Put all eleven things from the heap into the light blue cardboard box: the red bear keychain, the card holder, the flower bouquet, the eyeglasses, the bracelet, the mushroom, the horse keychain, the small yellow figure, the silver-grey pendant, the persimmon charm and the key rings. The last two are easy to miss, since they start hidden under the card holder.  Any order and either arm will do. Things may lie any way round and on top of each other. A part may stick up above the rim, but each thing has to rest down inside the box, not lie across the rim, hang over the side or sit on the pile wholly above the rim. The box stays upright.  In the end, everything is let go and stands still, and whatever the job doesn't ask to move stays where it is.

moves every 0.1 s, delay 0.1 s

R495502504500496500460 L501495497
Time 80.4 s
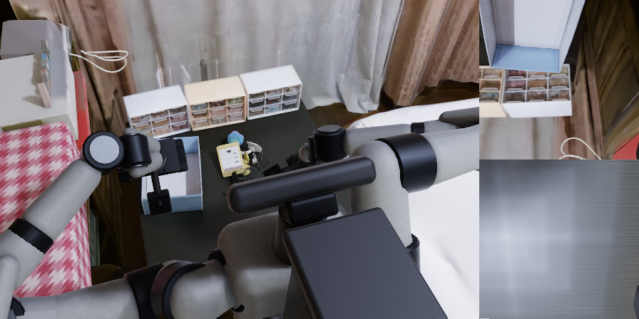C550 R544725415500600500471500596089e612639381 L456685404483584552404498473089e419654306

R491504507500493499460 L501489495
R485507512501488498460 L501486494
R482508513502486498472 L501485494
R478508516502484499488e482501517 L501485493
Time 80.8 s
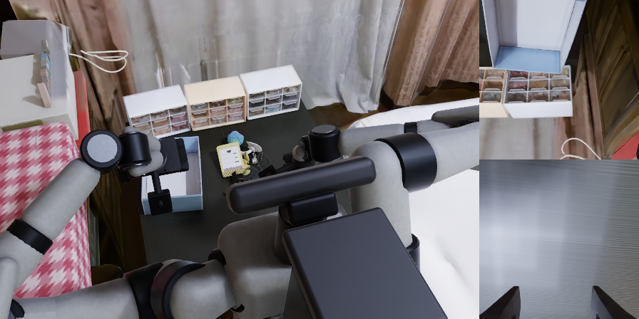C550 R539728420501600502458499591031e608640384 L457682402484584551404498473089e419654305

R477509518502482498500e480501518 L501485493
R475507521503481498500 L501485494
R473507521503481498500 L501485494
R475509519502482498500 L501485493
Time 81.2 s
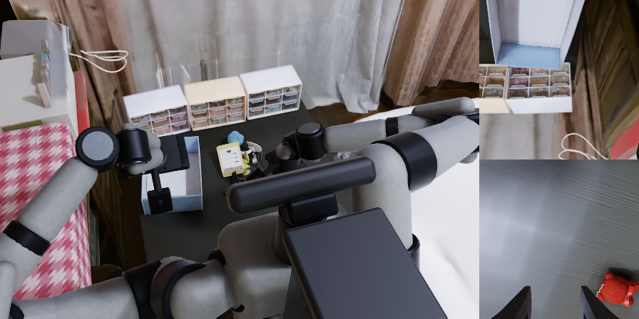C550 R530732427503600505437498577027e601643390 L458678399484584551404498473089e419654304

R476509520502482498500 L500484493
R475508520502481498500 L500484494
R475509519502481497500 L500484494
R475510518502482497500 L500484494
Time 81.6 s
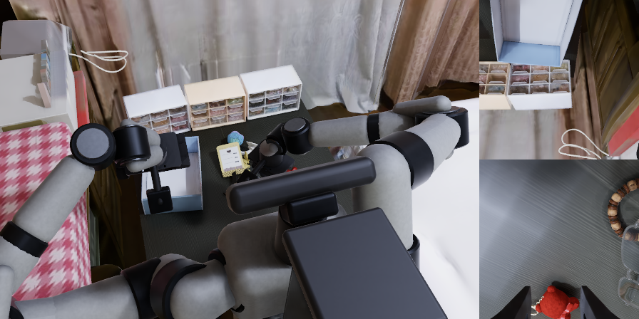C550 R521735435504599510419497558027e594647396 L459673396484584551404498473089e419653304

R475509519502482498500 L500484494
R475510519502482498500 L501484494
R476511518502482498500 L501484493
R475512516502481497500 L501484494
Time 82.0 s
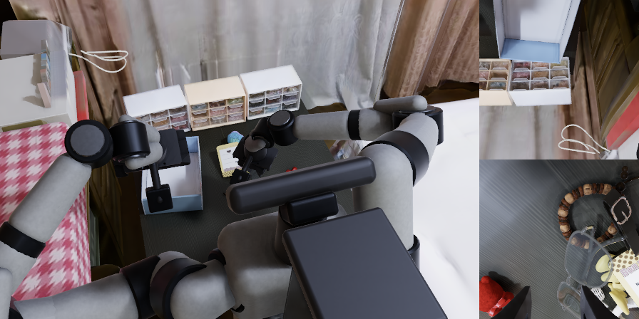C550 R513738443503599514408498539027e586650400 L460669394484584551404498473089e419653303

R475511517502481498500 L500484494
R475510517502482498500 L500489496
R477509515502485499500 L499494499
R482507509501489499500 L499497500
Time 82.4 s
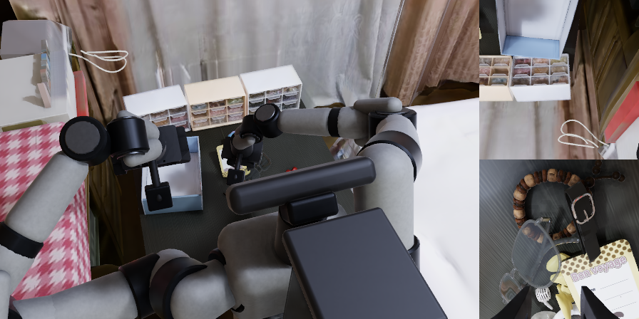C550 R503742451503598518401501513027e576655403 L460665392484584551404498473089e419652303

R486506506500491499500 L499497500
R488505507501492499500 L499497500
R489505507501493500500 L499497500
R490504504500494500500 L499497500
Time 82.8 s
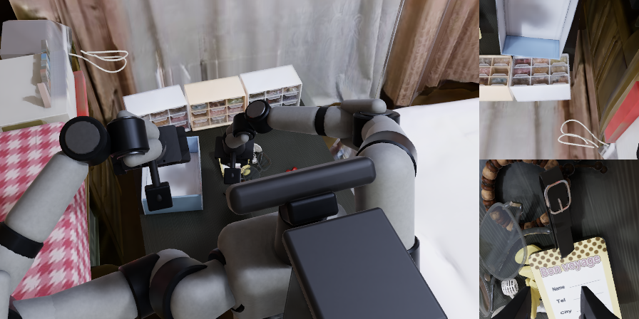C550 R499744454502598520400502503027e570657404 L460665392484584551404498473089e419652303

R493504503500495500500 L499498500
R494503503500496500500
R495503503500496499500
R494503503501496499500
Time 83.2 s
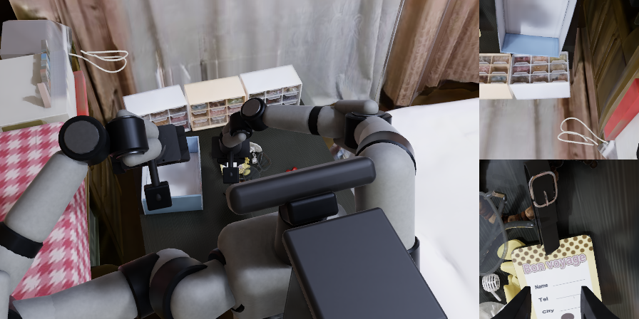C550 R497745456501598520400502497027e566658405 L460664392483584552404497473089e419652303

R493503502501496500500
R494503501500497500500
R498502501
hold
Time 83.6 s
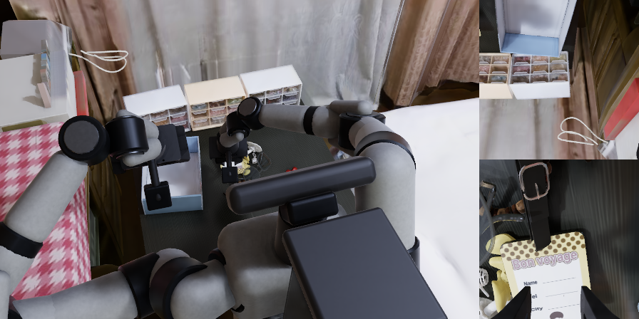C550 R495745457501598521400503493027e564658405 L460664392483584552404497473089e419652303

hold
hold
R503506497501498501500
R506510495502497502500
R510516493503496502500
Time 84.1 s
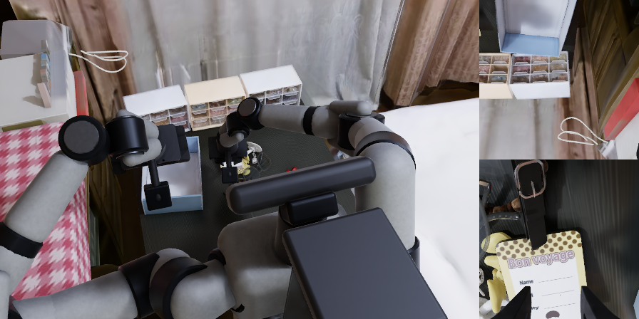C550 R494746456498598522401500489027e564659405 L460664392483584552404497473089e419652303

R515521496504497501500
R512522500503499501500
R507523502
R503520504
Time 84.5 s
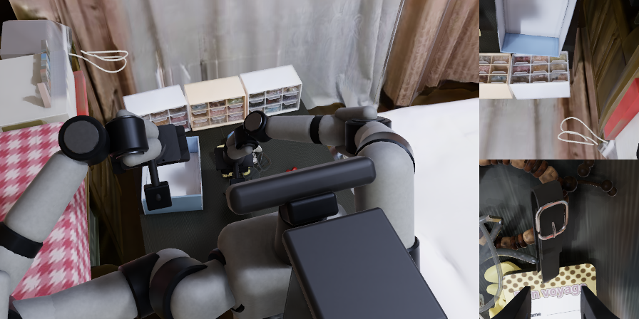C550 R498754455496597525401500486027e567661404 L460664392483584552404497473089e419652303

R500518504
R495511503
R496508502
R498507500
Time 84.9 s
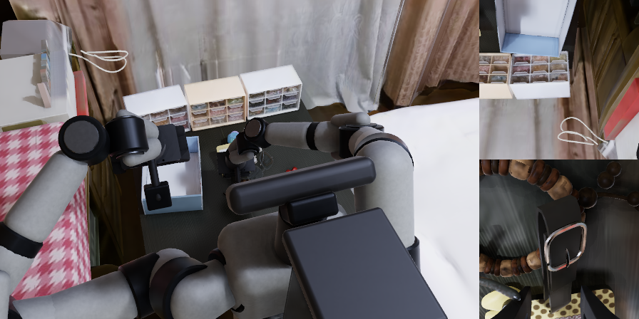C550 R499760457496597526401500487027e564665404 L460664392483584552404497473089e419652303

R500506500
R500504500
R499502500
R499501500500500500495
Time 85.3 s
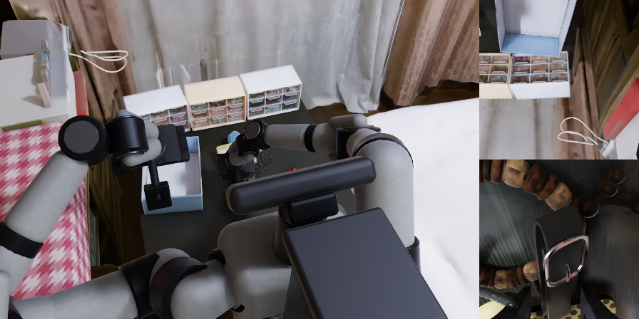C550 R499762457496597526401500487027e563666403 L460664392483584552404497473089e419652303

R499501499500500500495
R500501499500500499492
R500501499500500499492
R500501499500500500492
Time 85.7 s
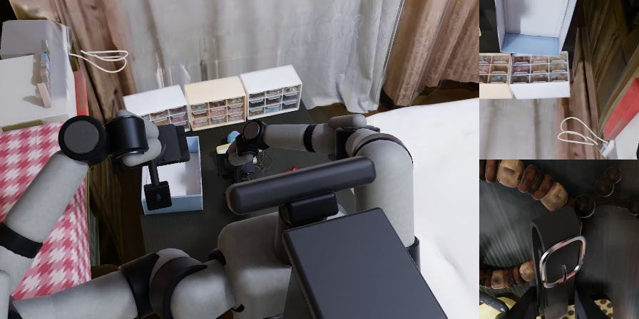C550 R498762457496597526401499487017e563666403 L460664392483584552404497473089e419652303

R501501500500500500493
R502501500500500499493
R502501500500500499495
R502501500500500499506
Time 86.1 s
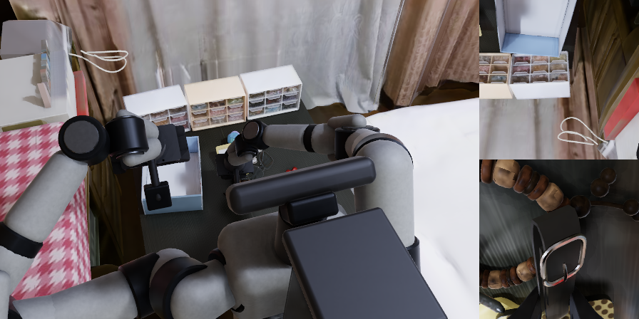C550 R498762457496597526401499487016e563666403 L460664392483584552404497473089e419652303

R500495499
R498490499
R496483498499502500500
R494476499499504501500
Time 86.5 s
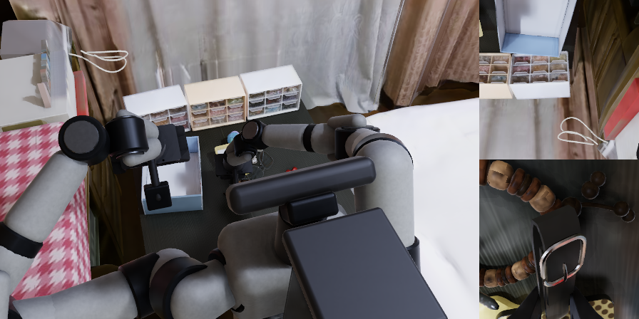C550 R496759455496597524401499487016e563665404 L460664392483584552404497473089e419652303

R498483502500503501500
R501492504
R504499503
R503499502
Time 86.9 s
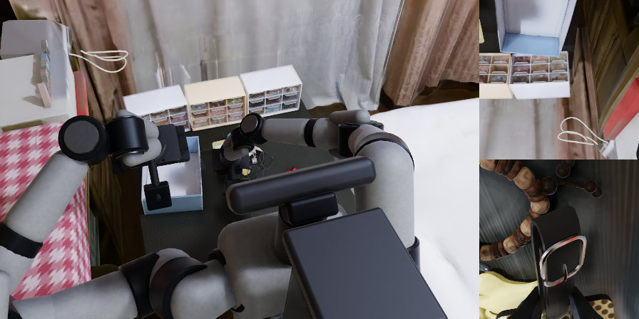C550 R496755455496597524401498488016e564663404 L460664392483584552404497473089e419652303

R502499501
R502499501
R502499501
R502499501
R502499501
R501499501
hold
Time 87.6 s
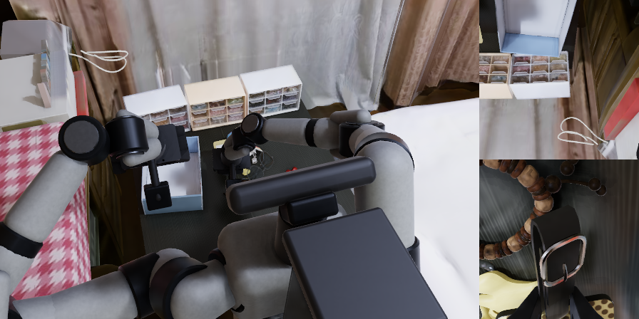C550 R496755456496597524401498489016e565663404 L460664392483584552404497473089e419652303

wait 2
R492489499499505502500
R485479497497509504500
R476476496497510504500
R474479498497511504500
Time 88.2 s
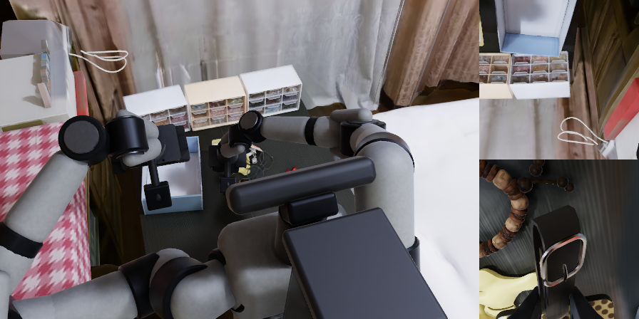C550 R492749455494597522400494500016e564663404 L460664392483584552404497473089e419652303

R470485495496511504500
R464487491496509505500
R463490491496509505500
R466493491496510505500
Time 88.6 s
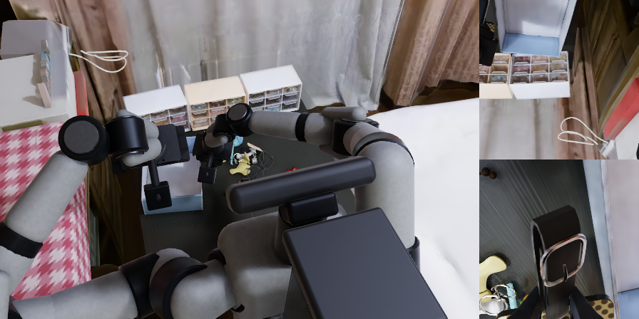C550 R481743454492598519401489514016e560663405 L460664392483584552404497473089e419652303

R466496490496511505500
R467497491495511504500
R465499490495510504500
R464499490496510505500
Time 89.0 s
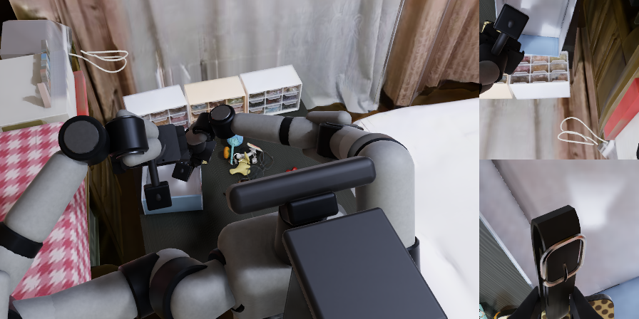C550 R467740452488598516406484531016e551665404 L460664392483584552404497473089e419652303

R464501489496510505500
R465502490495510504500
R466506491495511504500
R465509490495511505500
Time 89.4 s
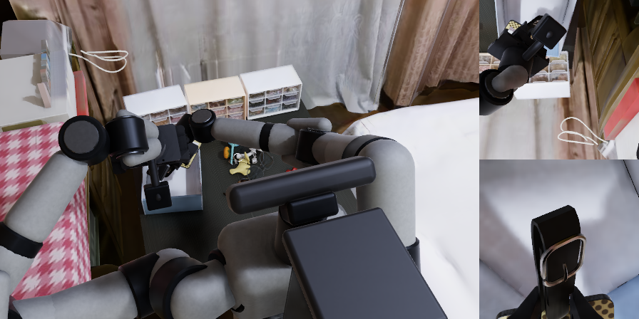C550 R456741449484598512413481544016e542668401 L460664392483584552404497473089e419652303

R472518491497507504500
R478525493499504503500
R488519495
R493517494
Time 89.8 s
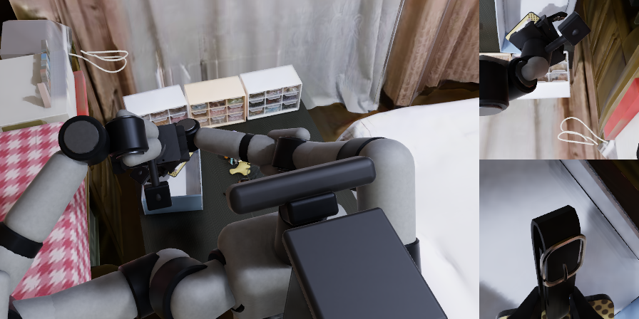C550 R448749447483598510419480555016e531670397 L460664392483584552404497473089e419652303

R494517497
R496516498
R497516494
R495513495
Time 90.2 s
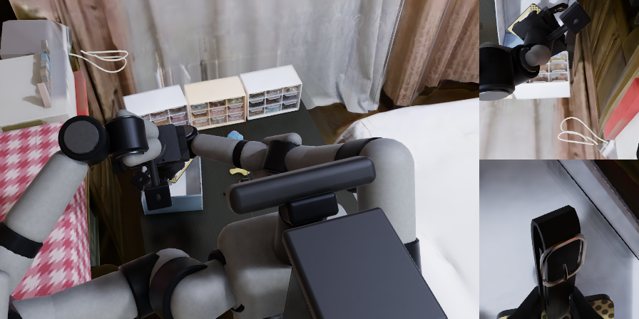C550 R447753447482598510419479555016e527671395 L460664392483584552404497473089e419652303

R495511496
R496509495
R496508495
R497507496
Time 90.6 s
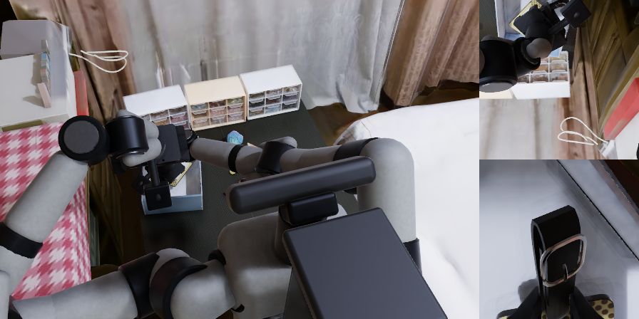C550 R447757447482598511419479555016e524672394 L460664392483584552404497473089e419652303

R497508495
R497508495
R497507496
R497507495
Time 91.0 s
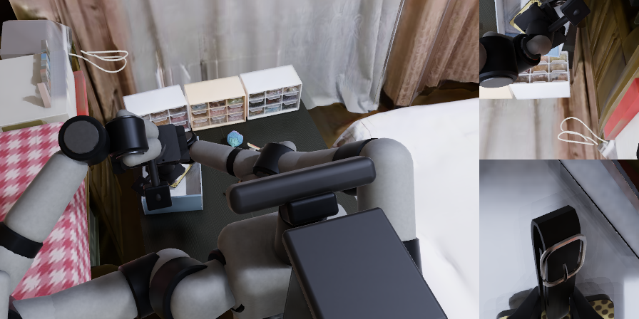C550 R447759448482598511419479555016e523673393 L460664392483584552404497473089e419652303

R498505495499498500515
R497503494499498500515
R497501496500498500511
R497501496
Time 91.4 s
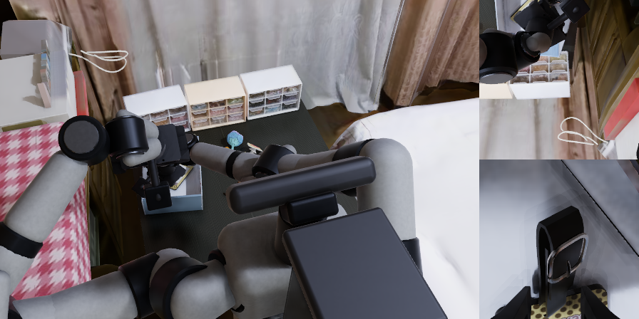C550 R447760447481598510419479555029e523674393 L460664392483584552404497473089e419652303

R498501496
R498501496
R499501497
R499502498
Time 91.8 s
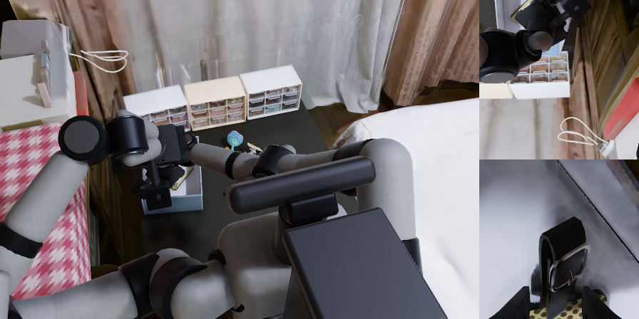C550 R446760447481598510418479554029e523674392 L460664392483584552404497473089e419652303

R499502498
R499501498
R498502495
R498502495
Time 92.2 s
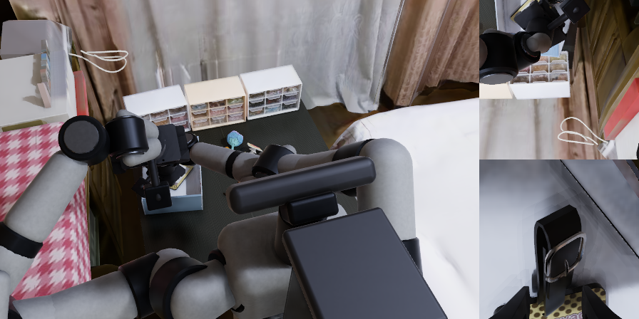C550 R447760447482598511419479554029e523674393 L460664392483584552404497473089e419652303

R499501497
R499501497
R499502497
R499502497
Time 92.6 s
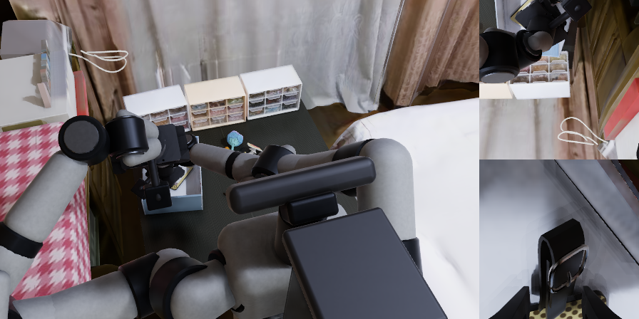C550 R446760446481598510418479554029e523674392 L460664392483584552404497473089e419652303

R500501498
hold
R500502498
R500501499
R500502499
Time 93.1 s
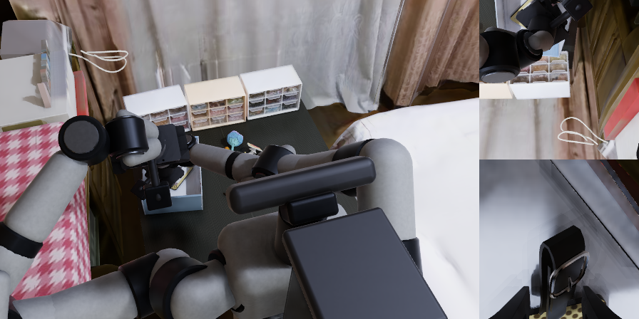C550 R446760446481598510418479554029e523674392 L460664392483584552404497473089e419652303

R500502499
hold
R499502496
R499501496
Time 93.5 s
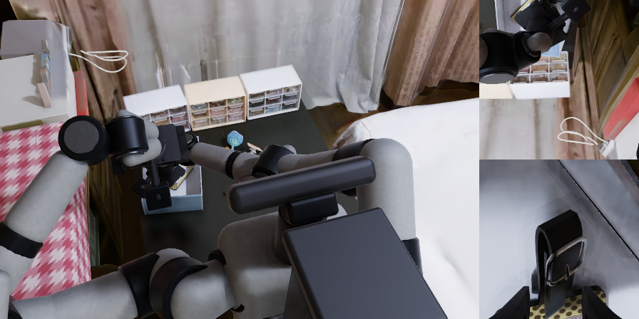C550 R446760447481598510419479554029e523674392 L460664392483584552404497473089e419652303

R499501497
hold
hold
hold
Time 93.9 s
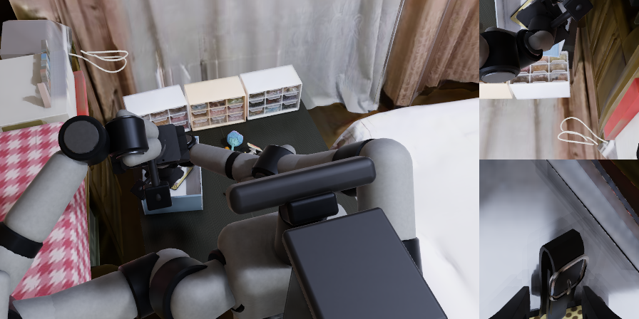C550 R446760446481598509418479554029e522674392 L460664392483584552404497473089e419652303

hold
hold
hold
hold
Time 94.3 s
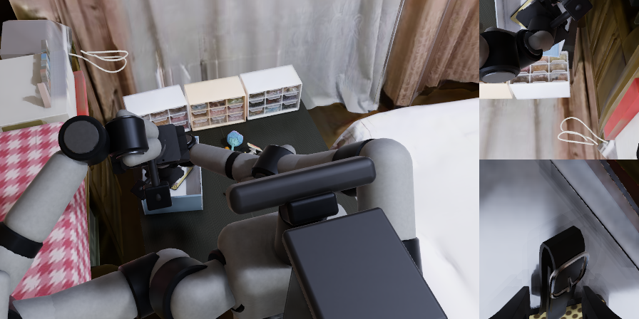C550 R446760446481598510418479553029e523673393 L460664392483584552404497473089e419652303

R501493499
R502487498
R505477503
R509472507
R514470506
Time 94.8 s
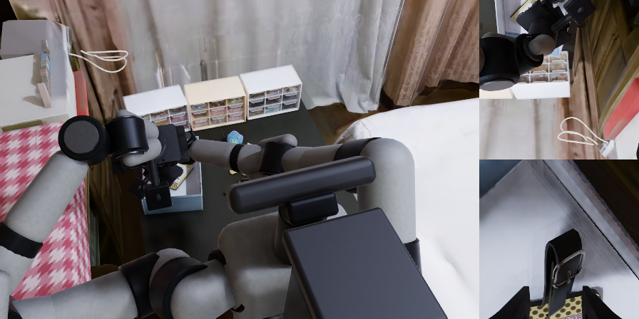C550 R446753444480598509417478552029e528670396 L460664392483584552404497473089e419652303

R518470505
R522478507499507500495
R523484508498512501495
R523492507498516502500
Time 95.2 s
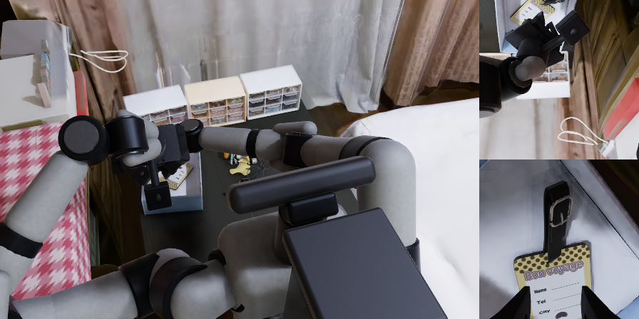C550 R451743446479597510422477559025e539668400 L460664392483584552404497473089e419652303

R522495507497519502500
R521497507497520503500
R521499507497520504500
R522501507497519504500
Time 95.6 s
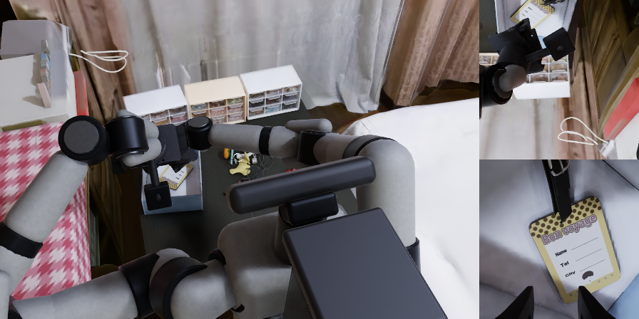C550 R459740449478597514441476577025e546669402 L460664392483584552404497473089e419652303

R524504508497520504500
R524504508497520504500
R523504507496520504500
R523505506496519504500
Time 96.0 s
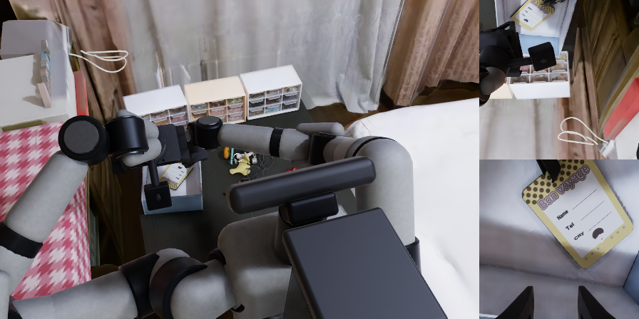C550 R467740453477596516465476591025e552672402 L460664392483584552404497473089e419652303

R523505506497520505500
R523506506497520504500
R524507506496520504500
R523507505496519504500
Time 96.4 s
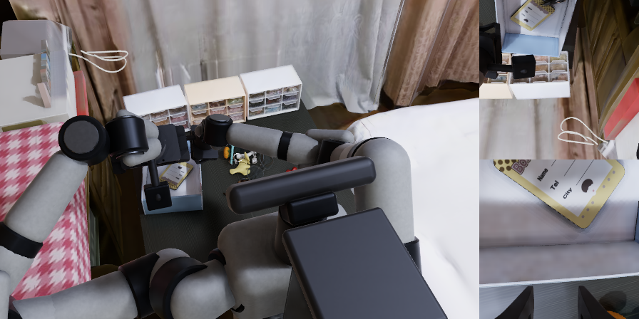C550 R475740457476595520489477597025e556676401 L460664392483584552404497473089e419652303

R523507505496519504500
R523508504496519504500
R522508504496519504500
R522508504496519504500
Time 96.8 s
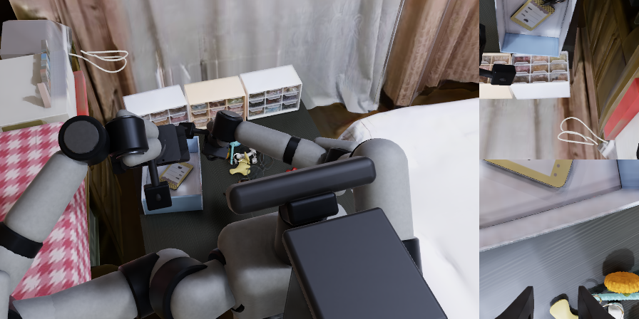C550 R484741461476594524520481596025e559683399 L460664392483584552404497473089e419652303

R522508504496519504500
R520508503496519504500
R519508502496519504500
R516507501496519505500
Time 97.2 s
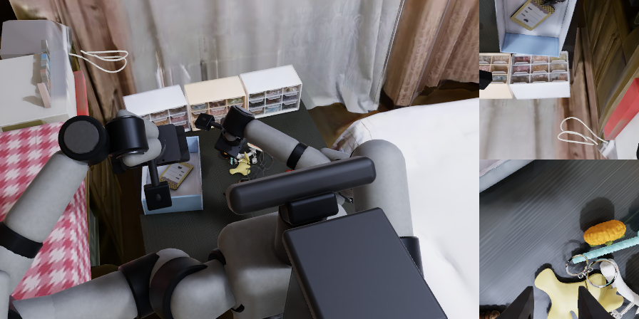C550 R495743465478594527547486587025e560690395 L460664392483584552404497473089e419652303

R515506502496519505500
R516507503496518505500
R515506502497517505500
R509504500498511503500
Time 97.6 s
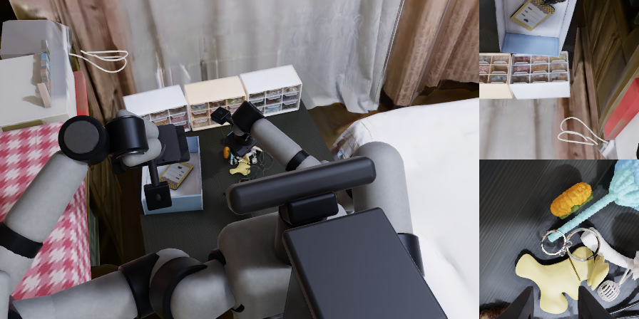C550 R502745468479593529568493573025e557696391 L460664392483584552404497473089e419652303

R507504500498509502500
R507502501498510502500
R511502503498511502500
R506503500498508502500
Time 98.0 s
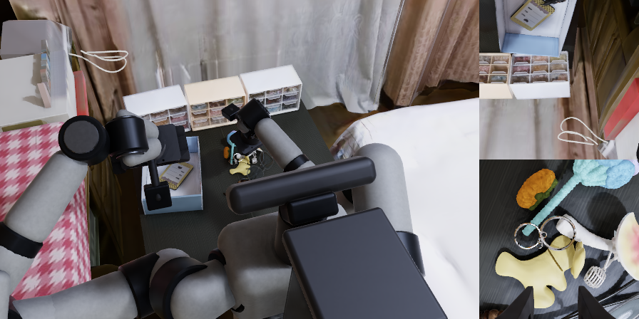C550 R507746470480593530578496563025e554699389 L460664392483584552404497473089e419652303

R503502499499506502500
R504502499499505501500
R504502500499505501500
R504502500499505501500
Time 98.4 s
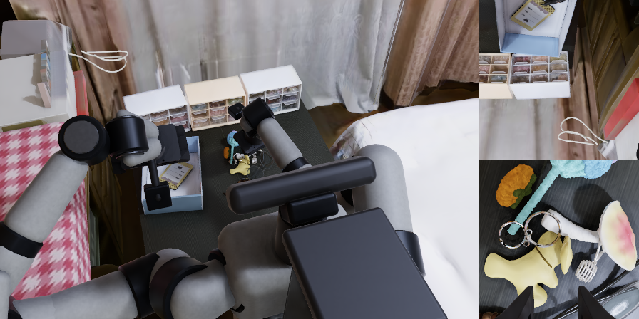C550 R509746471481593531582498557025e552700387 L460664392483584552404497473089e419652303

R504502499499505501500
R504503499498505501500
R502502499499504501500
hold
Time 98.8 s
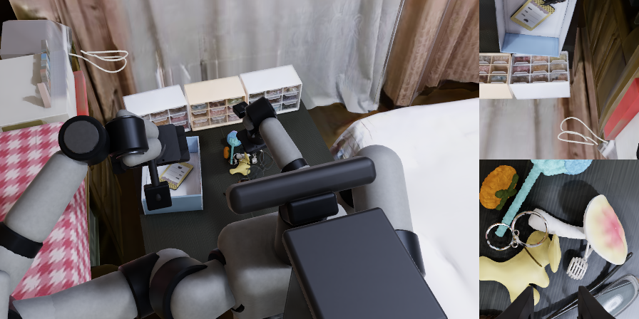C550 R510746471481593531585500552025e551701387 L460664392483584552404497473089e419652303

R499502496e504499501
R499501497e504498502
hold
hold
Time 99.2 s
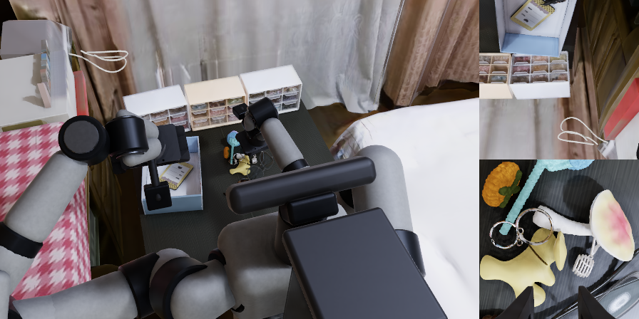C550 R510747470481593531586501551025e551701387 L460664392483584552404497473089e419652303

hold
R500505503500499499500
R500510505500498499500
R498516507
R497518507500498500500
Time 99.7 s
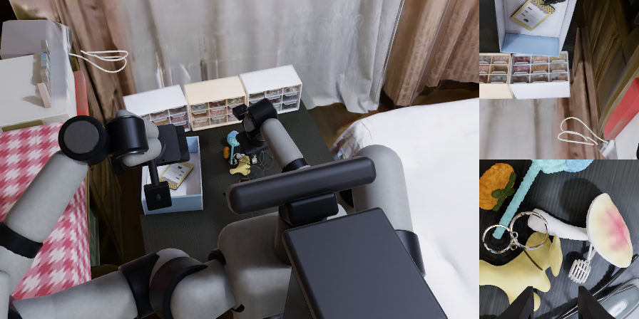C550 R510751472482593531585499552025e550700387 L460664392483584552404497473089e419652303

R496517506
R493513505
R493509504
R494507503
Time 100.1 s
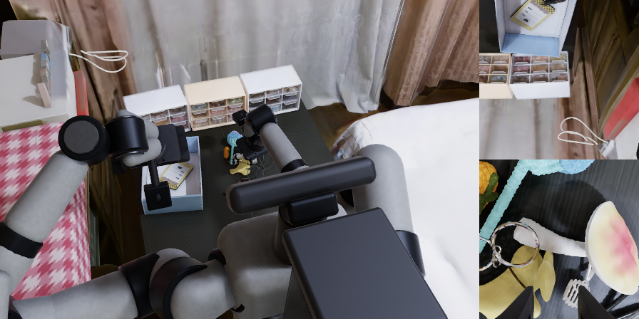C550 R510757474482594530585500553025e549699388 L460664392483584552404497473089e419652303

R496505503
R496503503
R496501502
R497501501
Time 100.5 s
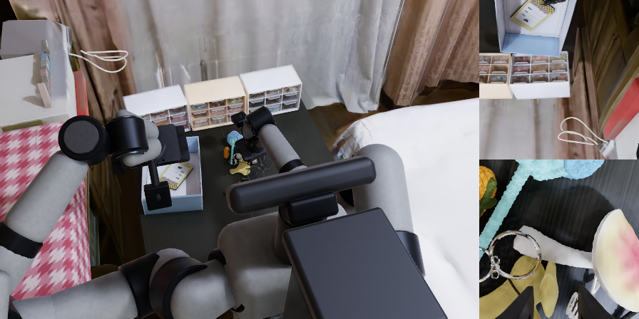C550 R509759474481594530585500553025e548699389 L460664392483584552404497473089e419652303

R497500501500500501495
R498500501500500501495
R497499501500500501492
R497499501500500500492
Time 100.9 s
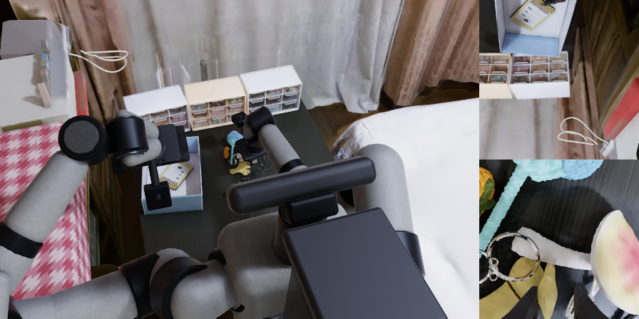C550 R509759474481594530585500553019e548699389 L460664392483584552404497473089e419652303

R497499500500500500492
R497499500501499501494
R497499500501499501495
R497500500500500500495
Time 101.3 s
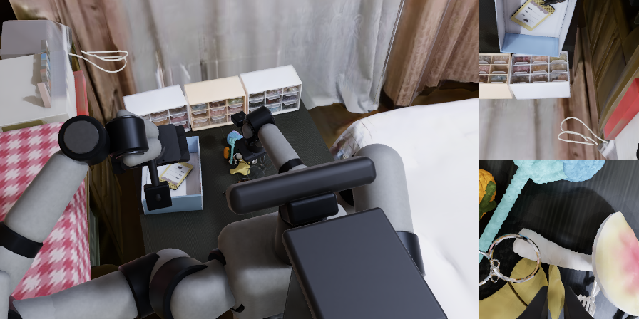C550 R509759475481593530585500553008e548698389 L460664392483584552404497473089e419652303

R498501500500500500495
R499501499500500500495
R498500500500499500506
R498495500
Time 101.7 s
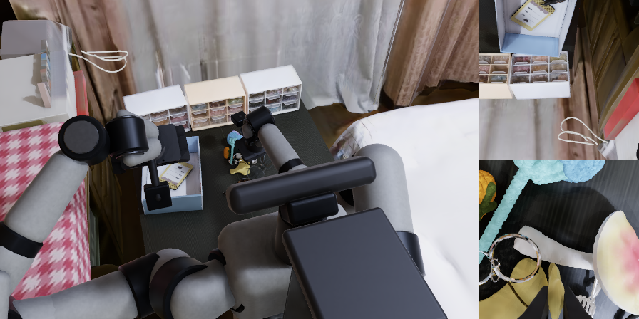C550 R509759475481594530585500553008e548698389 L460664392483584552404497473089e419652303

R498489500
R498481499501499500500
R498476500501497500500
R498485500
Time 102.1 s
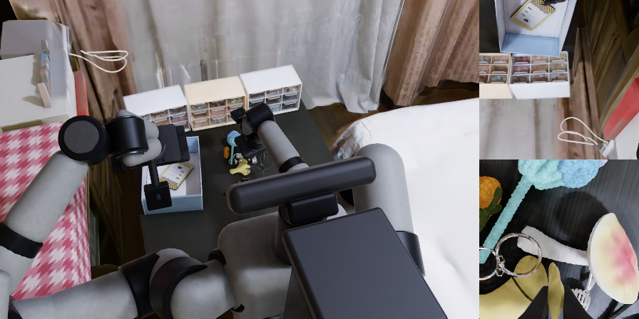C550 R509754475482593531584499554008e549698389 L460664392483584552404497473089e419652303

R499495499
R499501497
R498502496
R497501497
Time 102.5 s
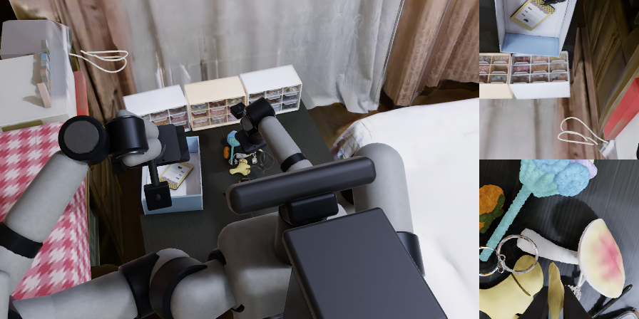C550 R509751476482593532584498555008e551697390 L460664392483584552404497473089e419652303

R497501497
R497501496
R497502496
R497501497
R497501497
R497502496
R497502496
R497502496
R492490495501494499500
R488479493503488498500
R480477492503485498500
R478480493504486497500
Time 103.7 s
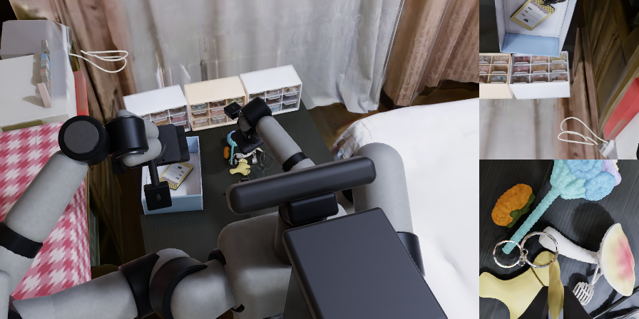C550 R505747474480593532577494563008e553697391 L460664392483584552404497473089e419652303

R473488490504486497500
R469491487503487497500
R470493489503488497500
R468491490504487498500
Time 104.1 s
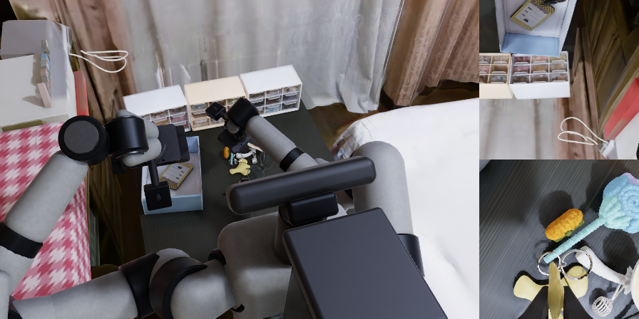C550 R494741470480592534562486577008e554693393 L460664392483584552404497473089e419652303

R468493489504487498500
R467493488503487498500
R467494489503487498500
R466493490504487498500
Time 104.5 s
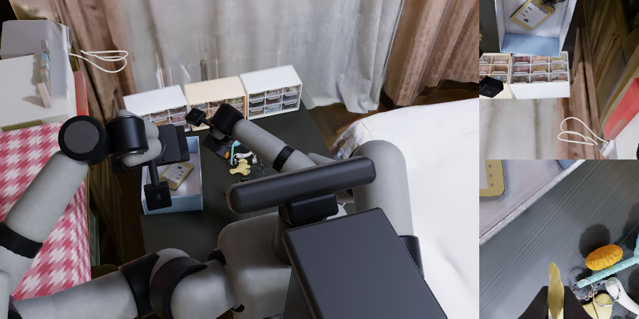C550 R483739465477591534548480586008e551689395 L460664392483584552404497473089e419652303

R466493490504487497500
R466494489504487497500e487482507
R465494489504486498500
R465495489504487498500
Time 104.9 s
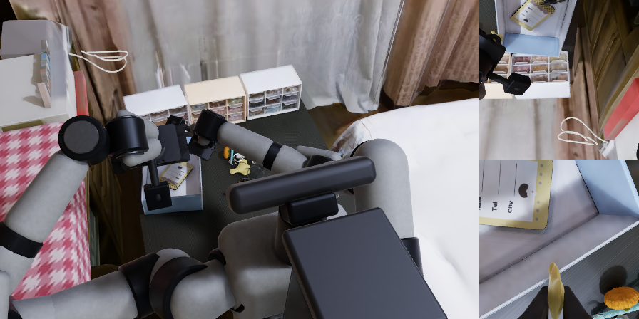C550 R472738461475590535533474591008e547685397 L460664392483584552404497473089e419652303

R466497489504487498500
R465497487504487498500
R465497488504487497500
R465497488504486497500
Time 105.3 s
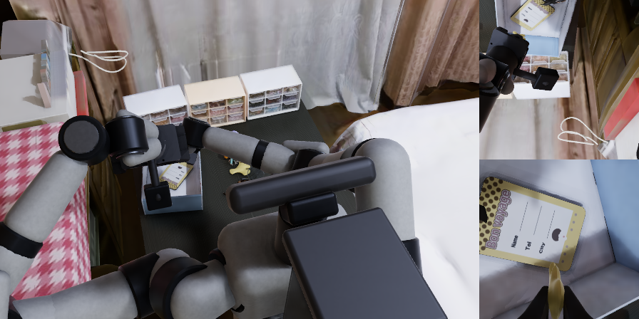C550 R459738457473589535514467593008e540679397 L460664392483584552404497473089e419652303

R464500487504485497500
R465503488505485497500
R470511488504487498500
R474517489502490498500
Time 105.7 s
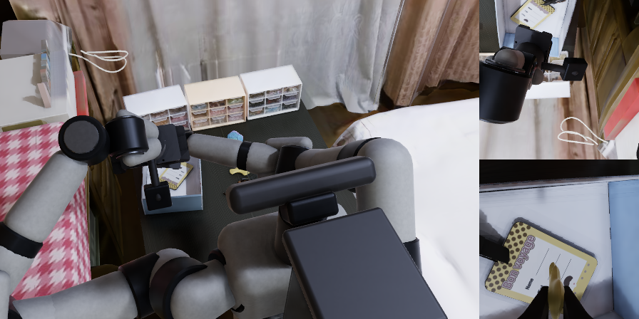C550 R448739453470588536496461592008e533675396 L460664392483584552404497473089e419652303

R485513492501494499500
R489515491
R490516494
R493517494
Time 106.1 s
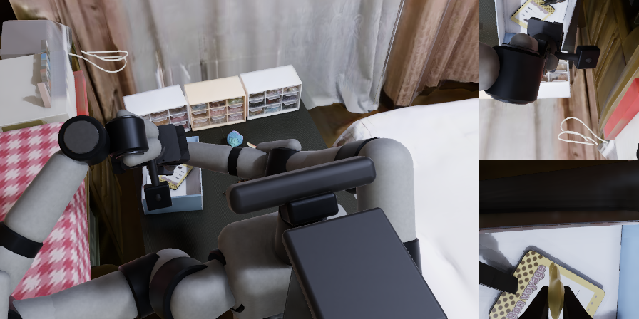C550 R443746451469588535489460591008e527675394 L460664392483584552404497473089e419652303

R494513495
R494510497
R495510497
R496508496
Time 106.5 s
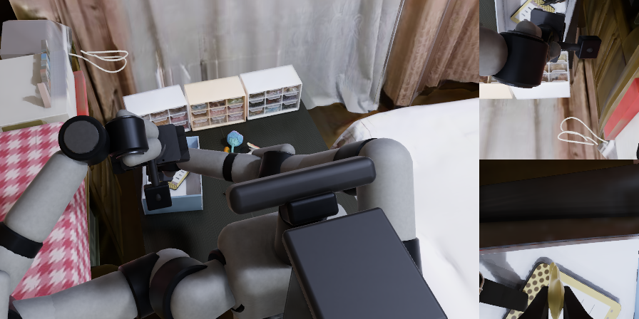C550 R442751451469588535489460591008e524675392 L460664392483584552404497473089e419652303

R496506496
R496505497
R497506498
R497506497
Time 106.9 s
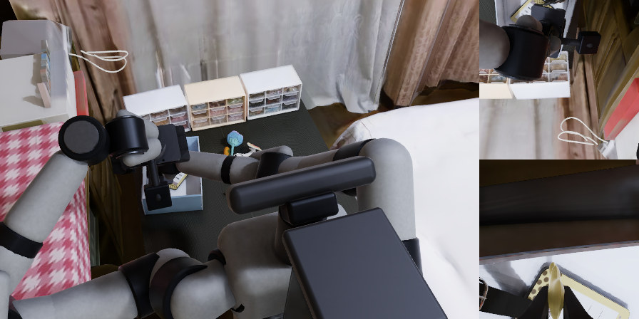C550 R442752451469588535489460591008e523676391 L460664392483584552404497473089e419652303

R497505497
R496504497
R496502498500500501515
R496501497500500501515
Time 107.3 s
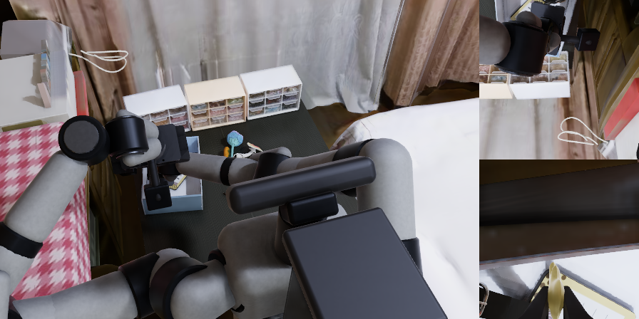C550 R442754451469588535489460591009e522676390 L460664392483584552404497473089e419652303

R496500497500500501511
R496500497
R497500497
R497500497
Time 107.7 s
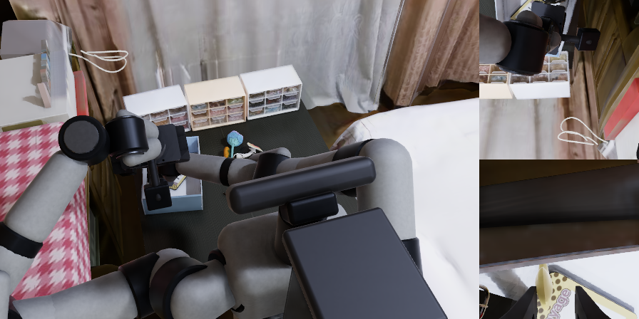C550 R442754451469588535490460591021e522676390 L460664392483584552404497473089e419652303

R498501498
R498501498
R498501497
R498501497
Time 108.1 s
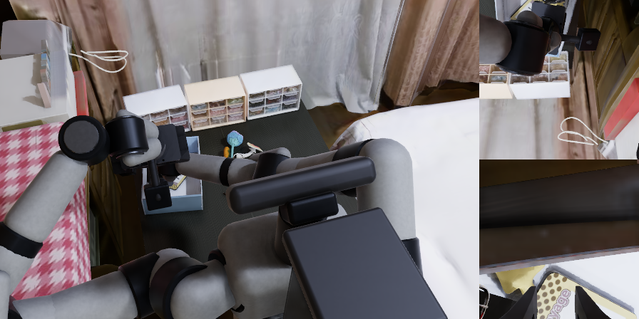C550 R442754451469588535490460591021e523676391 L460664392483584552404497473089e419652303

R498501498
R497500498
R497500497
R498501497
R498501498
R498501498
R498501497
R498501497
R498501498
R498501498
R500495495
R502488493
R506483491
R511480494
R515478492
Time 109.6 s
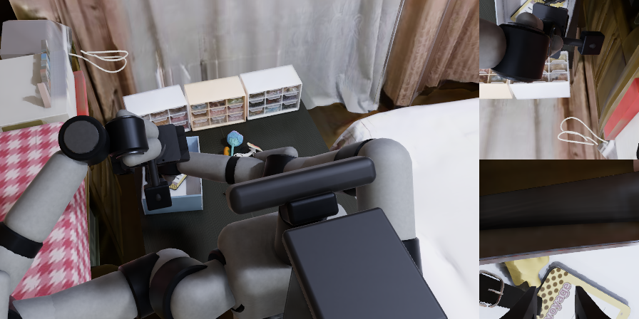C550 R442748448468587536490459591021e529677393 L460664392483584552404497473089e419652303

R517477491
R525481497498496496526
R531487500497492492526
R537494506497491490516
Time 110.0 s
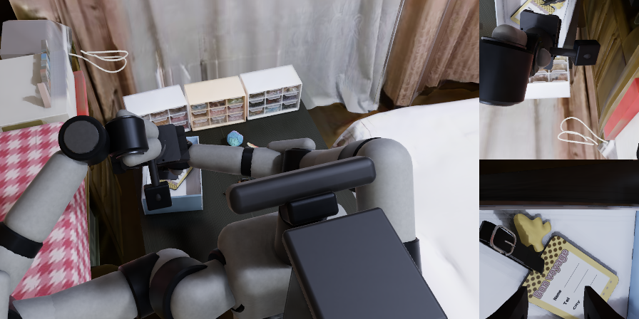C550 R450739445469590532482462591044e539674398 L460664392483584552404497473089e419652303

R536497509497490490500
R534500509496489491500
R534500509497489491500
R533500508497489492500
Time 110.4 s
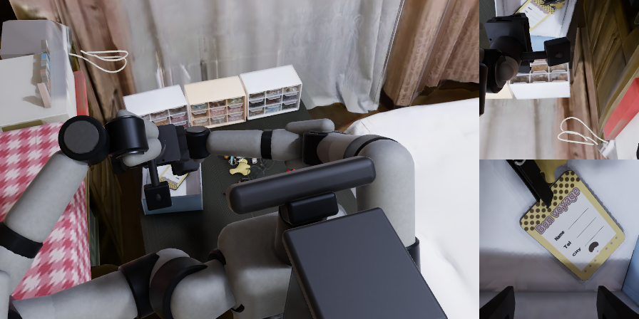C550 R463739449477594525465468588046e548666403 L460664392483584552404497473089e419652303

R533501507496489491500
R534502507496490491500
R534502508497490491500
R534503509497490491500
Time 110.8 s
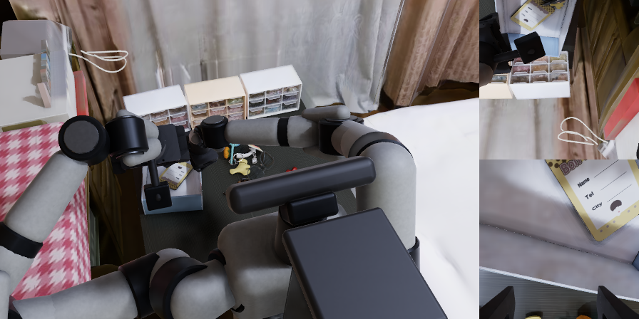C550 R476739452485597518449477583046e555660404 L460664392483584552404497473089e419652303

R534504509497489491500
R535504511498489491500
R537505511497490490500
R536505510497490490500
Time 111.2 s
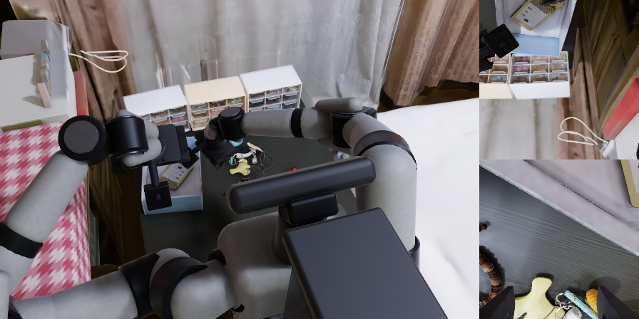C550 R488741455494599512434488574046e560655405 L460664392483584552404497473089e419652303

R535504510497490491500
R535505509497490491500
R536505510497490491500
R535505509497490491500
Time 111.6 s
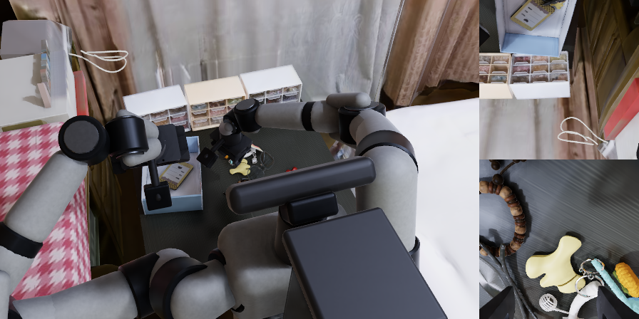C550 R499742458503600508424497565046e563653405 L460664392483584552404497473089e419652303

R531504507498491492500
R522503505499494494500
R517503504499495495500
R516503503498495495500
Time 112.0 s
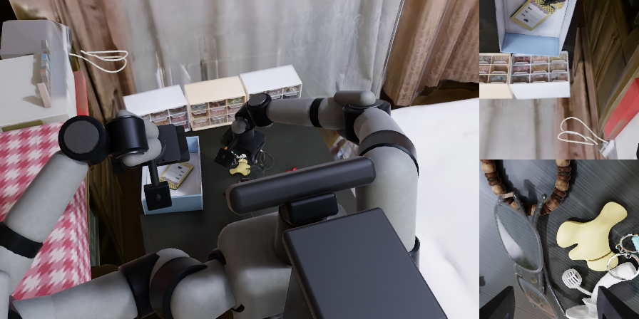C550 R509744461512599507417506556046e565651405 L460664392483584552404497473089e419652303

R515502503498495495500
R512502503499497496500
R509501502499497497500
R507501501499497498500
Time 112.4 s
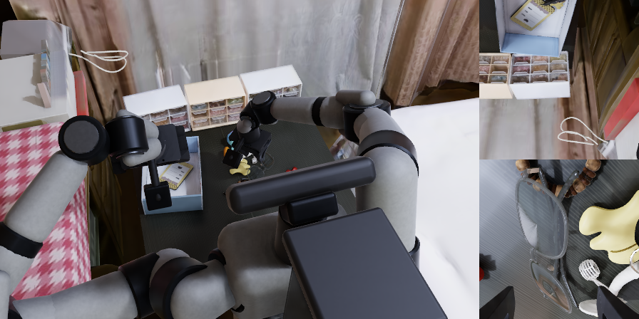C550 R514745462516599506415511551046e565651405 L460664392483584552404497473089e419652303

R507501501499498498500
R508501502500498498500
R508501502500498498500
R508501502499498498500
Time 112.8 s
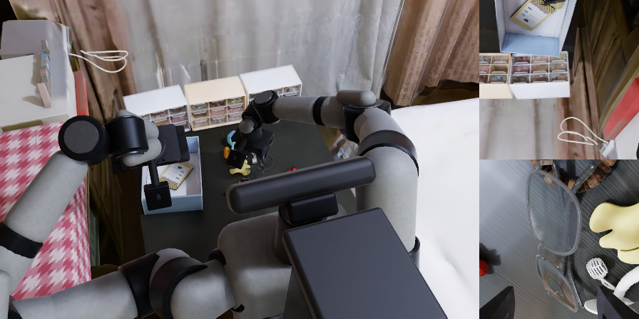C550 R516745462518598506414513549046e565651405 L460664392483584552404497473089e419652303

R506500502
R504500501
hold
hold
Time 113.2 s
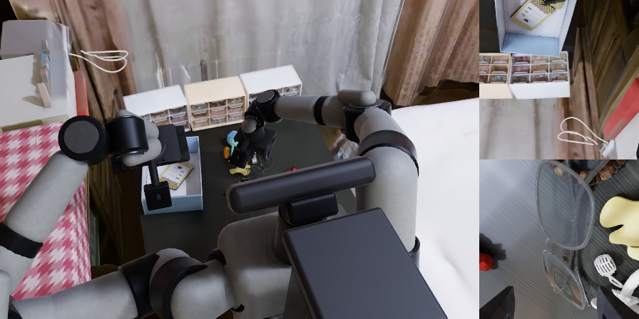C550 R517745463519598505413514548046e565651405 L460664392483584552404497473089e419652303

hold
hold
R500506500
R499511500
R500519499
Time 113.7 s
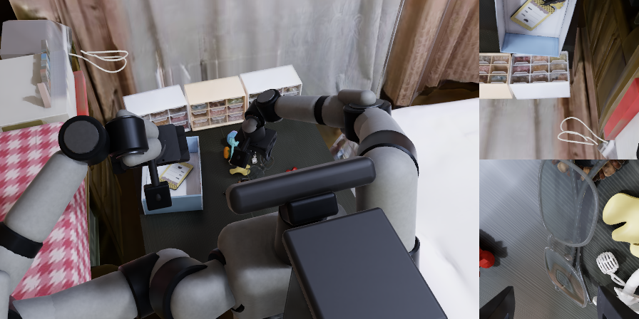C550 R518746464520598506414515548046e565652405 L460664392483584552404497473089e419652303

R497525495499498501500
R498527496
R499525498
R499521498
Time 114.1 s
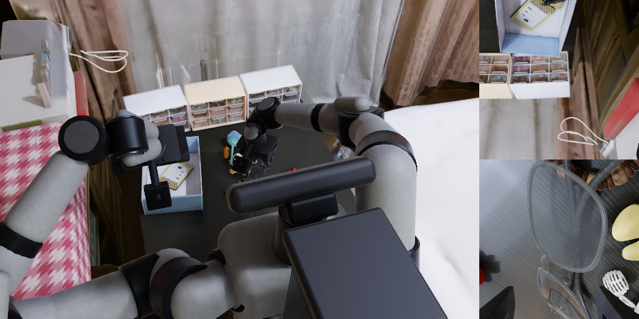C550 R520754464520598506413515547046e562657405 L460664392483584552404497473089e419652303

R498520497
R497515497
R497512497
R497509498
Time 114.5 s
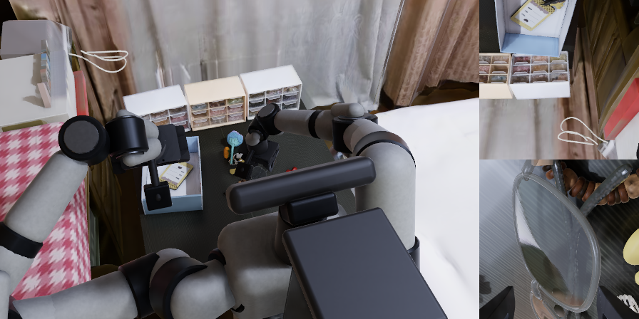C550 R521759464520598506413515547046e561660405 L460664392483584552404497473089e419652303

R497508498
R497507497
R496505497
R497504498500500501495
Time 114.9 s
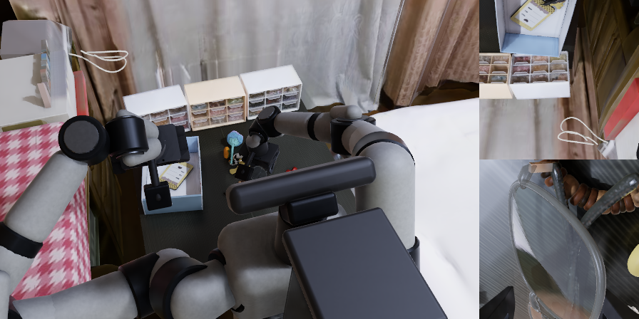C550 R521761464520598506413515547046e560661404 L460664392483584552404497473089e419652303

R496503498500500501495
R497503498500500501492
R497503498500500501492
R497503498500500501492
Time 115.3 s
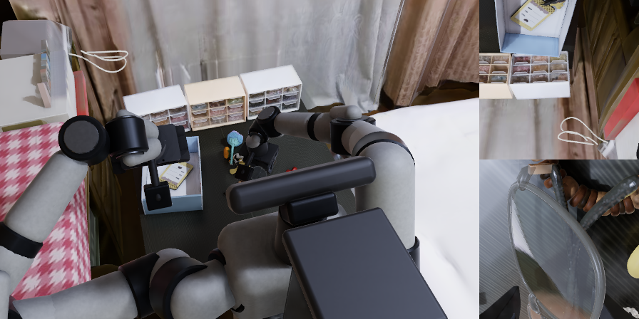C550 R521761464520598506413515547036e560661404 L460664392483584552404497473089e419652303

R497503498500500501492
R497503498500500501492
R498502498500500500492
R498502499500500500492
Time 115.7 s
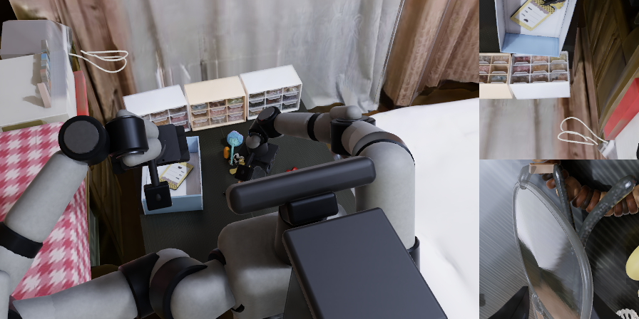C550 R521761464520598506413515547030e560661404 L460664392483584552404497473089e419652303

R498502499500500500495
R498501499500500500495
R499496499500500500506
R499490499
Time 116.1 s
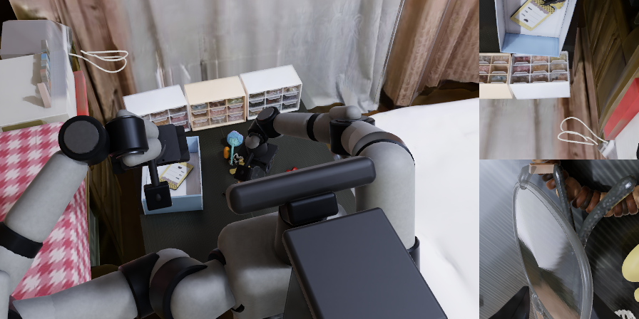C550 R520761464520598506413515547029e560660404 L460664392483584552404497473089e419652303

R500481500501501501500
R502475503501503502500
R506481505501503501500
R506491504
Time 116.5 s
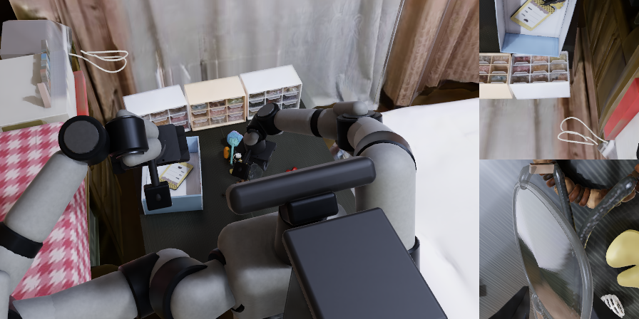C550 R518755464517598507413511547029e563658405 L460664392483584552404497473089e419652303

R504498500
R502499499
R502499499
R503499499
R502499499
R503500499
R503500500
R503499500
R502499500
R502499500
R503499500
R498487501502505504500
R493476501504508508500
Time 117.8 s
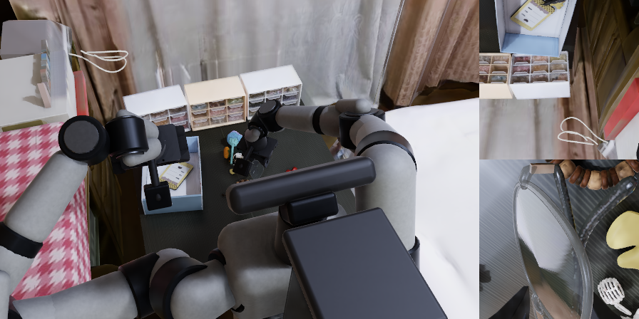C550 R518754463516599507414510549029e565656405 L460664392483584552404497473089e419652303

R485473503505509511500
R480475507505509511500
R474482505505509510500
R470485503504508510500
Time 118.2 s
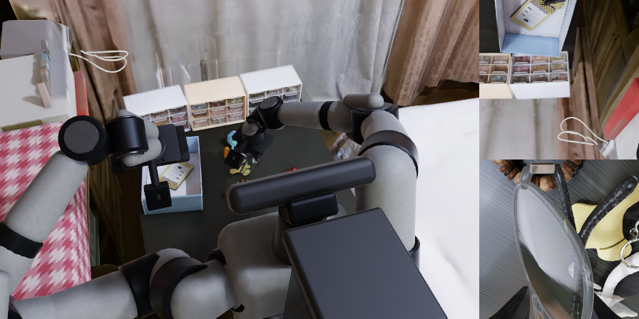C550 R512746464504599511418497558029e569653404 L460664392483584552404497473089e419652303

R468487502504508510500
R466487502504508511500
R463489500504507511500
R464490499503507511500
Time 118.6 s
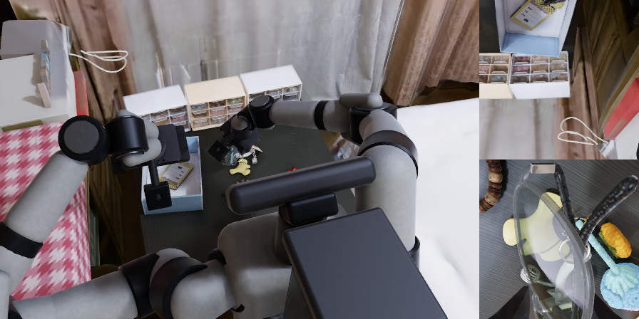C550 R499740466491598520428480566029e567654405 L460664392483584552404497473089e419652303

R465492498503507510500
R465492499503507510500
R464494499503507510500
R464495499503507511500
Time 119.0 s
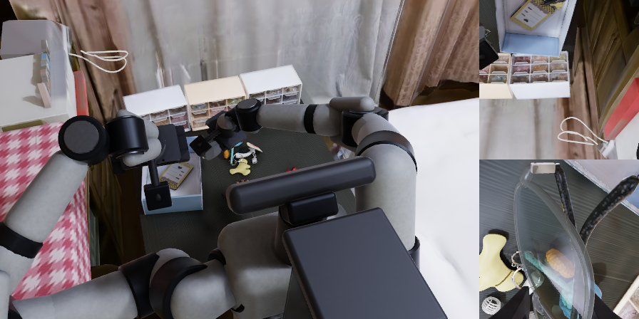C550 R486737467480594527438467571029e563657405 L460664392483584552404497473089e419652303

R464497498503507511500
R465498498503507510500
R464499498503507510500
R465500500503508510500
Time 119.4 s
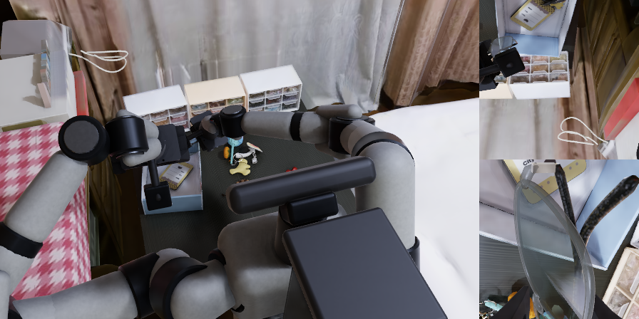C550 R474736467471590533449456574029e558662405 L460664392483584552404497473089e419652303

R466501501503508510500
R466502501504507510500
R466505500504508511500
R467509500504509511500
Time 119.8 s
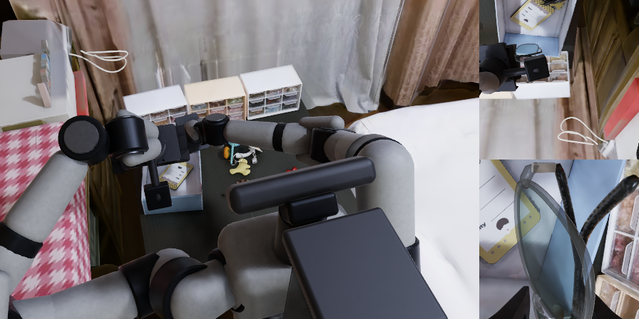C550 R459736468461582542467444576029e548669402 L460664392483584552404497473089e419652303

R473519499503507508500
R477524498502504505500
R486516497500501503500
R490514496
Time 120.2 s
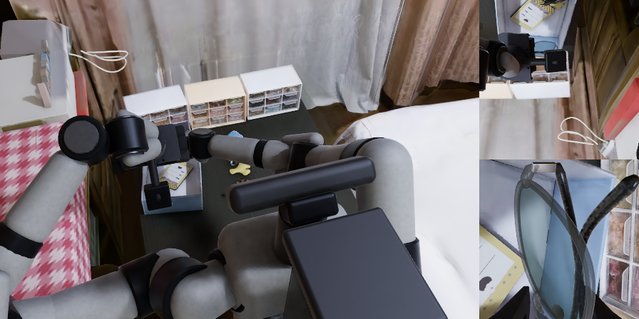C550 R452743468458577548477440576029e540675399 L460664392483584552404497473089e419652303

R493515499
R495513501
R497515497
R497510499
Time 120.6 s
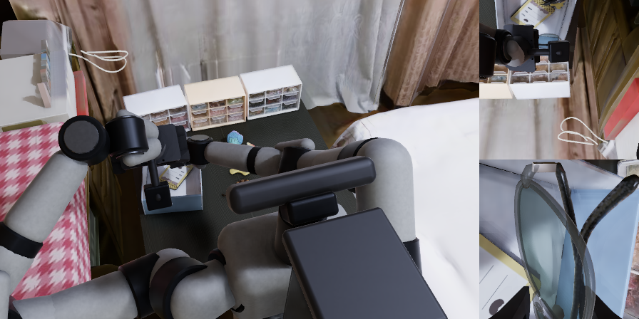C550 R450749468458577548477440577029e535677396 L460664392483584552404497473089e419652303

R497509499
R497507498
R497505498
R498504499
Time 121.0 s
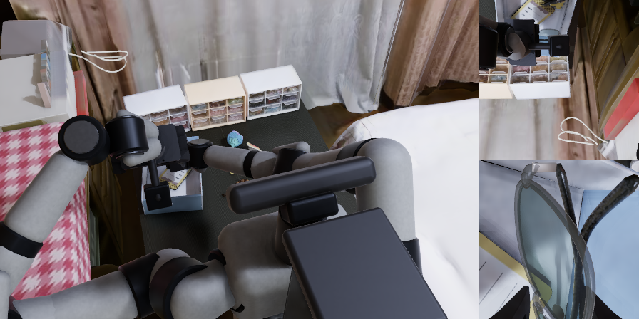C550 R449752468457577548477440577029e532677395 L460664392483584552404497473089e419652303

R498505500
R499506500
R498505499
R498503498
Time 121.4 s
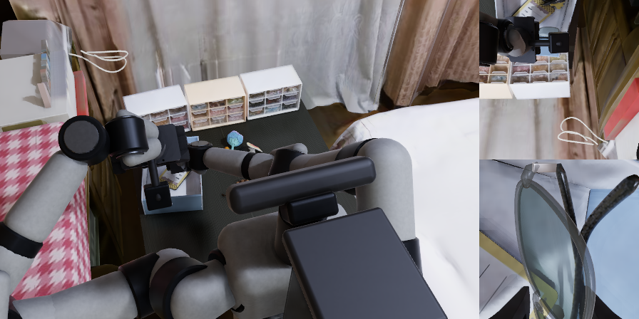C550 R450754468457577548477440577029e530677394 L460664392483584552404497473089e419652303

R498501499500500500515
R498500499500500500515
R498500499500500500511
hold
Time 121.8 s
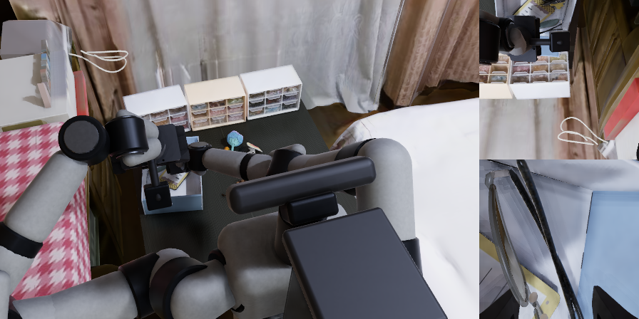C550 R449754468458577548477440576042e529677394 L460664392483584552404497473089e419652303

hold
hold
hold
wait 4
R503495496
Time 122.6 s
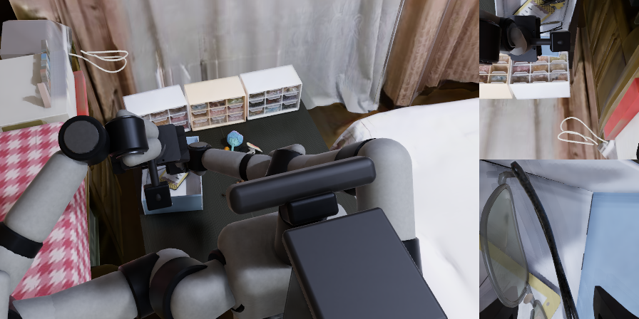C550 R449755468458577548477440576042e531677395 L460664392483584552404497473089e419652303

R506489493
R512484492
R520479497
R522478492
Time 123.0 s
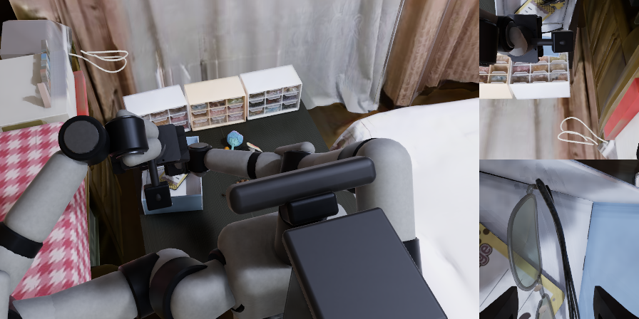C550 R450749463456576548477439576042e539678397 L460664392483584552404497473089e419652303

R523477489
R527478490500501499495
R530481490499500498495
R536490493494498492492
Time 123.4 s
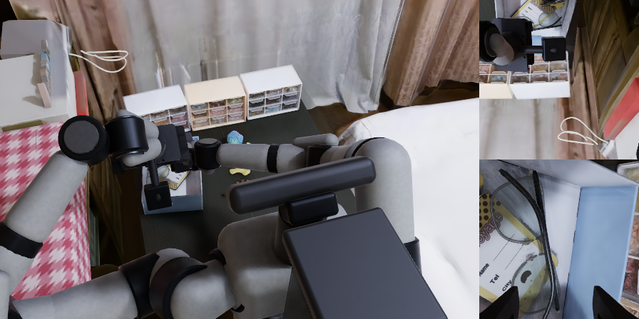C550 R456740458455576548477439576040e551675400 L460664392483584552404497473089e419652303

R539495496490495487492
R540496499489494485494
R539499499489494486500
R537503497489493487500
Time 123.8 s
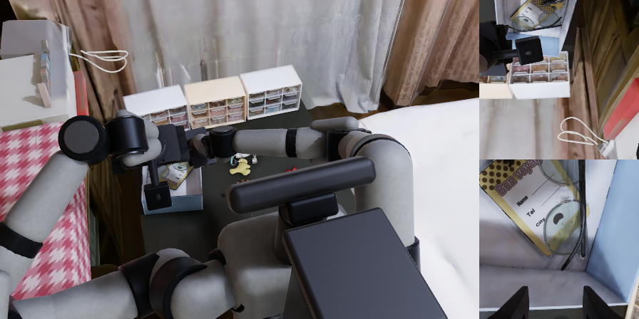C550 R469738456466587535463453580030e560667403 L460664392483584552404497473089e419652303

R537505497490493488500
R538508497490494488500
R539509498490495488500
R538510498491496488500
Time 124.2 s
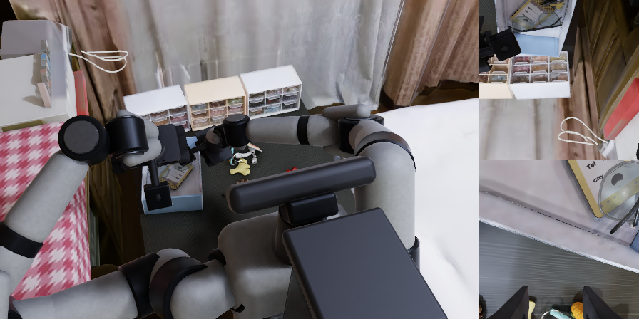C550 R484741454479596518447473580030e564659404 L460664392483584552404497473089e419652303

R533509499492496489500
R524506499494497492500
R520504499495497494500
R519504499495497494500
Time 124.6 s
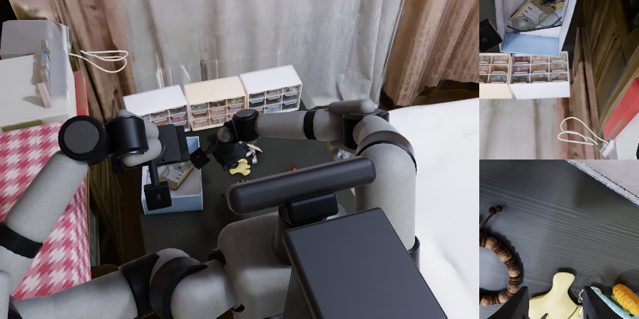C550 R492744453489599508440487579030e566657405 L460664392483584552404497473089e419652303

R519504500496498494500
R517503501497499495500
R511501501498499497500
R510501501498499497500
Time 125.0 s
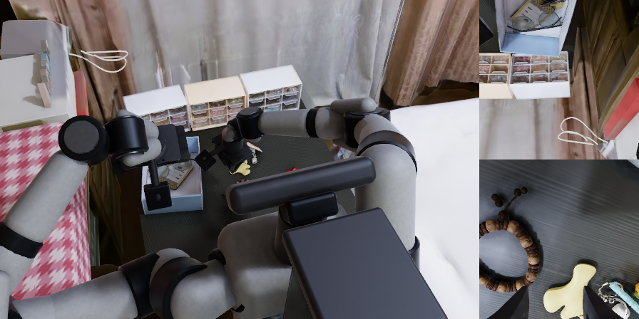C550 R496746453493600504438493578030e566656405 L460664392483584552404497473089e419652303

R511501501498499497500
R511501501498500497500
R510501501499500497500
R511501501499499496500
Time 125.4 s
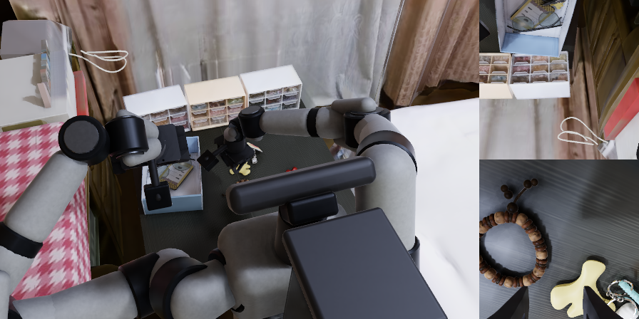C550 R498747453496600501437496577030e566656405 L460664392483584552404497473089e419652303

R511501500498499496500
R508500500498499497500
R505499500
R503498501
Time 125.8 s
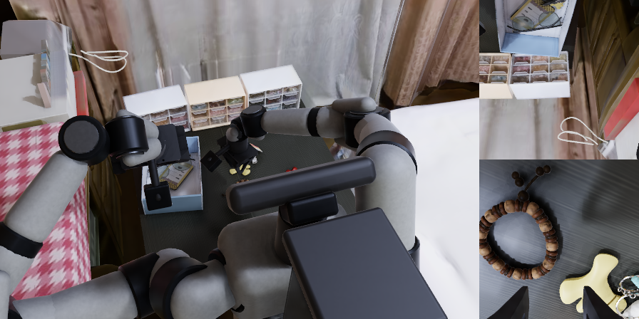C550 R501747453499600500436499577030e566656405 L460664392483584552404497473089e419652303

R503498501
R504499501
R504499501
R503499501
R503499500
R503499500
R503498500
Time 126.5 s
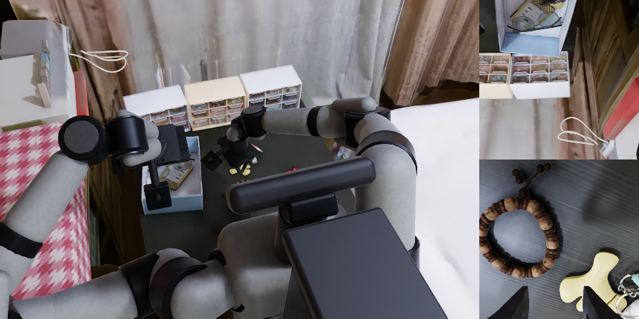C550 R501747453499600500436499577030e566656405 L460664392483584552404497473089e419652303

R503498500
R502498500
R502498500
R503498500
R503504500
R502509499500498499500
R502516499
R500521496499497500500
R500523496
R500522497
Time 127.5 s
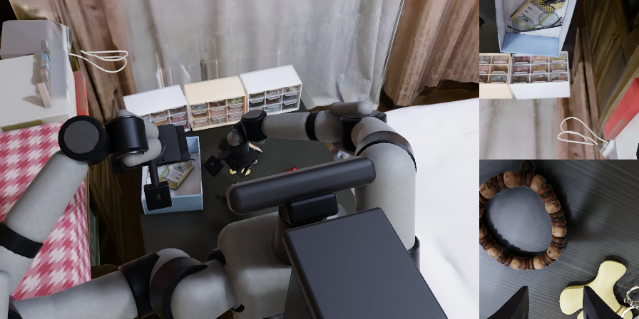C550 R502754453500600500433500574030e564659404 L460664392483584552404497473089e419652303

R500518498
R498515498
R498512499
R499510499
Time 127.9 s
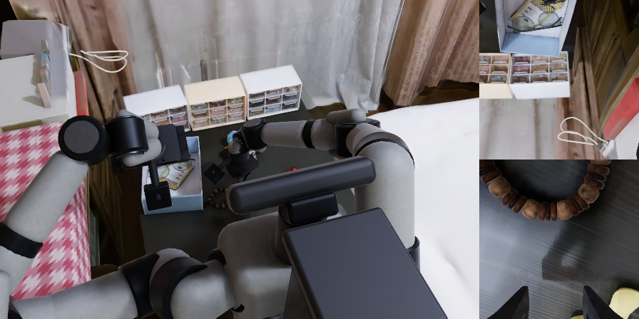C550 R502760453500600500433500574030e563663404 L460664392483584552404497473089e419652303

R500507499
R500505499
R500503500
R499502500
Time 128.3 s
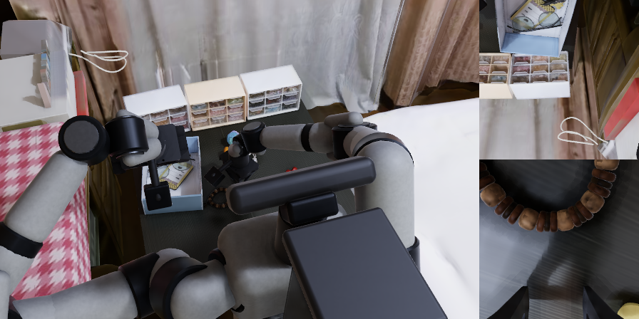C550 R502763453500600500433500574030e562665404 L460664392483584552404497473089e419652303

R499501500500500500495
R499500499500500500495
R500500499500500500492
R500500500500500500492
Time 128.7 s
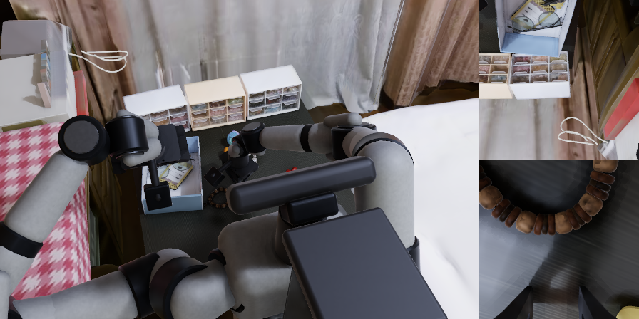C550 R502763453500600500433500574023e561665404 L460664392483584552404497473089e419652303

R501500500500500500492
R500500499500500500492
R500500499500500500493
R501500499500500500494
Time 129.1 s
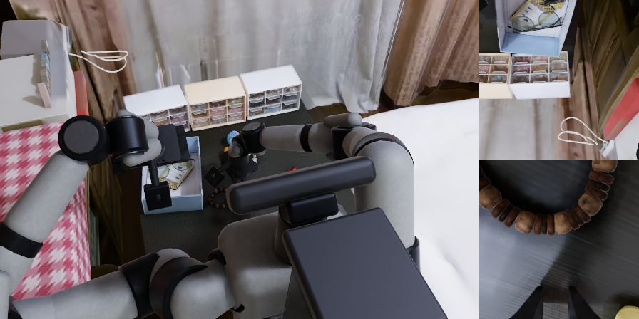C550 R502763453500600500433500574011e561665404 L460664392483584552404497473089e419652303

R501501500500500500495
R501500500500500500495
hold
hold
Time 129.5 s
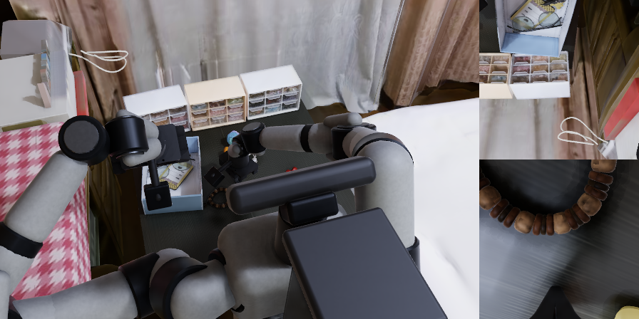C550 R502763453500600500433500574000e561665404 L460664392483584552404497473089e419652303

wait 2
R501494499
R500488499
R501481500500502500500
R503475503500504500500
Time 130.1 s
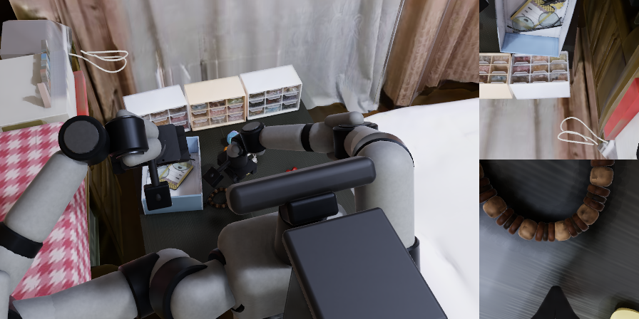C550 R500760452498600500433498574000e562663404 L460664392483584552404497473089e419652303

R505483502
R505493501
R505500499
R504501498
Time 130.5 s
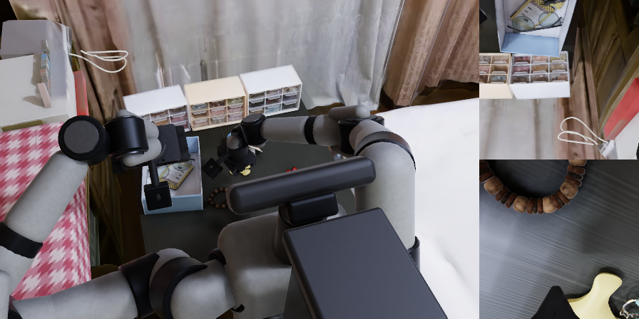C550 R500755454498600502434497575000e564660404 L460664392483584552404497473089e419652303

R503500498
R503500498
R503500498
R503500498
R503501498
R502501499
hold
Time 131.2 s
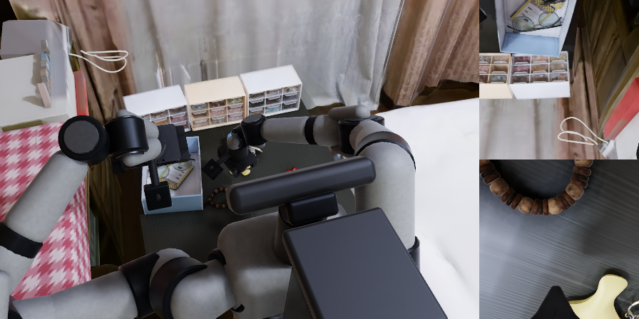C550 R501755453498600501434498575000e564661404 L460664392483584552404497473089e419652303

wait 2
R496500497500508499530
R490501495500515499530
R481500490500517500521
R473501486499516502505
R474500488499517502500
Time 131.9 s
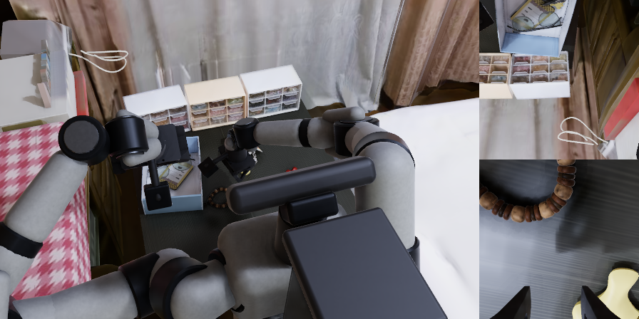C550 R500756451502600500452500588028e561662404 L460664392483584552404497473089e419652303

R477500491500519502500
R480503492500518501500
R483507493500517501500
R487513495500509501500
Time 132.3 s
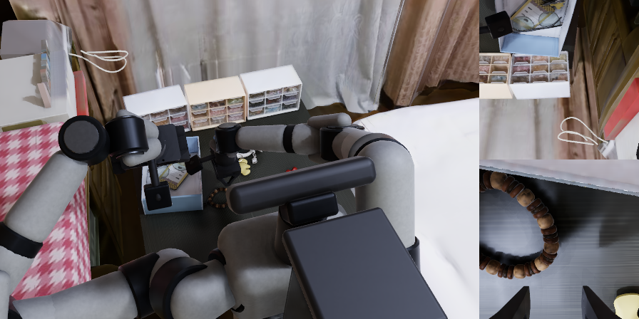C550 R492756448501600500479500598029e554667403 L460664392483584552404497473089e419652303

R491517495
R495515498
R496510501
R495505503
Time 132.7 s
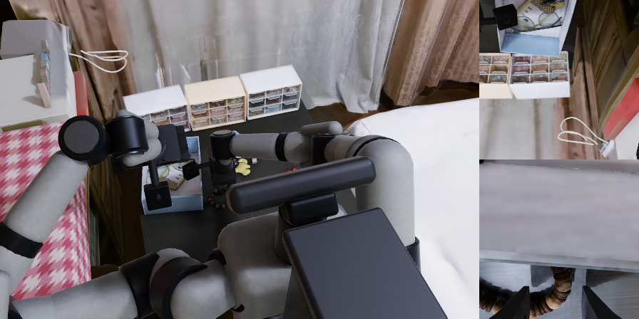C550 R491762446501600498482502598029e551670402 L460664392483584552404497473089e419652303

R495504502
R495503502
R495501502
R495500503502499501495
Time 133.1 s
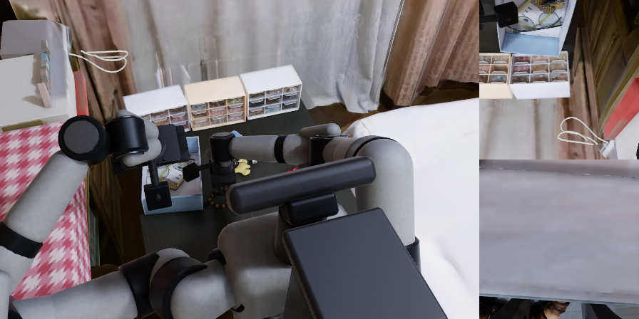C550 R491763446501600498482502598029e550671402 L460664392483584552404497473089e419652303

R496500503502499501495
R496500502502499501492
R496499502501499501492
R497500502501499500492
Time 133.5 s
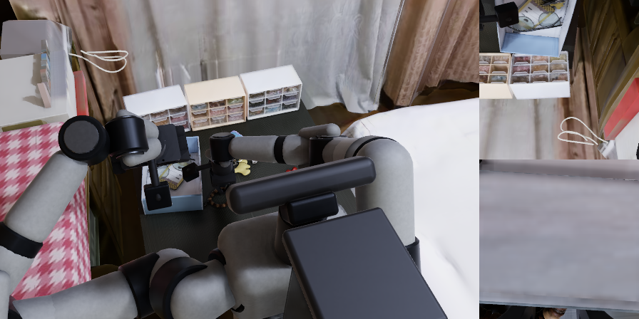C550 R491763446500600499482501598019e550671402 L460664392483584552404497473089e419652303

R497500502501499500492
R497499502501499501493
R497499501501499501495
R497499501501499501495
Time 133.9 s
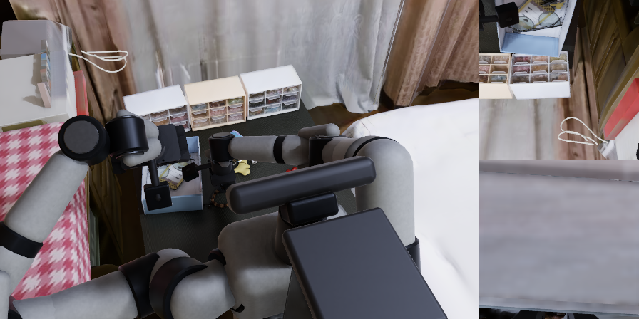C550 R490763447500600499482501598012e550671402 L460664392483584552404497473089e419652303

R496499501501499501495
R497500501501499501495
R502496501501499500506
R506492502
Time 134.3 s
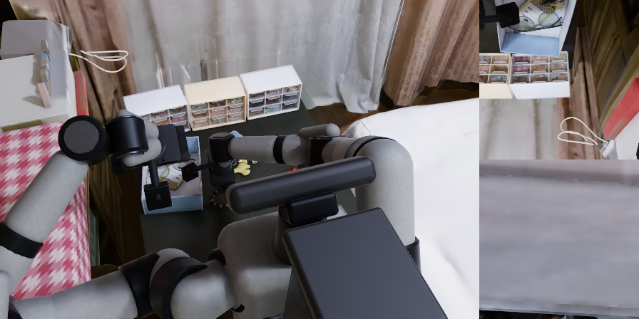C550 R490763446500600499481501598011e551671402 L460664392483584552404497473089e419652303

R511485504
R514480506
R509472506
R505468504
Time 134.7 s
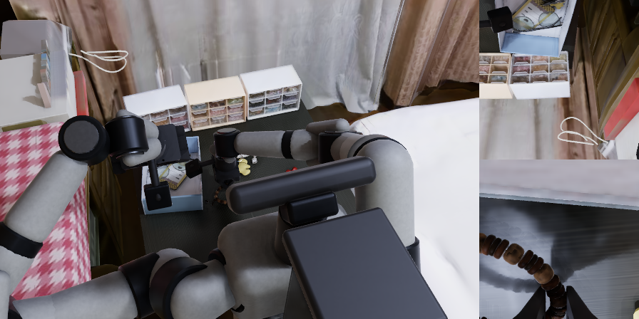C550 R494757447500600500481500598011e556667403 L460664392483584552404497473089e419652303

R501478503
R500490503
hold
hold
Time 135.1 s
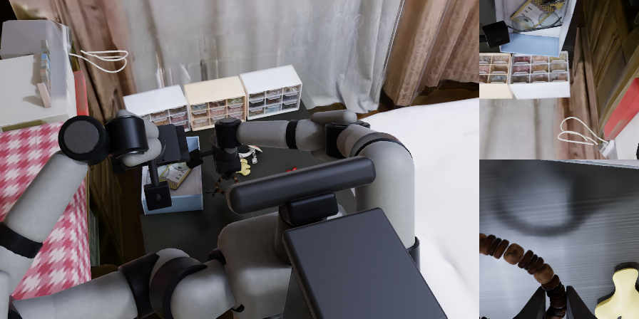C550 R494750448500600501481499598011e558663404 L460664392483584552404497473089e419652303

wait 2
R496488499
R492475500
R481473502501501502500
R472476505504502503500
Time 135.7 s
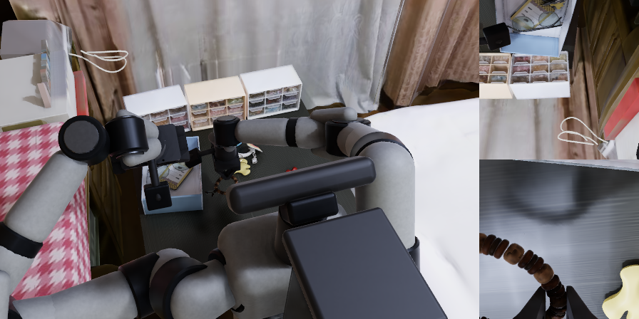C550 R493745448500600500482500598011e556662404 L460664392483584552404497473089e419652303

R465486500503501504500
R461491499503500503500
R462493503504501503500
R462494503505501503500
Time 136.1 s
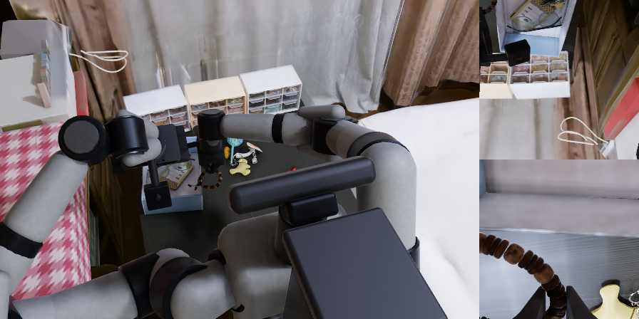C550 R480741447497600502484497599011e548661404 L460664392483584552404497473089e419652303

R461495501504501503500
R463497501504501503500
R463502502505502504500
R463506501505502504500
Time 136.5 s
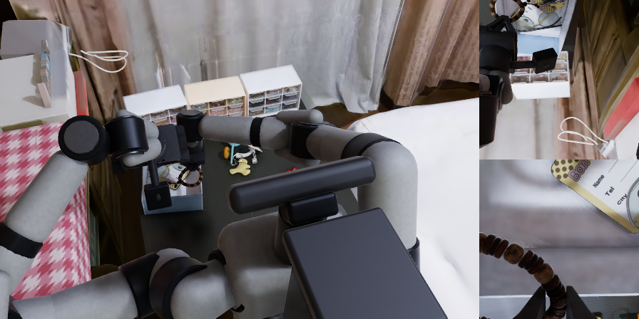C550 R468740447493600507487493599011e538662401 L460664392483584552404497473089e419652303

R472518499503500503500
R477525498
R487518499
R493516499
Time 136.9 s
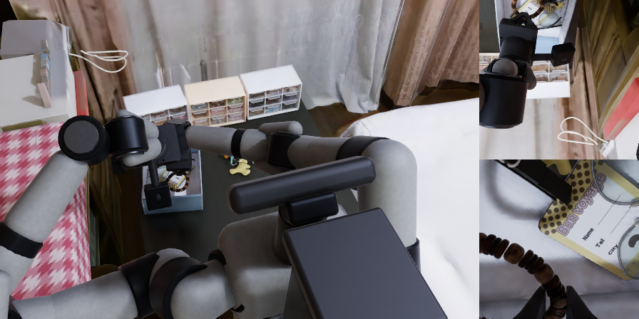C550 R461749447492599509489490599011e528666397 L460664392483584552404497473089e419652303

R492515501
R494514501
R496515498
R495511500
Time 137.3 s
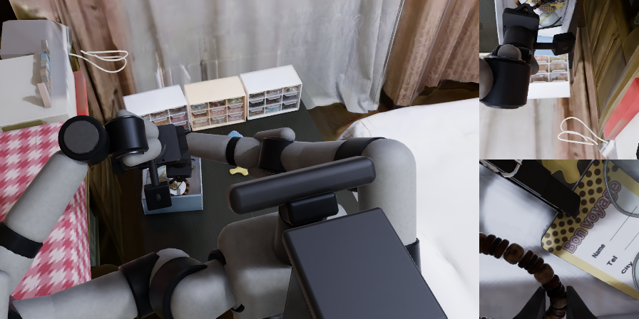C550 R459753448491599509489490599011e524667394 L460664392483584552404497473089e419652303

R495509500
R495507499
R495505500
R495504500
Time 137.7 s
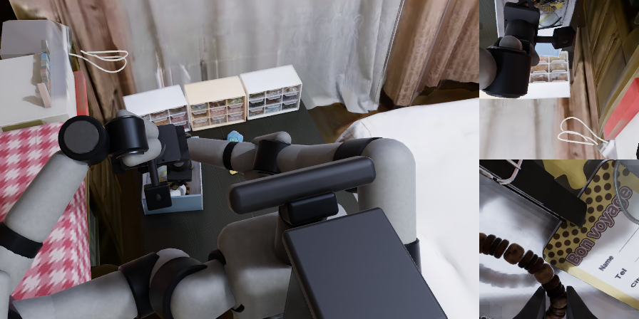C550 R459757448491599509489490599011e522668393 L460664392483584552404497473089e419652303

R496505500
R496505500
R497505500
R496504499
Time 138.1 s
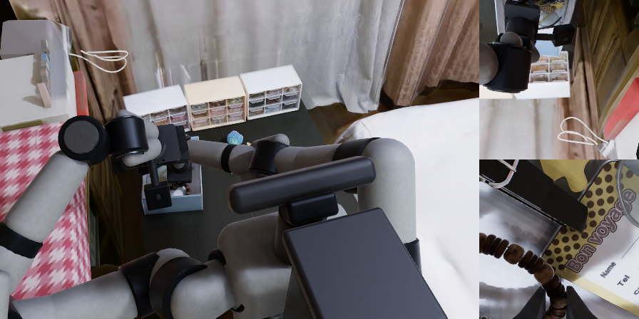C550 R459759448491599509489490599011e521669392 L460664392483584552404497473089e419652303

R495502499501499500515
R496500500501499500515e500505499
R495500499500499501511e501505499
R497500499
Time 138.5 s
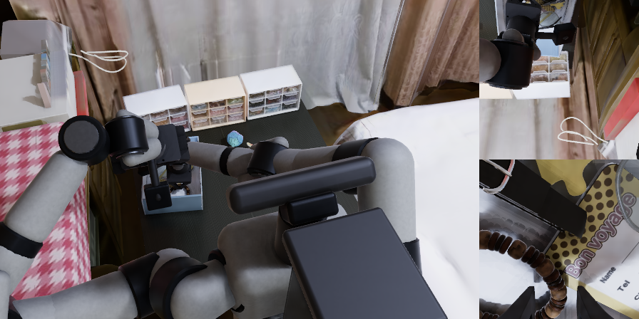C550 R457759447490599510488489599024e520669392 L460664392483584552404497473089e419652303

hold
hold
hold
hold
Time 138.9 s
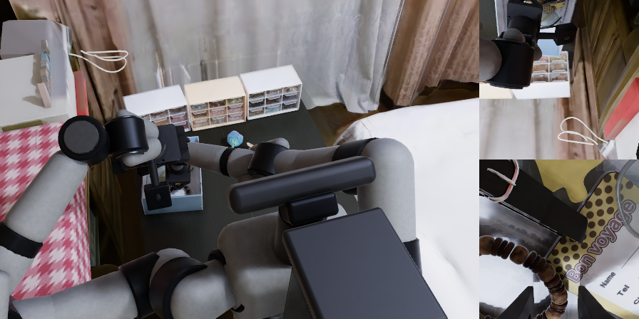C550 R458759448490599510489489599025e521670392 L460664392483584552404497473089e419652303

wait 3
R500494499
R501487498
R503477501
R504472504
R508470504
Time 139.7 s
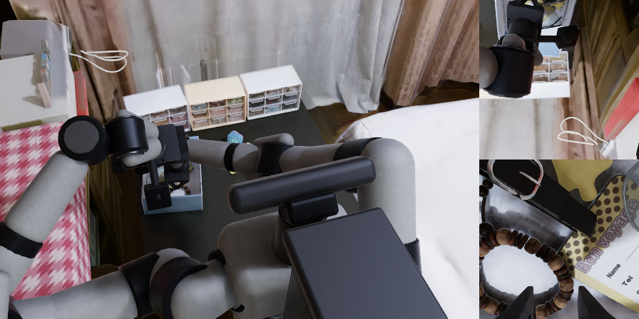C550 R458754446490599509488490599025e525669394 L460664392483584552404497473089e419652303

R511469503
R515473505502496498540
R517479506503492497540
R518488505503487496540
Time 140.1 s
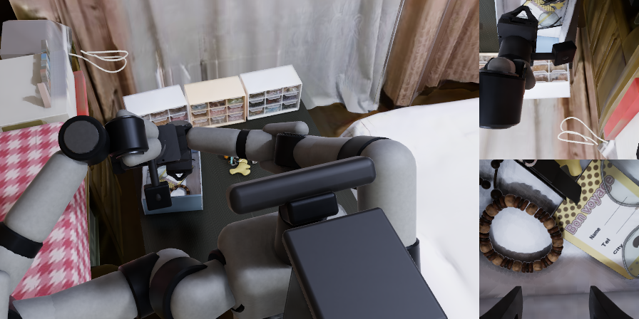C550 R461744446490599510484488598047e533666399 L460664392483584552404497473089e419652303

R516492506504484496525
R515495506504482496513
R515495507504482496500
R516496509505482495500
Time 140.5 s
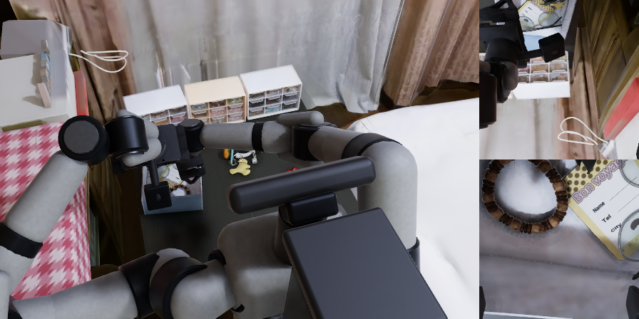C550 R468742447493599513459486590080e543662402 L460664392483584552404497473089e419652303

R517497509505482495500
R517497508505481495500
R518498509505481495500
R519499509505482496500
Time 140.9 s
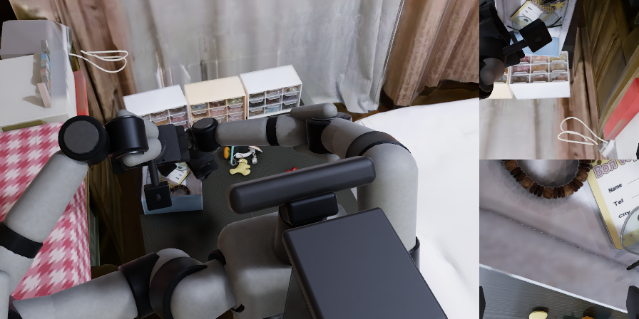C550 R473742449496599516439484578080e549658404 L460664392483584552404497473089e419652303

R519499509505482496500
R519499509505481495500
R517499510505481496500
R517499509505481496500
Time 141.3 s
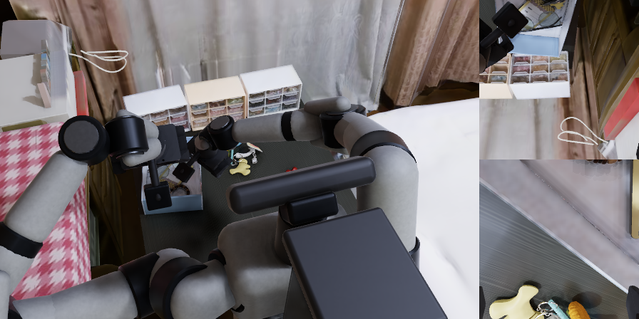C550 R481743451497598520420486559080e555654404 L460664392483584552404497473089e419652303

R518500509506481496500
R519501509506481496500
R518501509505482496500
R518501509505482496500
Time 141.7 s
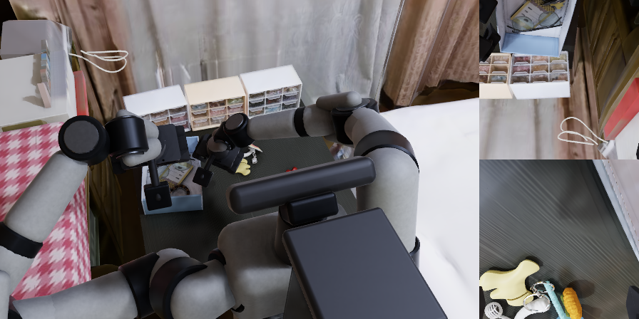C550 R489744453497597526406488532080e561651404 L460664392483584552404497473089e419652303

R517501508505481496500
R519501510505481496500
R519501510505482496500
R512499508503490497500
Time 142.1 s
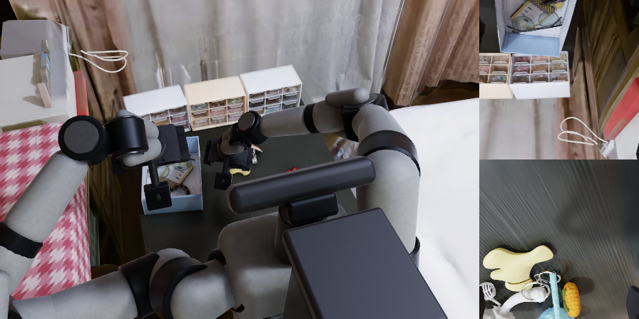C550 R496746455494595530400492506080e564648404 L460664392483584552404497473089e419652303

R509500506503491497500
R508500505503489498500
R510501505503488498500
R509500506502493498500
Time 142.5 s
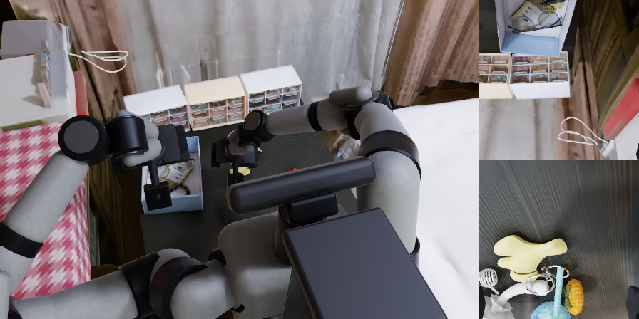C550 R500747456493595532400495493080e565647404 L460664392483584552404497473089e419652303

R506499506502494498500
R504498504502493499500
R505499503502493498500
R505500504502494498500
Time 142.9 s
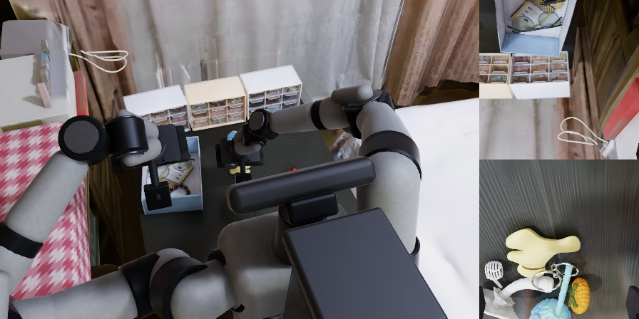C550 R502747457493594533401497486080e565646404 L460664392483584552404497473089e419652303

R505500504502494499500
R505499504502494499500
R503499503501496499500
R502498503
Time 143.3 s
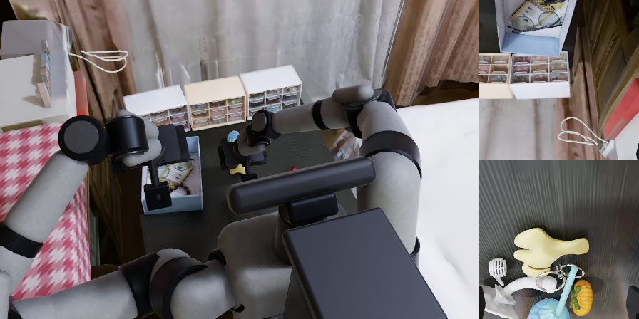C550 R504748458492594534402499479080e565646404 L460664392483584552404497473089e419652303

R500498502
R499498501
R499498501
R499498502
R500498502
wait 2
R499505503
R499510505
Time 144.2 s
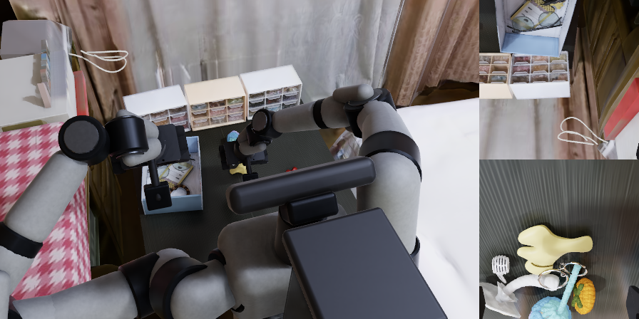C550 R504747459492593535402500479080e565646404 L460664392483584552404497473089e419652303

R499517508500501500500
R494523503
R492524503
R493523503
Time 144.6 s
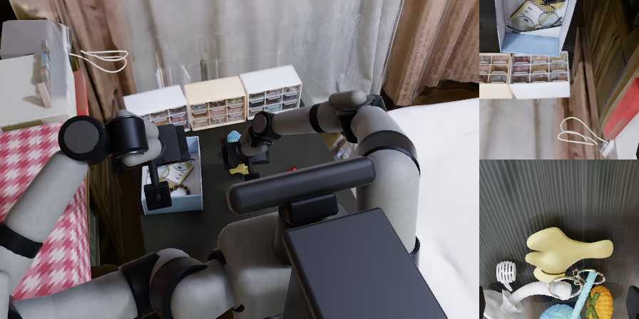C550 R505754463493593535402501480080e562651404 L460664392483584552404497473089e419652303

R493520502
R493518501
R493514500
R494511500
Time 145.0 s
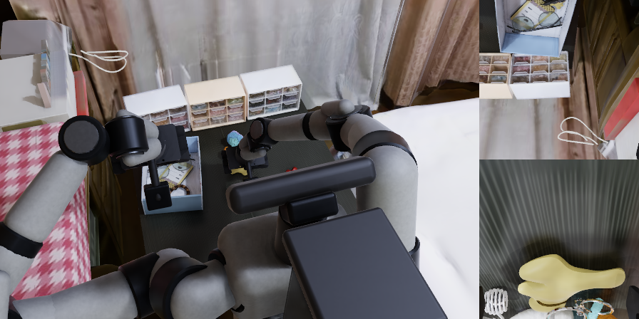C550 R505761466493593535402501480080e558656404 L460664392483584552404497473089e419652303

R494508499
R494507498
R495505498
R495503498
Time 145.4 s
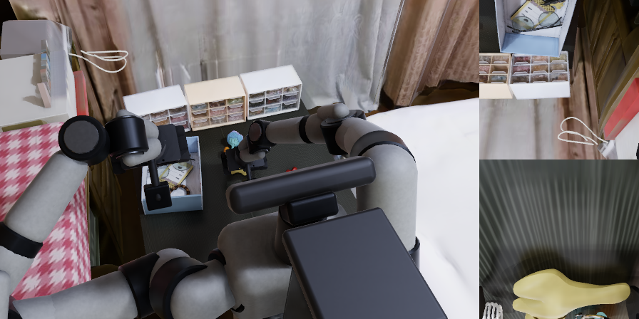C550 R504763466493593535402500480080e556658404 L460664392483584552404497473089e419652303

R496502498500500500495
R496502498500500500495
R496502497500500501492
R495502497499500501492
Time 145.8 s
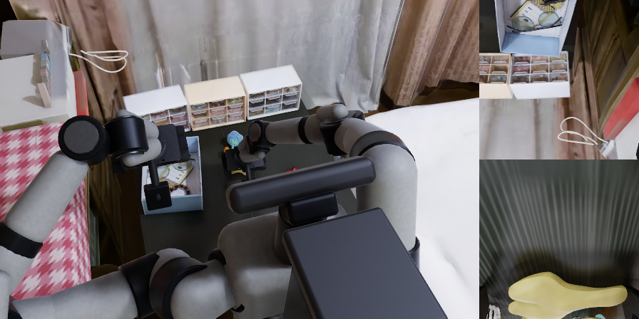C550 R504763466493593535402500480075e555659404 L460664392483584552404497473089e419652303

R497501498500500500492
R497501498500500500492
R497501498500500501492
R497501499500500501492
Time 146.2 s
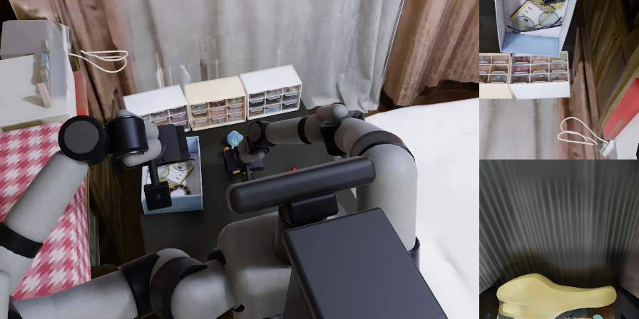C550 R504763466493593535402500480061e555659404 L460664392483584552404497473089e419652303

R496501499500500500492
R497501499500500500495
R497501498500500500495
R498499494500500501506
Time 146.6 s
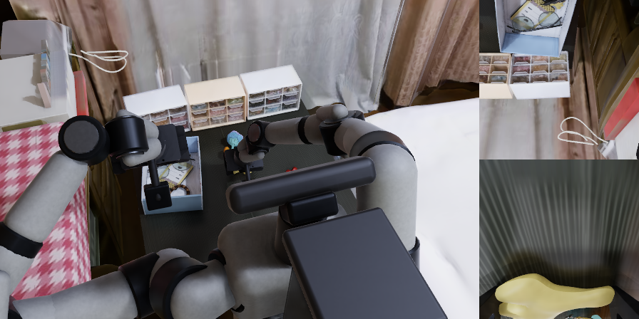C550 R504763466493593535402500480061e556658404 L460664392483584552404497473089e419652303

R500497489
R502490488499502501500
R504482493498504501500
R501472500499507503500
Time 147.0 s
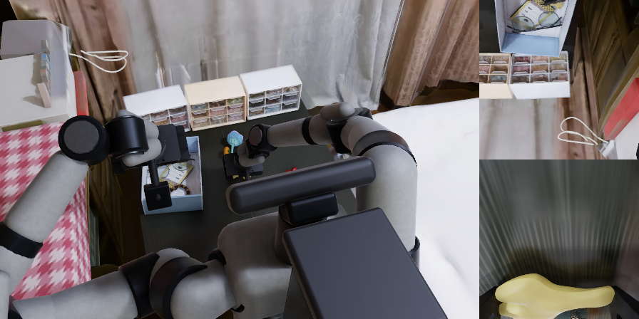C550 R504760460492594533402498480061e560656404 L460664392483584552404497473089e419652303

R498468503499509504500
R498480503499506502500
R499491504
hold
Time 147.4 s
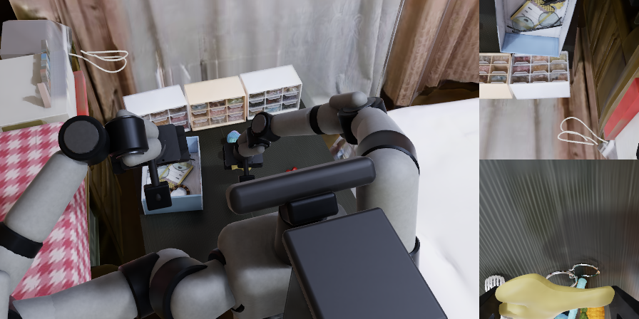C550 R503752461491594532401495487061e563651404 L460664392483584552404497473089e419652303

hold
hold
R491491498498504502500
R483481497497508504500
R473478497497509505500
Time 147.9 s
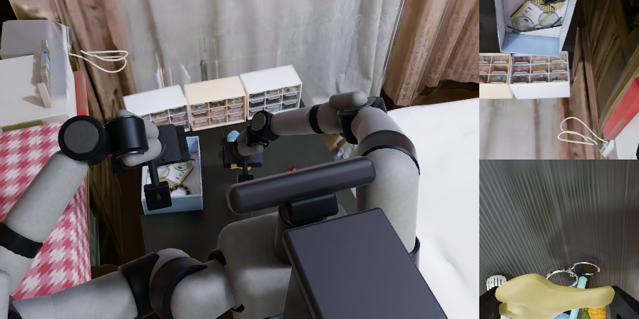C550 R501750460492595530400493493061e563650404 L460664392483584552404497473089e419652303

R469480498498508505500
R468486496498507504500
R465488494497507504500
R464489493497507505500
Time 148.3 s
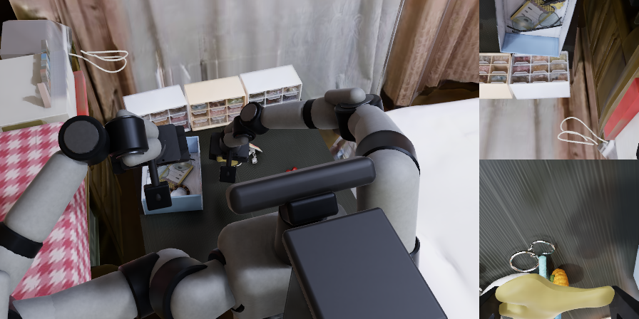C550 R490743459490595528401488504061e560649404 L460664392483584552404497473089e419652303

R465490493497507505500
R468494494497508504500
R466496494497508504500
R464497492497508504500
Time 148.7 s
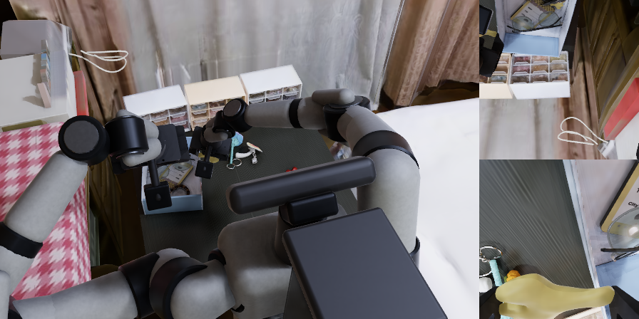C550 R479739458487596526402483514061e555650405 L460664392483584552404497473089e419652303

R464498491496507504500
R464500491496507504500
R465501493496508504500
R465506491496509505500
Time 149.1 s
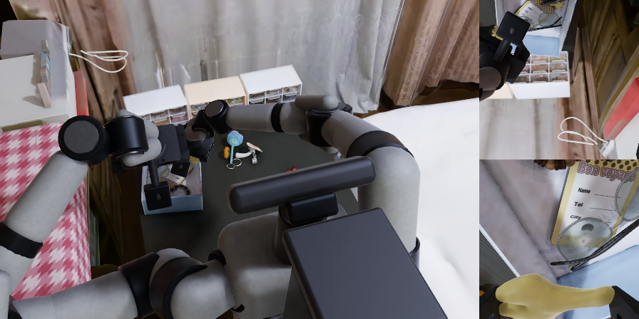C550 R467738457485596524405479525061e546654404 L460664392483584552404497473089e419652303

R465509490496509505500
R470517491497507504500
R474521492498504503500
R484516495
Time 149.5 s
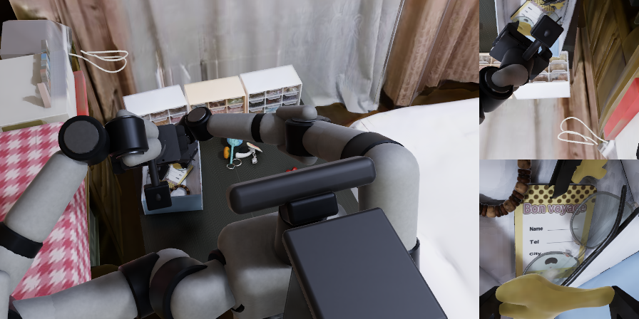C550 R455744454483596521411476538061e535659400 L460664392483584552404497473089e419652303

R489516495
R490516497
R492515496
R493514494
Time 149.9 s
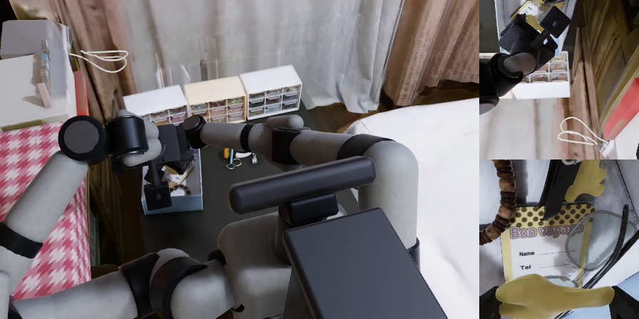C550 R453750454483596521411476539061e529662398 L460664392483584552404497473089e419652303

R493510496
R495510497
R496508496
R495507496
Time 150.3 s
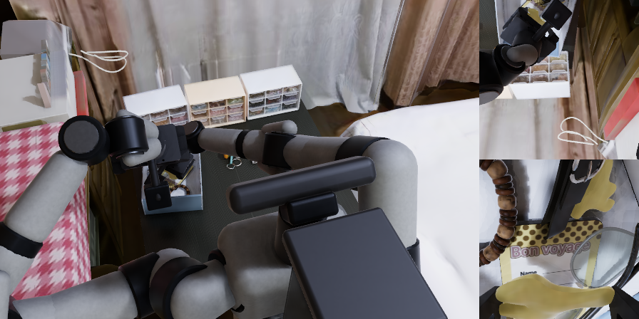C550 R452753454482596521411475539061e526664396 L460664392483584552404497473089e419652303

R495506497
R496506497
R496506496
R496505497
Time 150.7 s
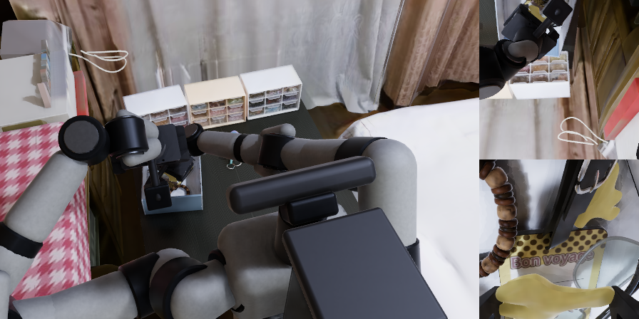C550 R452755454482596521411475539061e525665395 L460664392483584552404497473089e419652303

R497505497
R497503496500499500515
R497502497500499500515
R496500497500499501511
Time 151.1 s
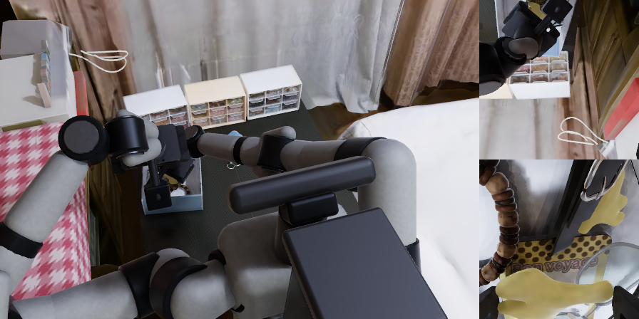C550 R452756454482596521411475539068e524666395 L460664392483584552404497473089e419652303

R497501498
R498500498
hold
hold
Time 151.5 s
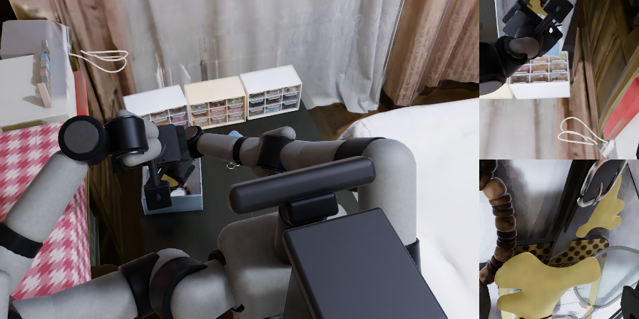C550 R452757453482596520411475537074e524666395 L460664392483584552404497473089e419652303

hold
hold
hold
hold
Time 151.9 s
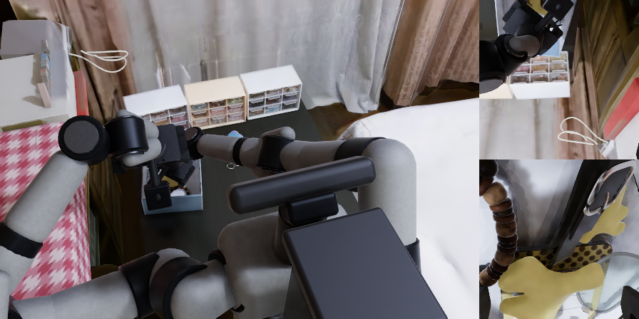C550 R452757453482596520411475538074e524666395 L460664392483584552404497473089e419652303

hold
R501494499
R502487498
R504478501
R508474504
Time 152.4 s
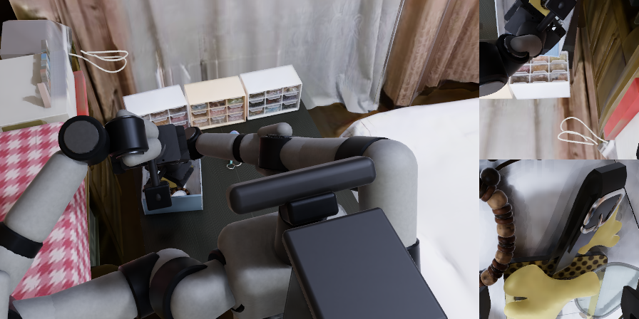C550 R451753450481596519411475537074e527662396 L460664392483584552404497473089e419652303

R512472502
R517471502
R525476508500507498495
R530481513499512499495
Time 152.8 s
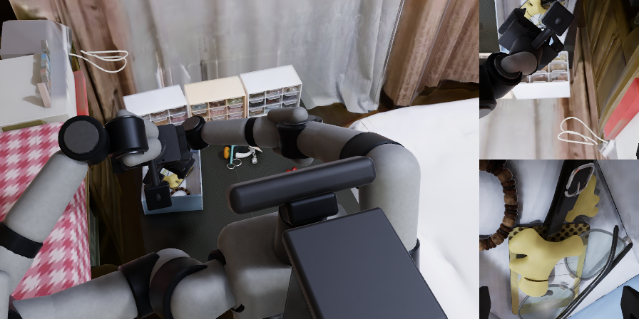C550 R454742450480596520412473540073e536656400 L460664392483584552404497473089e419652303

R533490514498515500492
R534496515498515500492
R534501516498515500492
R533503516498515500492
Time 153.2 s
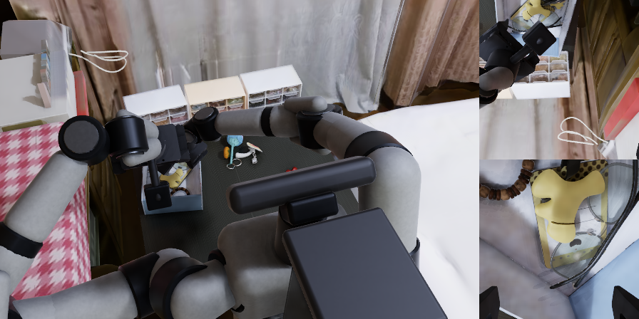C550 R466739456483596521422474557061e544653403 L460664392483584552404497473089e419652303

R532503515498515500492
R530503515498515501492
R529504515497515502492
R530505515497515502492
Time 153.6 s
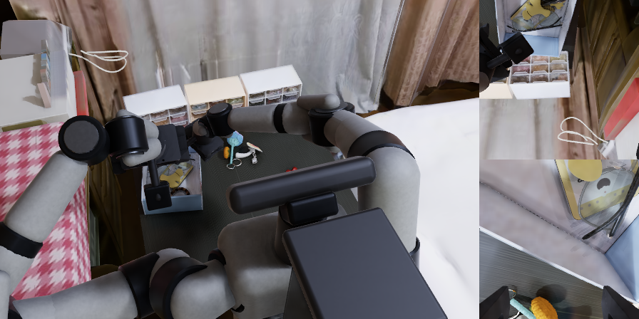C550 R477739463487597522436475573049e550653404 L460664392483584552404497473089e419652303

R531509513497515501492
R531510513498515501492
R529510513498515501492
R531510514497515501493
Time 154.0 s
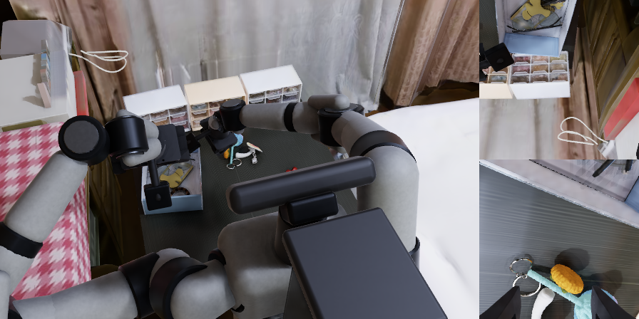C550 R488742468489597521452476584036e554654405 L460664392483584552404497473089e419652303

R530510513497514501500
R529509512498513501500
R521508508498510500500
R517507506498508500500
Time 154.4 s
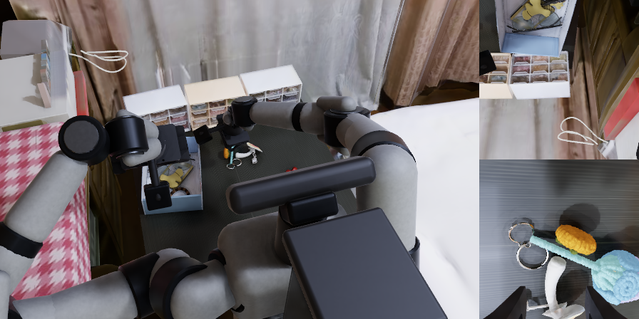C550 R497744473491597521467477592033e556656405 L460664392483584552404497473089e419652303

R514506505498507501500
R512506503498506501500
R514506504499506500500
R512505503499505499500
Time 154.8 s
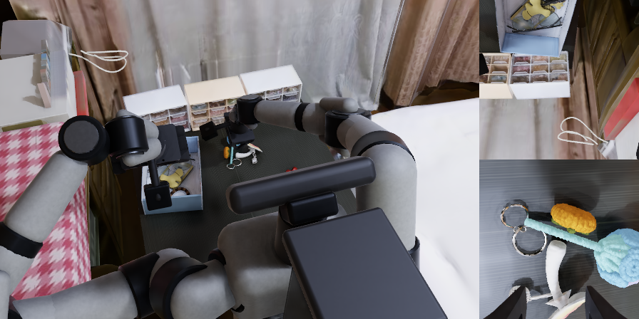C550 R501745476491598520474478594033e557657405 L460664392483584552404497473089e419652303

R509505502499504500500
R508504501499503500500
R507504500499503500500
R509505502499504500500
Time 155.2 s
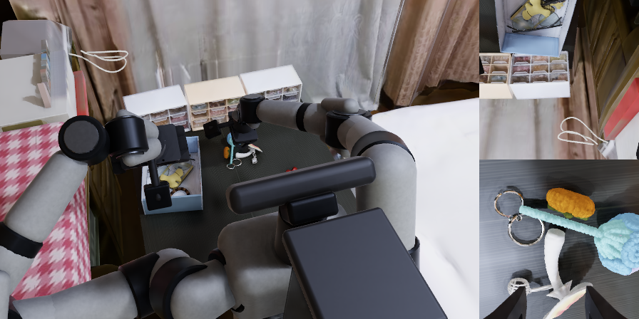C550 R503745476492598520477479595033e557657405 L460664392483584552404497473089e419652303

R509504502499504500500
R507504501
R503503499
R502503499
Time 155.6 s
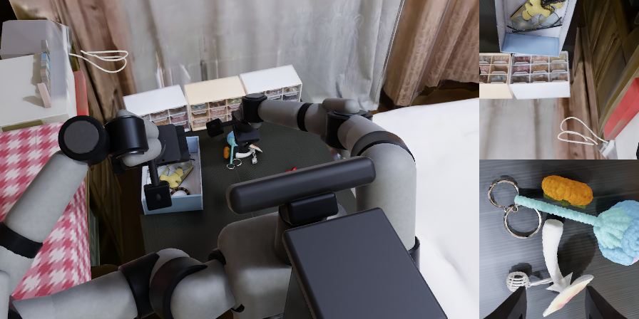C550 R505746477492598520481479596033e557657405 L460664392483584552404497473089e419652303

R502503498
R502503499
R501503498
R502503498
R502503499
R502503499
R501503498
R502503498
R501503498
R502503499
R502508499500498499500
R503513500500496499500
R504520500500495499500
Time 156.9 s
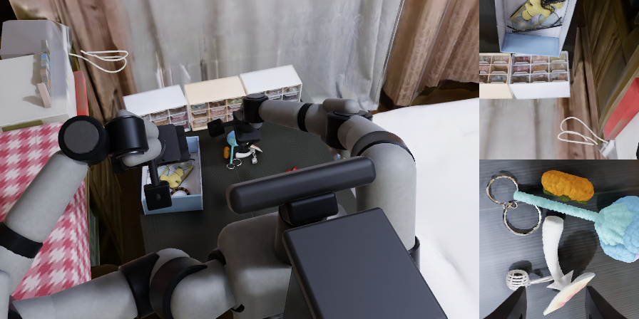C550 R506747478492598519480480596033e557658405 L460664392483584552404497473089e419652303

R501522500500495499500
R497522500500496499500
R495522501
R494519500
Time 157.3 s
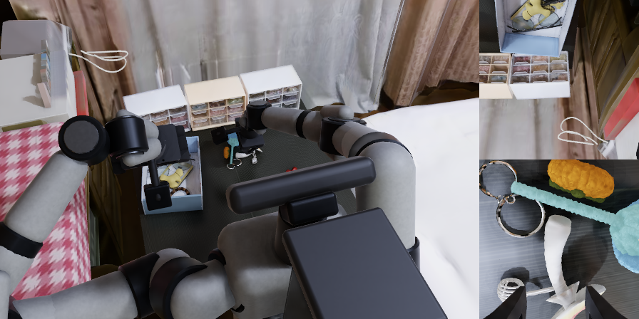C550 R507755480493598520476479595033e553662404 L460664392483584552404497473089e419652303

R495518499
R496515498
R496513498
R496509498
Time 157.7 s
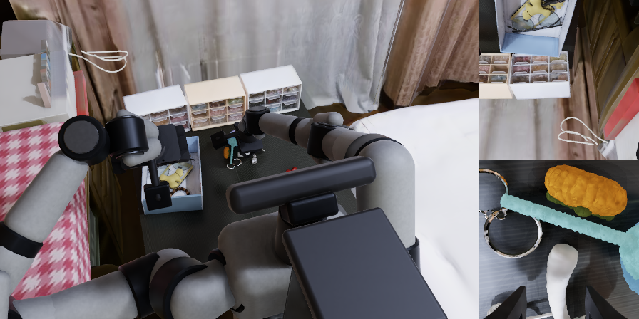C550 R507760480493598519476479595033e549665404 L460664392483584552404497473089e419652303

R497508498
R498506498
R498505498
R498504498500499500495
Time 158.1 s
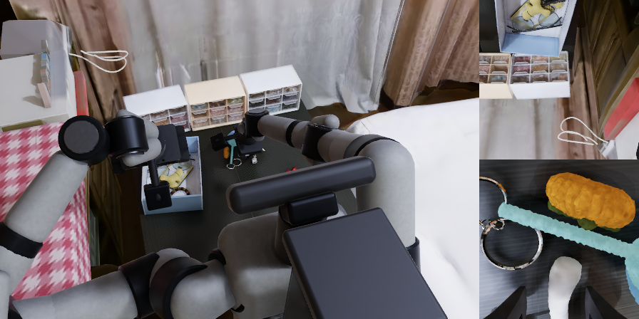C550 R506762480493598519476480595033e547666403 L460664392483584552404497473089e419652303

R498502499500499500495
R498502498500499500495
R498502498500499500495
R498502498500499500495
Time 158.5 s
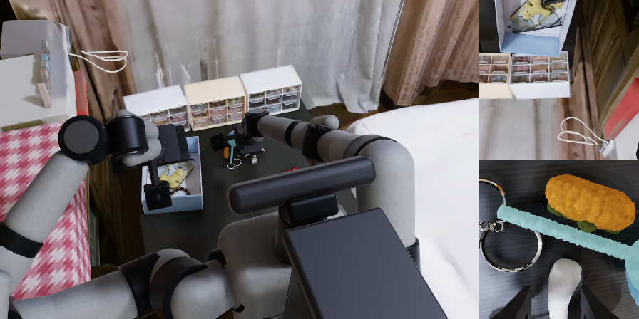C550 R506762480493598520476479595025e547666403 L460664392483584552404497473089e419652303

R500502499500499500495
R500502499500499500495
R499502498500499500495
R499502498500499500495
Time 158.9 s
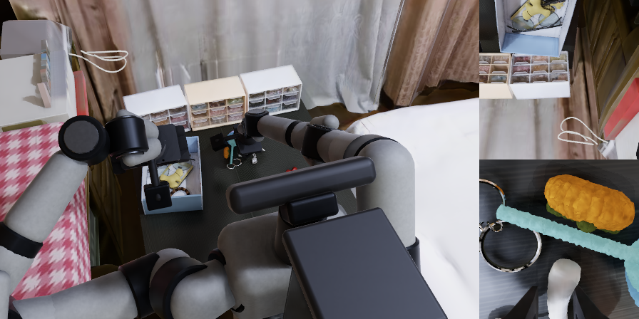C550 R506762480493598520476479595019e547666403 L460664392483584552404497473089e419652303

R498502498499499500495
R500502499499500500495
R501503498500500500495
R499503497500499499495
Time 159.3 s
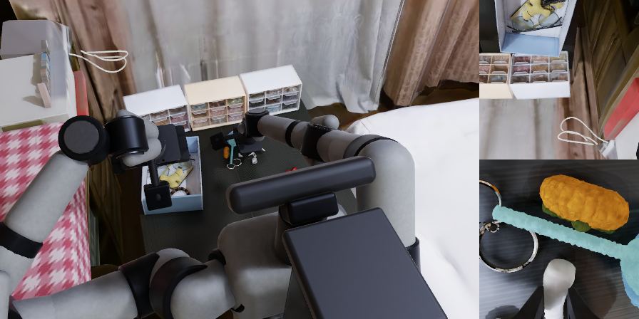C550 R506762481492598520476479595012e546666403 L460664392483584552404497473089e419652303

R499503497499499499495
R500502498499500500495
R500502497499499500495
R500503497499499499495
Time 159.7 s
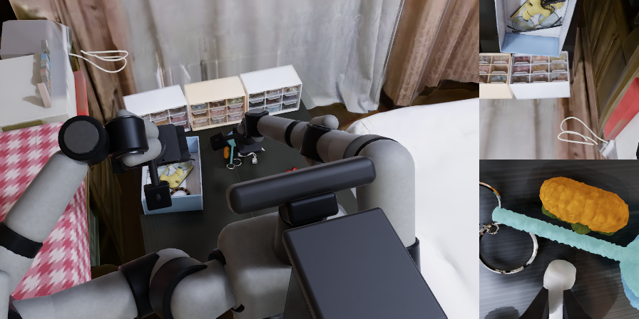C550 R506762481492598520476478595006e546666403 L460664392483584552404497473089e419652303

R499502498499499500495
R500502498499499500495
R500503497499499499495
R500497497499499499508
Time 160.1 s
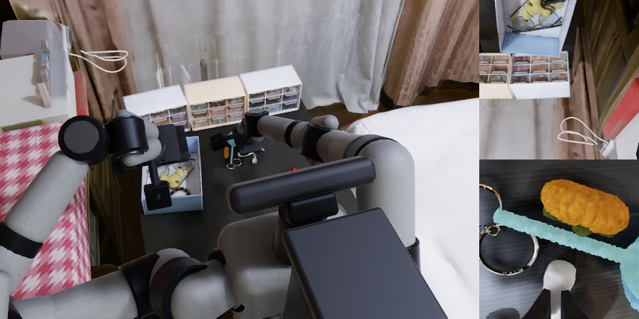C550 R506762481492598520476478595005e547666403 L460664392483584552404497473089e419652303

R500492497
R500484498
R503477502
R505483503
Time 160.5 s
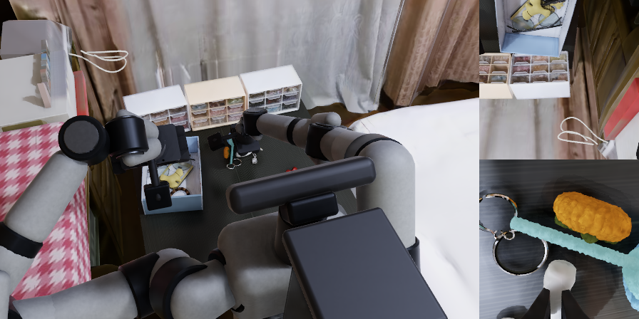C550 R505759479492598519474480594006e549665404 L460664392483584552404497473089e419652303

R504493502e509498501
R504501499
R503503498
R504504498
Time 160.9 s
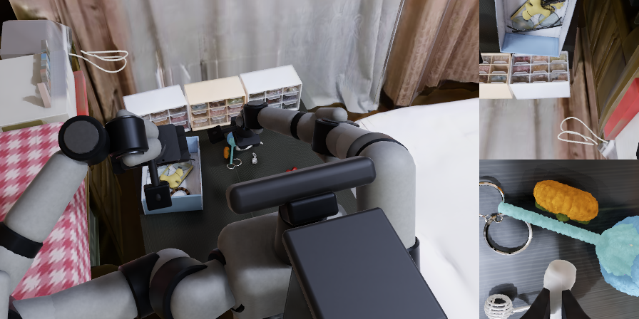C550 R505754480491598520475479594006e551663404 L460664392483584552404497473089e419652303

R503503498
R503502498
R503502498
R503502499
R503502499
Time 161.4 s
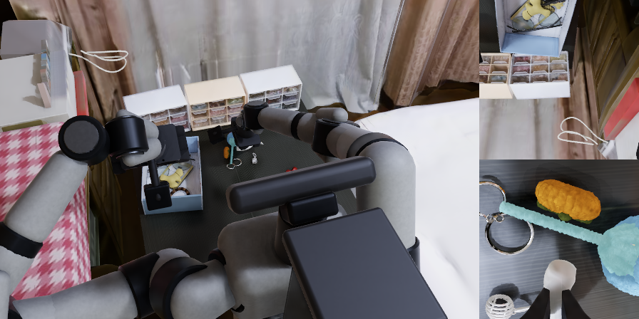C550 R505754480491598520475479594006e552662404 L460664392483584552404497473089e419652303

R503503499
R503503498
R502502498
R498491496500498500500
R495480495500497500500
R488476493501497501500
R482476494501497501500
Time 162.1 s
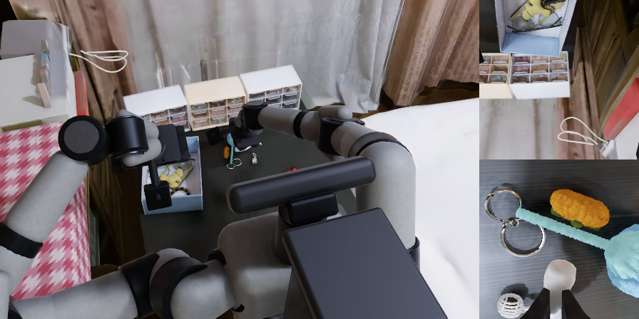C550 R503751478491598519472479594006e554661405 L460664392483584552404497473089e419652303

R477485489501497500500
R474490487500497500500
R470492485500496501500
R466491484500496501500
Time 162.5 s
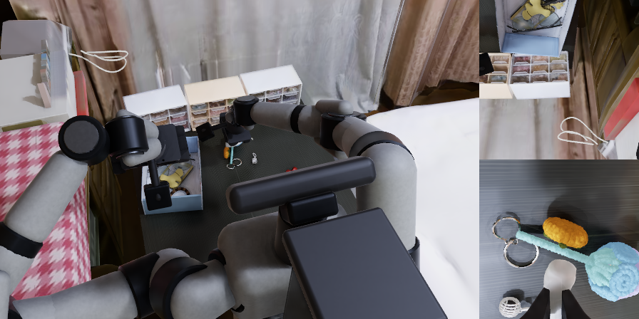C550 R494744475489597521469477592006e553658405 L460664392483584552404497473089e419652303

R467492483500496501500
R467493483500496501500
R467495484500496501500
R467496484500496501500
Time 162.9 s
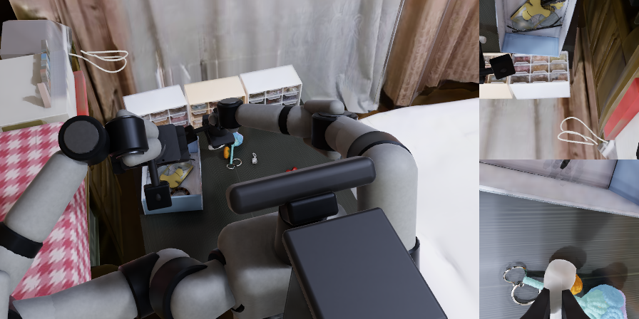C550 R482742469486597521465476590006e548658404 L460664392483584552404497473089e419652303

R467497484500496501500
R471499485
R472500486501497500500
R470501485500496500500
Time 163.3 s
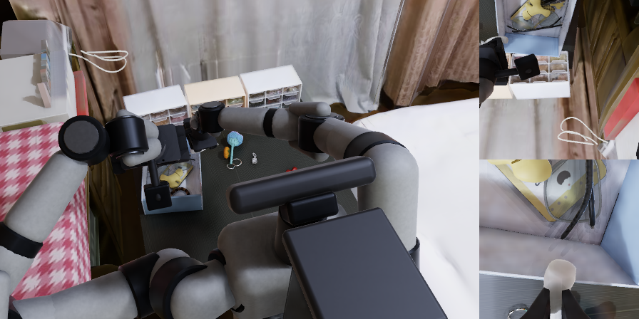C550 R469740464483596521462474589006e541658403 L460664392483584552404497473089e419652303

R469503484500496500500
R469504483500496500500
R470509483500496501500
R472514485500496501500
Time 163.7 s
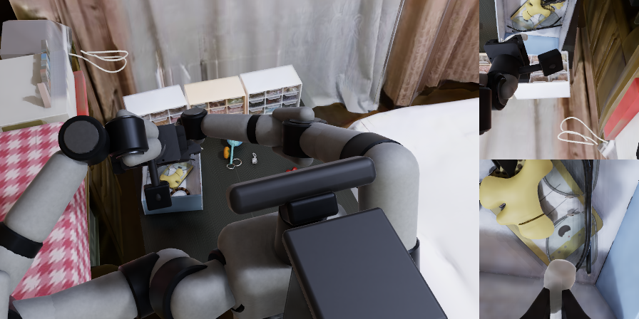C550 R460741459483596521459473587006e535659400 L460664392483584552404497473089e419652303

R484513490
R489515493
R492516496
R493516495e491511494
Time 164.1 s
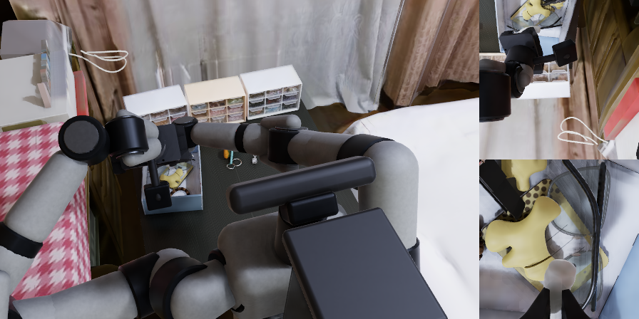C550 R455747457482596521457473586006e528662397 L460664392483584552404497473089e419652303

R494514494
R496513496
R498513496
R498509497
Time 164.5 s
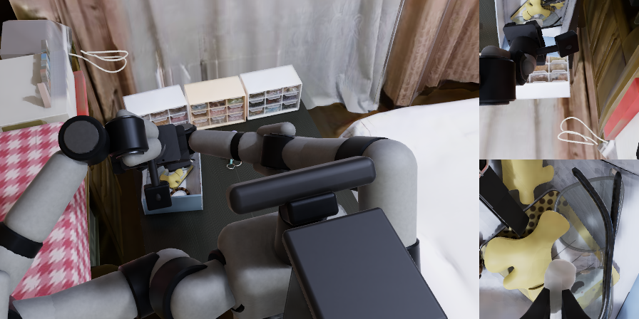C550 R454751456482596521457474586006e525664395 L460664392483584552404497473089e419652303

R496506497
R497506498
R498507498
R498507497
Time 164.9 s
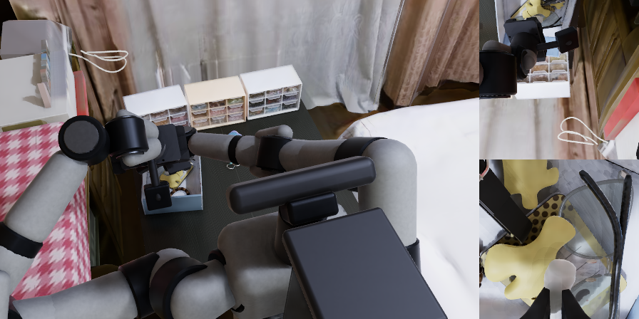C550 R453753456482596520457474586006e523665394 L460664392483584552404497473089e419652303

R498506497
R497505497
R498504498500499500515
R498502498500499500515
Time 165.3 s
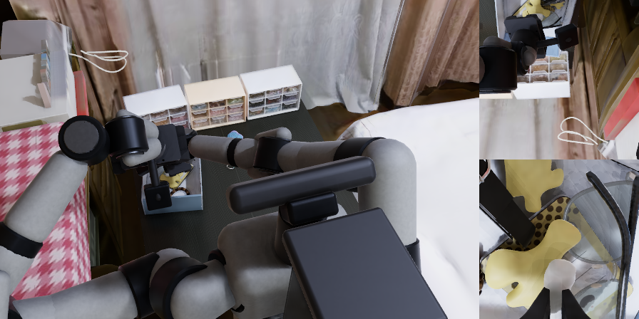C550 R454755456482596520457474586010e522666394 L460664392483584552404497473089e419652303

R498501498500499500510
R498501498
R498501498
R498501498
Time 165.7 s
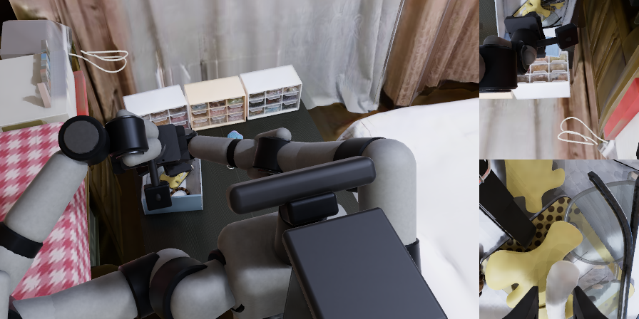C550 R453755456482596520457474586019e522666394 L460664392483584552404497473089e419652303

R498501498
R498501499
R498501499
R499502497
R499502497
R499501498
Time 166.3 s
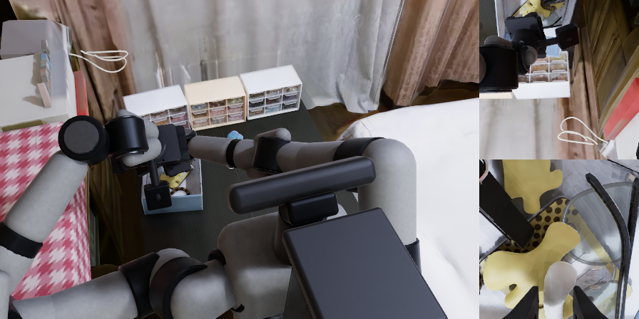C550 R453755455482596521456474586019e522666394 L460664392483584552404497473089e419652303

hold
hold
hold
R501495498
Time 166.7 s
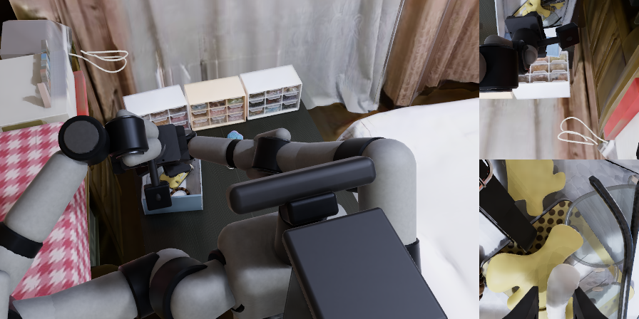C550 R453755455482596520457474586019e522666394 L460664392483584552404497473089e419652303

R502489497
R505479500
R508474503
R513474502
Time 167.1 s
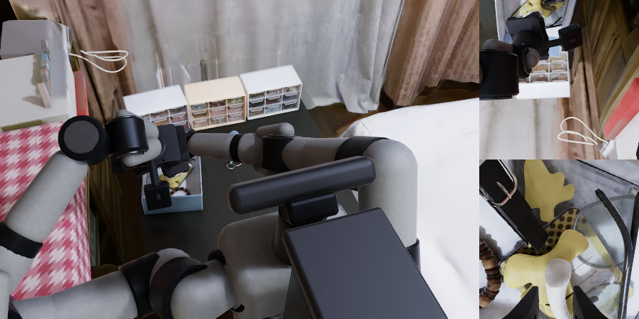C550 R452751452481596519455474586019e527664396 L460664392483584552404497473089e419652303

R518474503
R523480506504495497505
R526487509506489495505
R529496510507486494500
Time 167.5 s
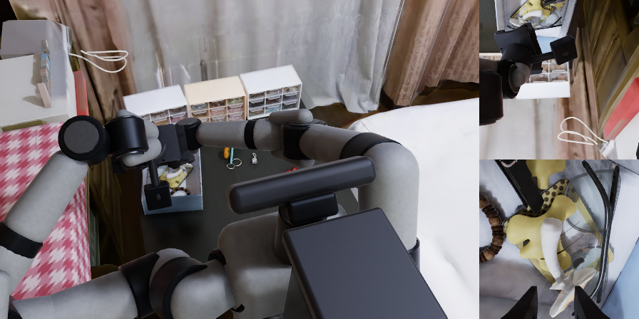C550 R457741453481596522451471582021e537659401 L460664392483584552404497473089e419652303

R529498511507485494500
R529500511508484494500
R529500513508484494500
R529500513509485494500
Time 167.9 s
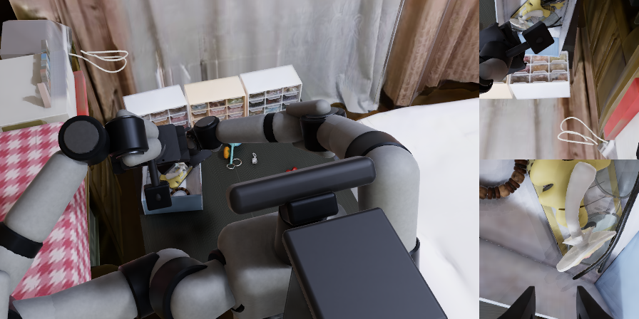C550 R469742456483595527430469564023e547655403 L460664392483584552404497473089e419652303

R529501513509485494500
R528501512508484495500
R528502512508484495500
R529503513508484494500
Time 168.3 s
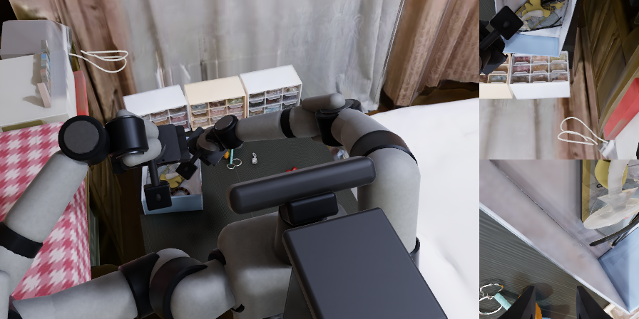C550 R478743460483593534417468546023e553652404 L460664392483584552404497473089e419652303

R528504511508484494500
R528504511508485495500
R527504511508487495500
R519502509505491496500
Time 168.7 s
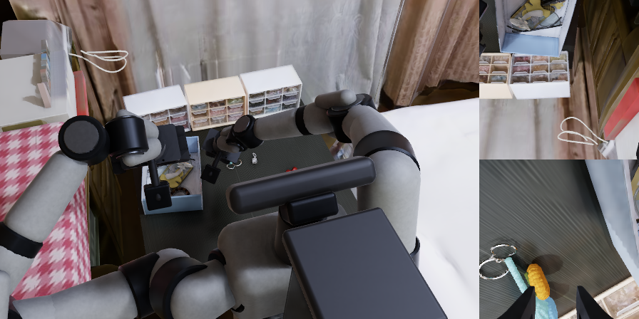C550 R490745464481590540407471522023e559649404 L460664392483584552404497473089e419652303

R513501506504492497500
R512500507504492497500e508500500
R515501507504493497500
R514502505503495498500
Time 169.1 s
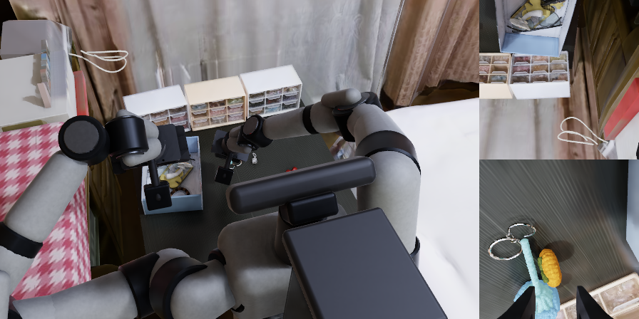C550 R494745467480588544404474510023e561648404 L460664392483584552404497473089e419652303

R509504502502495498500
R508504501502496498500
R507502502502496498500
R508502503502497498500
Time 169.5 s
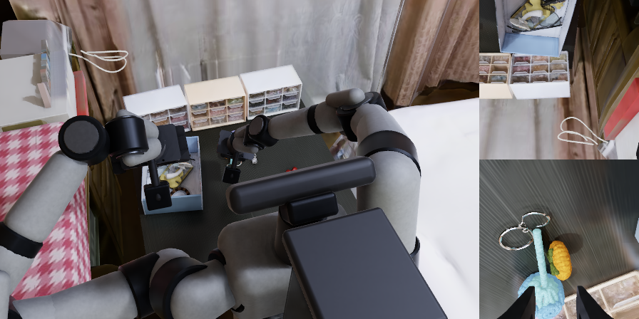C550 R496746467479587544403475504023e563648404 L460664392483584552404497473089e419652303

R509502503501497498500
R508501503501497499500
R507501503
R505500503
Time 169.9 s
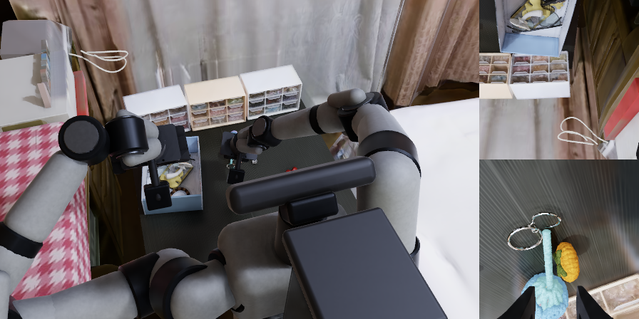C550 R498747467478587544403475501023e563648404 L460664392483584552404497473089e419652303

R503500502
R502500501
R502500501
R502500501
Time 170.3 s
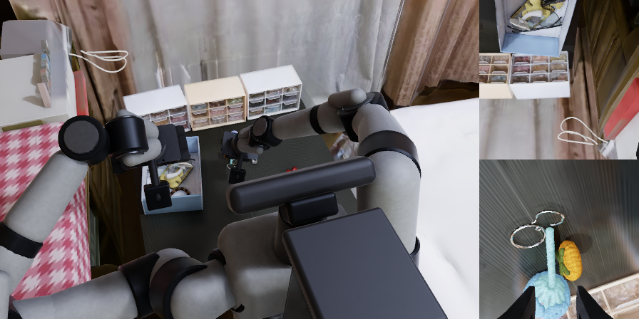C550 R498747467478587544403476501023e563648404 L460664392483584552404497473089e419652303

R502500501
R502500501
R502500501
hold
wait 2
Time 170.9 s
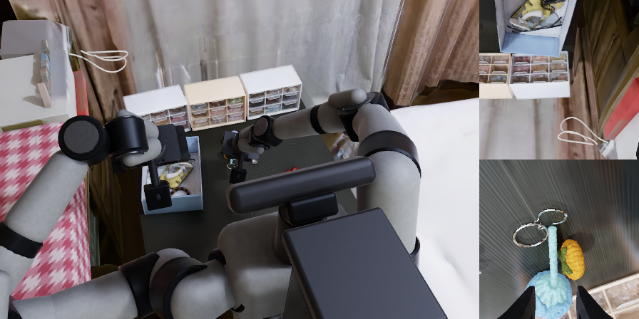C550 R499747467479587545403476501023e563648404 L460664392483584552404497473089e419652303

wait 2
R499505502
R498510505
R496516507501500499500
R489522502
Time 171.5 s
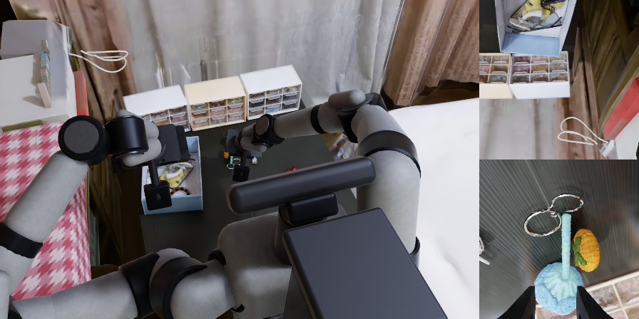C550 R501749472481586547402478501023e561650404 L460664392483584552404497473089e419652303

R487522501
R489521503
R490518503
R489517501
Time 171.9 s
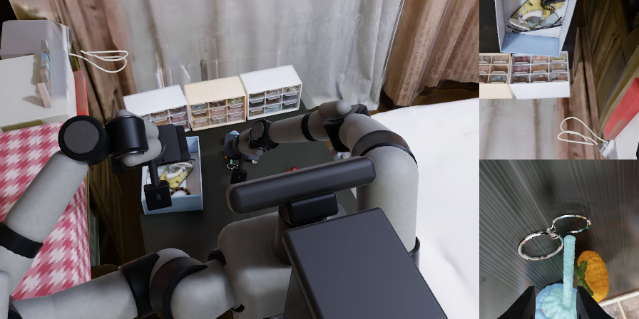C550 R499756474481586547402478500023e557656404 L460664392483584552404497473089e419652303

R489513500
R491511499
R492508498
R493507498
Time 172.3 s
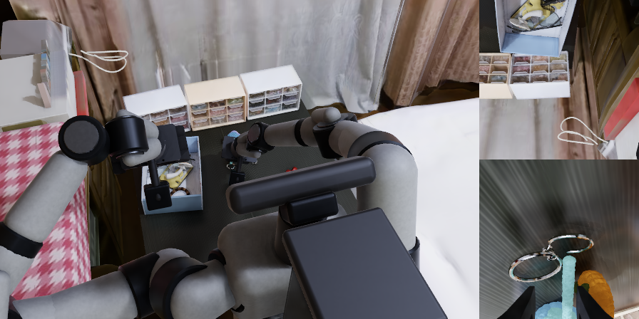C550 R498760476481586547402478500023e552660403 L460664392483584552404497473089e419652303

R493505497
R494505496
R494503496499499501495
R494502496499499501495
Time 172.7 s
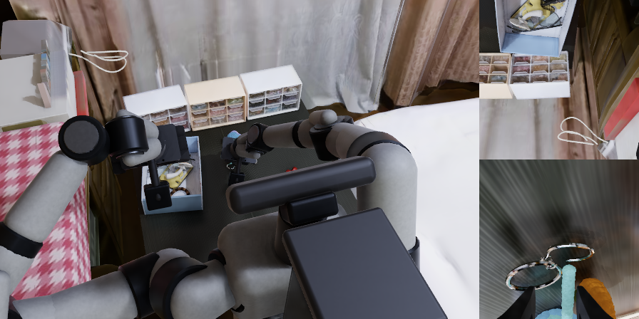C550 R498761476480586546402478500022e551661403 L460664392483584552404497473089e419652303

R495502497499500501495
R495501497499500501495
R495501497499500501495
R495502497499500501495
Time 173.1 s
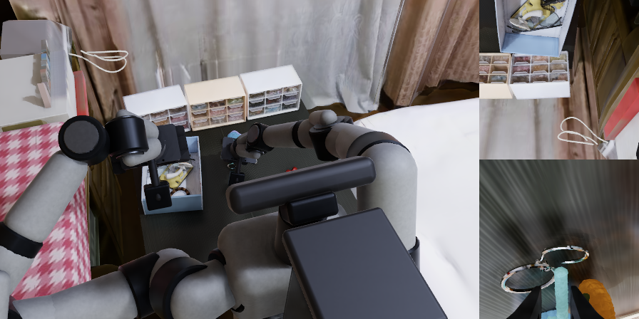C550 R498761476480587546402478500014e551662403 L460664392483584552404497473089e419652303

R494501497499500501495
R494501497499500501495
R494502496499500501495
R495502497500500501495
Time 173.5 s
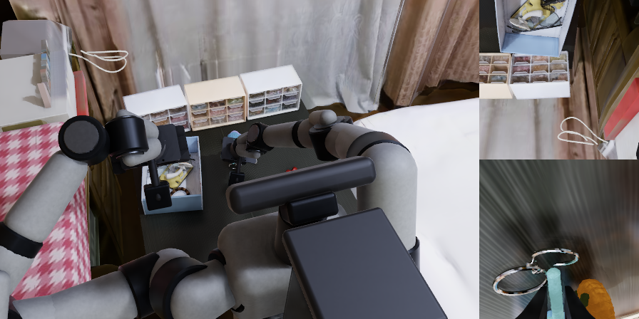C550 R497761476480587546402478500009e550662403 L460664392483584552404497473089e419652303

R495502497500500501495
R495502497499500501508
R495501497
R496496497
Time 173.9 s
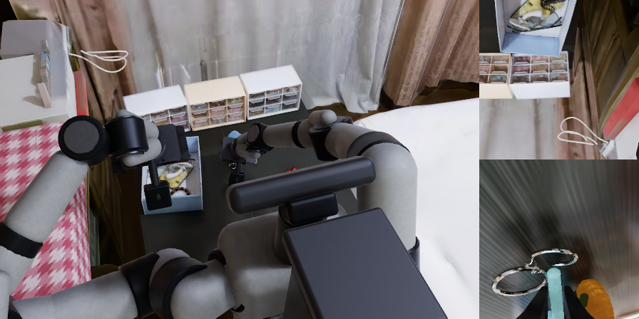C550 R497761476480587546403478500009e551661403 L460664392483584552404497473089e419652303

R497491497
R499483498
R503477502499501500500
R503484504
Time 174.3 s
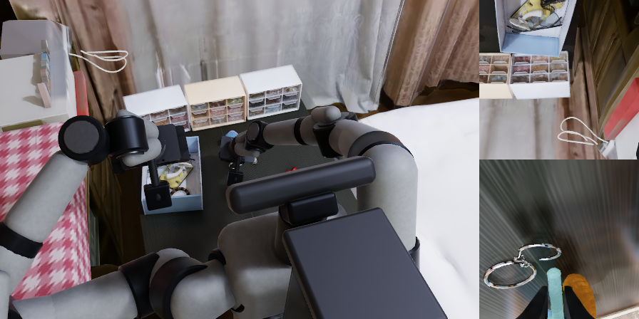C550 R496756475479587544403477498009e553659403 L460664392483584552404497473089e419652303

R501493502
R499501497
R498503496
R498503497
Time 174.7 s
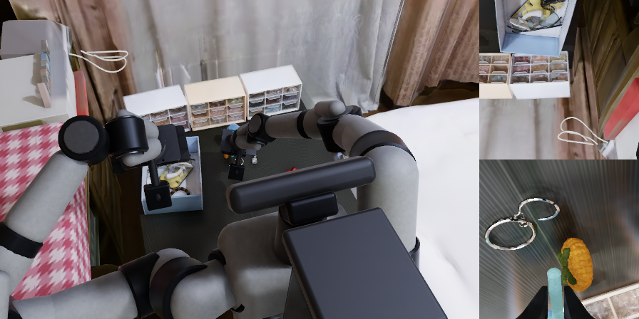C550 R497753476479587545403477498009e554655404 L460664392483584552404497473089e419652303

R498502497
R498502496
R498502496
R498502497
R499503497
R499502497
R498502497
R498502497
R499502497
R499502497
R498491495497500498500
R497479492494500497500
R490471489494500497500
R486469490495500497500
R482477482494499497500
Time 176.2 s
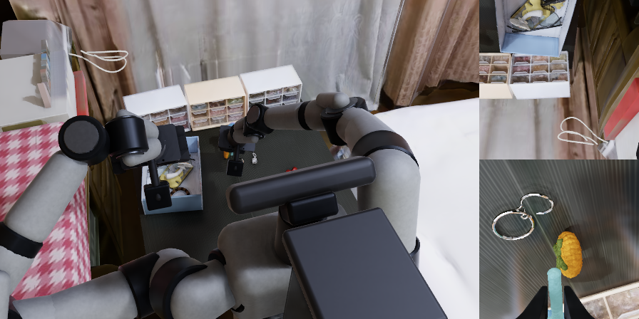C550 R495746472484591538402483499009e555649404 L460664392483584552404497473089e419652303

R480481478493499498500
R478482477493499498500
R478482478494500497500
R477483477494499497500
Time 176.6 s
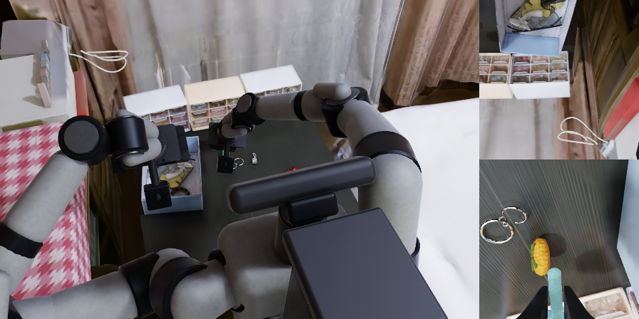C550 R490739465488594531401488500009e554644404 L460664392483584552404497473089e419652303

R472484474494498498500
R471487473493498498500
R472489472493499498500
R472492471493499498500
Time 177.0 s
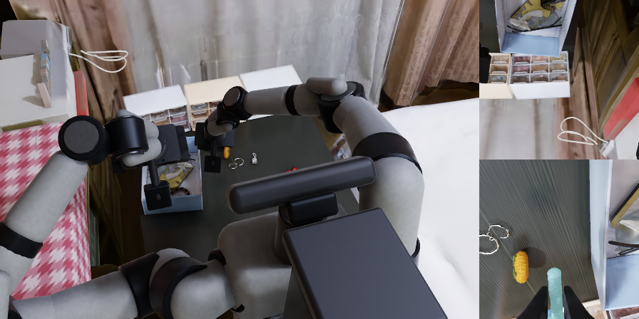C550 R482734456492597523400492500009e551641403 L460664392483584552404497473089e419652303

R473493471494498497500
R472496471494498497500
R471498470493498498500
R472503470492498498500
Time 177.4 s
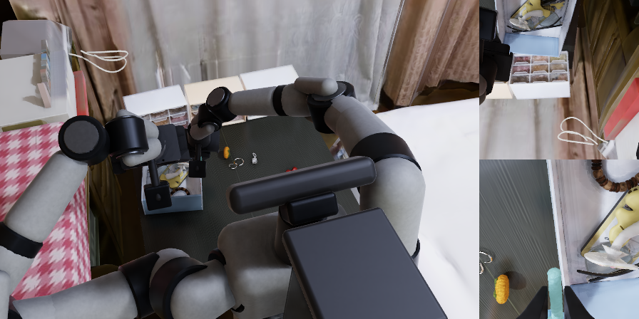C550 R474732448495598517400496498009e546641402 L460664392483584552404497473089e419652303

R475508472492499497500
R480519474493499497500
R480523476494499498500
R487517483496499499500
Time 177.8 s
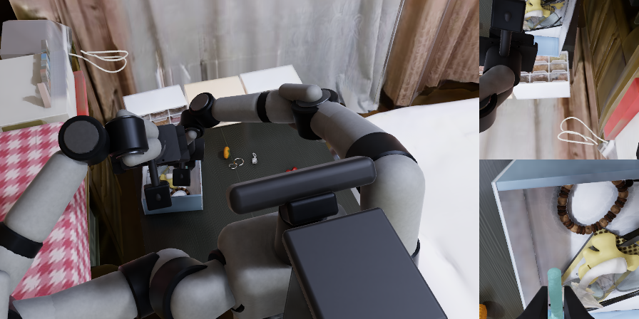C550 R467736440499600509400499497009e539645401 L460664392483584552404497473089e419652303

R492516489e496514500
R494517493e497515500
R495517493
R496515493
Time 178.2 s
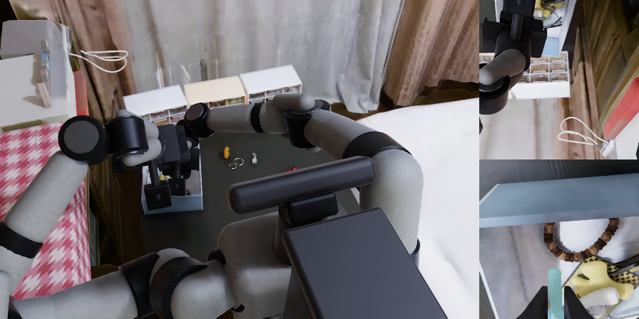C550 R464742437499600507400500496009e537650401 L460664392483584552404497473089e419652303

R496512495
R496511495
R496508495
R495506495
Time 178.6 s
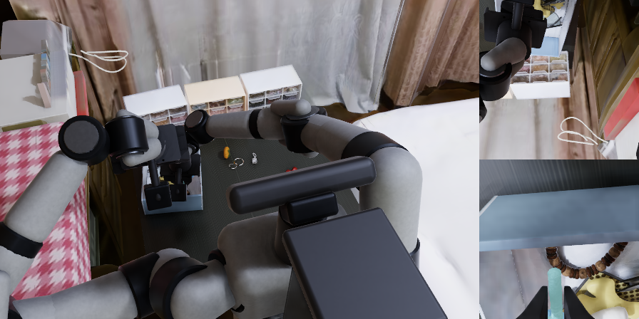C550 R465747437500600507400501497009e535653400 L460664392483584552404497473089e419652303

R495506496
R496507495
R495506495
R495505495
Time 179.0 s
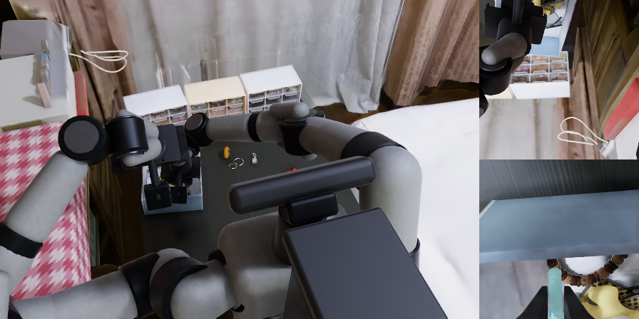C550 R465749437501600507400501497009e534654400 L460664392483584552404497473089e419652303

R495505495
R495503495499500501515
R495501496499500501515
R495500496499500501511
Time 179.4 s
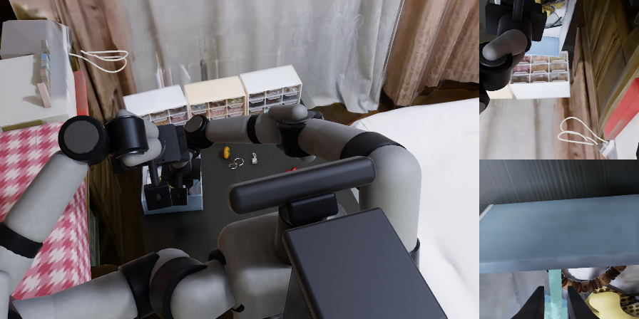C550 R465750437501600507400501497017e534655399 L460664392483584552404497473089e419652303

R495500496
R495500495
R495500495
R496500496
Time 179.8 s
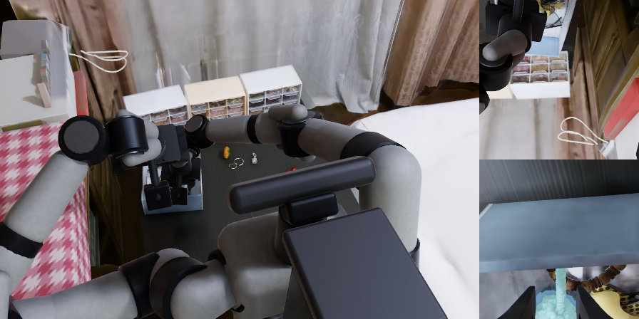C550 R465750437501600507400501497023e534655400 L460664392483584552404497473089e419652303

R496500496
R495500495
R495500495
R496500496
R496500495
R495500495
R496501496
R496501496
R495500495
R495500495
R495500496
R496500496
R495500495
R496494495
R496488495
R496480495
R500476499
R507478505502504500519
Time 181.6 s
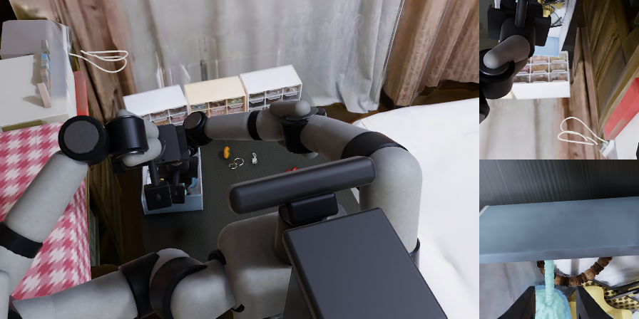C550 R463744435499600506400499495023e536652400 L460664392483584552404497473089e419652303

R513481510503507499519
R520492517504510499512
R523500521505512499500
R524506520505513499500
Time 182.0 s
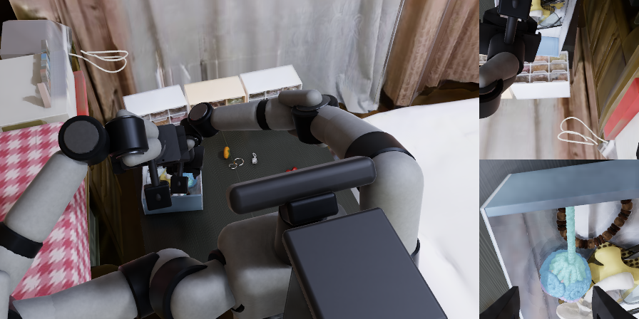C550 R470740442502599513400501506041e541648402 L460664392483584552404497473089e419652303

R522506518504512499500
R520504518504512500500
R520504518505512500500
R521505518505511500500
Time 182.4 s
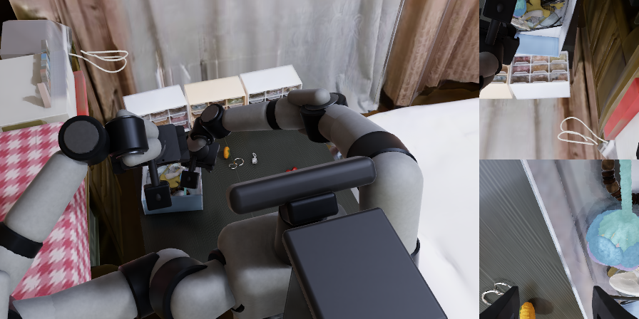C550 R479742450506598520403501522041e545647403 L460664392483584552404497473089e419652303

R521506518504511500500
R521506518504512500500
R521507518505512500500
R522509517504512500500
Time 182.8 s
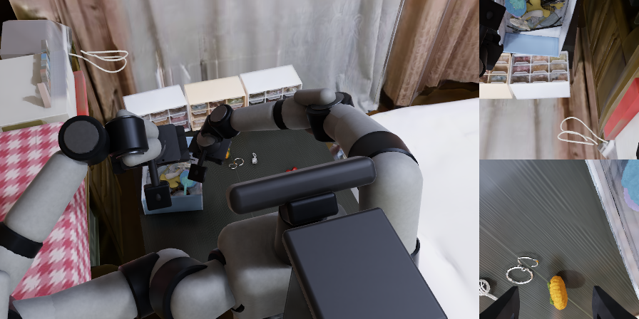C550 R487743458509596527407499536041e548648403 L460664392483584552404497473089e419652303

R521509515503511500500
R514506510502508500500
R510505507502506500500
R509505506502506500500
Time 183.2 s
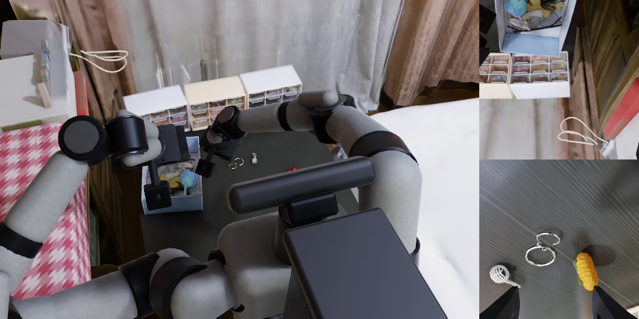C550 R493744464512595530411498545041e549649403 L460664392483584552404497473089e419652303

R509506506501506500500
R508505505501505500500
R506504503501504500500
R503503502501503500500
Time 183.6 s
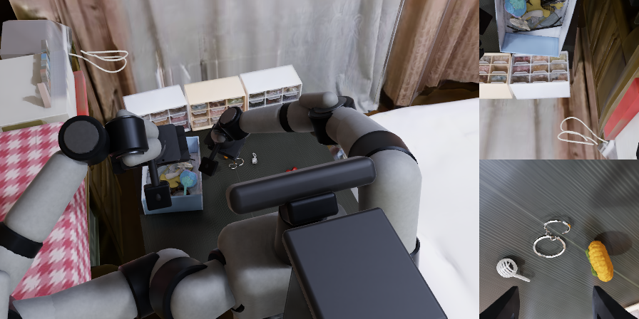C550 R496746466515594531413497550041e549650403 L460664392483584552404497473089e419652303

R504504503501503500500
R504504503501503500500e504506501
R503503502500503501500e504506501
R503503500500503501500
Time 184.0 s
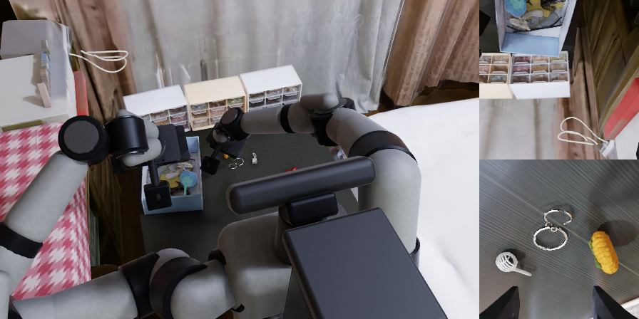C550 R498746468515593533414496552041e550651404 L460664392483584552404497473089e419652303

R503503498
R500503497
R498503496
R499503496
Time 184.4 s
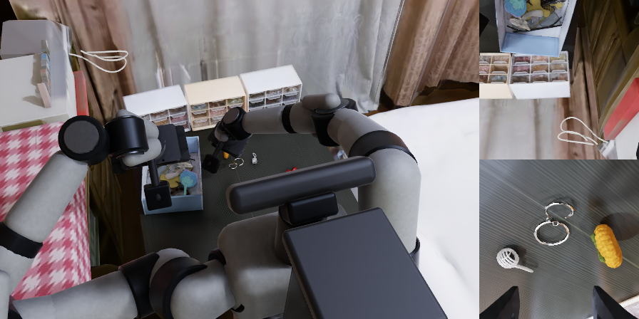C550 R499746469516593533415496553041e550652404 L460664392483584552404497473089e419652303

R499503497
R498503497
R499503496
R498502496
R499502497
R498502497
R498502497
R499502497
R499502497
R498502497
R501507500496503501500
R502512503493504503500
R505519506491506504500
R504524505489506504500
R501527502492504503500
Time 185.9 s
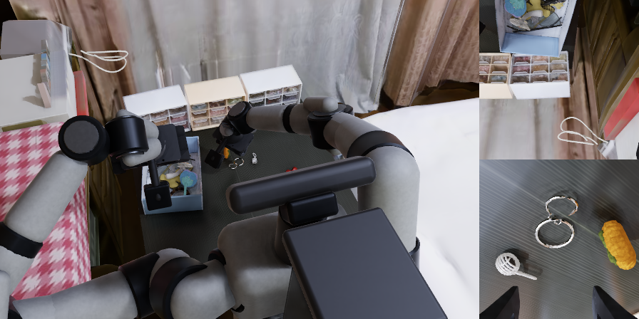C550 R502751474513597523420497559041e546656403 L460664392483584552404497473089e419652303

R499528498495501501500
R494526494497499501500
R491523494
R493518495
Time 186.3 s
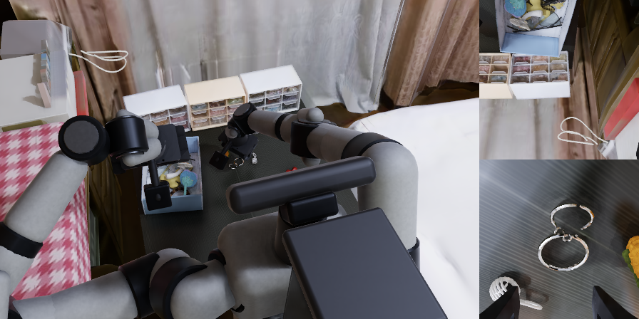C550 R504759476514597520421499561041e540661402 L460664392483584552404497473089e419652303

R496515494
R497512494
R496508496
R498506497
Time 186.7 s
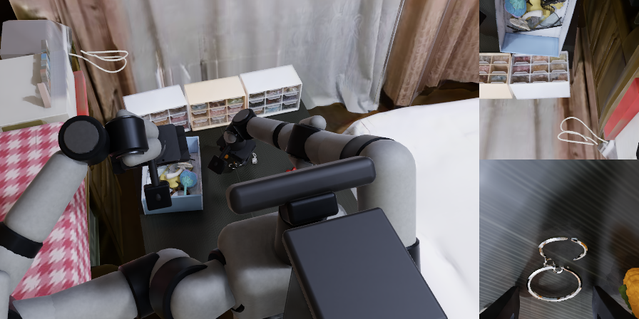C550 R502763476512597520420498560041e539666402 L460664392483584552404497473089e419652303

R500505496
R500505496499500500495
R500504496499501500495
R500504496499501500495
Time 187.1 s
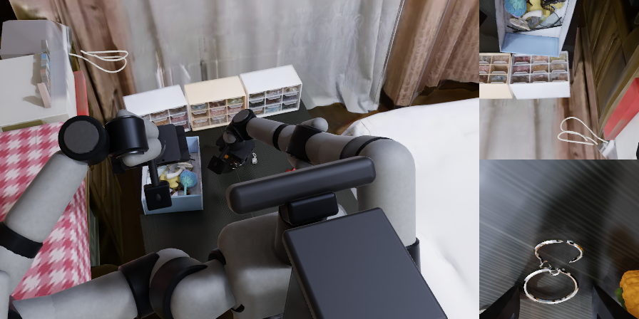C550 R503763475513597519420499560038e540667402 L460664392483584552404497473089e419652303

R499504497499500501495
R498504497499501501495
R499504497499501501495
R499504497499500501495
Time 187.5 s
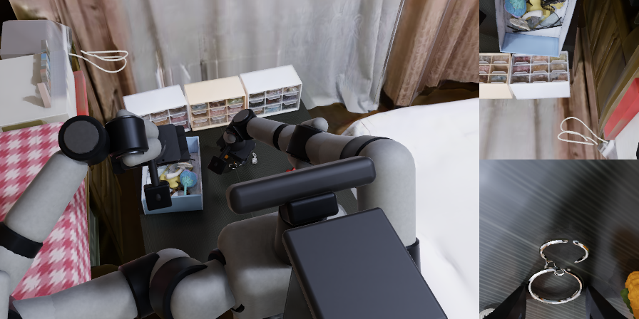C550 R503763475513597519420499560033e540667402 L460664392483584552404497473089e419652303

R498504497499500501495
R498504497500501501495
R498504497500501501495
R497503498500501502495
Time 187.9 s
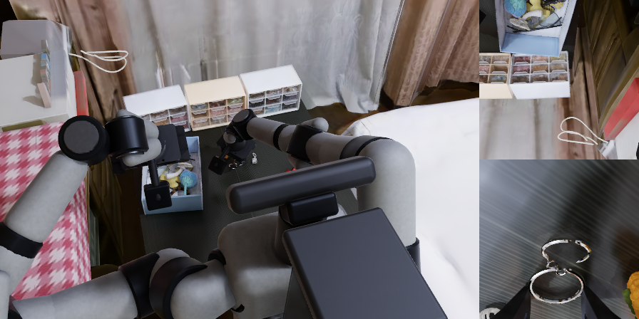C550 R503763475514597519420500559028e540667402 L460664392483584552404497473089e419652303

R497504497499501502495
R498504497499501501495
R498504497499501501495
R499498496499501500509
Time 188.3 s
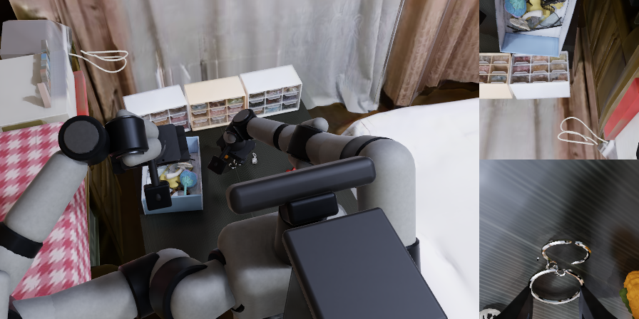C550 R503763475513597519420499560026e540666402 L460664392483584552404497473089e419652303

R499493496
R498484498
R498476501500501502500
R494480503
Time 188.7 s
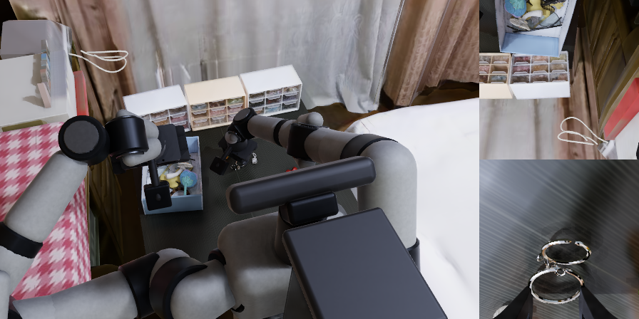C550 R504760473513598517419501559026e539662402 L460664392483584552404497473089e419652303

R494488505e507496502
R498498502e508502503
R501503497
R502504496
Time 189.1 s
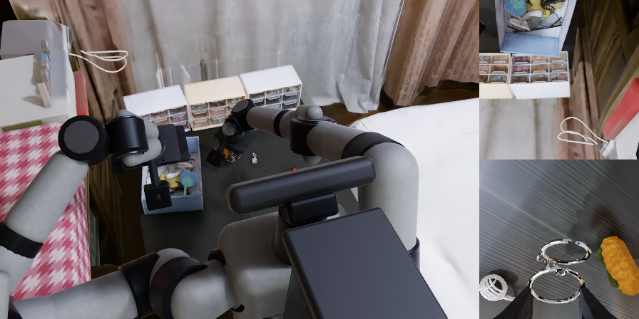C550 R502756475511597519419498559026e540659402 L460664392483584552404497473089e419652303

R501503498
R497502497
R496502496
R498503497
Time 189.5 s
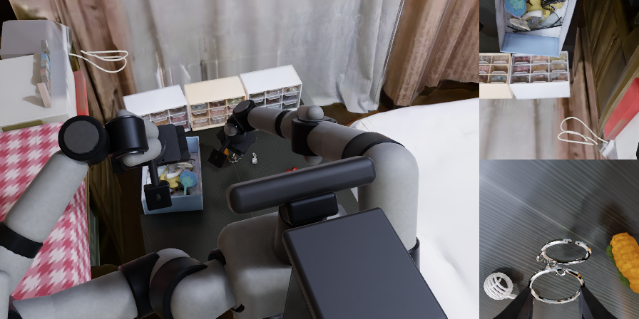C550 R503756475511598519420498559026e540659402 L460664392483584552404497473089e419652303

R498503497
R498503496
R497503495
R497502496
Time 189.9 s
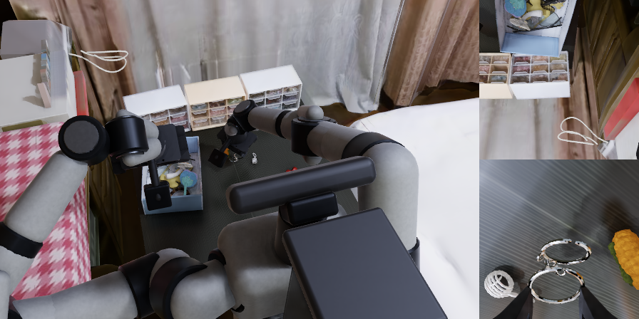C550 R503756476512597520420498559026e540659402 L460664392483584552404497473089e419652303

R496502496
R496502496
R493490494498500502500
R488479491498500503500
R481473491499500504500
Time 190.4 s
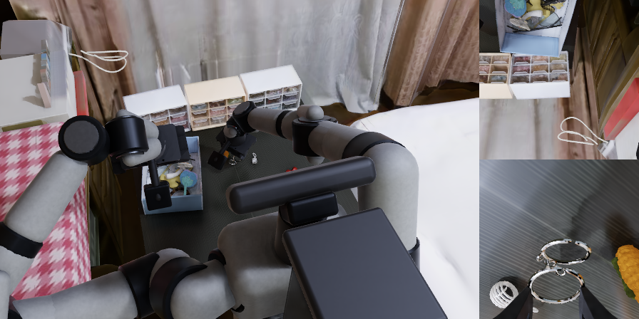C550 R500755472510598517418498558026e542658402 L460664392483584552404497473089e419652303

R479475493500501504500
R476485487498500503500
R472490483498500503500
R471492481498500503500
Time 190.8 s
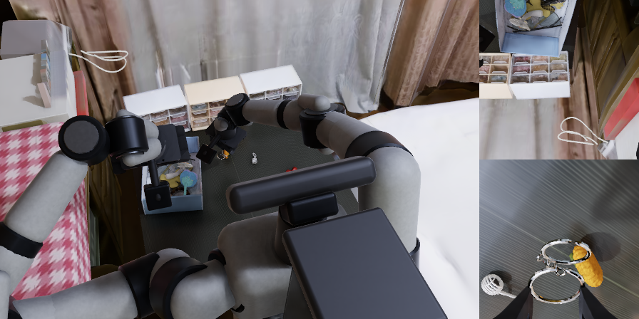C550 R493747469505598517419494558026e544653403 L460664392483584552404497473089e419652303

R467491480498499503500
R467491480498499503500
R466493479498499503500
R466494479497499503500
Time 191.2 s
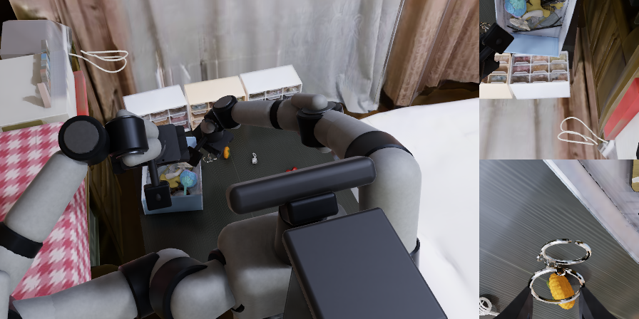C550 R482744463501599516418492557026e542652402 L460664392483584552404497473089e419652303

R466495479497499503500
R465496478497500504500
R465498478497500504500
R465499477497499503500
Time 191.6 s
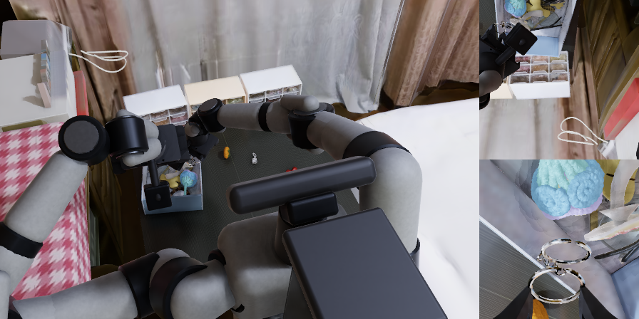C550 R472742458498599515417490555026e538652401 L460664392483584552404497473089e419652303

R465501476497499503500e487509496
R468504477497500503500e487511495
R469507479498500503500
R470514478497499503500
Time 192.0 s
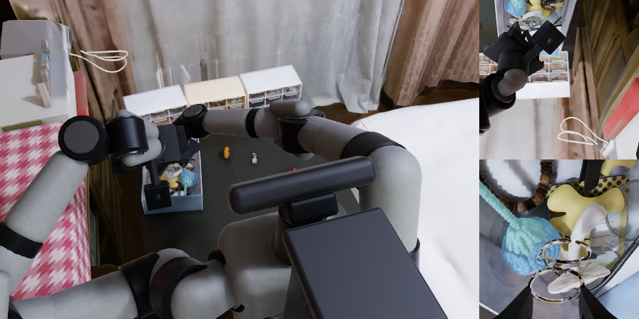C550 R459742450493599512417488554026e532655399 L460664392483584552404497473089e419652303

R472518481497499504500
R483513487498499502500
R488515488
R489516491
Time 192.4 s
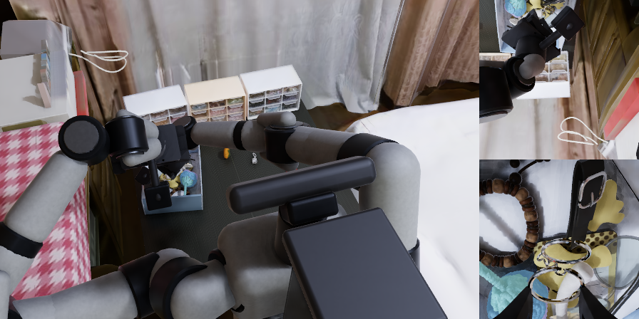C550 R453747447492599511417487554026e526658396 L460664392483584552404497473089e419652303

R489516491
R491515489
R492512492
R494511493
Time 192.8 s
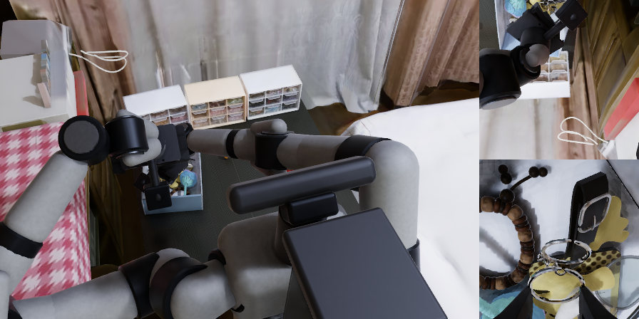C550 R451753446492599511417487554026e521661393 L460664392483584552404497473089e419652303

R495509493
R494508493
R494506494
R496507493
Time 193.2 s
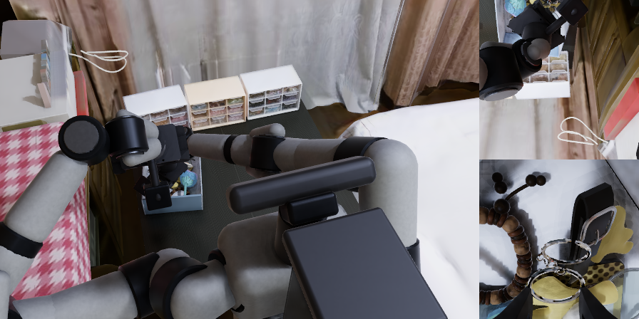C550 R451755446491599511417486554026e520663393 L460664392483584552404497473089e419652303

R496507493e504510501
R496506494e504511501
R496505494
R500504497499501500515
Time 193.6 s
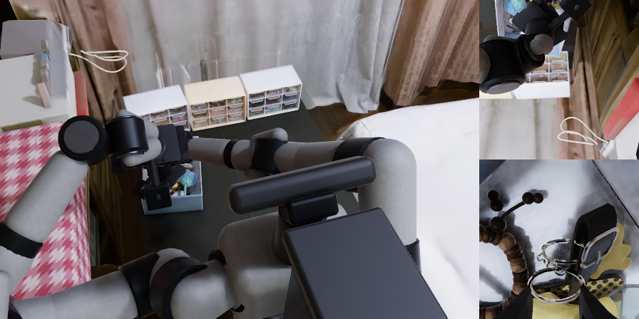C550 R450757445490599511416486553026e521665393 L460664392483584552404497473089e419652303

R500503497499501500515
R500502497498501500510
R499502497
R499502497
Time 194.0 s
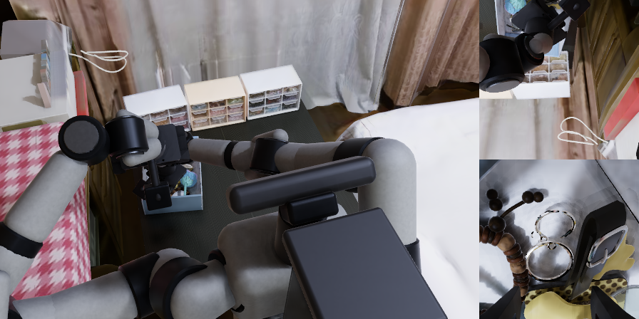C550 R450758446491599511417486554039e521666393 L460664392483584552404497473089e419652303

R498502495
R498501495
R498501495
R498500496
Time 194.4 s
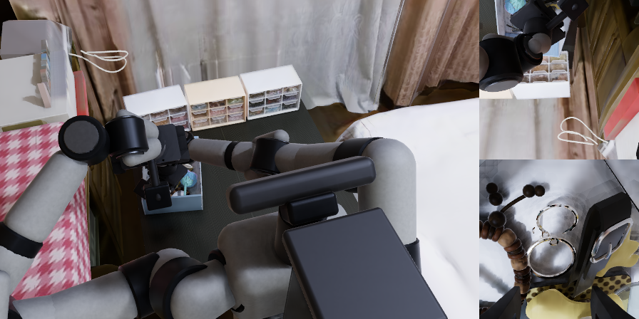C550 R451758446491599511417486554039e521666393 L460664392483584552404497473089e419652303

R497500496
R497500495
R497500496
R497500496
R497500496
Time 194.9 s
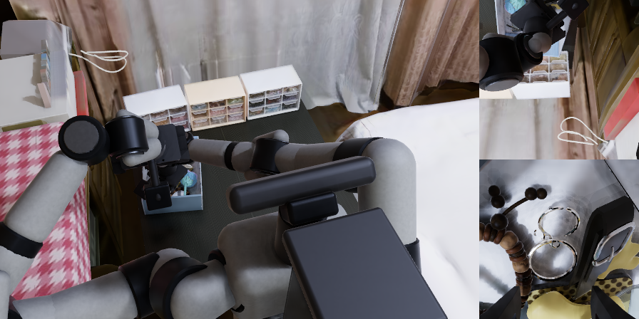C550 R451758446491599511417486554039e521666393 L460664392483584552404497473089e419652303

R497500495
R498500496
R498500496
R497500496
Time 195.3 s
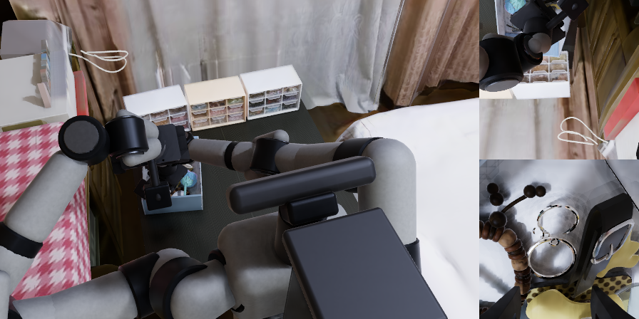C550 R451758445491599511417486554039e521666393 L460664392483584552404497473089e419652303

R497500496
R497500496
R498500496
R497500496
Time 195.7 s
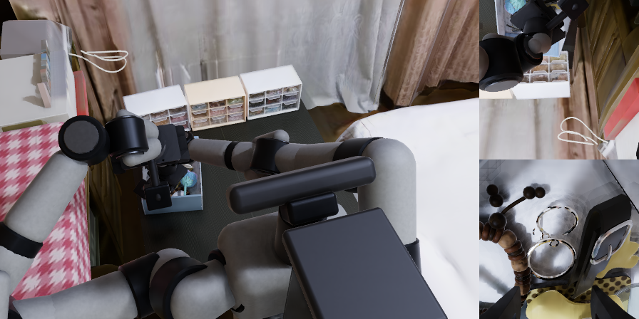C550 R451758445491599511417486554039e521666393 L460664392483584552404497473089e419652303

R498493496
R499486495
R500477498
R503471503e522489513
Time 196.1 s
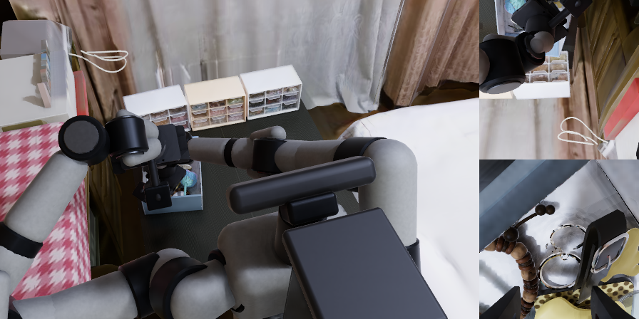C550 R450754442491599509416488553039e523663394 L460664392483584552404497473089e419652303

R506469503e528489516
R511469503
R519475509501508501512
R523480513501513503512
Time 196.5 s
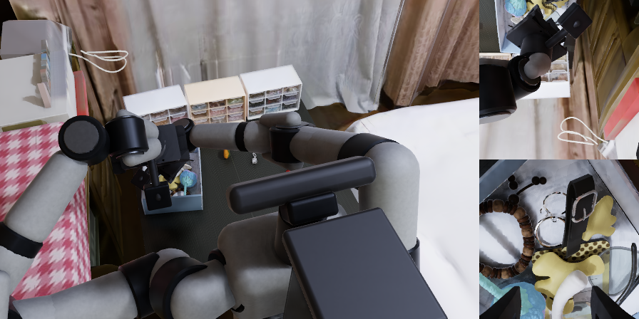C550 R452744443490599510417486554041e531659398 L460664392483584552404497473089e419652303

R527490517501516504508
R529496521501518504500
R530501520501518504500
R527502518501517505500
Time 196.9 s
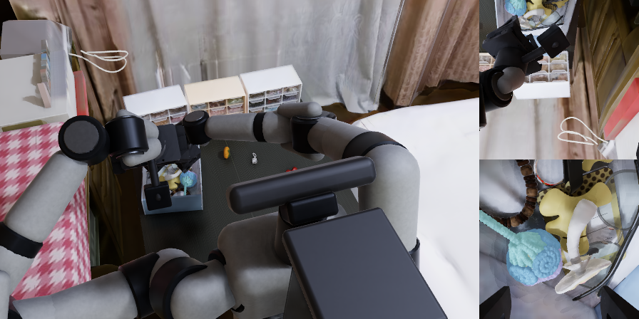C550 R464740452487598517433479571050e542657402 L460664392483584552404497473089e419652303

R526504517501516505500
R526505517500516505500
R527508515500516505500
R527509515500516505500
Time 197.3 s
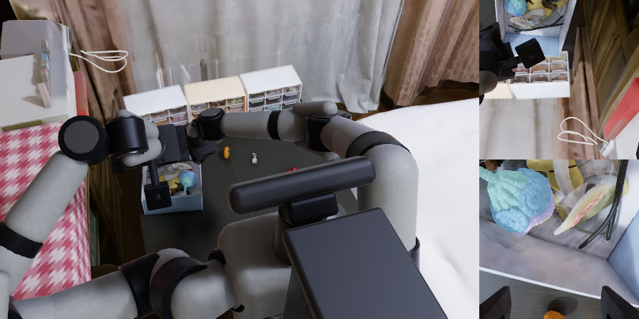C550 R474740461485596523451472582050e549658404 L460664392483584552404497473089e419652303

R527510515500516505500
R527510516500516505500
R525511514499515504500
R522510512499514504500
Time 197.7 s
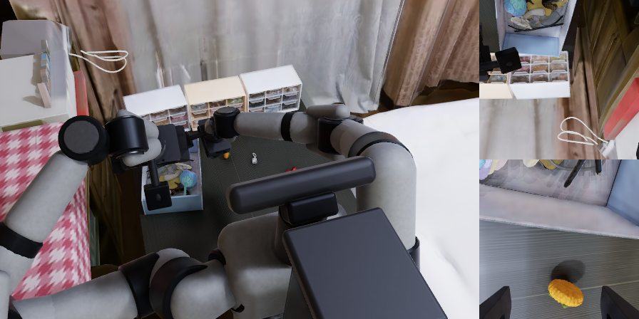C550 R484743469484595528470468590050e554661404 L460664392483584552404497473089e419652303

R515508507499510503500
R514508505499509502500
R512507504499508502500
R511506504499508502500
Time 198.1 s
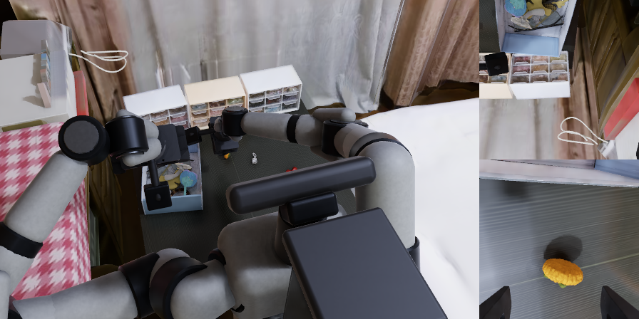C550 R489744472484594531481466592050e556663404 L460664392483584552404497473089e419652303

R511506504499507502500
R507505501498505501500
R506505500498504501500
R505505499498504501500
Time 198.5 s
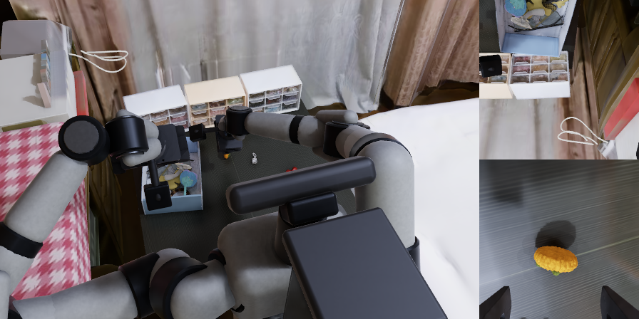C550 R492745475484593533486465593050e557664404 L460664392483584552404497473089e419652303

R505505500498504502500
R506505500499504501500
R507505501499504501500
R506505500498505501500
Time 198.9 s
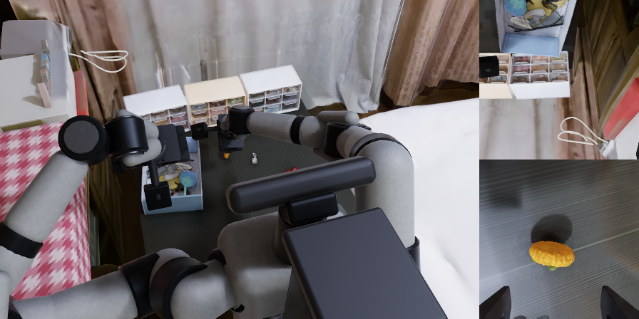C550 R493745476484593533489465593051e558665404 L460664392483584552404497473089e419652303

R504504499498504501500
R503504498
R500504496
R500503496
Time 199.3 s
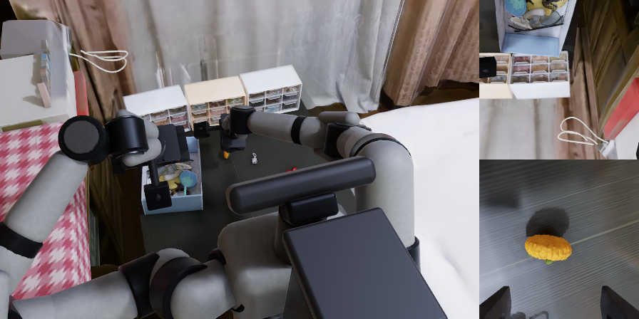C550 R494746476485593534492465593051e558665404 L460664392483584552404497473089e419652303

R500503496
R500503496
R501503497
R501503497
R500502498
R500502498
R499502498
R499501498
R499501498
R499501498
R499501498
R499501498
R499501498
R500501498
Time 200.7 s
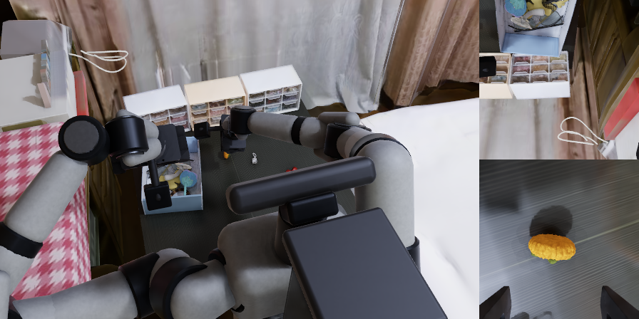C550 R495746476485593533493466594051e558666404 L460664392483584552404497473089e419652303

hold
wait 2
R499505501500502501500
R498510503499504502500
R498515504499505502500
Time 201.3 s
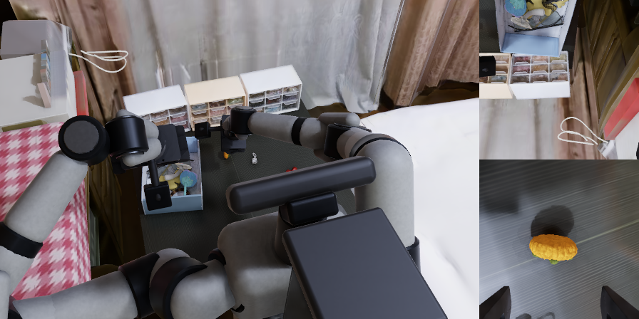C550 R495747476485593533496466594051e557666404 L460664392483584552404497473089e419652303

R494517503499504502500
R491516504
R491516505
R492514504
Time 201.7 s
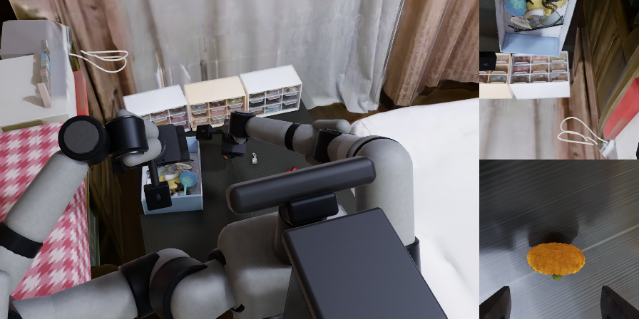C550 R495754478485594532503468595051e552670403 L460664392483584552404497473089e419652303

R492513503
R493510502
R493507502
R493505501
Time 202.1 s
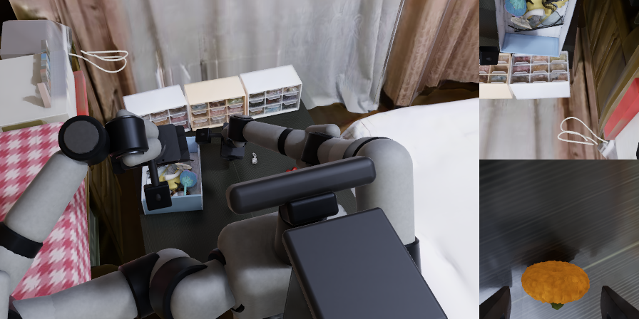C550 R494759480485594532503468595051e547672402 L460664392483584552404497473089e419652303

R494504501
R494503500
R495502500
R496500500501499500495
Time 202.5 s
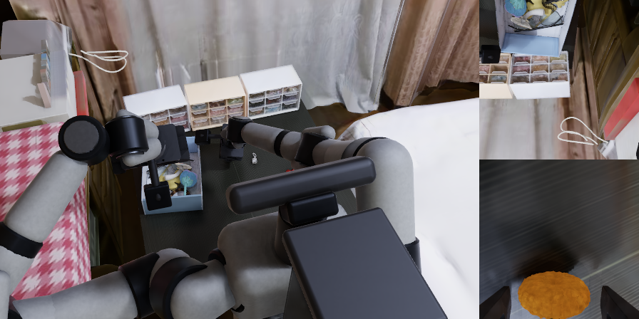C550 R494761480485593532503468595051e544672402 L460664392483584552404497473089e419652303

R497500499501499500495
R497500499500499500495
R497500500500499500495
R498500500500499500495
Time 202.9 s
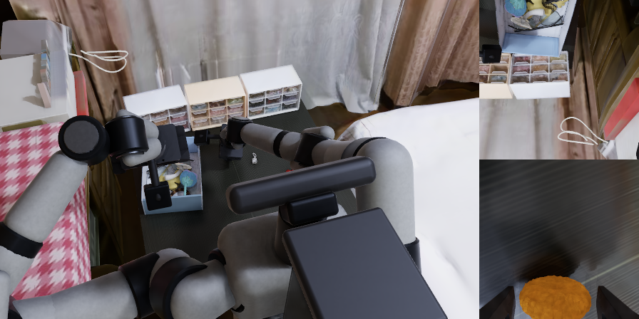C550 R493761480485593532503468595044e544672401 L460664392483584552404497473089e419652303

R497499500501499500495
R497499499501498500495
R498500499500498499495
R498500500500499500495
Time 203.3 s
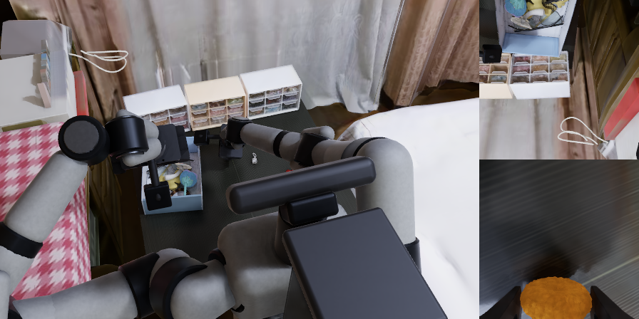C550 R493761480485593532502467595037e544672401 L460664392483584552404497473089e419652303

R499500500500500500495
R498499501501499500495
R498499500500499500495
R498499500500499500495
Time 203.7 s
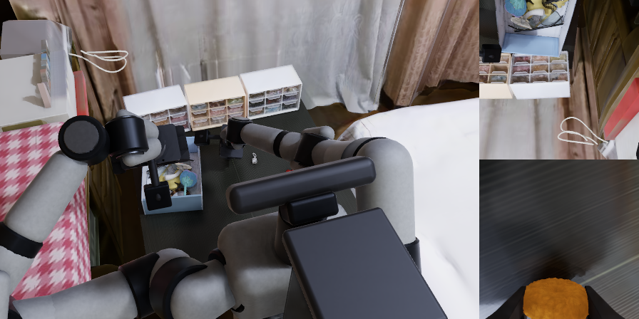C550 R493761480485593532503468595030e544672401 L460664392483584552404497473089e419652303

R498499500500499500495
R498499500501499500495
R498499501501499500495
R497493500500499500508
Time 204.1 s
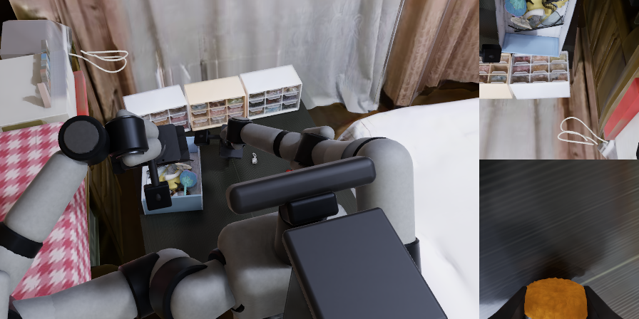C550 R493761480485593532502468595030e544672402 L460664392483584552404497473089e419652303

R498488500
R499481500
R501474504500498499500
R502482504
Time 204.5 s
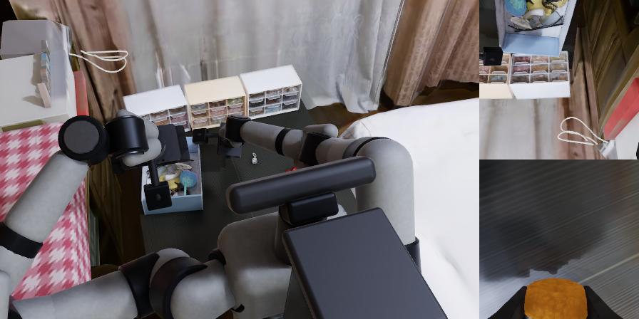C550 R492756479484594531501469595030e547671402 L460664392483584552404497473089e419652303

R502492503
hold
hold
hold
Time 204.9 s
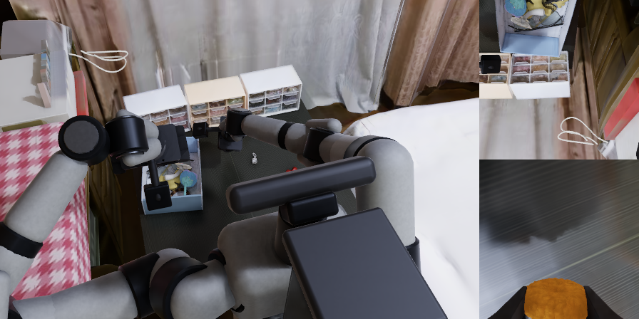C550 R492753480485594532500468595030e548668403 L460664392483584552404497473089e419652303

hold
R497488497499497498500
R493476494497494497500
R486471491497492497500
R482472490498492497500
R480483482497492497500
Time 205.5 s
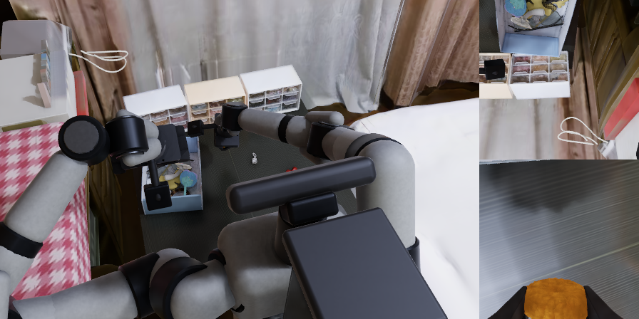C550 R488745476486596526490473596030e549664404 L460664392483584552404497473089e419652303

R478488479497493498500
R476489478497493498500
R474488479497493498500
R471487478497492498500
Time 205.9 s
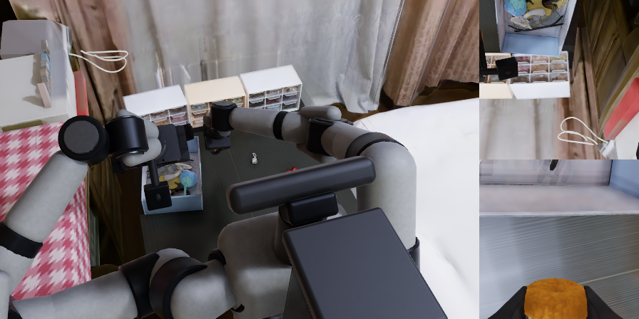C550 R483743468488597520482478596030e548661404 L460664392483584552404497473089e419652303

R471490477497492498500
R471492477497492497500
R472493477497492497500
R472494478498492497500
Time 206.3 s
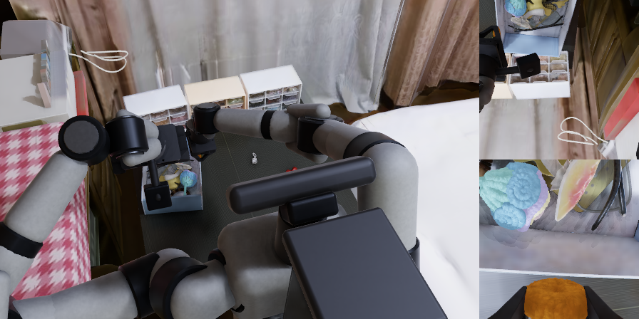C550 R473740458489599513472485595030e542659403 L460664392483584552404497473089e419652303

R474495480498492497500
R475500480498492497500
R474503479498491497500
R476511480498491498500
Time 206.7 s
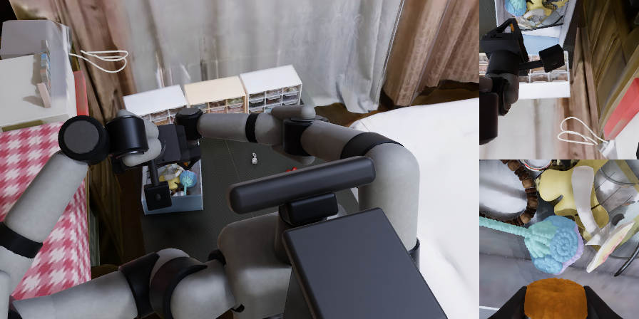C550 R464740450493599508463490592030e535658400 L460664392483584552404497473089e419652303

R478516482498493498500
R487514488498496499500
R490514492
R493516496
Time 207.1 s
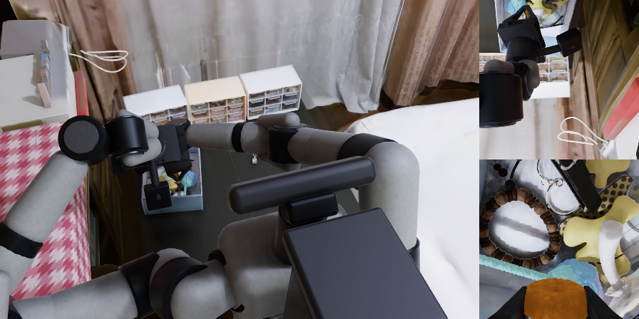C550 R458745444495600505456494590030e528660397 L460664392483584552404497473089e419652303

R493515496
R494513497
R494510499
R495510499
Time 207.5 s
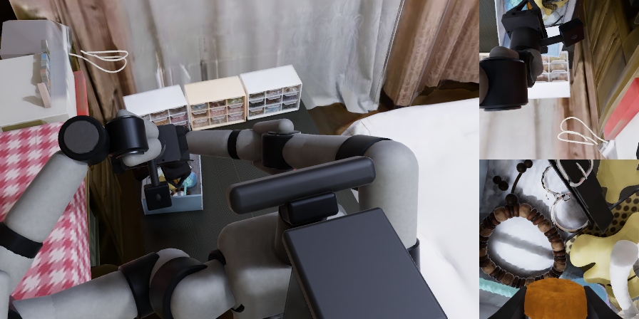C550 R458751443496600504456494590030e525662395 L460664392483584552404497473089e419652303

R495507499
R496505500
R495504500
R496505500
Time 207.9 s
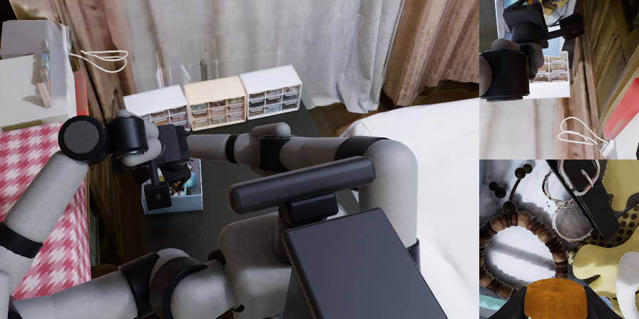C550 R457754443496600504456495590030e523664394 L460664392483584552404497473089e419652303

R496505500
R496504500
R496503500
R496502500501498500515
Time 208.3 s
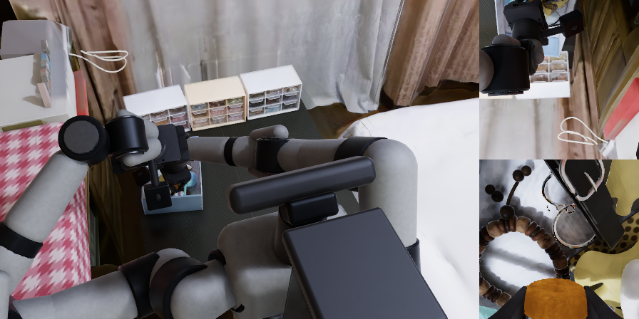C550 R457756443496600504456495590030e522664393 L460664392483584552404497473089e419652303

R496501500501498500515
R496500499501499501510e501503500
R496499499e503503501
R497499500
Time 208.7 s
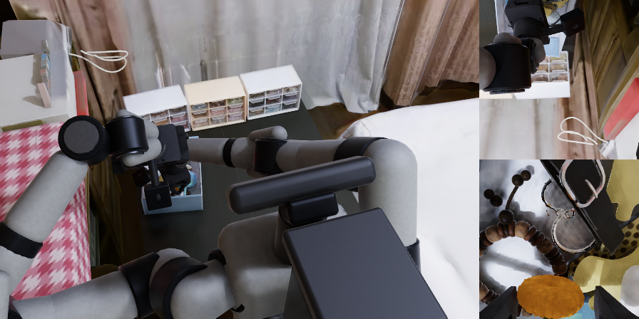C550 R456756443495600504455494589043e522665393 L460664392483584552404497473089e419652303

R501501502
R502501502
R501500502
R501500502
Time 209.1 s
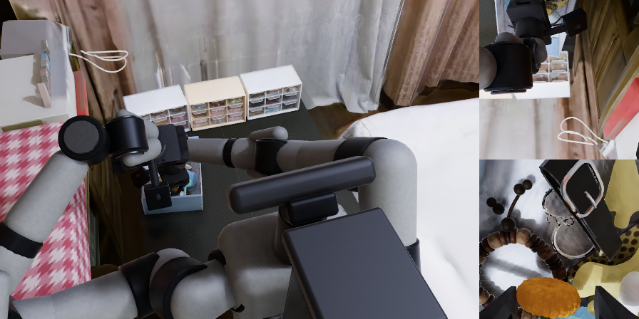C550 R456756442495600504455494589043e523665393 L460664392483584552404497473089e419652303

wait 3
R501493501
R501487500
R502479500
R502473502
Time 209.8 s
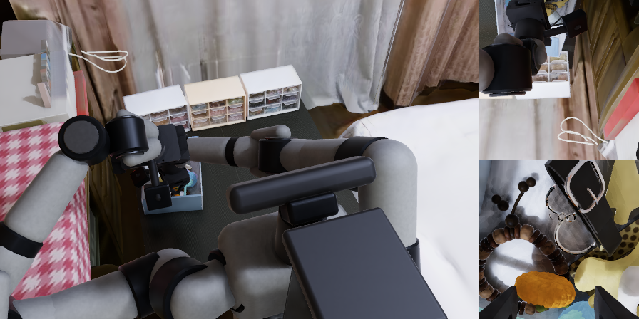C550 R456752442494600505455493589043e526664395 L460664392483584552404497473089e419652303

R509471505500499499495
R515472507500497499495
R526481513502495498495
R532491517502494498495
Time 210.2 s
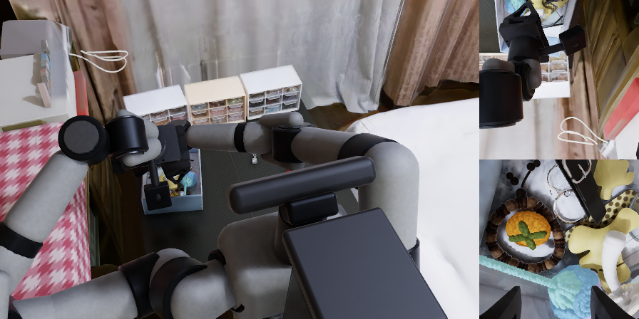C550 R459743443494600505452492587039e532660399 L460664392483584552404497473089e419652303

R535498518501493498495
R534499517501492498500
R531499515502492498500
R530500514501492499500
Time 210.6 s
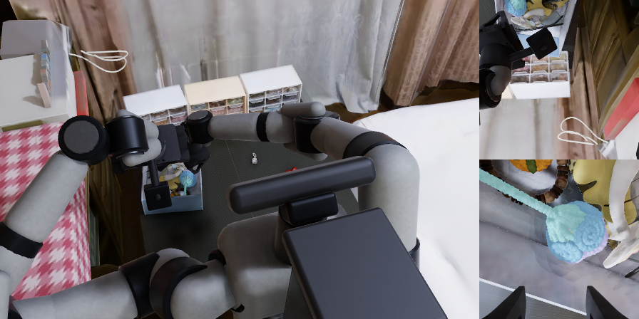C550 R471742450497600508443491582034e543657403 L460664392483584552404497473089e419652303

R530500515501491499500
R532501516502492498500
R531501516502492498500
R529501516503491499500
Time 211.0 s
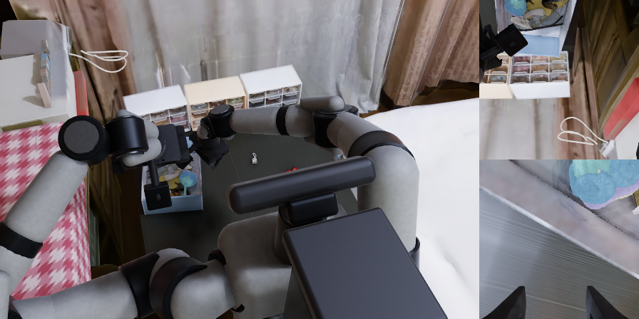C550 R485743455498600508433493574034e552654404 L460664392483584552404497473089e419652303

R530501517503491499500
R531503517503492499500
R531503517502492499500
R531503517502491498500
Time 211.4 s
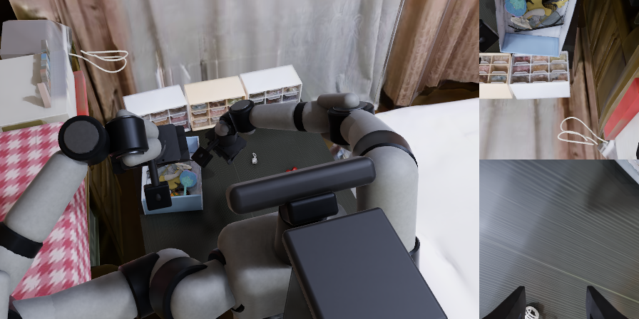C550 R495745461497599511425491565034e559653405 L460664392483584552404497473089e419652303

R531503518503492498500
R528502516503494499500
R519501511502495499500
R516501509501496499500
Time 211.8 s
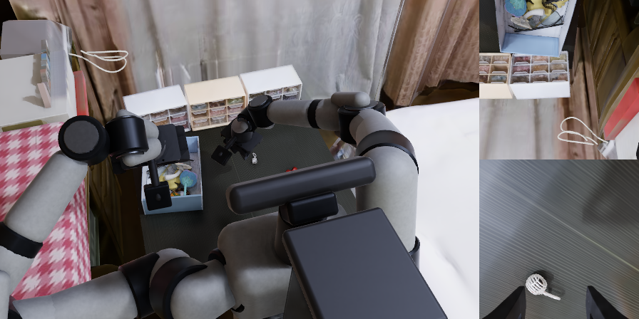C550 R505746466498599513419491559034e563652405 L460664392483584552404497473089e419652303

R513501508501496499500e507503500
R513501508501496500500
R512502506
R506504500
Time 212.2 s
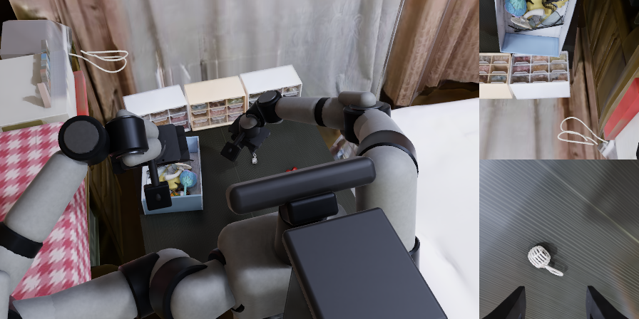C550 R510746469498599515417490555034e565653405 L460664392483584552404497473089e419652303

R505502501500498499500
R505501502
R506501504
R506501504501498500500
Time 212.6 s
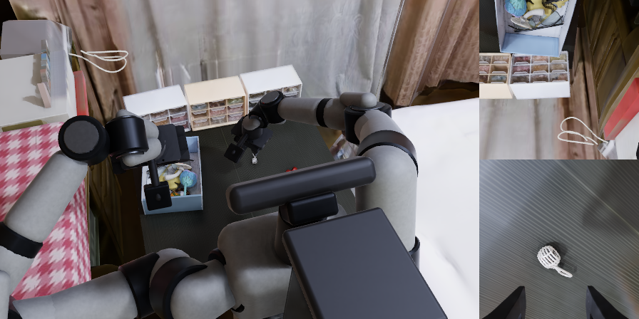C550 R511747470499599515416492553034e566653405 L460664392483584552404497473089e419652303

R506500504
R506501503
R505501502
R503501501
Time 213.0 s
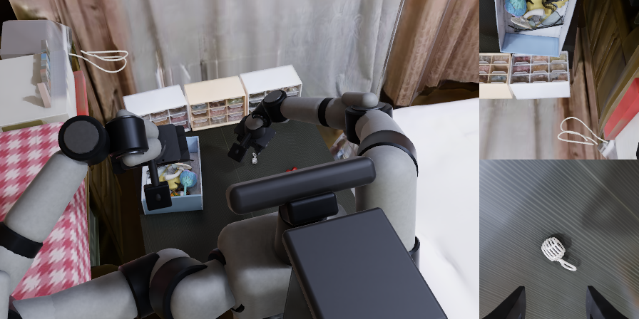C550 R513747471499599515415491552034e566653405 L460664392483584552404497473089e419652303

hold
hold
hold
hold
hold
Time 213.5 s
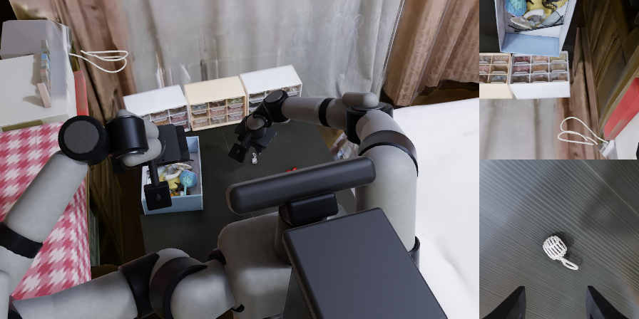C550 R513747471499599515415491552034e566653405 L460664392483584552404497473089e419652303

hold
R501505501501496499500
R501511501503492499500
R500517501504491498500
R495520498503490499500
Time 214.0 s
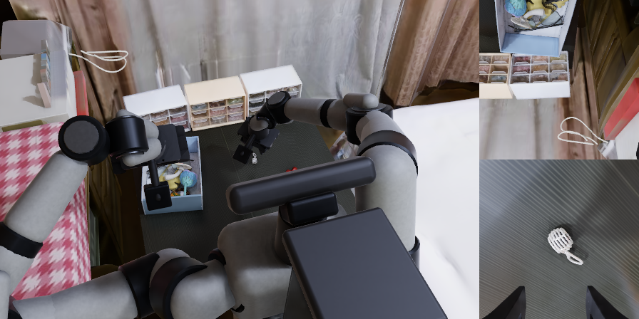C550 R516750473499598520411490545034e566655405 L460664392483584552404497473089e419652303

R494522498501493499500
R495522500
R493519501
R491515500
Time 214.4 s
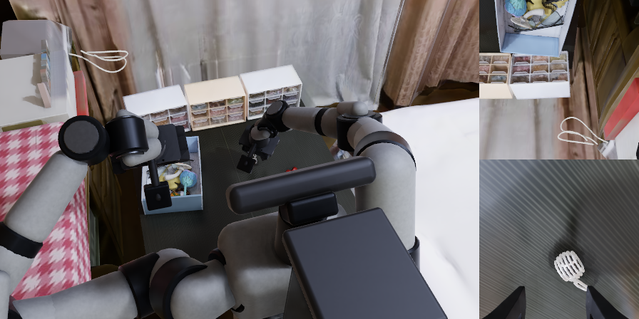C550 R516758474500598521409491540034e562659405 L460664392483584552404497473089e419652303

R492512499
R493509499
R494506499
R494505499
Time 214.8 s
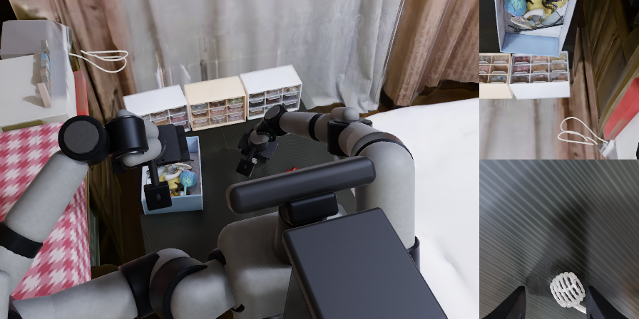C550 R516762474500598521409491540034e558662404 L460664392483584552404497473089e419652303

R494503499
R495502499
R495501498500500501495
R495501498500500501495
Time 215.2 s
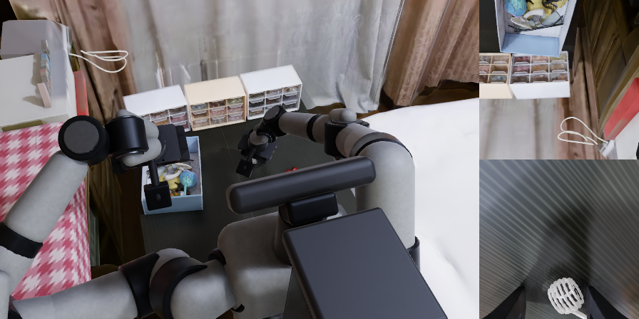C550 R515763474500598520409491540033e557663404 L460664392483584552404497473089e419652303

R495501498500500501495
R494501499500500501495
R495501499500500501495
R494501498500500501495
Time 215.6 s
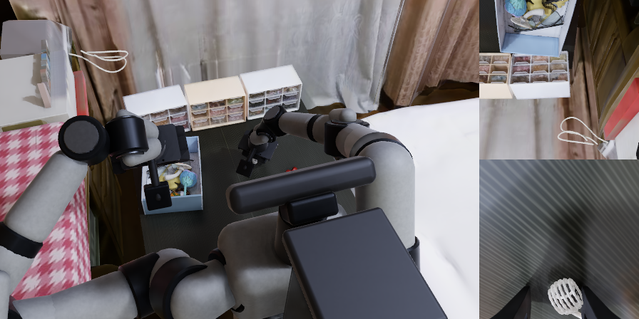C550 R516763474500598520409492540026e557663404 L460664392483584552404497473089e419652303

R494501498501499501495
R493501498501500501495
R494501499500500501495
R494501499500500501495
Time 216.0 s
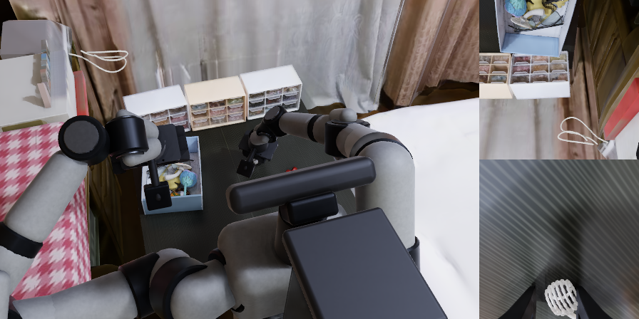C550 R516763474500598520409492540021e557663404 L460664392483584552404497473089e419652303

R493501498500500501495
R493501498500500501495
R493501498500500501495
R493501498500499501495
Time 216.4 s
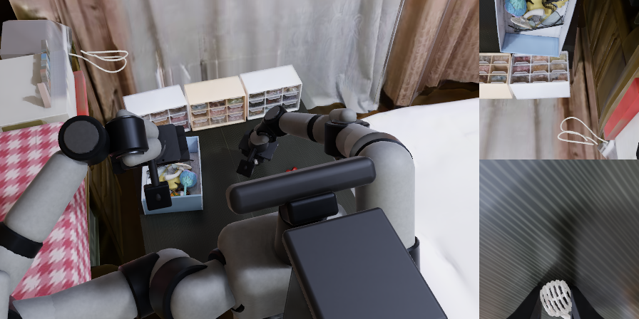C550 R516763474500598520409492540015e557663404 L460664392483584552404497473089e419652303

R493501498500499501495
R493501498500499501495
R493501498500500501495
R494501498500500501495
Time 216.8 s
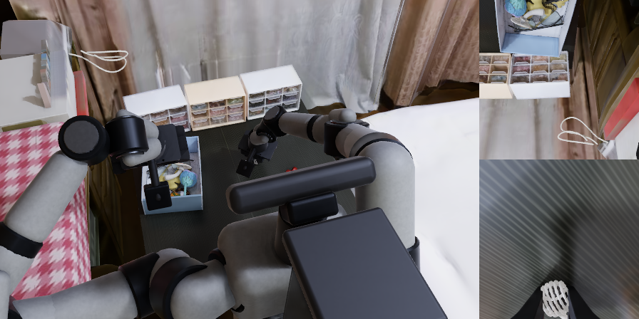C550 R515763474499598520409491540013e557663404 L460664392483584552404497473089e419652303

R495501498500500501509
R495495497
R495489498
R496481499
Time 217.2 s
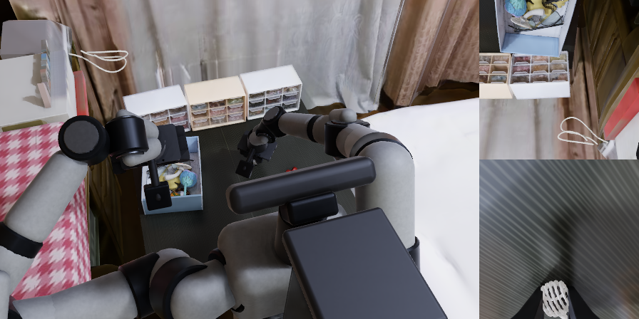C550 R514763473498598520408490539013e558662404 L460664392483584552404497473089e419652303

R498475502
R500481504
R501491504
R500498501
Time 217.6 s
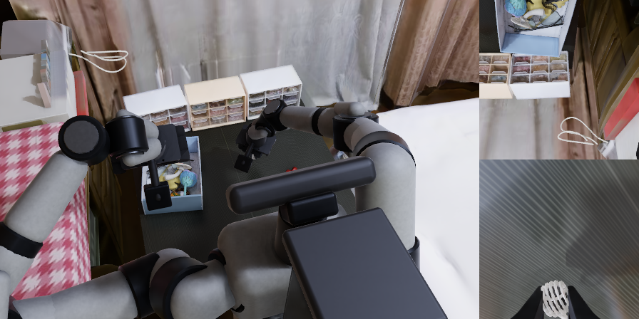C550 R514756474498598521408490538013e561659405 L460664392483584552404497473089e419652303

hold
hold
hold
hold
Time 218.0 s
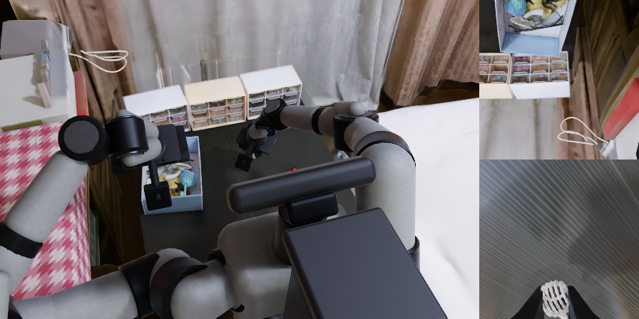C550 R514756474498598521409490539013e561659405 L460664392483584552404497473089e419652303

hold
R495488498
R491477496499500501500
R482473494499499502500
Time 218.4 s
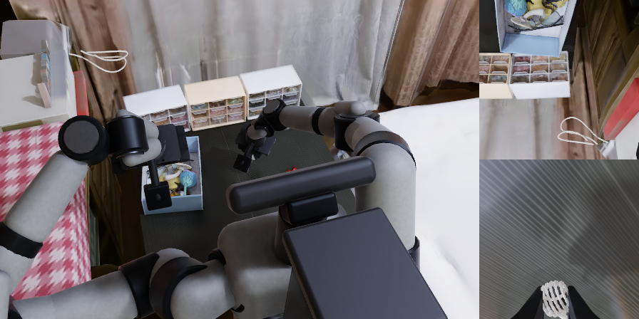C550 R512755472498598519408491539013e562658405 L460664392483584552404497473089e419652303

R481476496
R476486490499500501500
R473492487
R471493488
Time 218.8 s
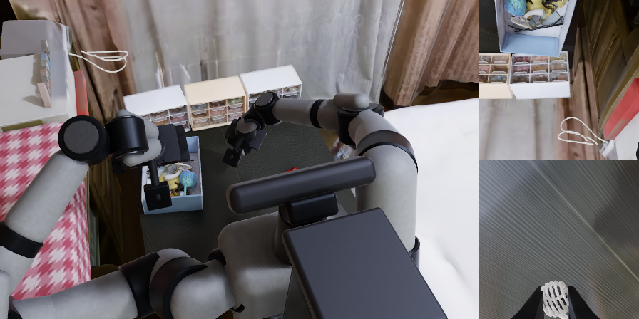C550 R504747469497598518409490541013e562654405 L460664392483584552404497473089e419652303

R465491486499498501500
R465490485
R467491486499499502500
R467492487
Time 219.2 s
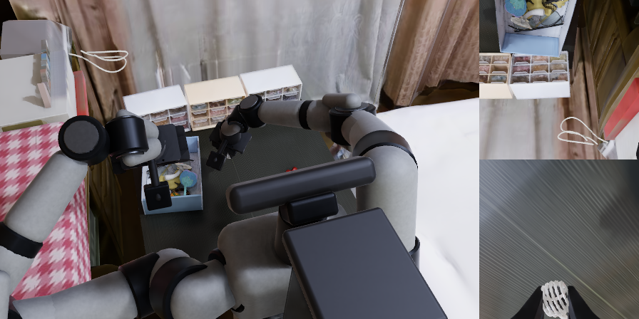C550 R492745463496599516409489540013e557654405 L460664392483584552404497473089e419652303

R467493487499499502500
R466493485
R466494485499499502500
R466496485
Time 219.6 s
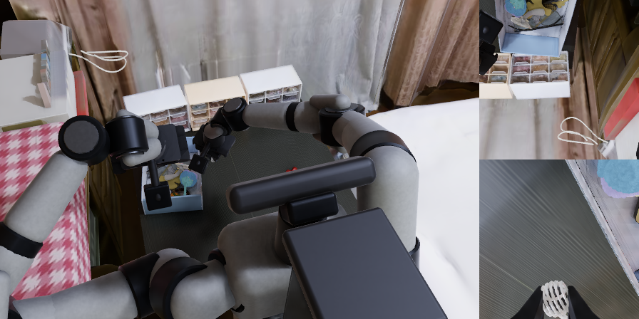C550 R481743458495599515409489539013e552654404 L460664392483584552404497473089e419652303

R466496485498500502500
R467498485
R469500486
R469501485499499501500
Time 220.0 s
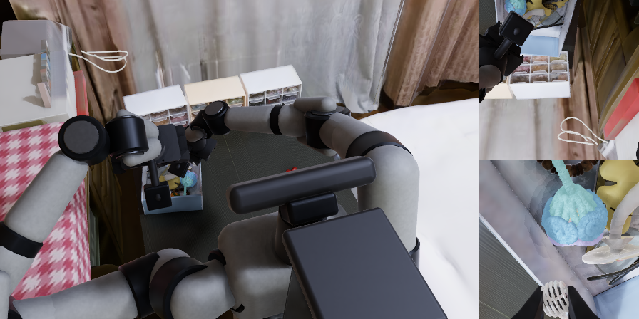C550 R469741452493599513409488539013e545655403 L460664392483584552404497473089e419652303

R468500485498499502500
R469502487
R469504487
R470510486499499501500
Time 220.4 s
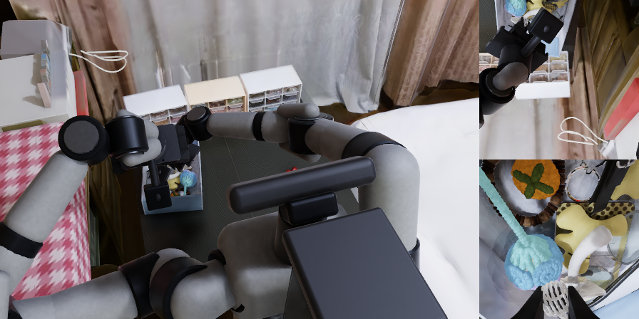C550 R459742447491599511409488539013e537657401 L460664392483584552404497473089e419652303

R473514487e476514489
R484511491e486511493
R489515491
R492517495
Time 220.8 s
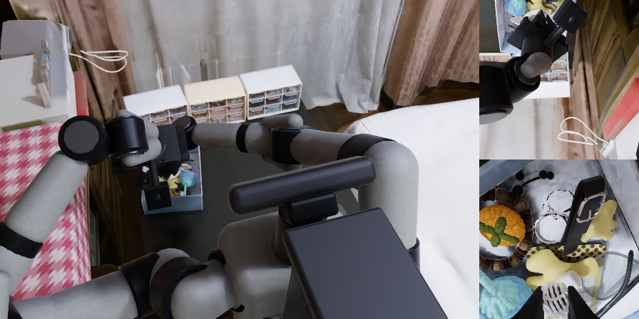C550 R451746444491599511409488540013e529662397 L460664392483584552404497473089e419652303

R493516495
R492512495
R493510497
R496510497
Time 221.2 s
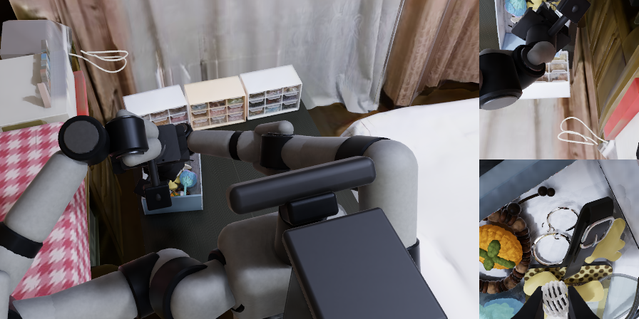C550 R449752443492599511409488540013e524663395 L460664392483584552404497473089e419652303

R496508496
R497506498
R497505499
R497507498
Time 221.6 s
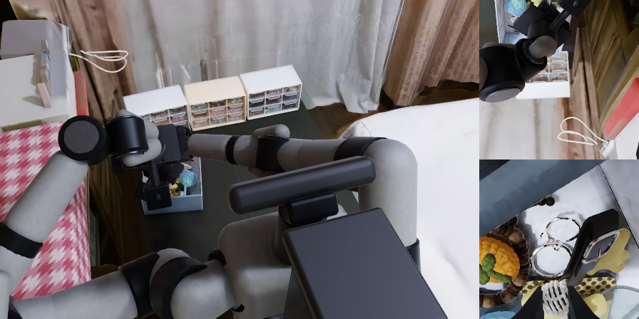C550 R449754443492599511409488540013e522664394 L460664392483584552404497473089e419652303

R498506498
R497506497
R497504498
R498504498500499501515
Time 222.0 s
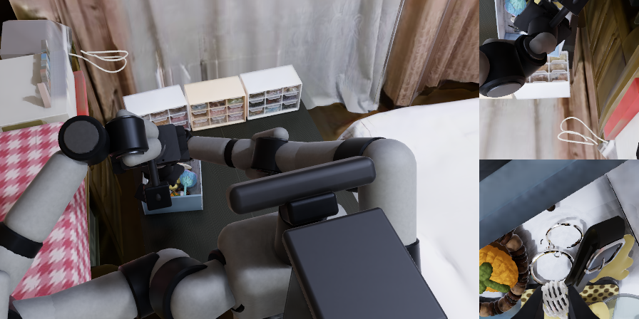C550 R449756443491599510409488540013e521665393 L460664392483584552404497473089e419652303

R498502498500499501515e503505501
R498501499500499501510
hold
R503503501
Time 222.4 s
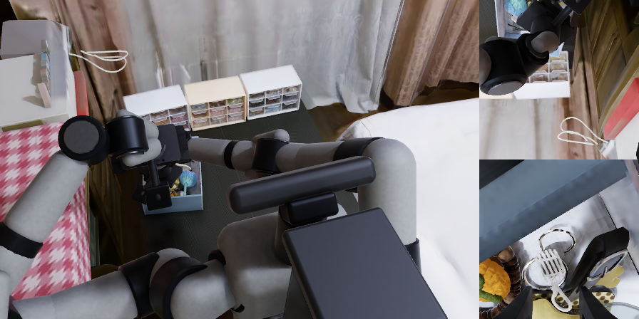C550 R447756442489599510409486539026e521666393 L460664392483584552404497473089e419652303

R503502501
R503502501
R502502501
R501501500
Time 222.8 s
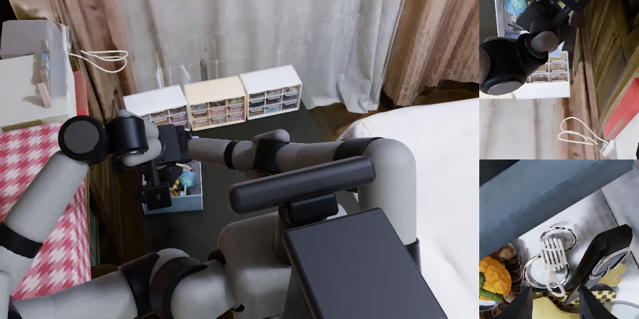C550 R448757442490599510409486540026e522666393 L460664392483584552404497473089e419652303

R501501500
hold
hold
R502494499
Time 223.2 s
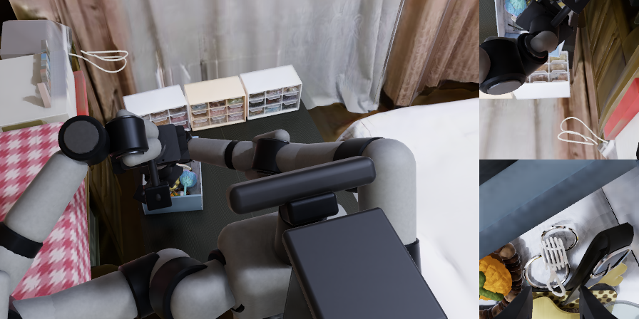C550 R448757442490599511409486539026e522666394 L460664392483584552404497473089e419652303

R503488499
R503479502
R504472504
R509470503501500499525
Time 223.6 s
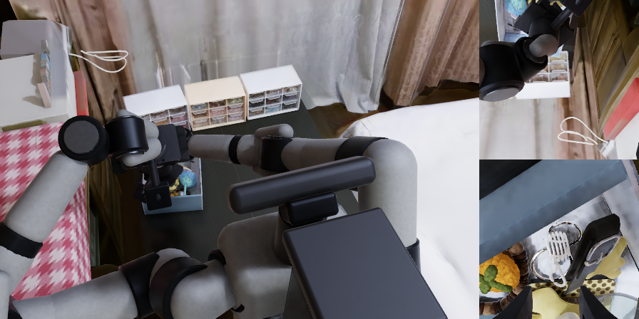C550 R448752440490599509409487539026e526664395 L460664392483584552404497473089e419652303

R515470504501500499525
R525478508502497499516
R532485509502494498500
R537494510501494497500
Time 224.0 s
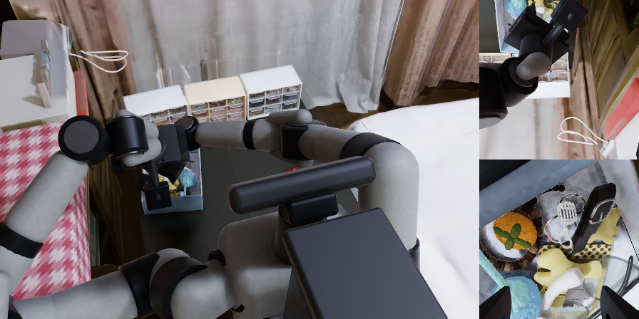C550 R453742440490599510407487535050e536659400 L460664392483584552404497473089e419652303

R536497509501494498500
R534498507501493499500
R533499507501493499500
R533498509501493499500
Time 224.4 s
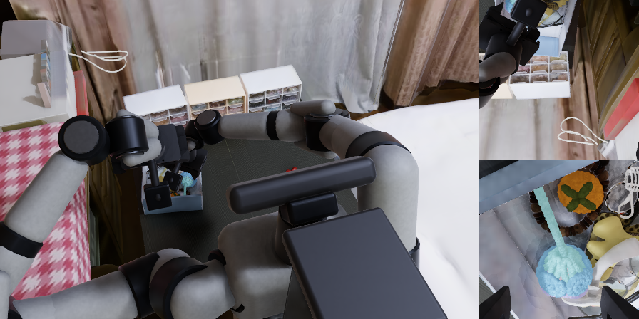C550 R467742443492599511404490527051e548656404 L460664392483584552404497473089e419652303

R533498507501493499500
R533498507501493499500
R532498507501493499500
R532499508502493499500
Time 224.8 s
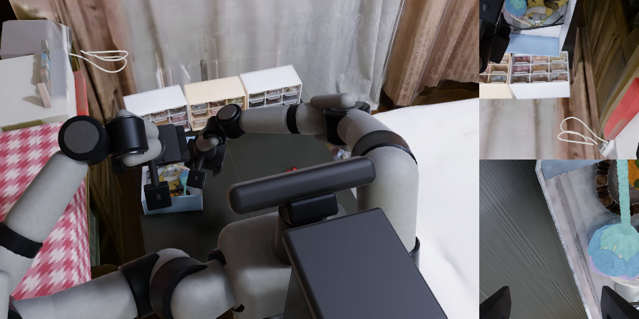C550 R482742446493599510402492517051e558652405 L460664392483584552404497473089e419652303

R532499507502493498500
R533500507502493498500
R533500508502492499500
R533501508501492499500
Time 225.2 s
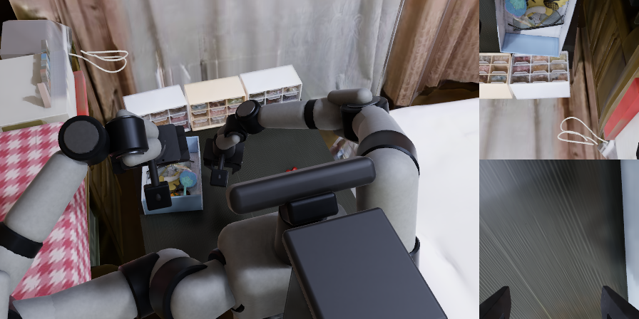C550 R494743448494599511400493507051e565649404 L460664392483584552404497473089e419652303

R533501508501493498500
R532501508502493499500
R533501508502493499500
R534502507501493498500
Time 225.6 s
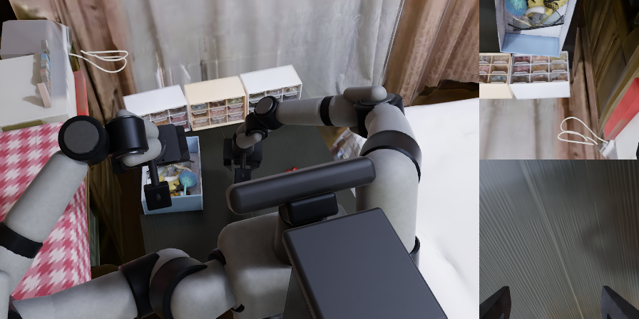C550 R505744450495599512400495499051e571647404 L460664392483584552404497473089e419652303

R532501506501493498500
R532501507501493499500
R535501509502493498500
R536502509502493498500
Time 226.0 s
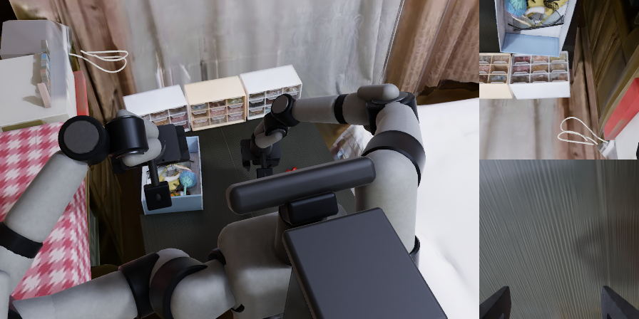C550 R517745452495599513401497488051e576645402 L460664392483584552404497473089e419652303

R535502507501493498500e514499496
R533502507501494498500
R529501507501495499500
R520503502500496499500
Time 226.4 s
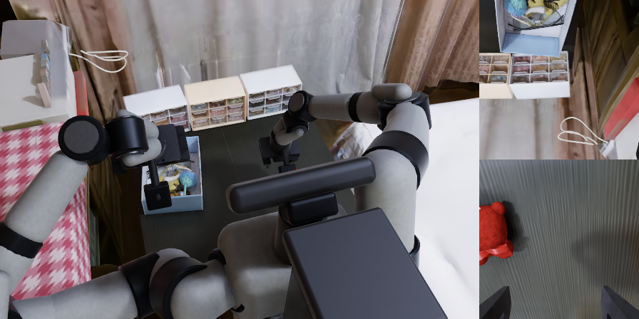C550 R531745456497599515402500479051e581644401 L460664392483584552404497473089e419652303

R518503501500496499500
R516503501500496499500
R516502501
R514502501499498499500
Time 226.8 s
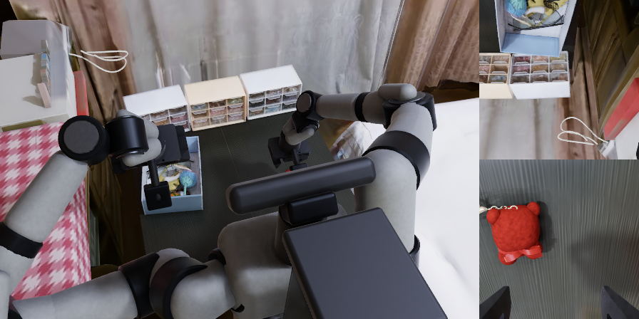C550 R536746457497599516403501475051e582644400 L460664392483584552404497473089e419652303

R508502500
R507502500
R505502499
R507501500500498500500
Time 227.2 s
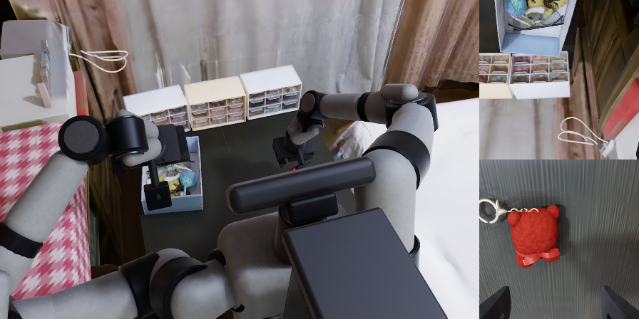C550 R539746457497599515404501473051e583644400 L460664392483584552404497473089e419652303

R508501500
R509502500
R508502499499498499500
R506502499
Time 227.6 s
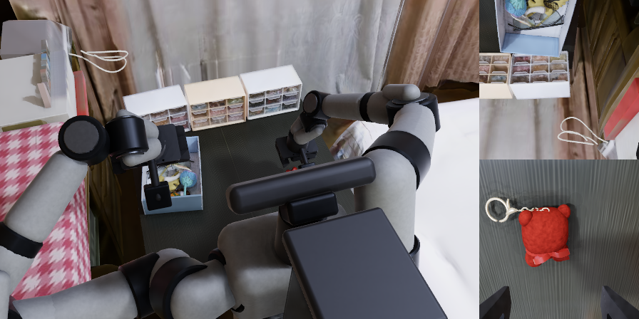C550 R541746458497599516404502471051e584643400 L460664392483584552404497473089e419652303

R503501499
R502501499
R501501498
R501501499
R501501499
R501501499
R501501498
R501501498
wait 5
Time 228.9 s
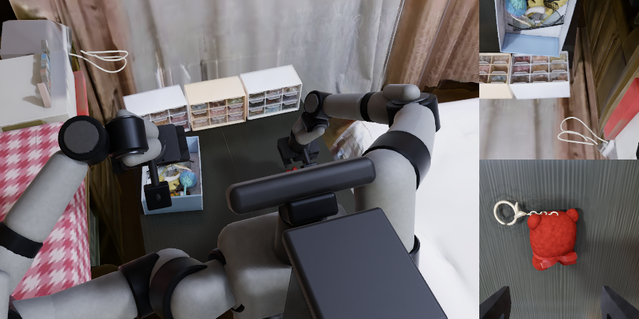C550 R542747457497599515404502471051e583644400 L460664392483584552404497473089e419652303

hold
R501507500
R501513500
R501520501
R496522502
R494520505
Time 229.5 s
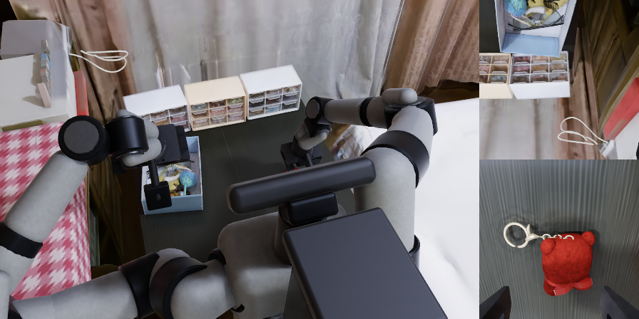C550 R545754457499599514405503470051e582647401 L460664392483584552404497473089e419652303

R494517506
R494512506
R493508504
R493505504
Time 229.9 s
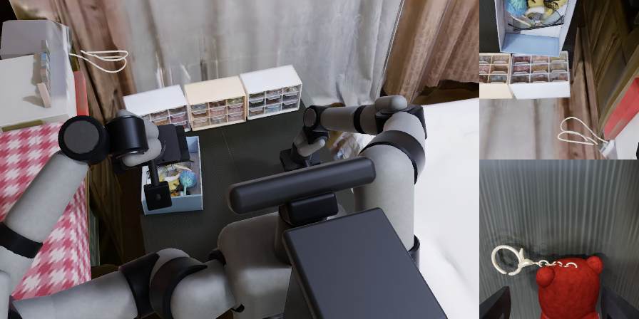C550 R544760457499599514405503470051e580652402 L460664392483584552404497473089e419652303

R494503505
R495502505
R495501504
R495500504502501501495
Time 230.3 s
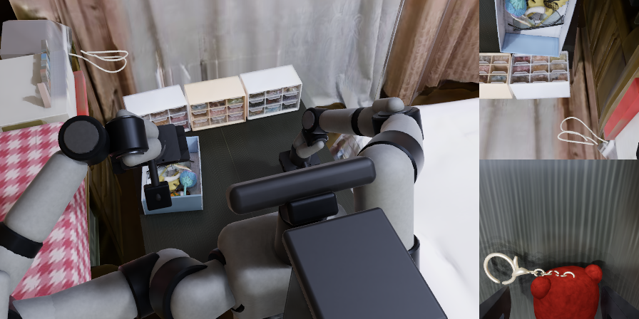C550 R544761458499599514405503470051e579653402 L460664392483584552404497473089e419652303

R495499504502501501495
R496498503501500501492
R496498503501500501492
R497499503501500501492
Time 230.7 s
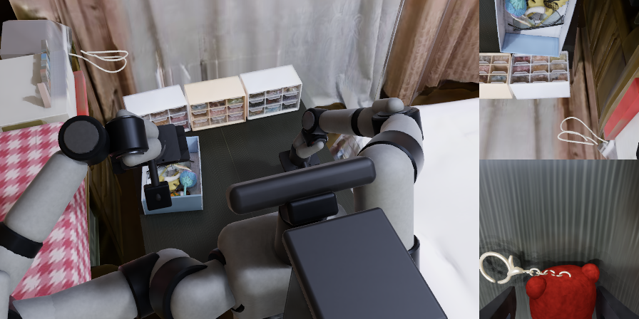C550 R544761458498599514404503471041e579653402 L460664392483584552404497473089e419652303

R496499503501500501492
R497499502501501501492
R496499502501501501492
R497499503501501500492
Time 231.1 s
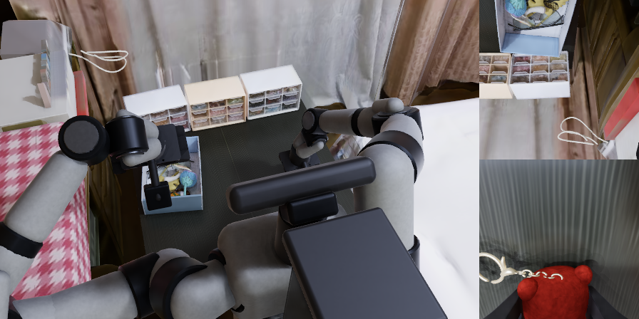C550 R544761458498599515404503470032e579653402 L460664392483584552404497473089e419652303

R496499503501500500492
R497499502501500501495
R496498502501500501495
R497492503501501501506
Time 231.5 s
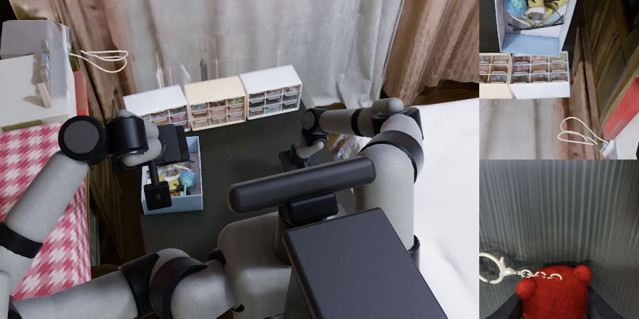C550 R544761458498599515404503470032e579653402 L460664392483584552404497473089e419652303

R496487503
R496479502
R498472505501503500500
R499479504
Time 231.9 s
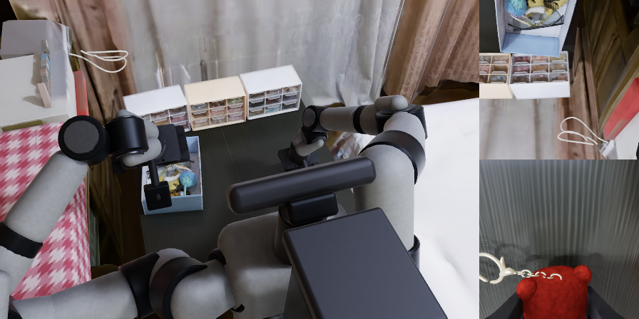C550 R543757458497599514404501471032e581651401 L460664392483584552404497473089e419652303

R500490504
R500497501
hold
hold
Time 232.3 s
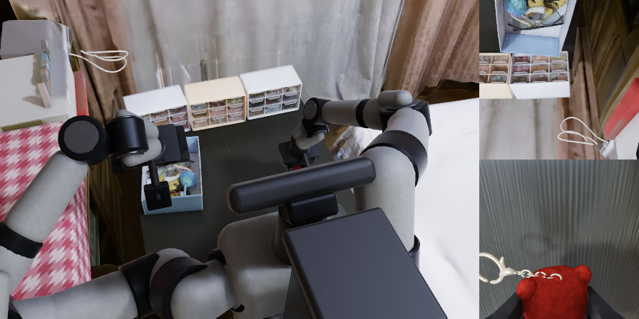C550 R543753459497599516404502472032e582648401 L460664392483584552404497473089e419652303

hold
hold
hold
hold
hold
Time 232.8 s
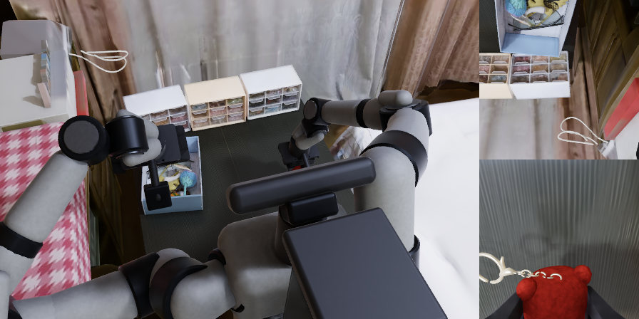C550 R543753459497599515404502473032e582647401 L460664392483584552404497473089e419652303

hold
R494489499500504501500
R488478498499508502500
R478475500500509502500
R472479504501510502500
R466487500501509503500
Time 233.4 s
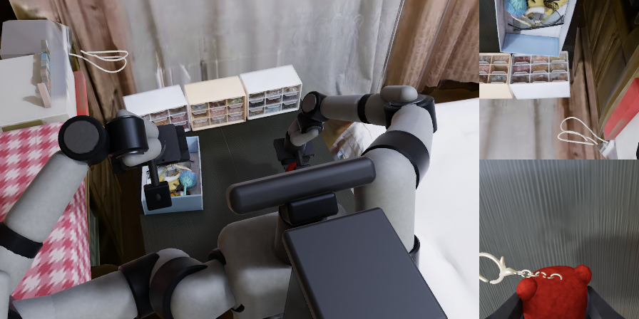C550 R537746456498599512401500485032e582645401 L460664392483584552404497473089e419652303

R464491498501508503500
R461492497500507503500
R461492498500507502500
R461491499501508502500
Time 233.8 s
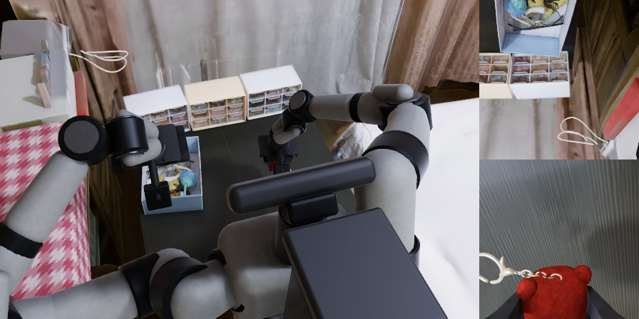C550 R525744455497599512400498496032e580645402 L460664392483584552404497473089e419652303

R460491497501508503500
R461491497500508503500
R462491497500508503500
R461493496500508503500
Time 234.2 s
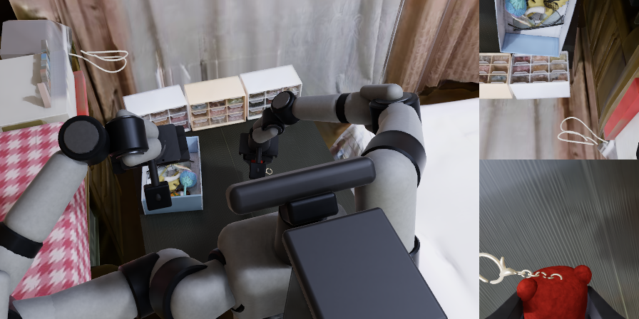C550 R511741453496599512400495508032e575646403 L460664392483584552404497473089e419652303

R461494495500507502500
R461494496500507502500
R461496494499508503500
R462498493499508503500
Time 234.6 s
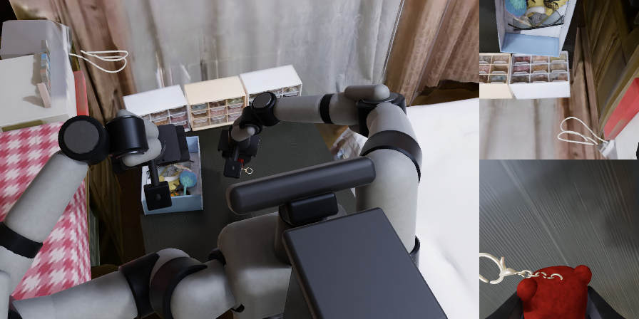C550 R498739451495599512402493518032e569648404 L460664392483584552404497473089e419652303

R462499494499508503500
R461499494499508503500
R463500495499509502500
R464500494499509502500
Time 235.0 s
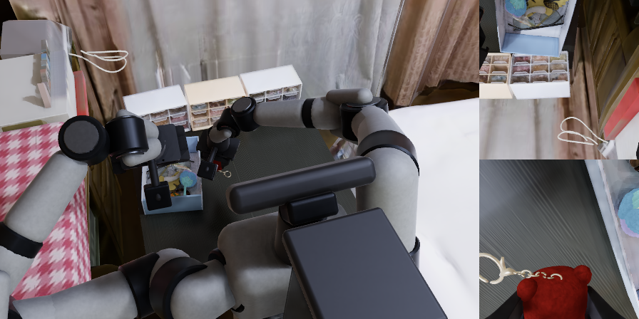C550 R484738449493599511405490529032e561651405 L460664392483584552404497473089e419652303

R463500493499509502500
R462500493499508502500
R462500494499508502500
R462501493499509503500
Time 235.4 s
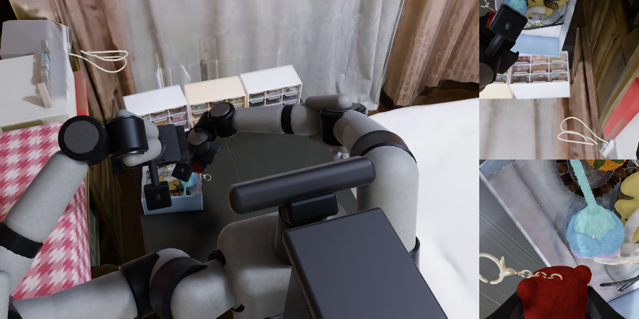C550 R471738446493599510409489540032e552655404 L460664392483584552404497473089e419652303

R463502494500509503500e472515495
R465507494499510502500
R467512494499510502500
R479510495500507502500
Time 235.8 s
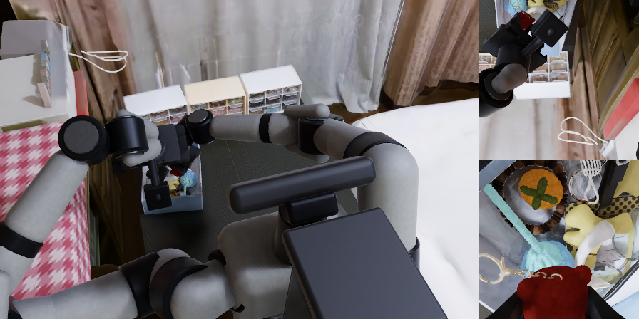C550 R459741444491599510416487552032e542660402 L460664392483584552404497473089e419652303

R484511496
R488514501
R490515501
R490512497
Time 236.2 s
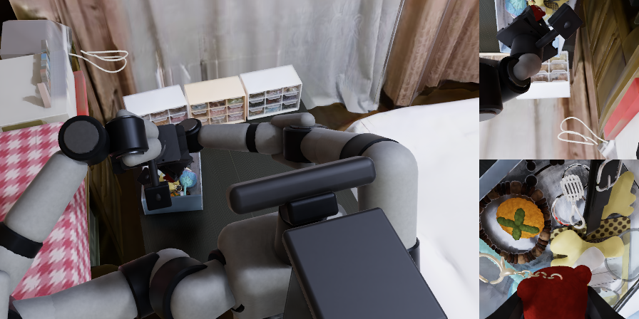C550 R455746443491599509417488555032e536663400 L460664392483584552404497473089e419652303

R491509499
R494509500
R495507501
R495506501
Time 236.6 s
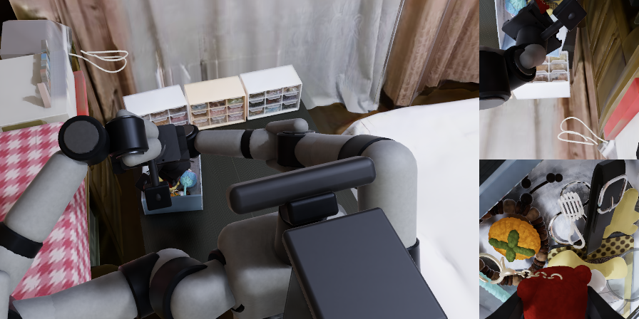C550 R454750443491599509417487555032e533665398 L460664392483584552404497473089e419652303

R495505501
R496505500
R497505500
R497504501
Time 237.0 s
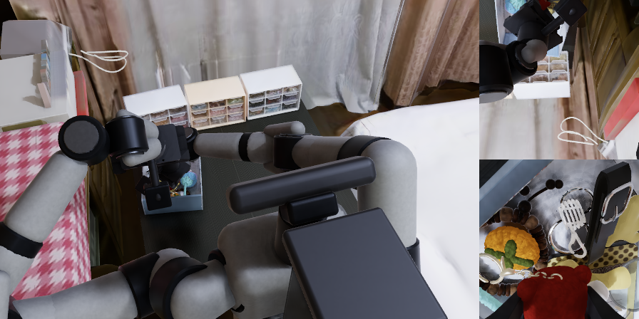C550 R453752442491599509417487555032e531666398 L460664392483584552404497473089e419652303

R497503501
R496501501501500501514
R496500501501500501512
R497499501501500500508
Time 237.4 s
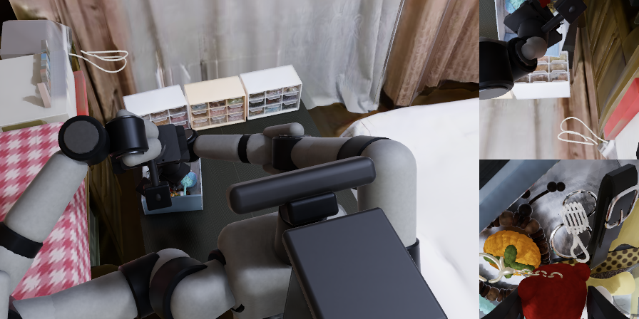C550 R453753442491599509417487555038e531666397 L460664392483584552404497473089e419652303

R497500501
R497500501
R497499501
R498499501
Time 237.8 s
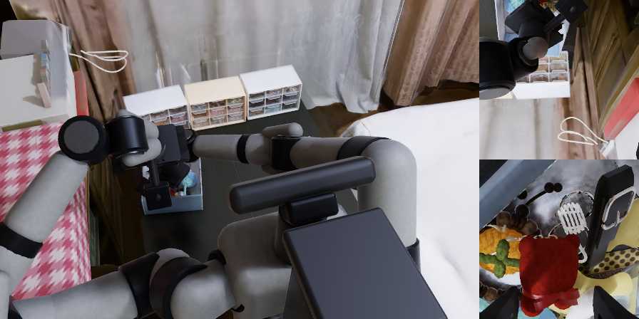C550 R453753442491599510417487555042e530666397 L460664392483584552404497473089e419652303

R498499501
R498499501
R498499501
R498500501
R498500502
R498499501
R498499501
hold
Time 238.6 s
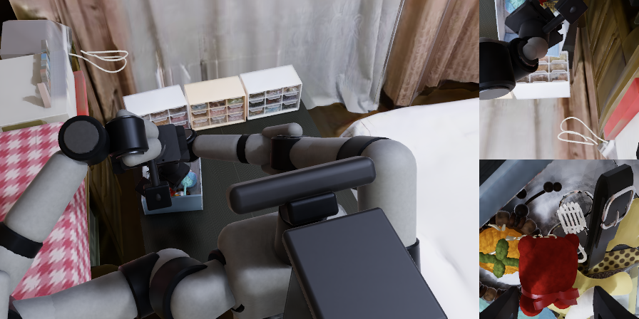C550 R453753443491599510417487555042e530666397 L460664392483584552404497473089e419652303

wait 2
R498499501
hold
R499493500
R499486500
R500478501
R504474504
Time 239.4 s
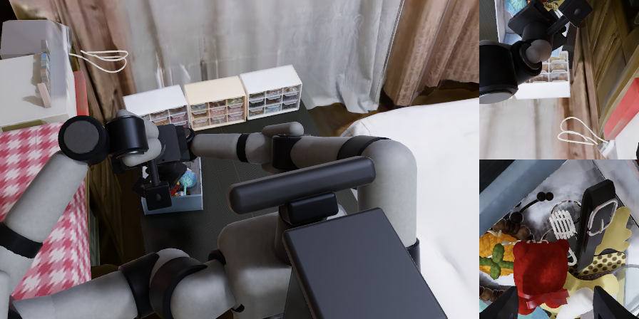C550 R451750441490599510417486553042e531665398 L460664392483584552404497473089e419652303

R509472503500501499528
R511470501500501500528
R517475500500501499517
R522480500
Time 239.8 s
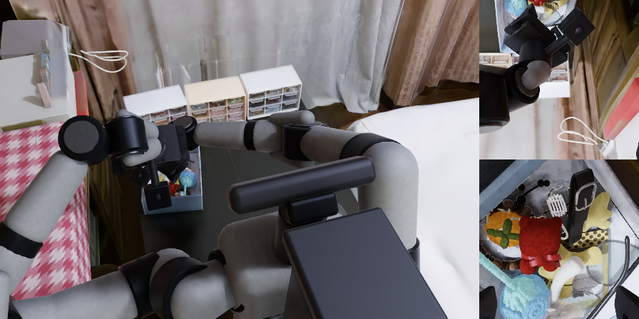C550 R452737441488599510416485553069e538660401 L460664392483584552404497473089e419652303

R523487498
R521489499
R514494501
R508499502
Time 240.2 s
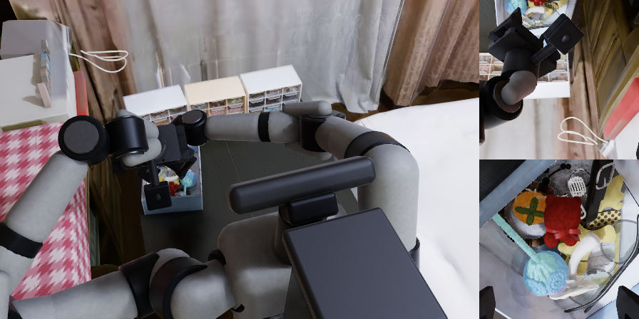C550 R458732440489599510416485553069e545657403 L460664392483584552404497473089e419652303

R505501501
R504501500
R504501500
R503501500
R504501500
R503500501
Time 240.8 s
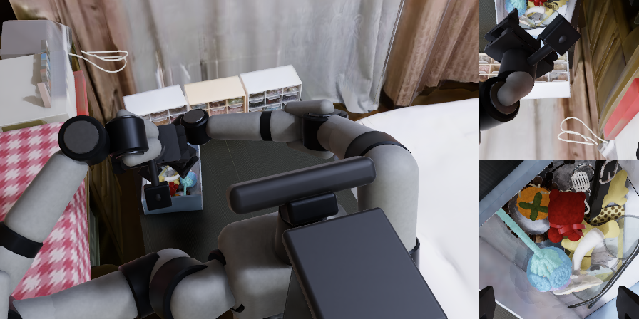C550 R459733440490599510417486553069e545656404 L460664392483584552404497473089e419652303

R503500501
R502500501
R502500501
R502500501
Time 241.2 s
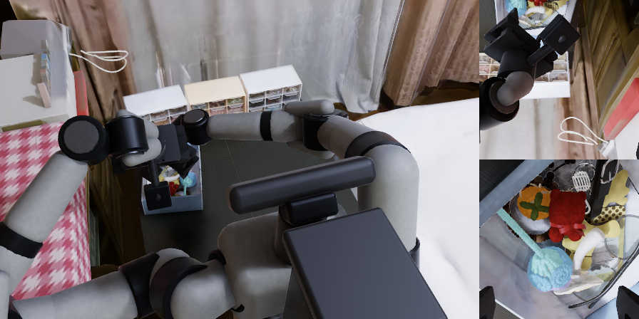C550 R459733440490599510417486553069e545656404 L460664392483584552404497473089e419652303

R502500500
R502500501
R502500501
R502500501
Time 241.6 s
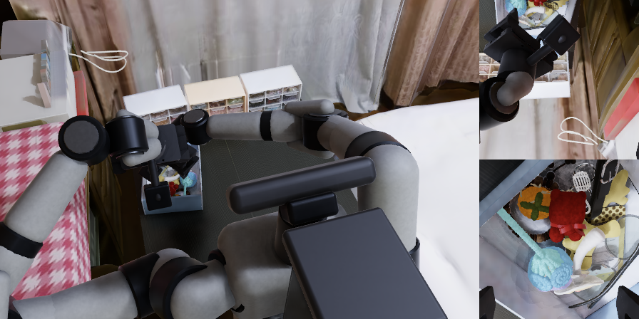C550 R459733440490599510417486553069e545656404 L460664392483584552404497473089e419652303

R502500501
R502500501
R502500501
hold
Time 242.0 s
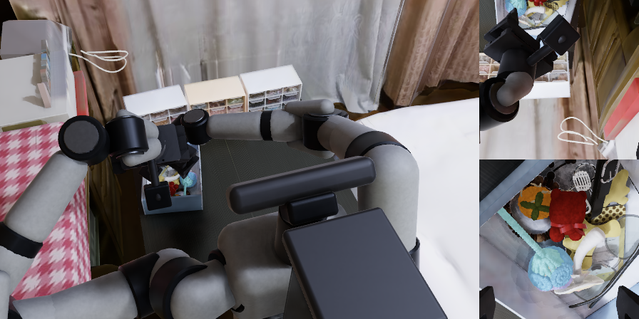C550 R459732440490599510417486554069e546656404 L460664392483584552404497473089e419652303

done
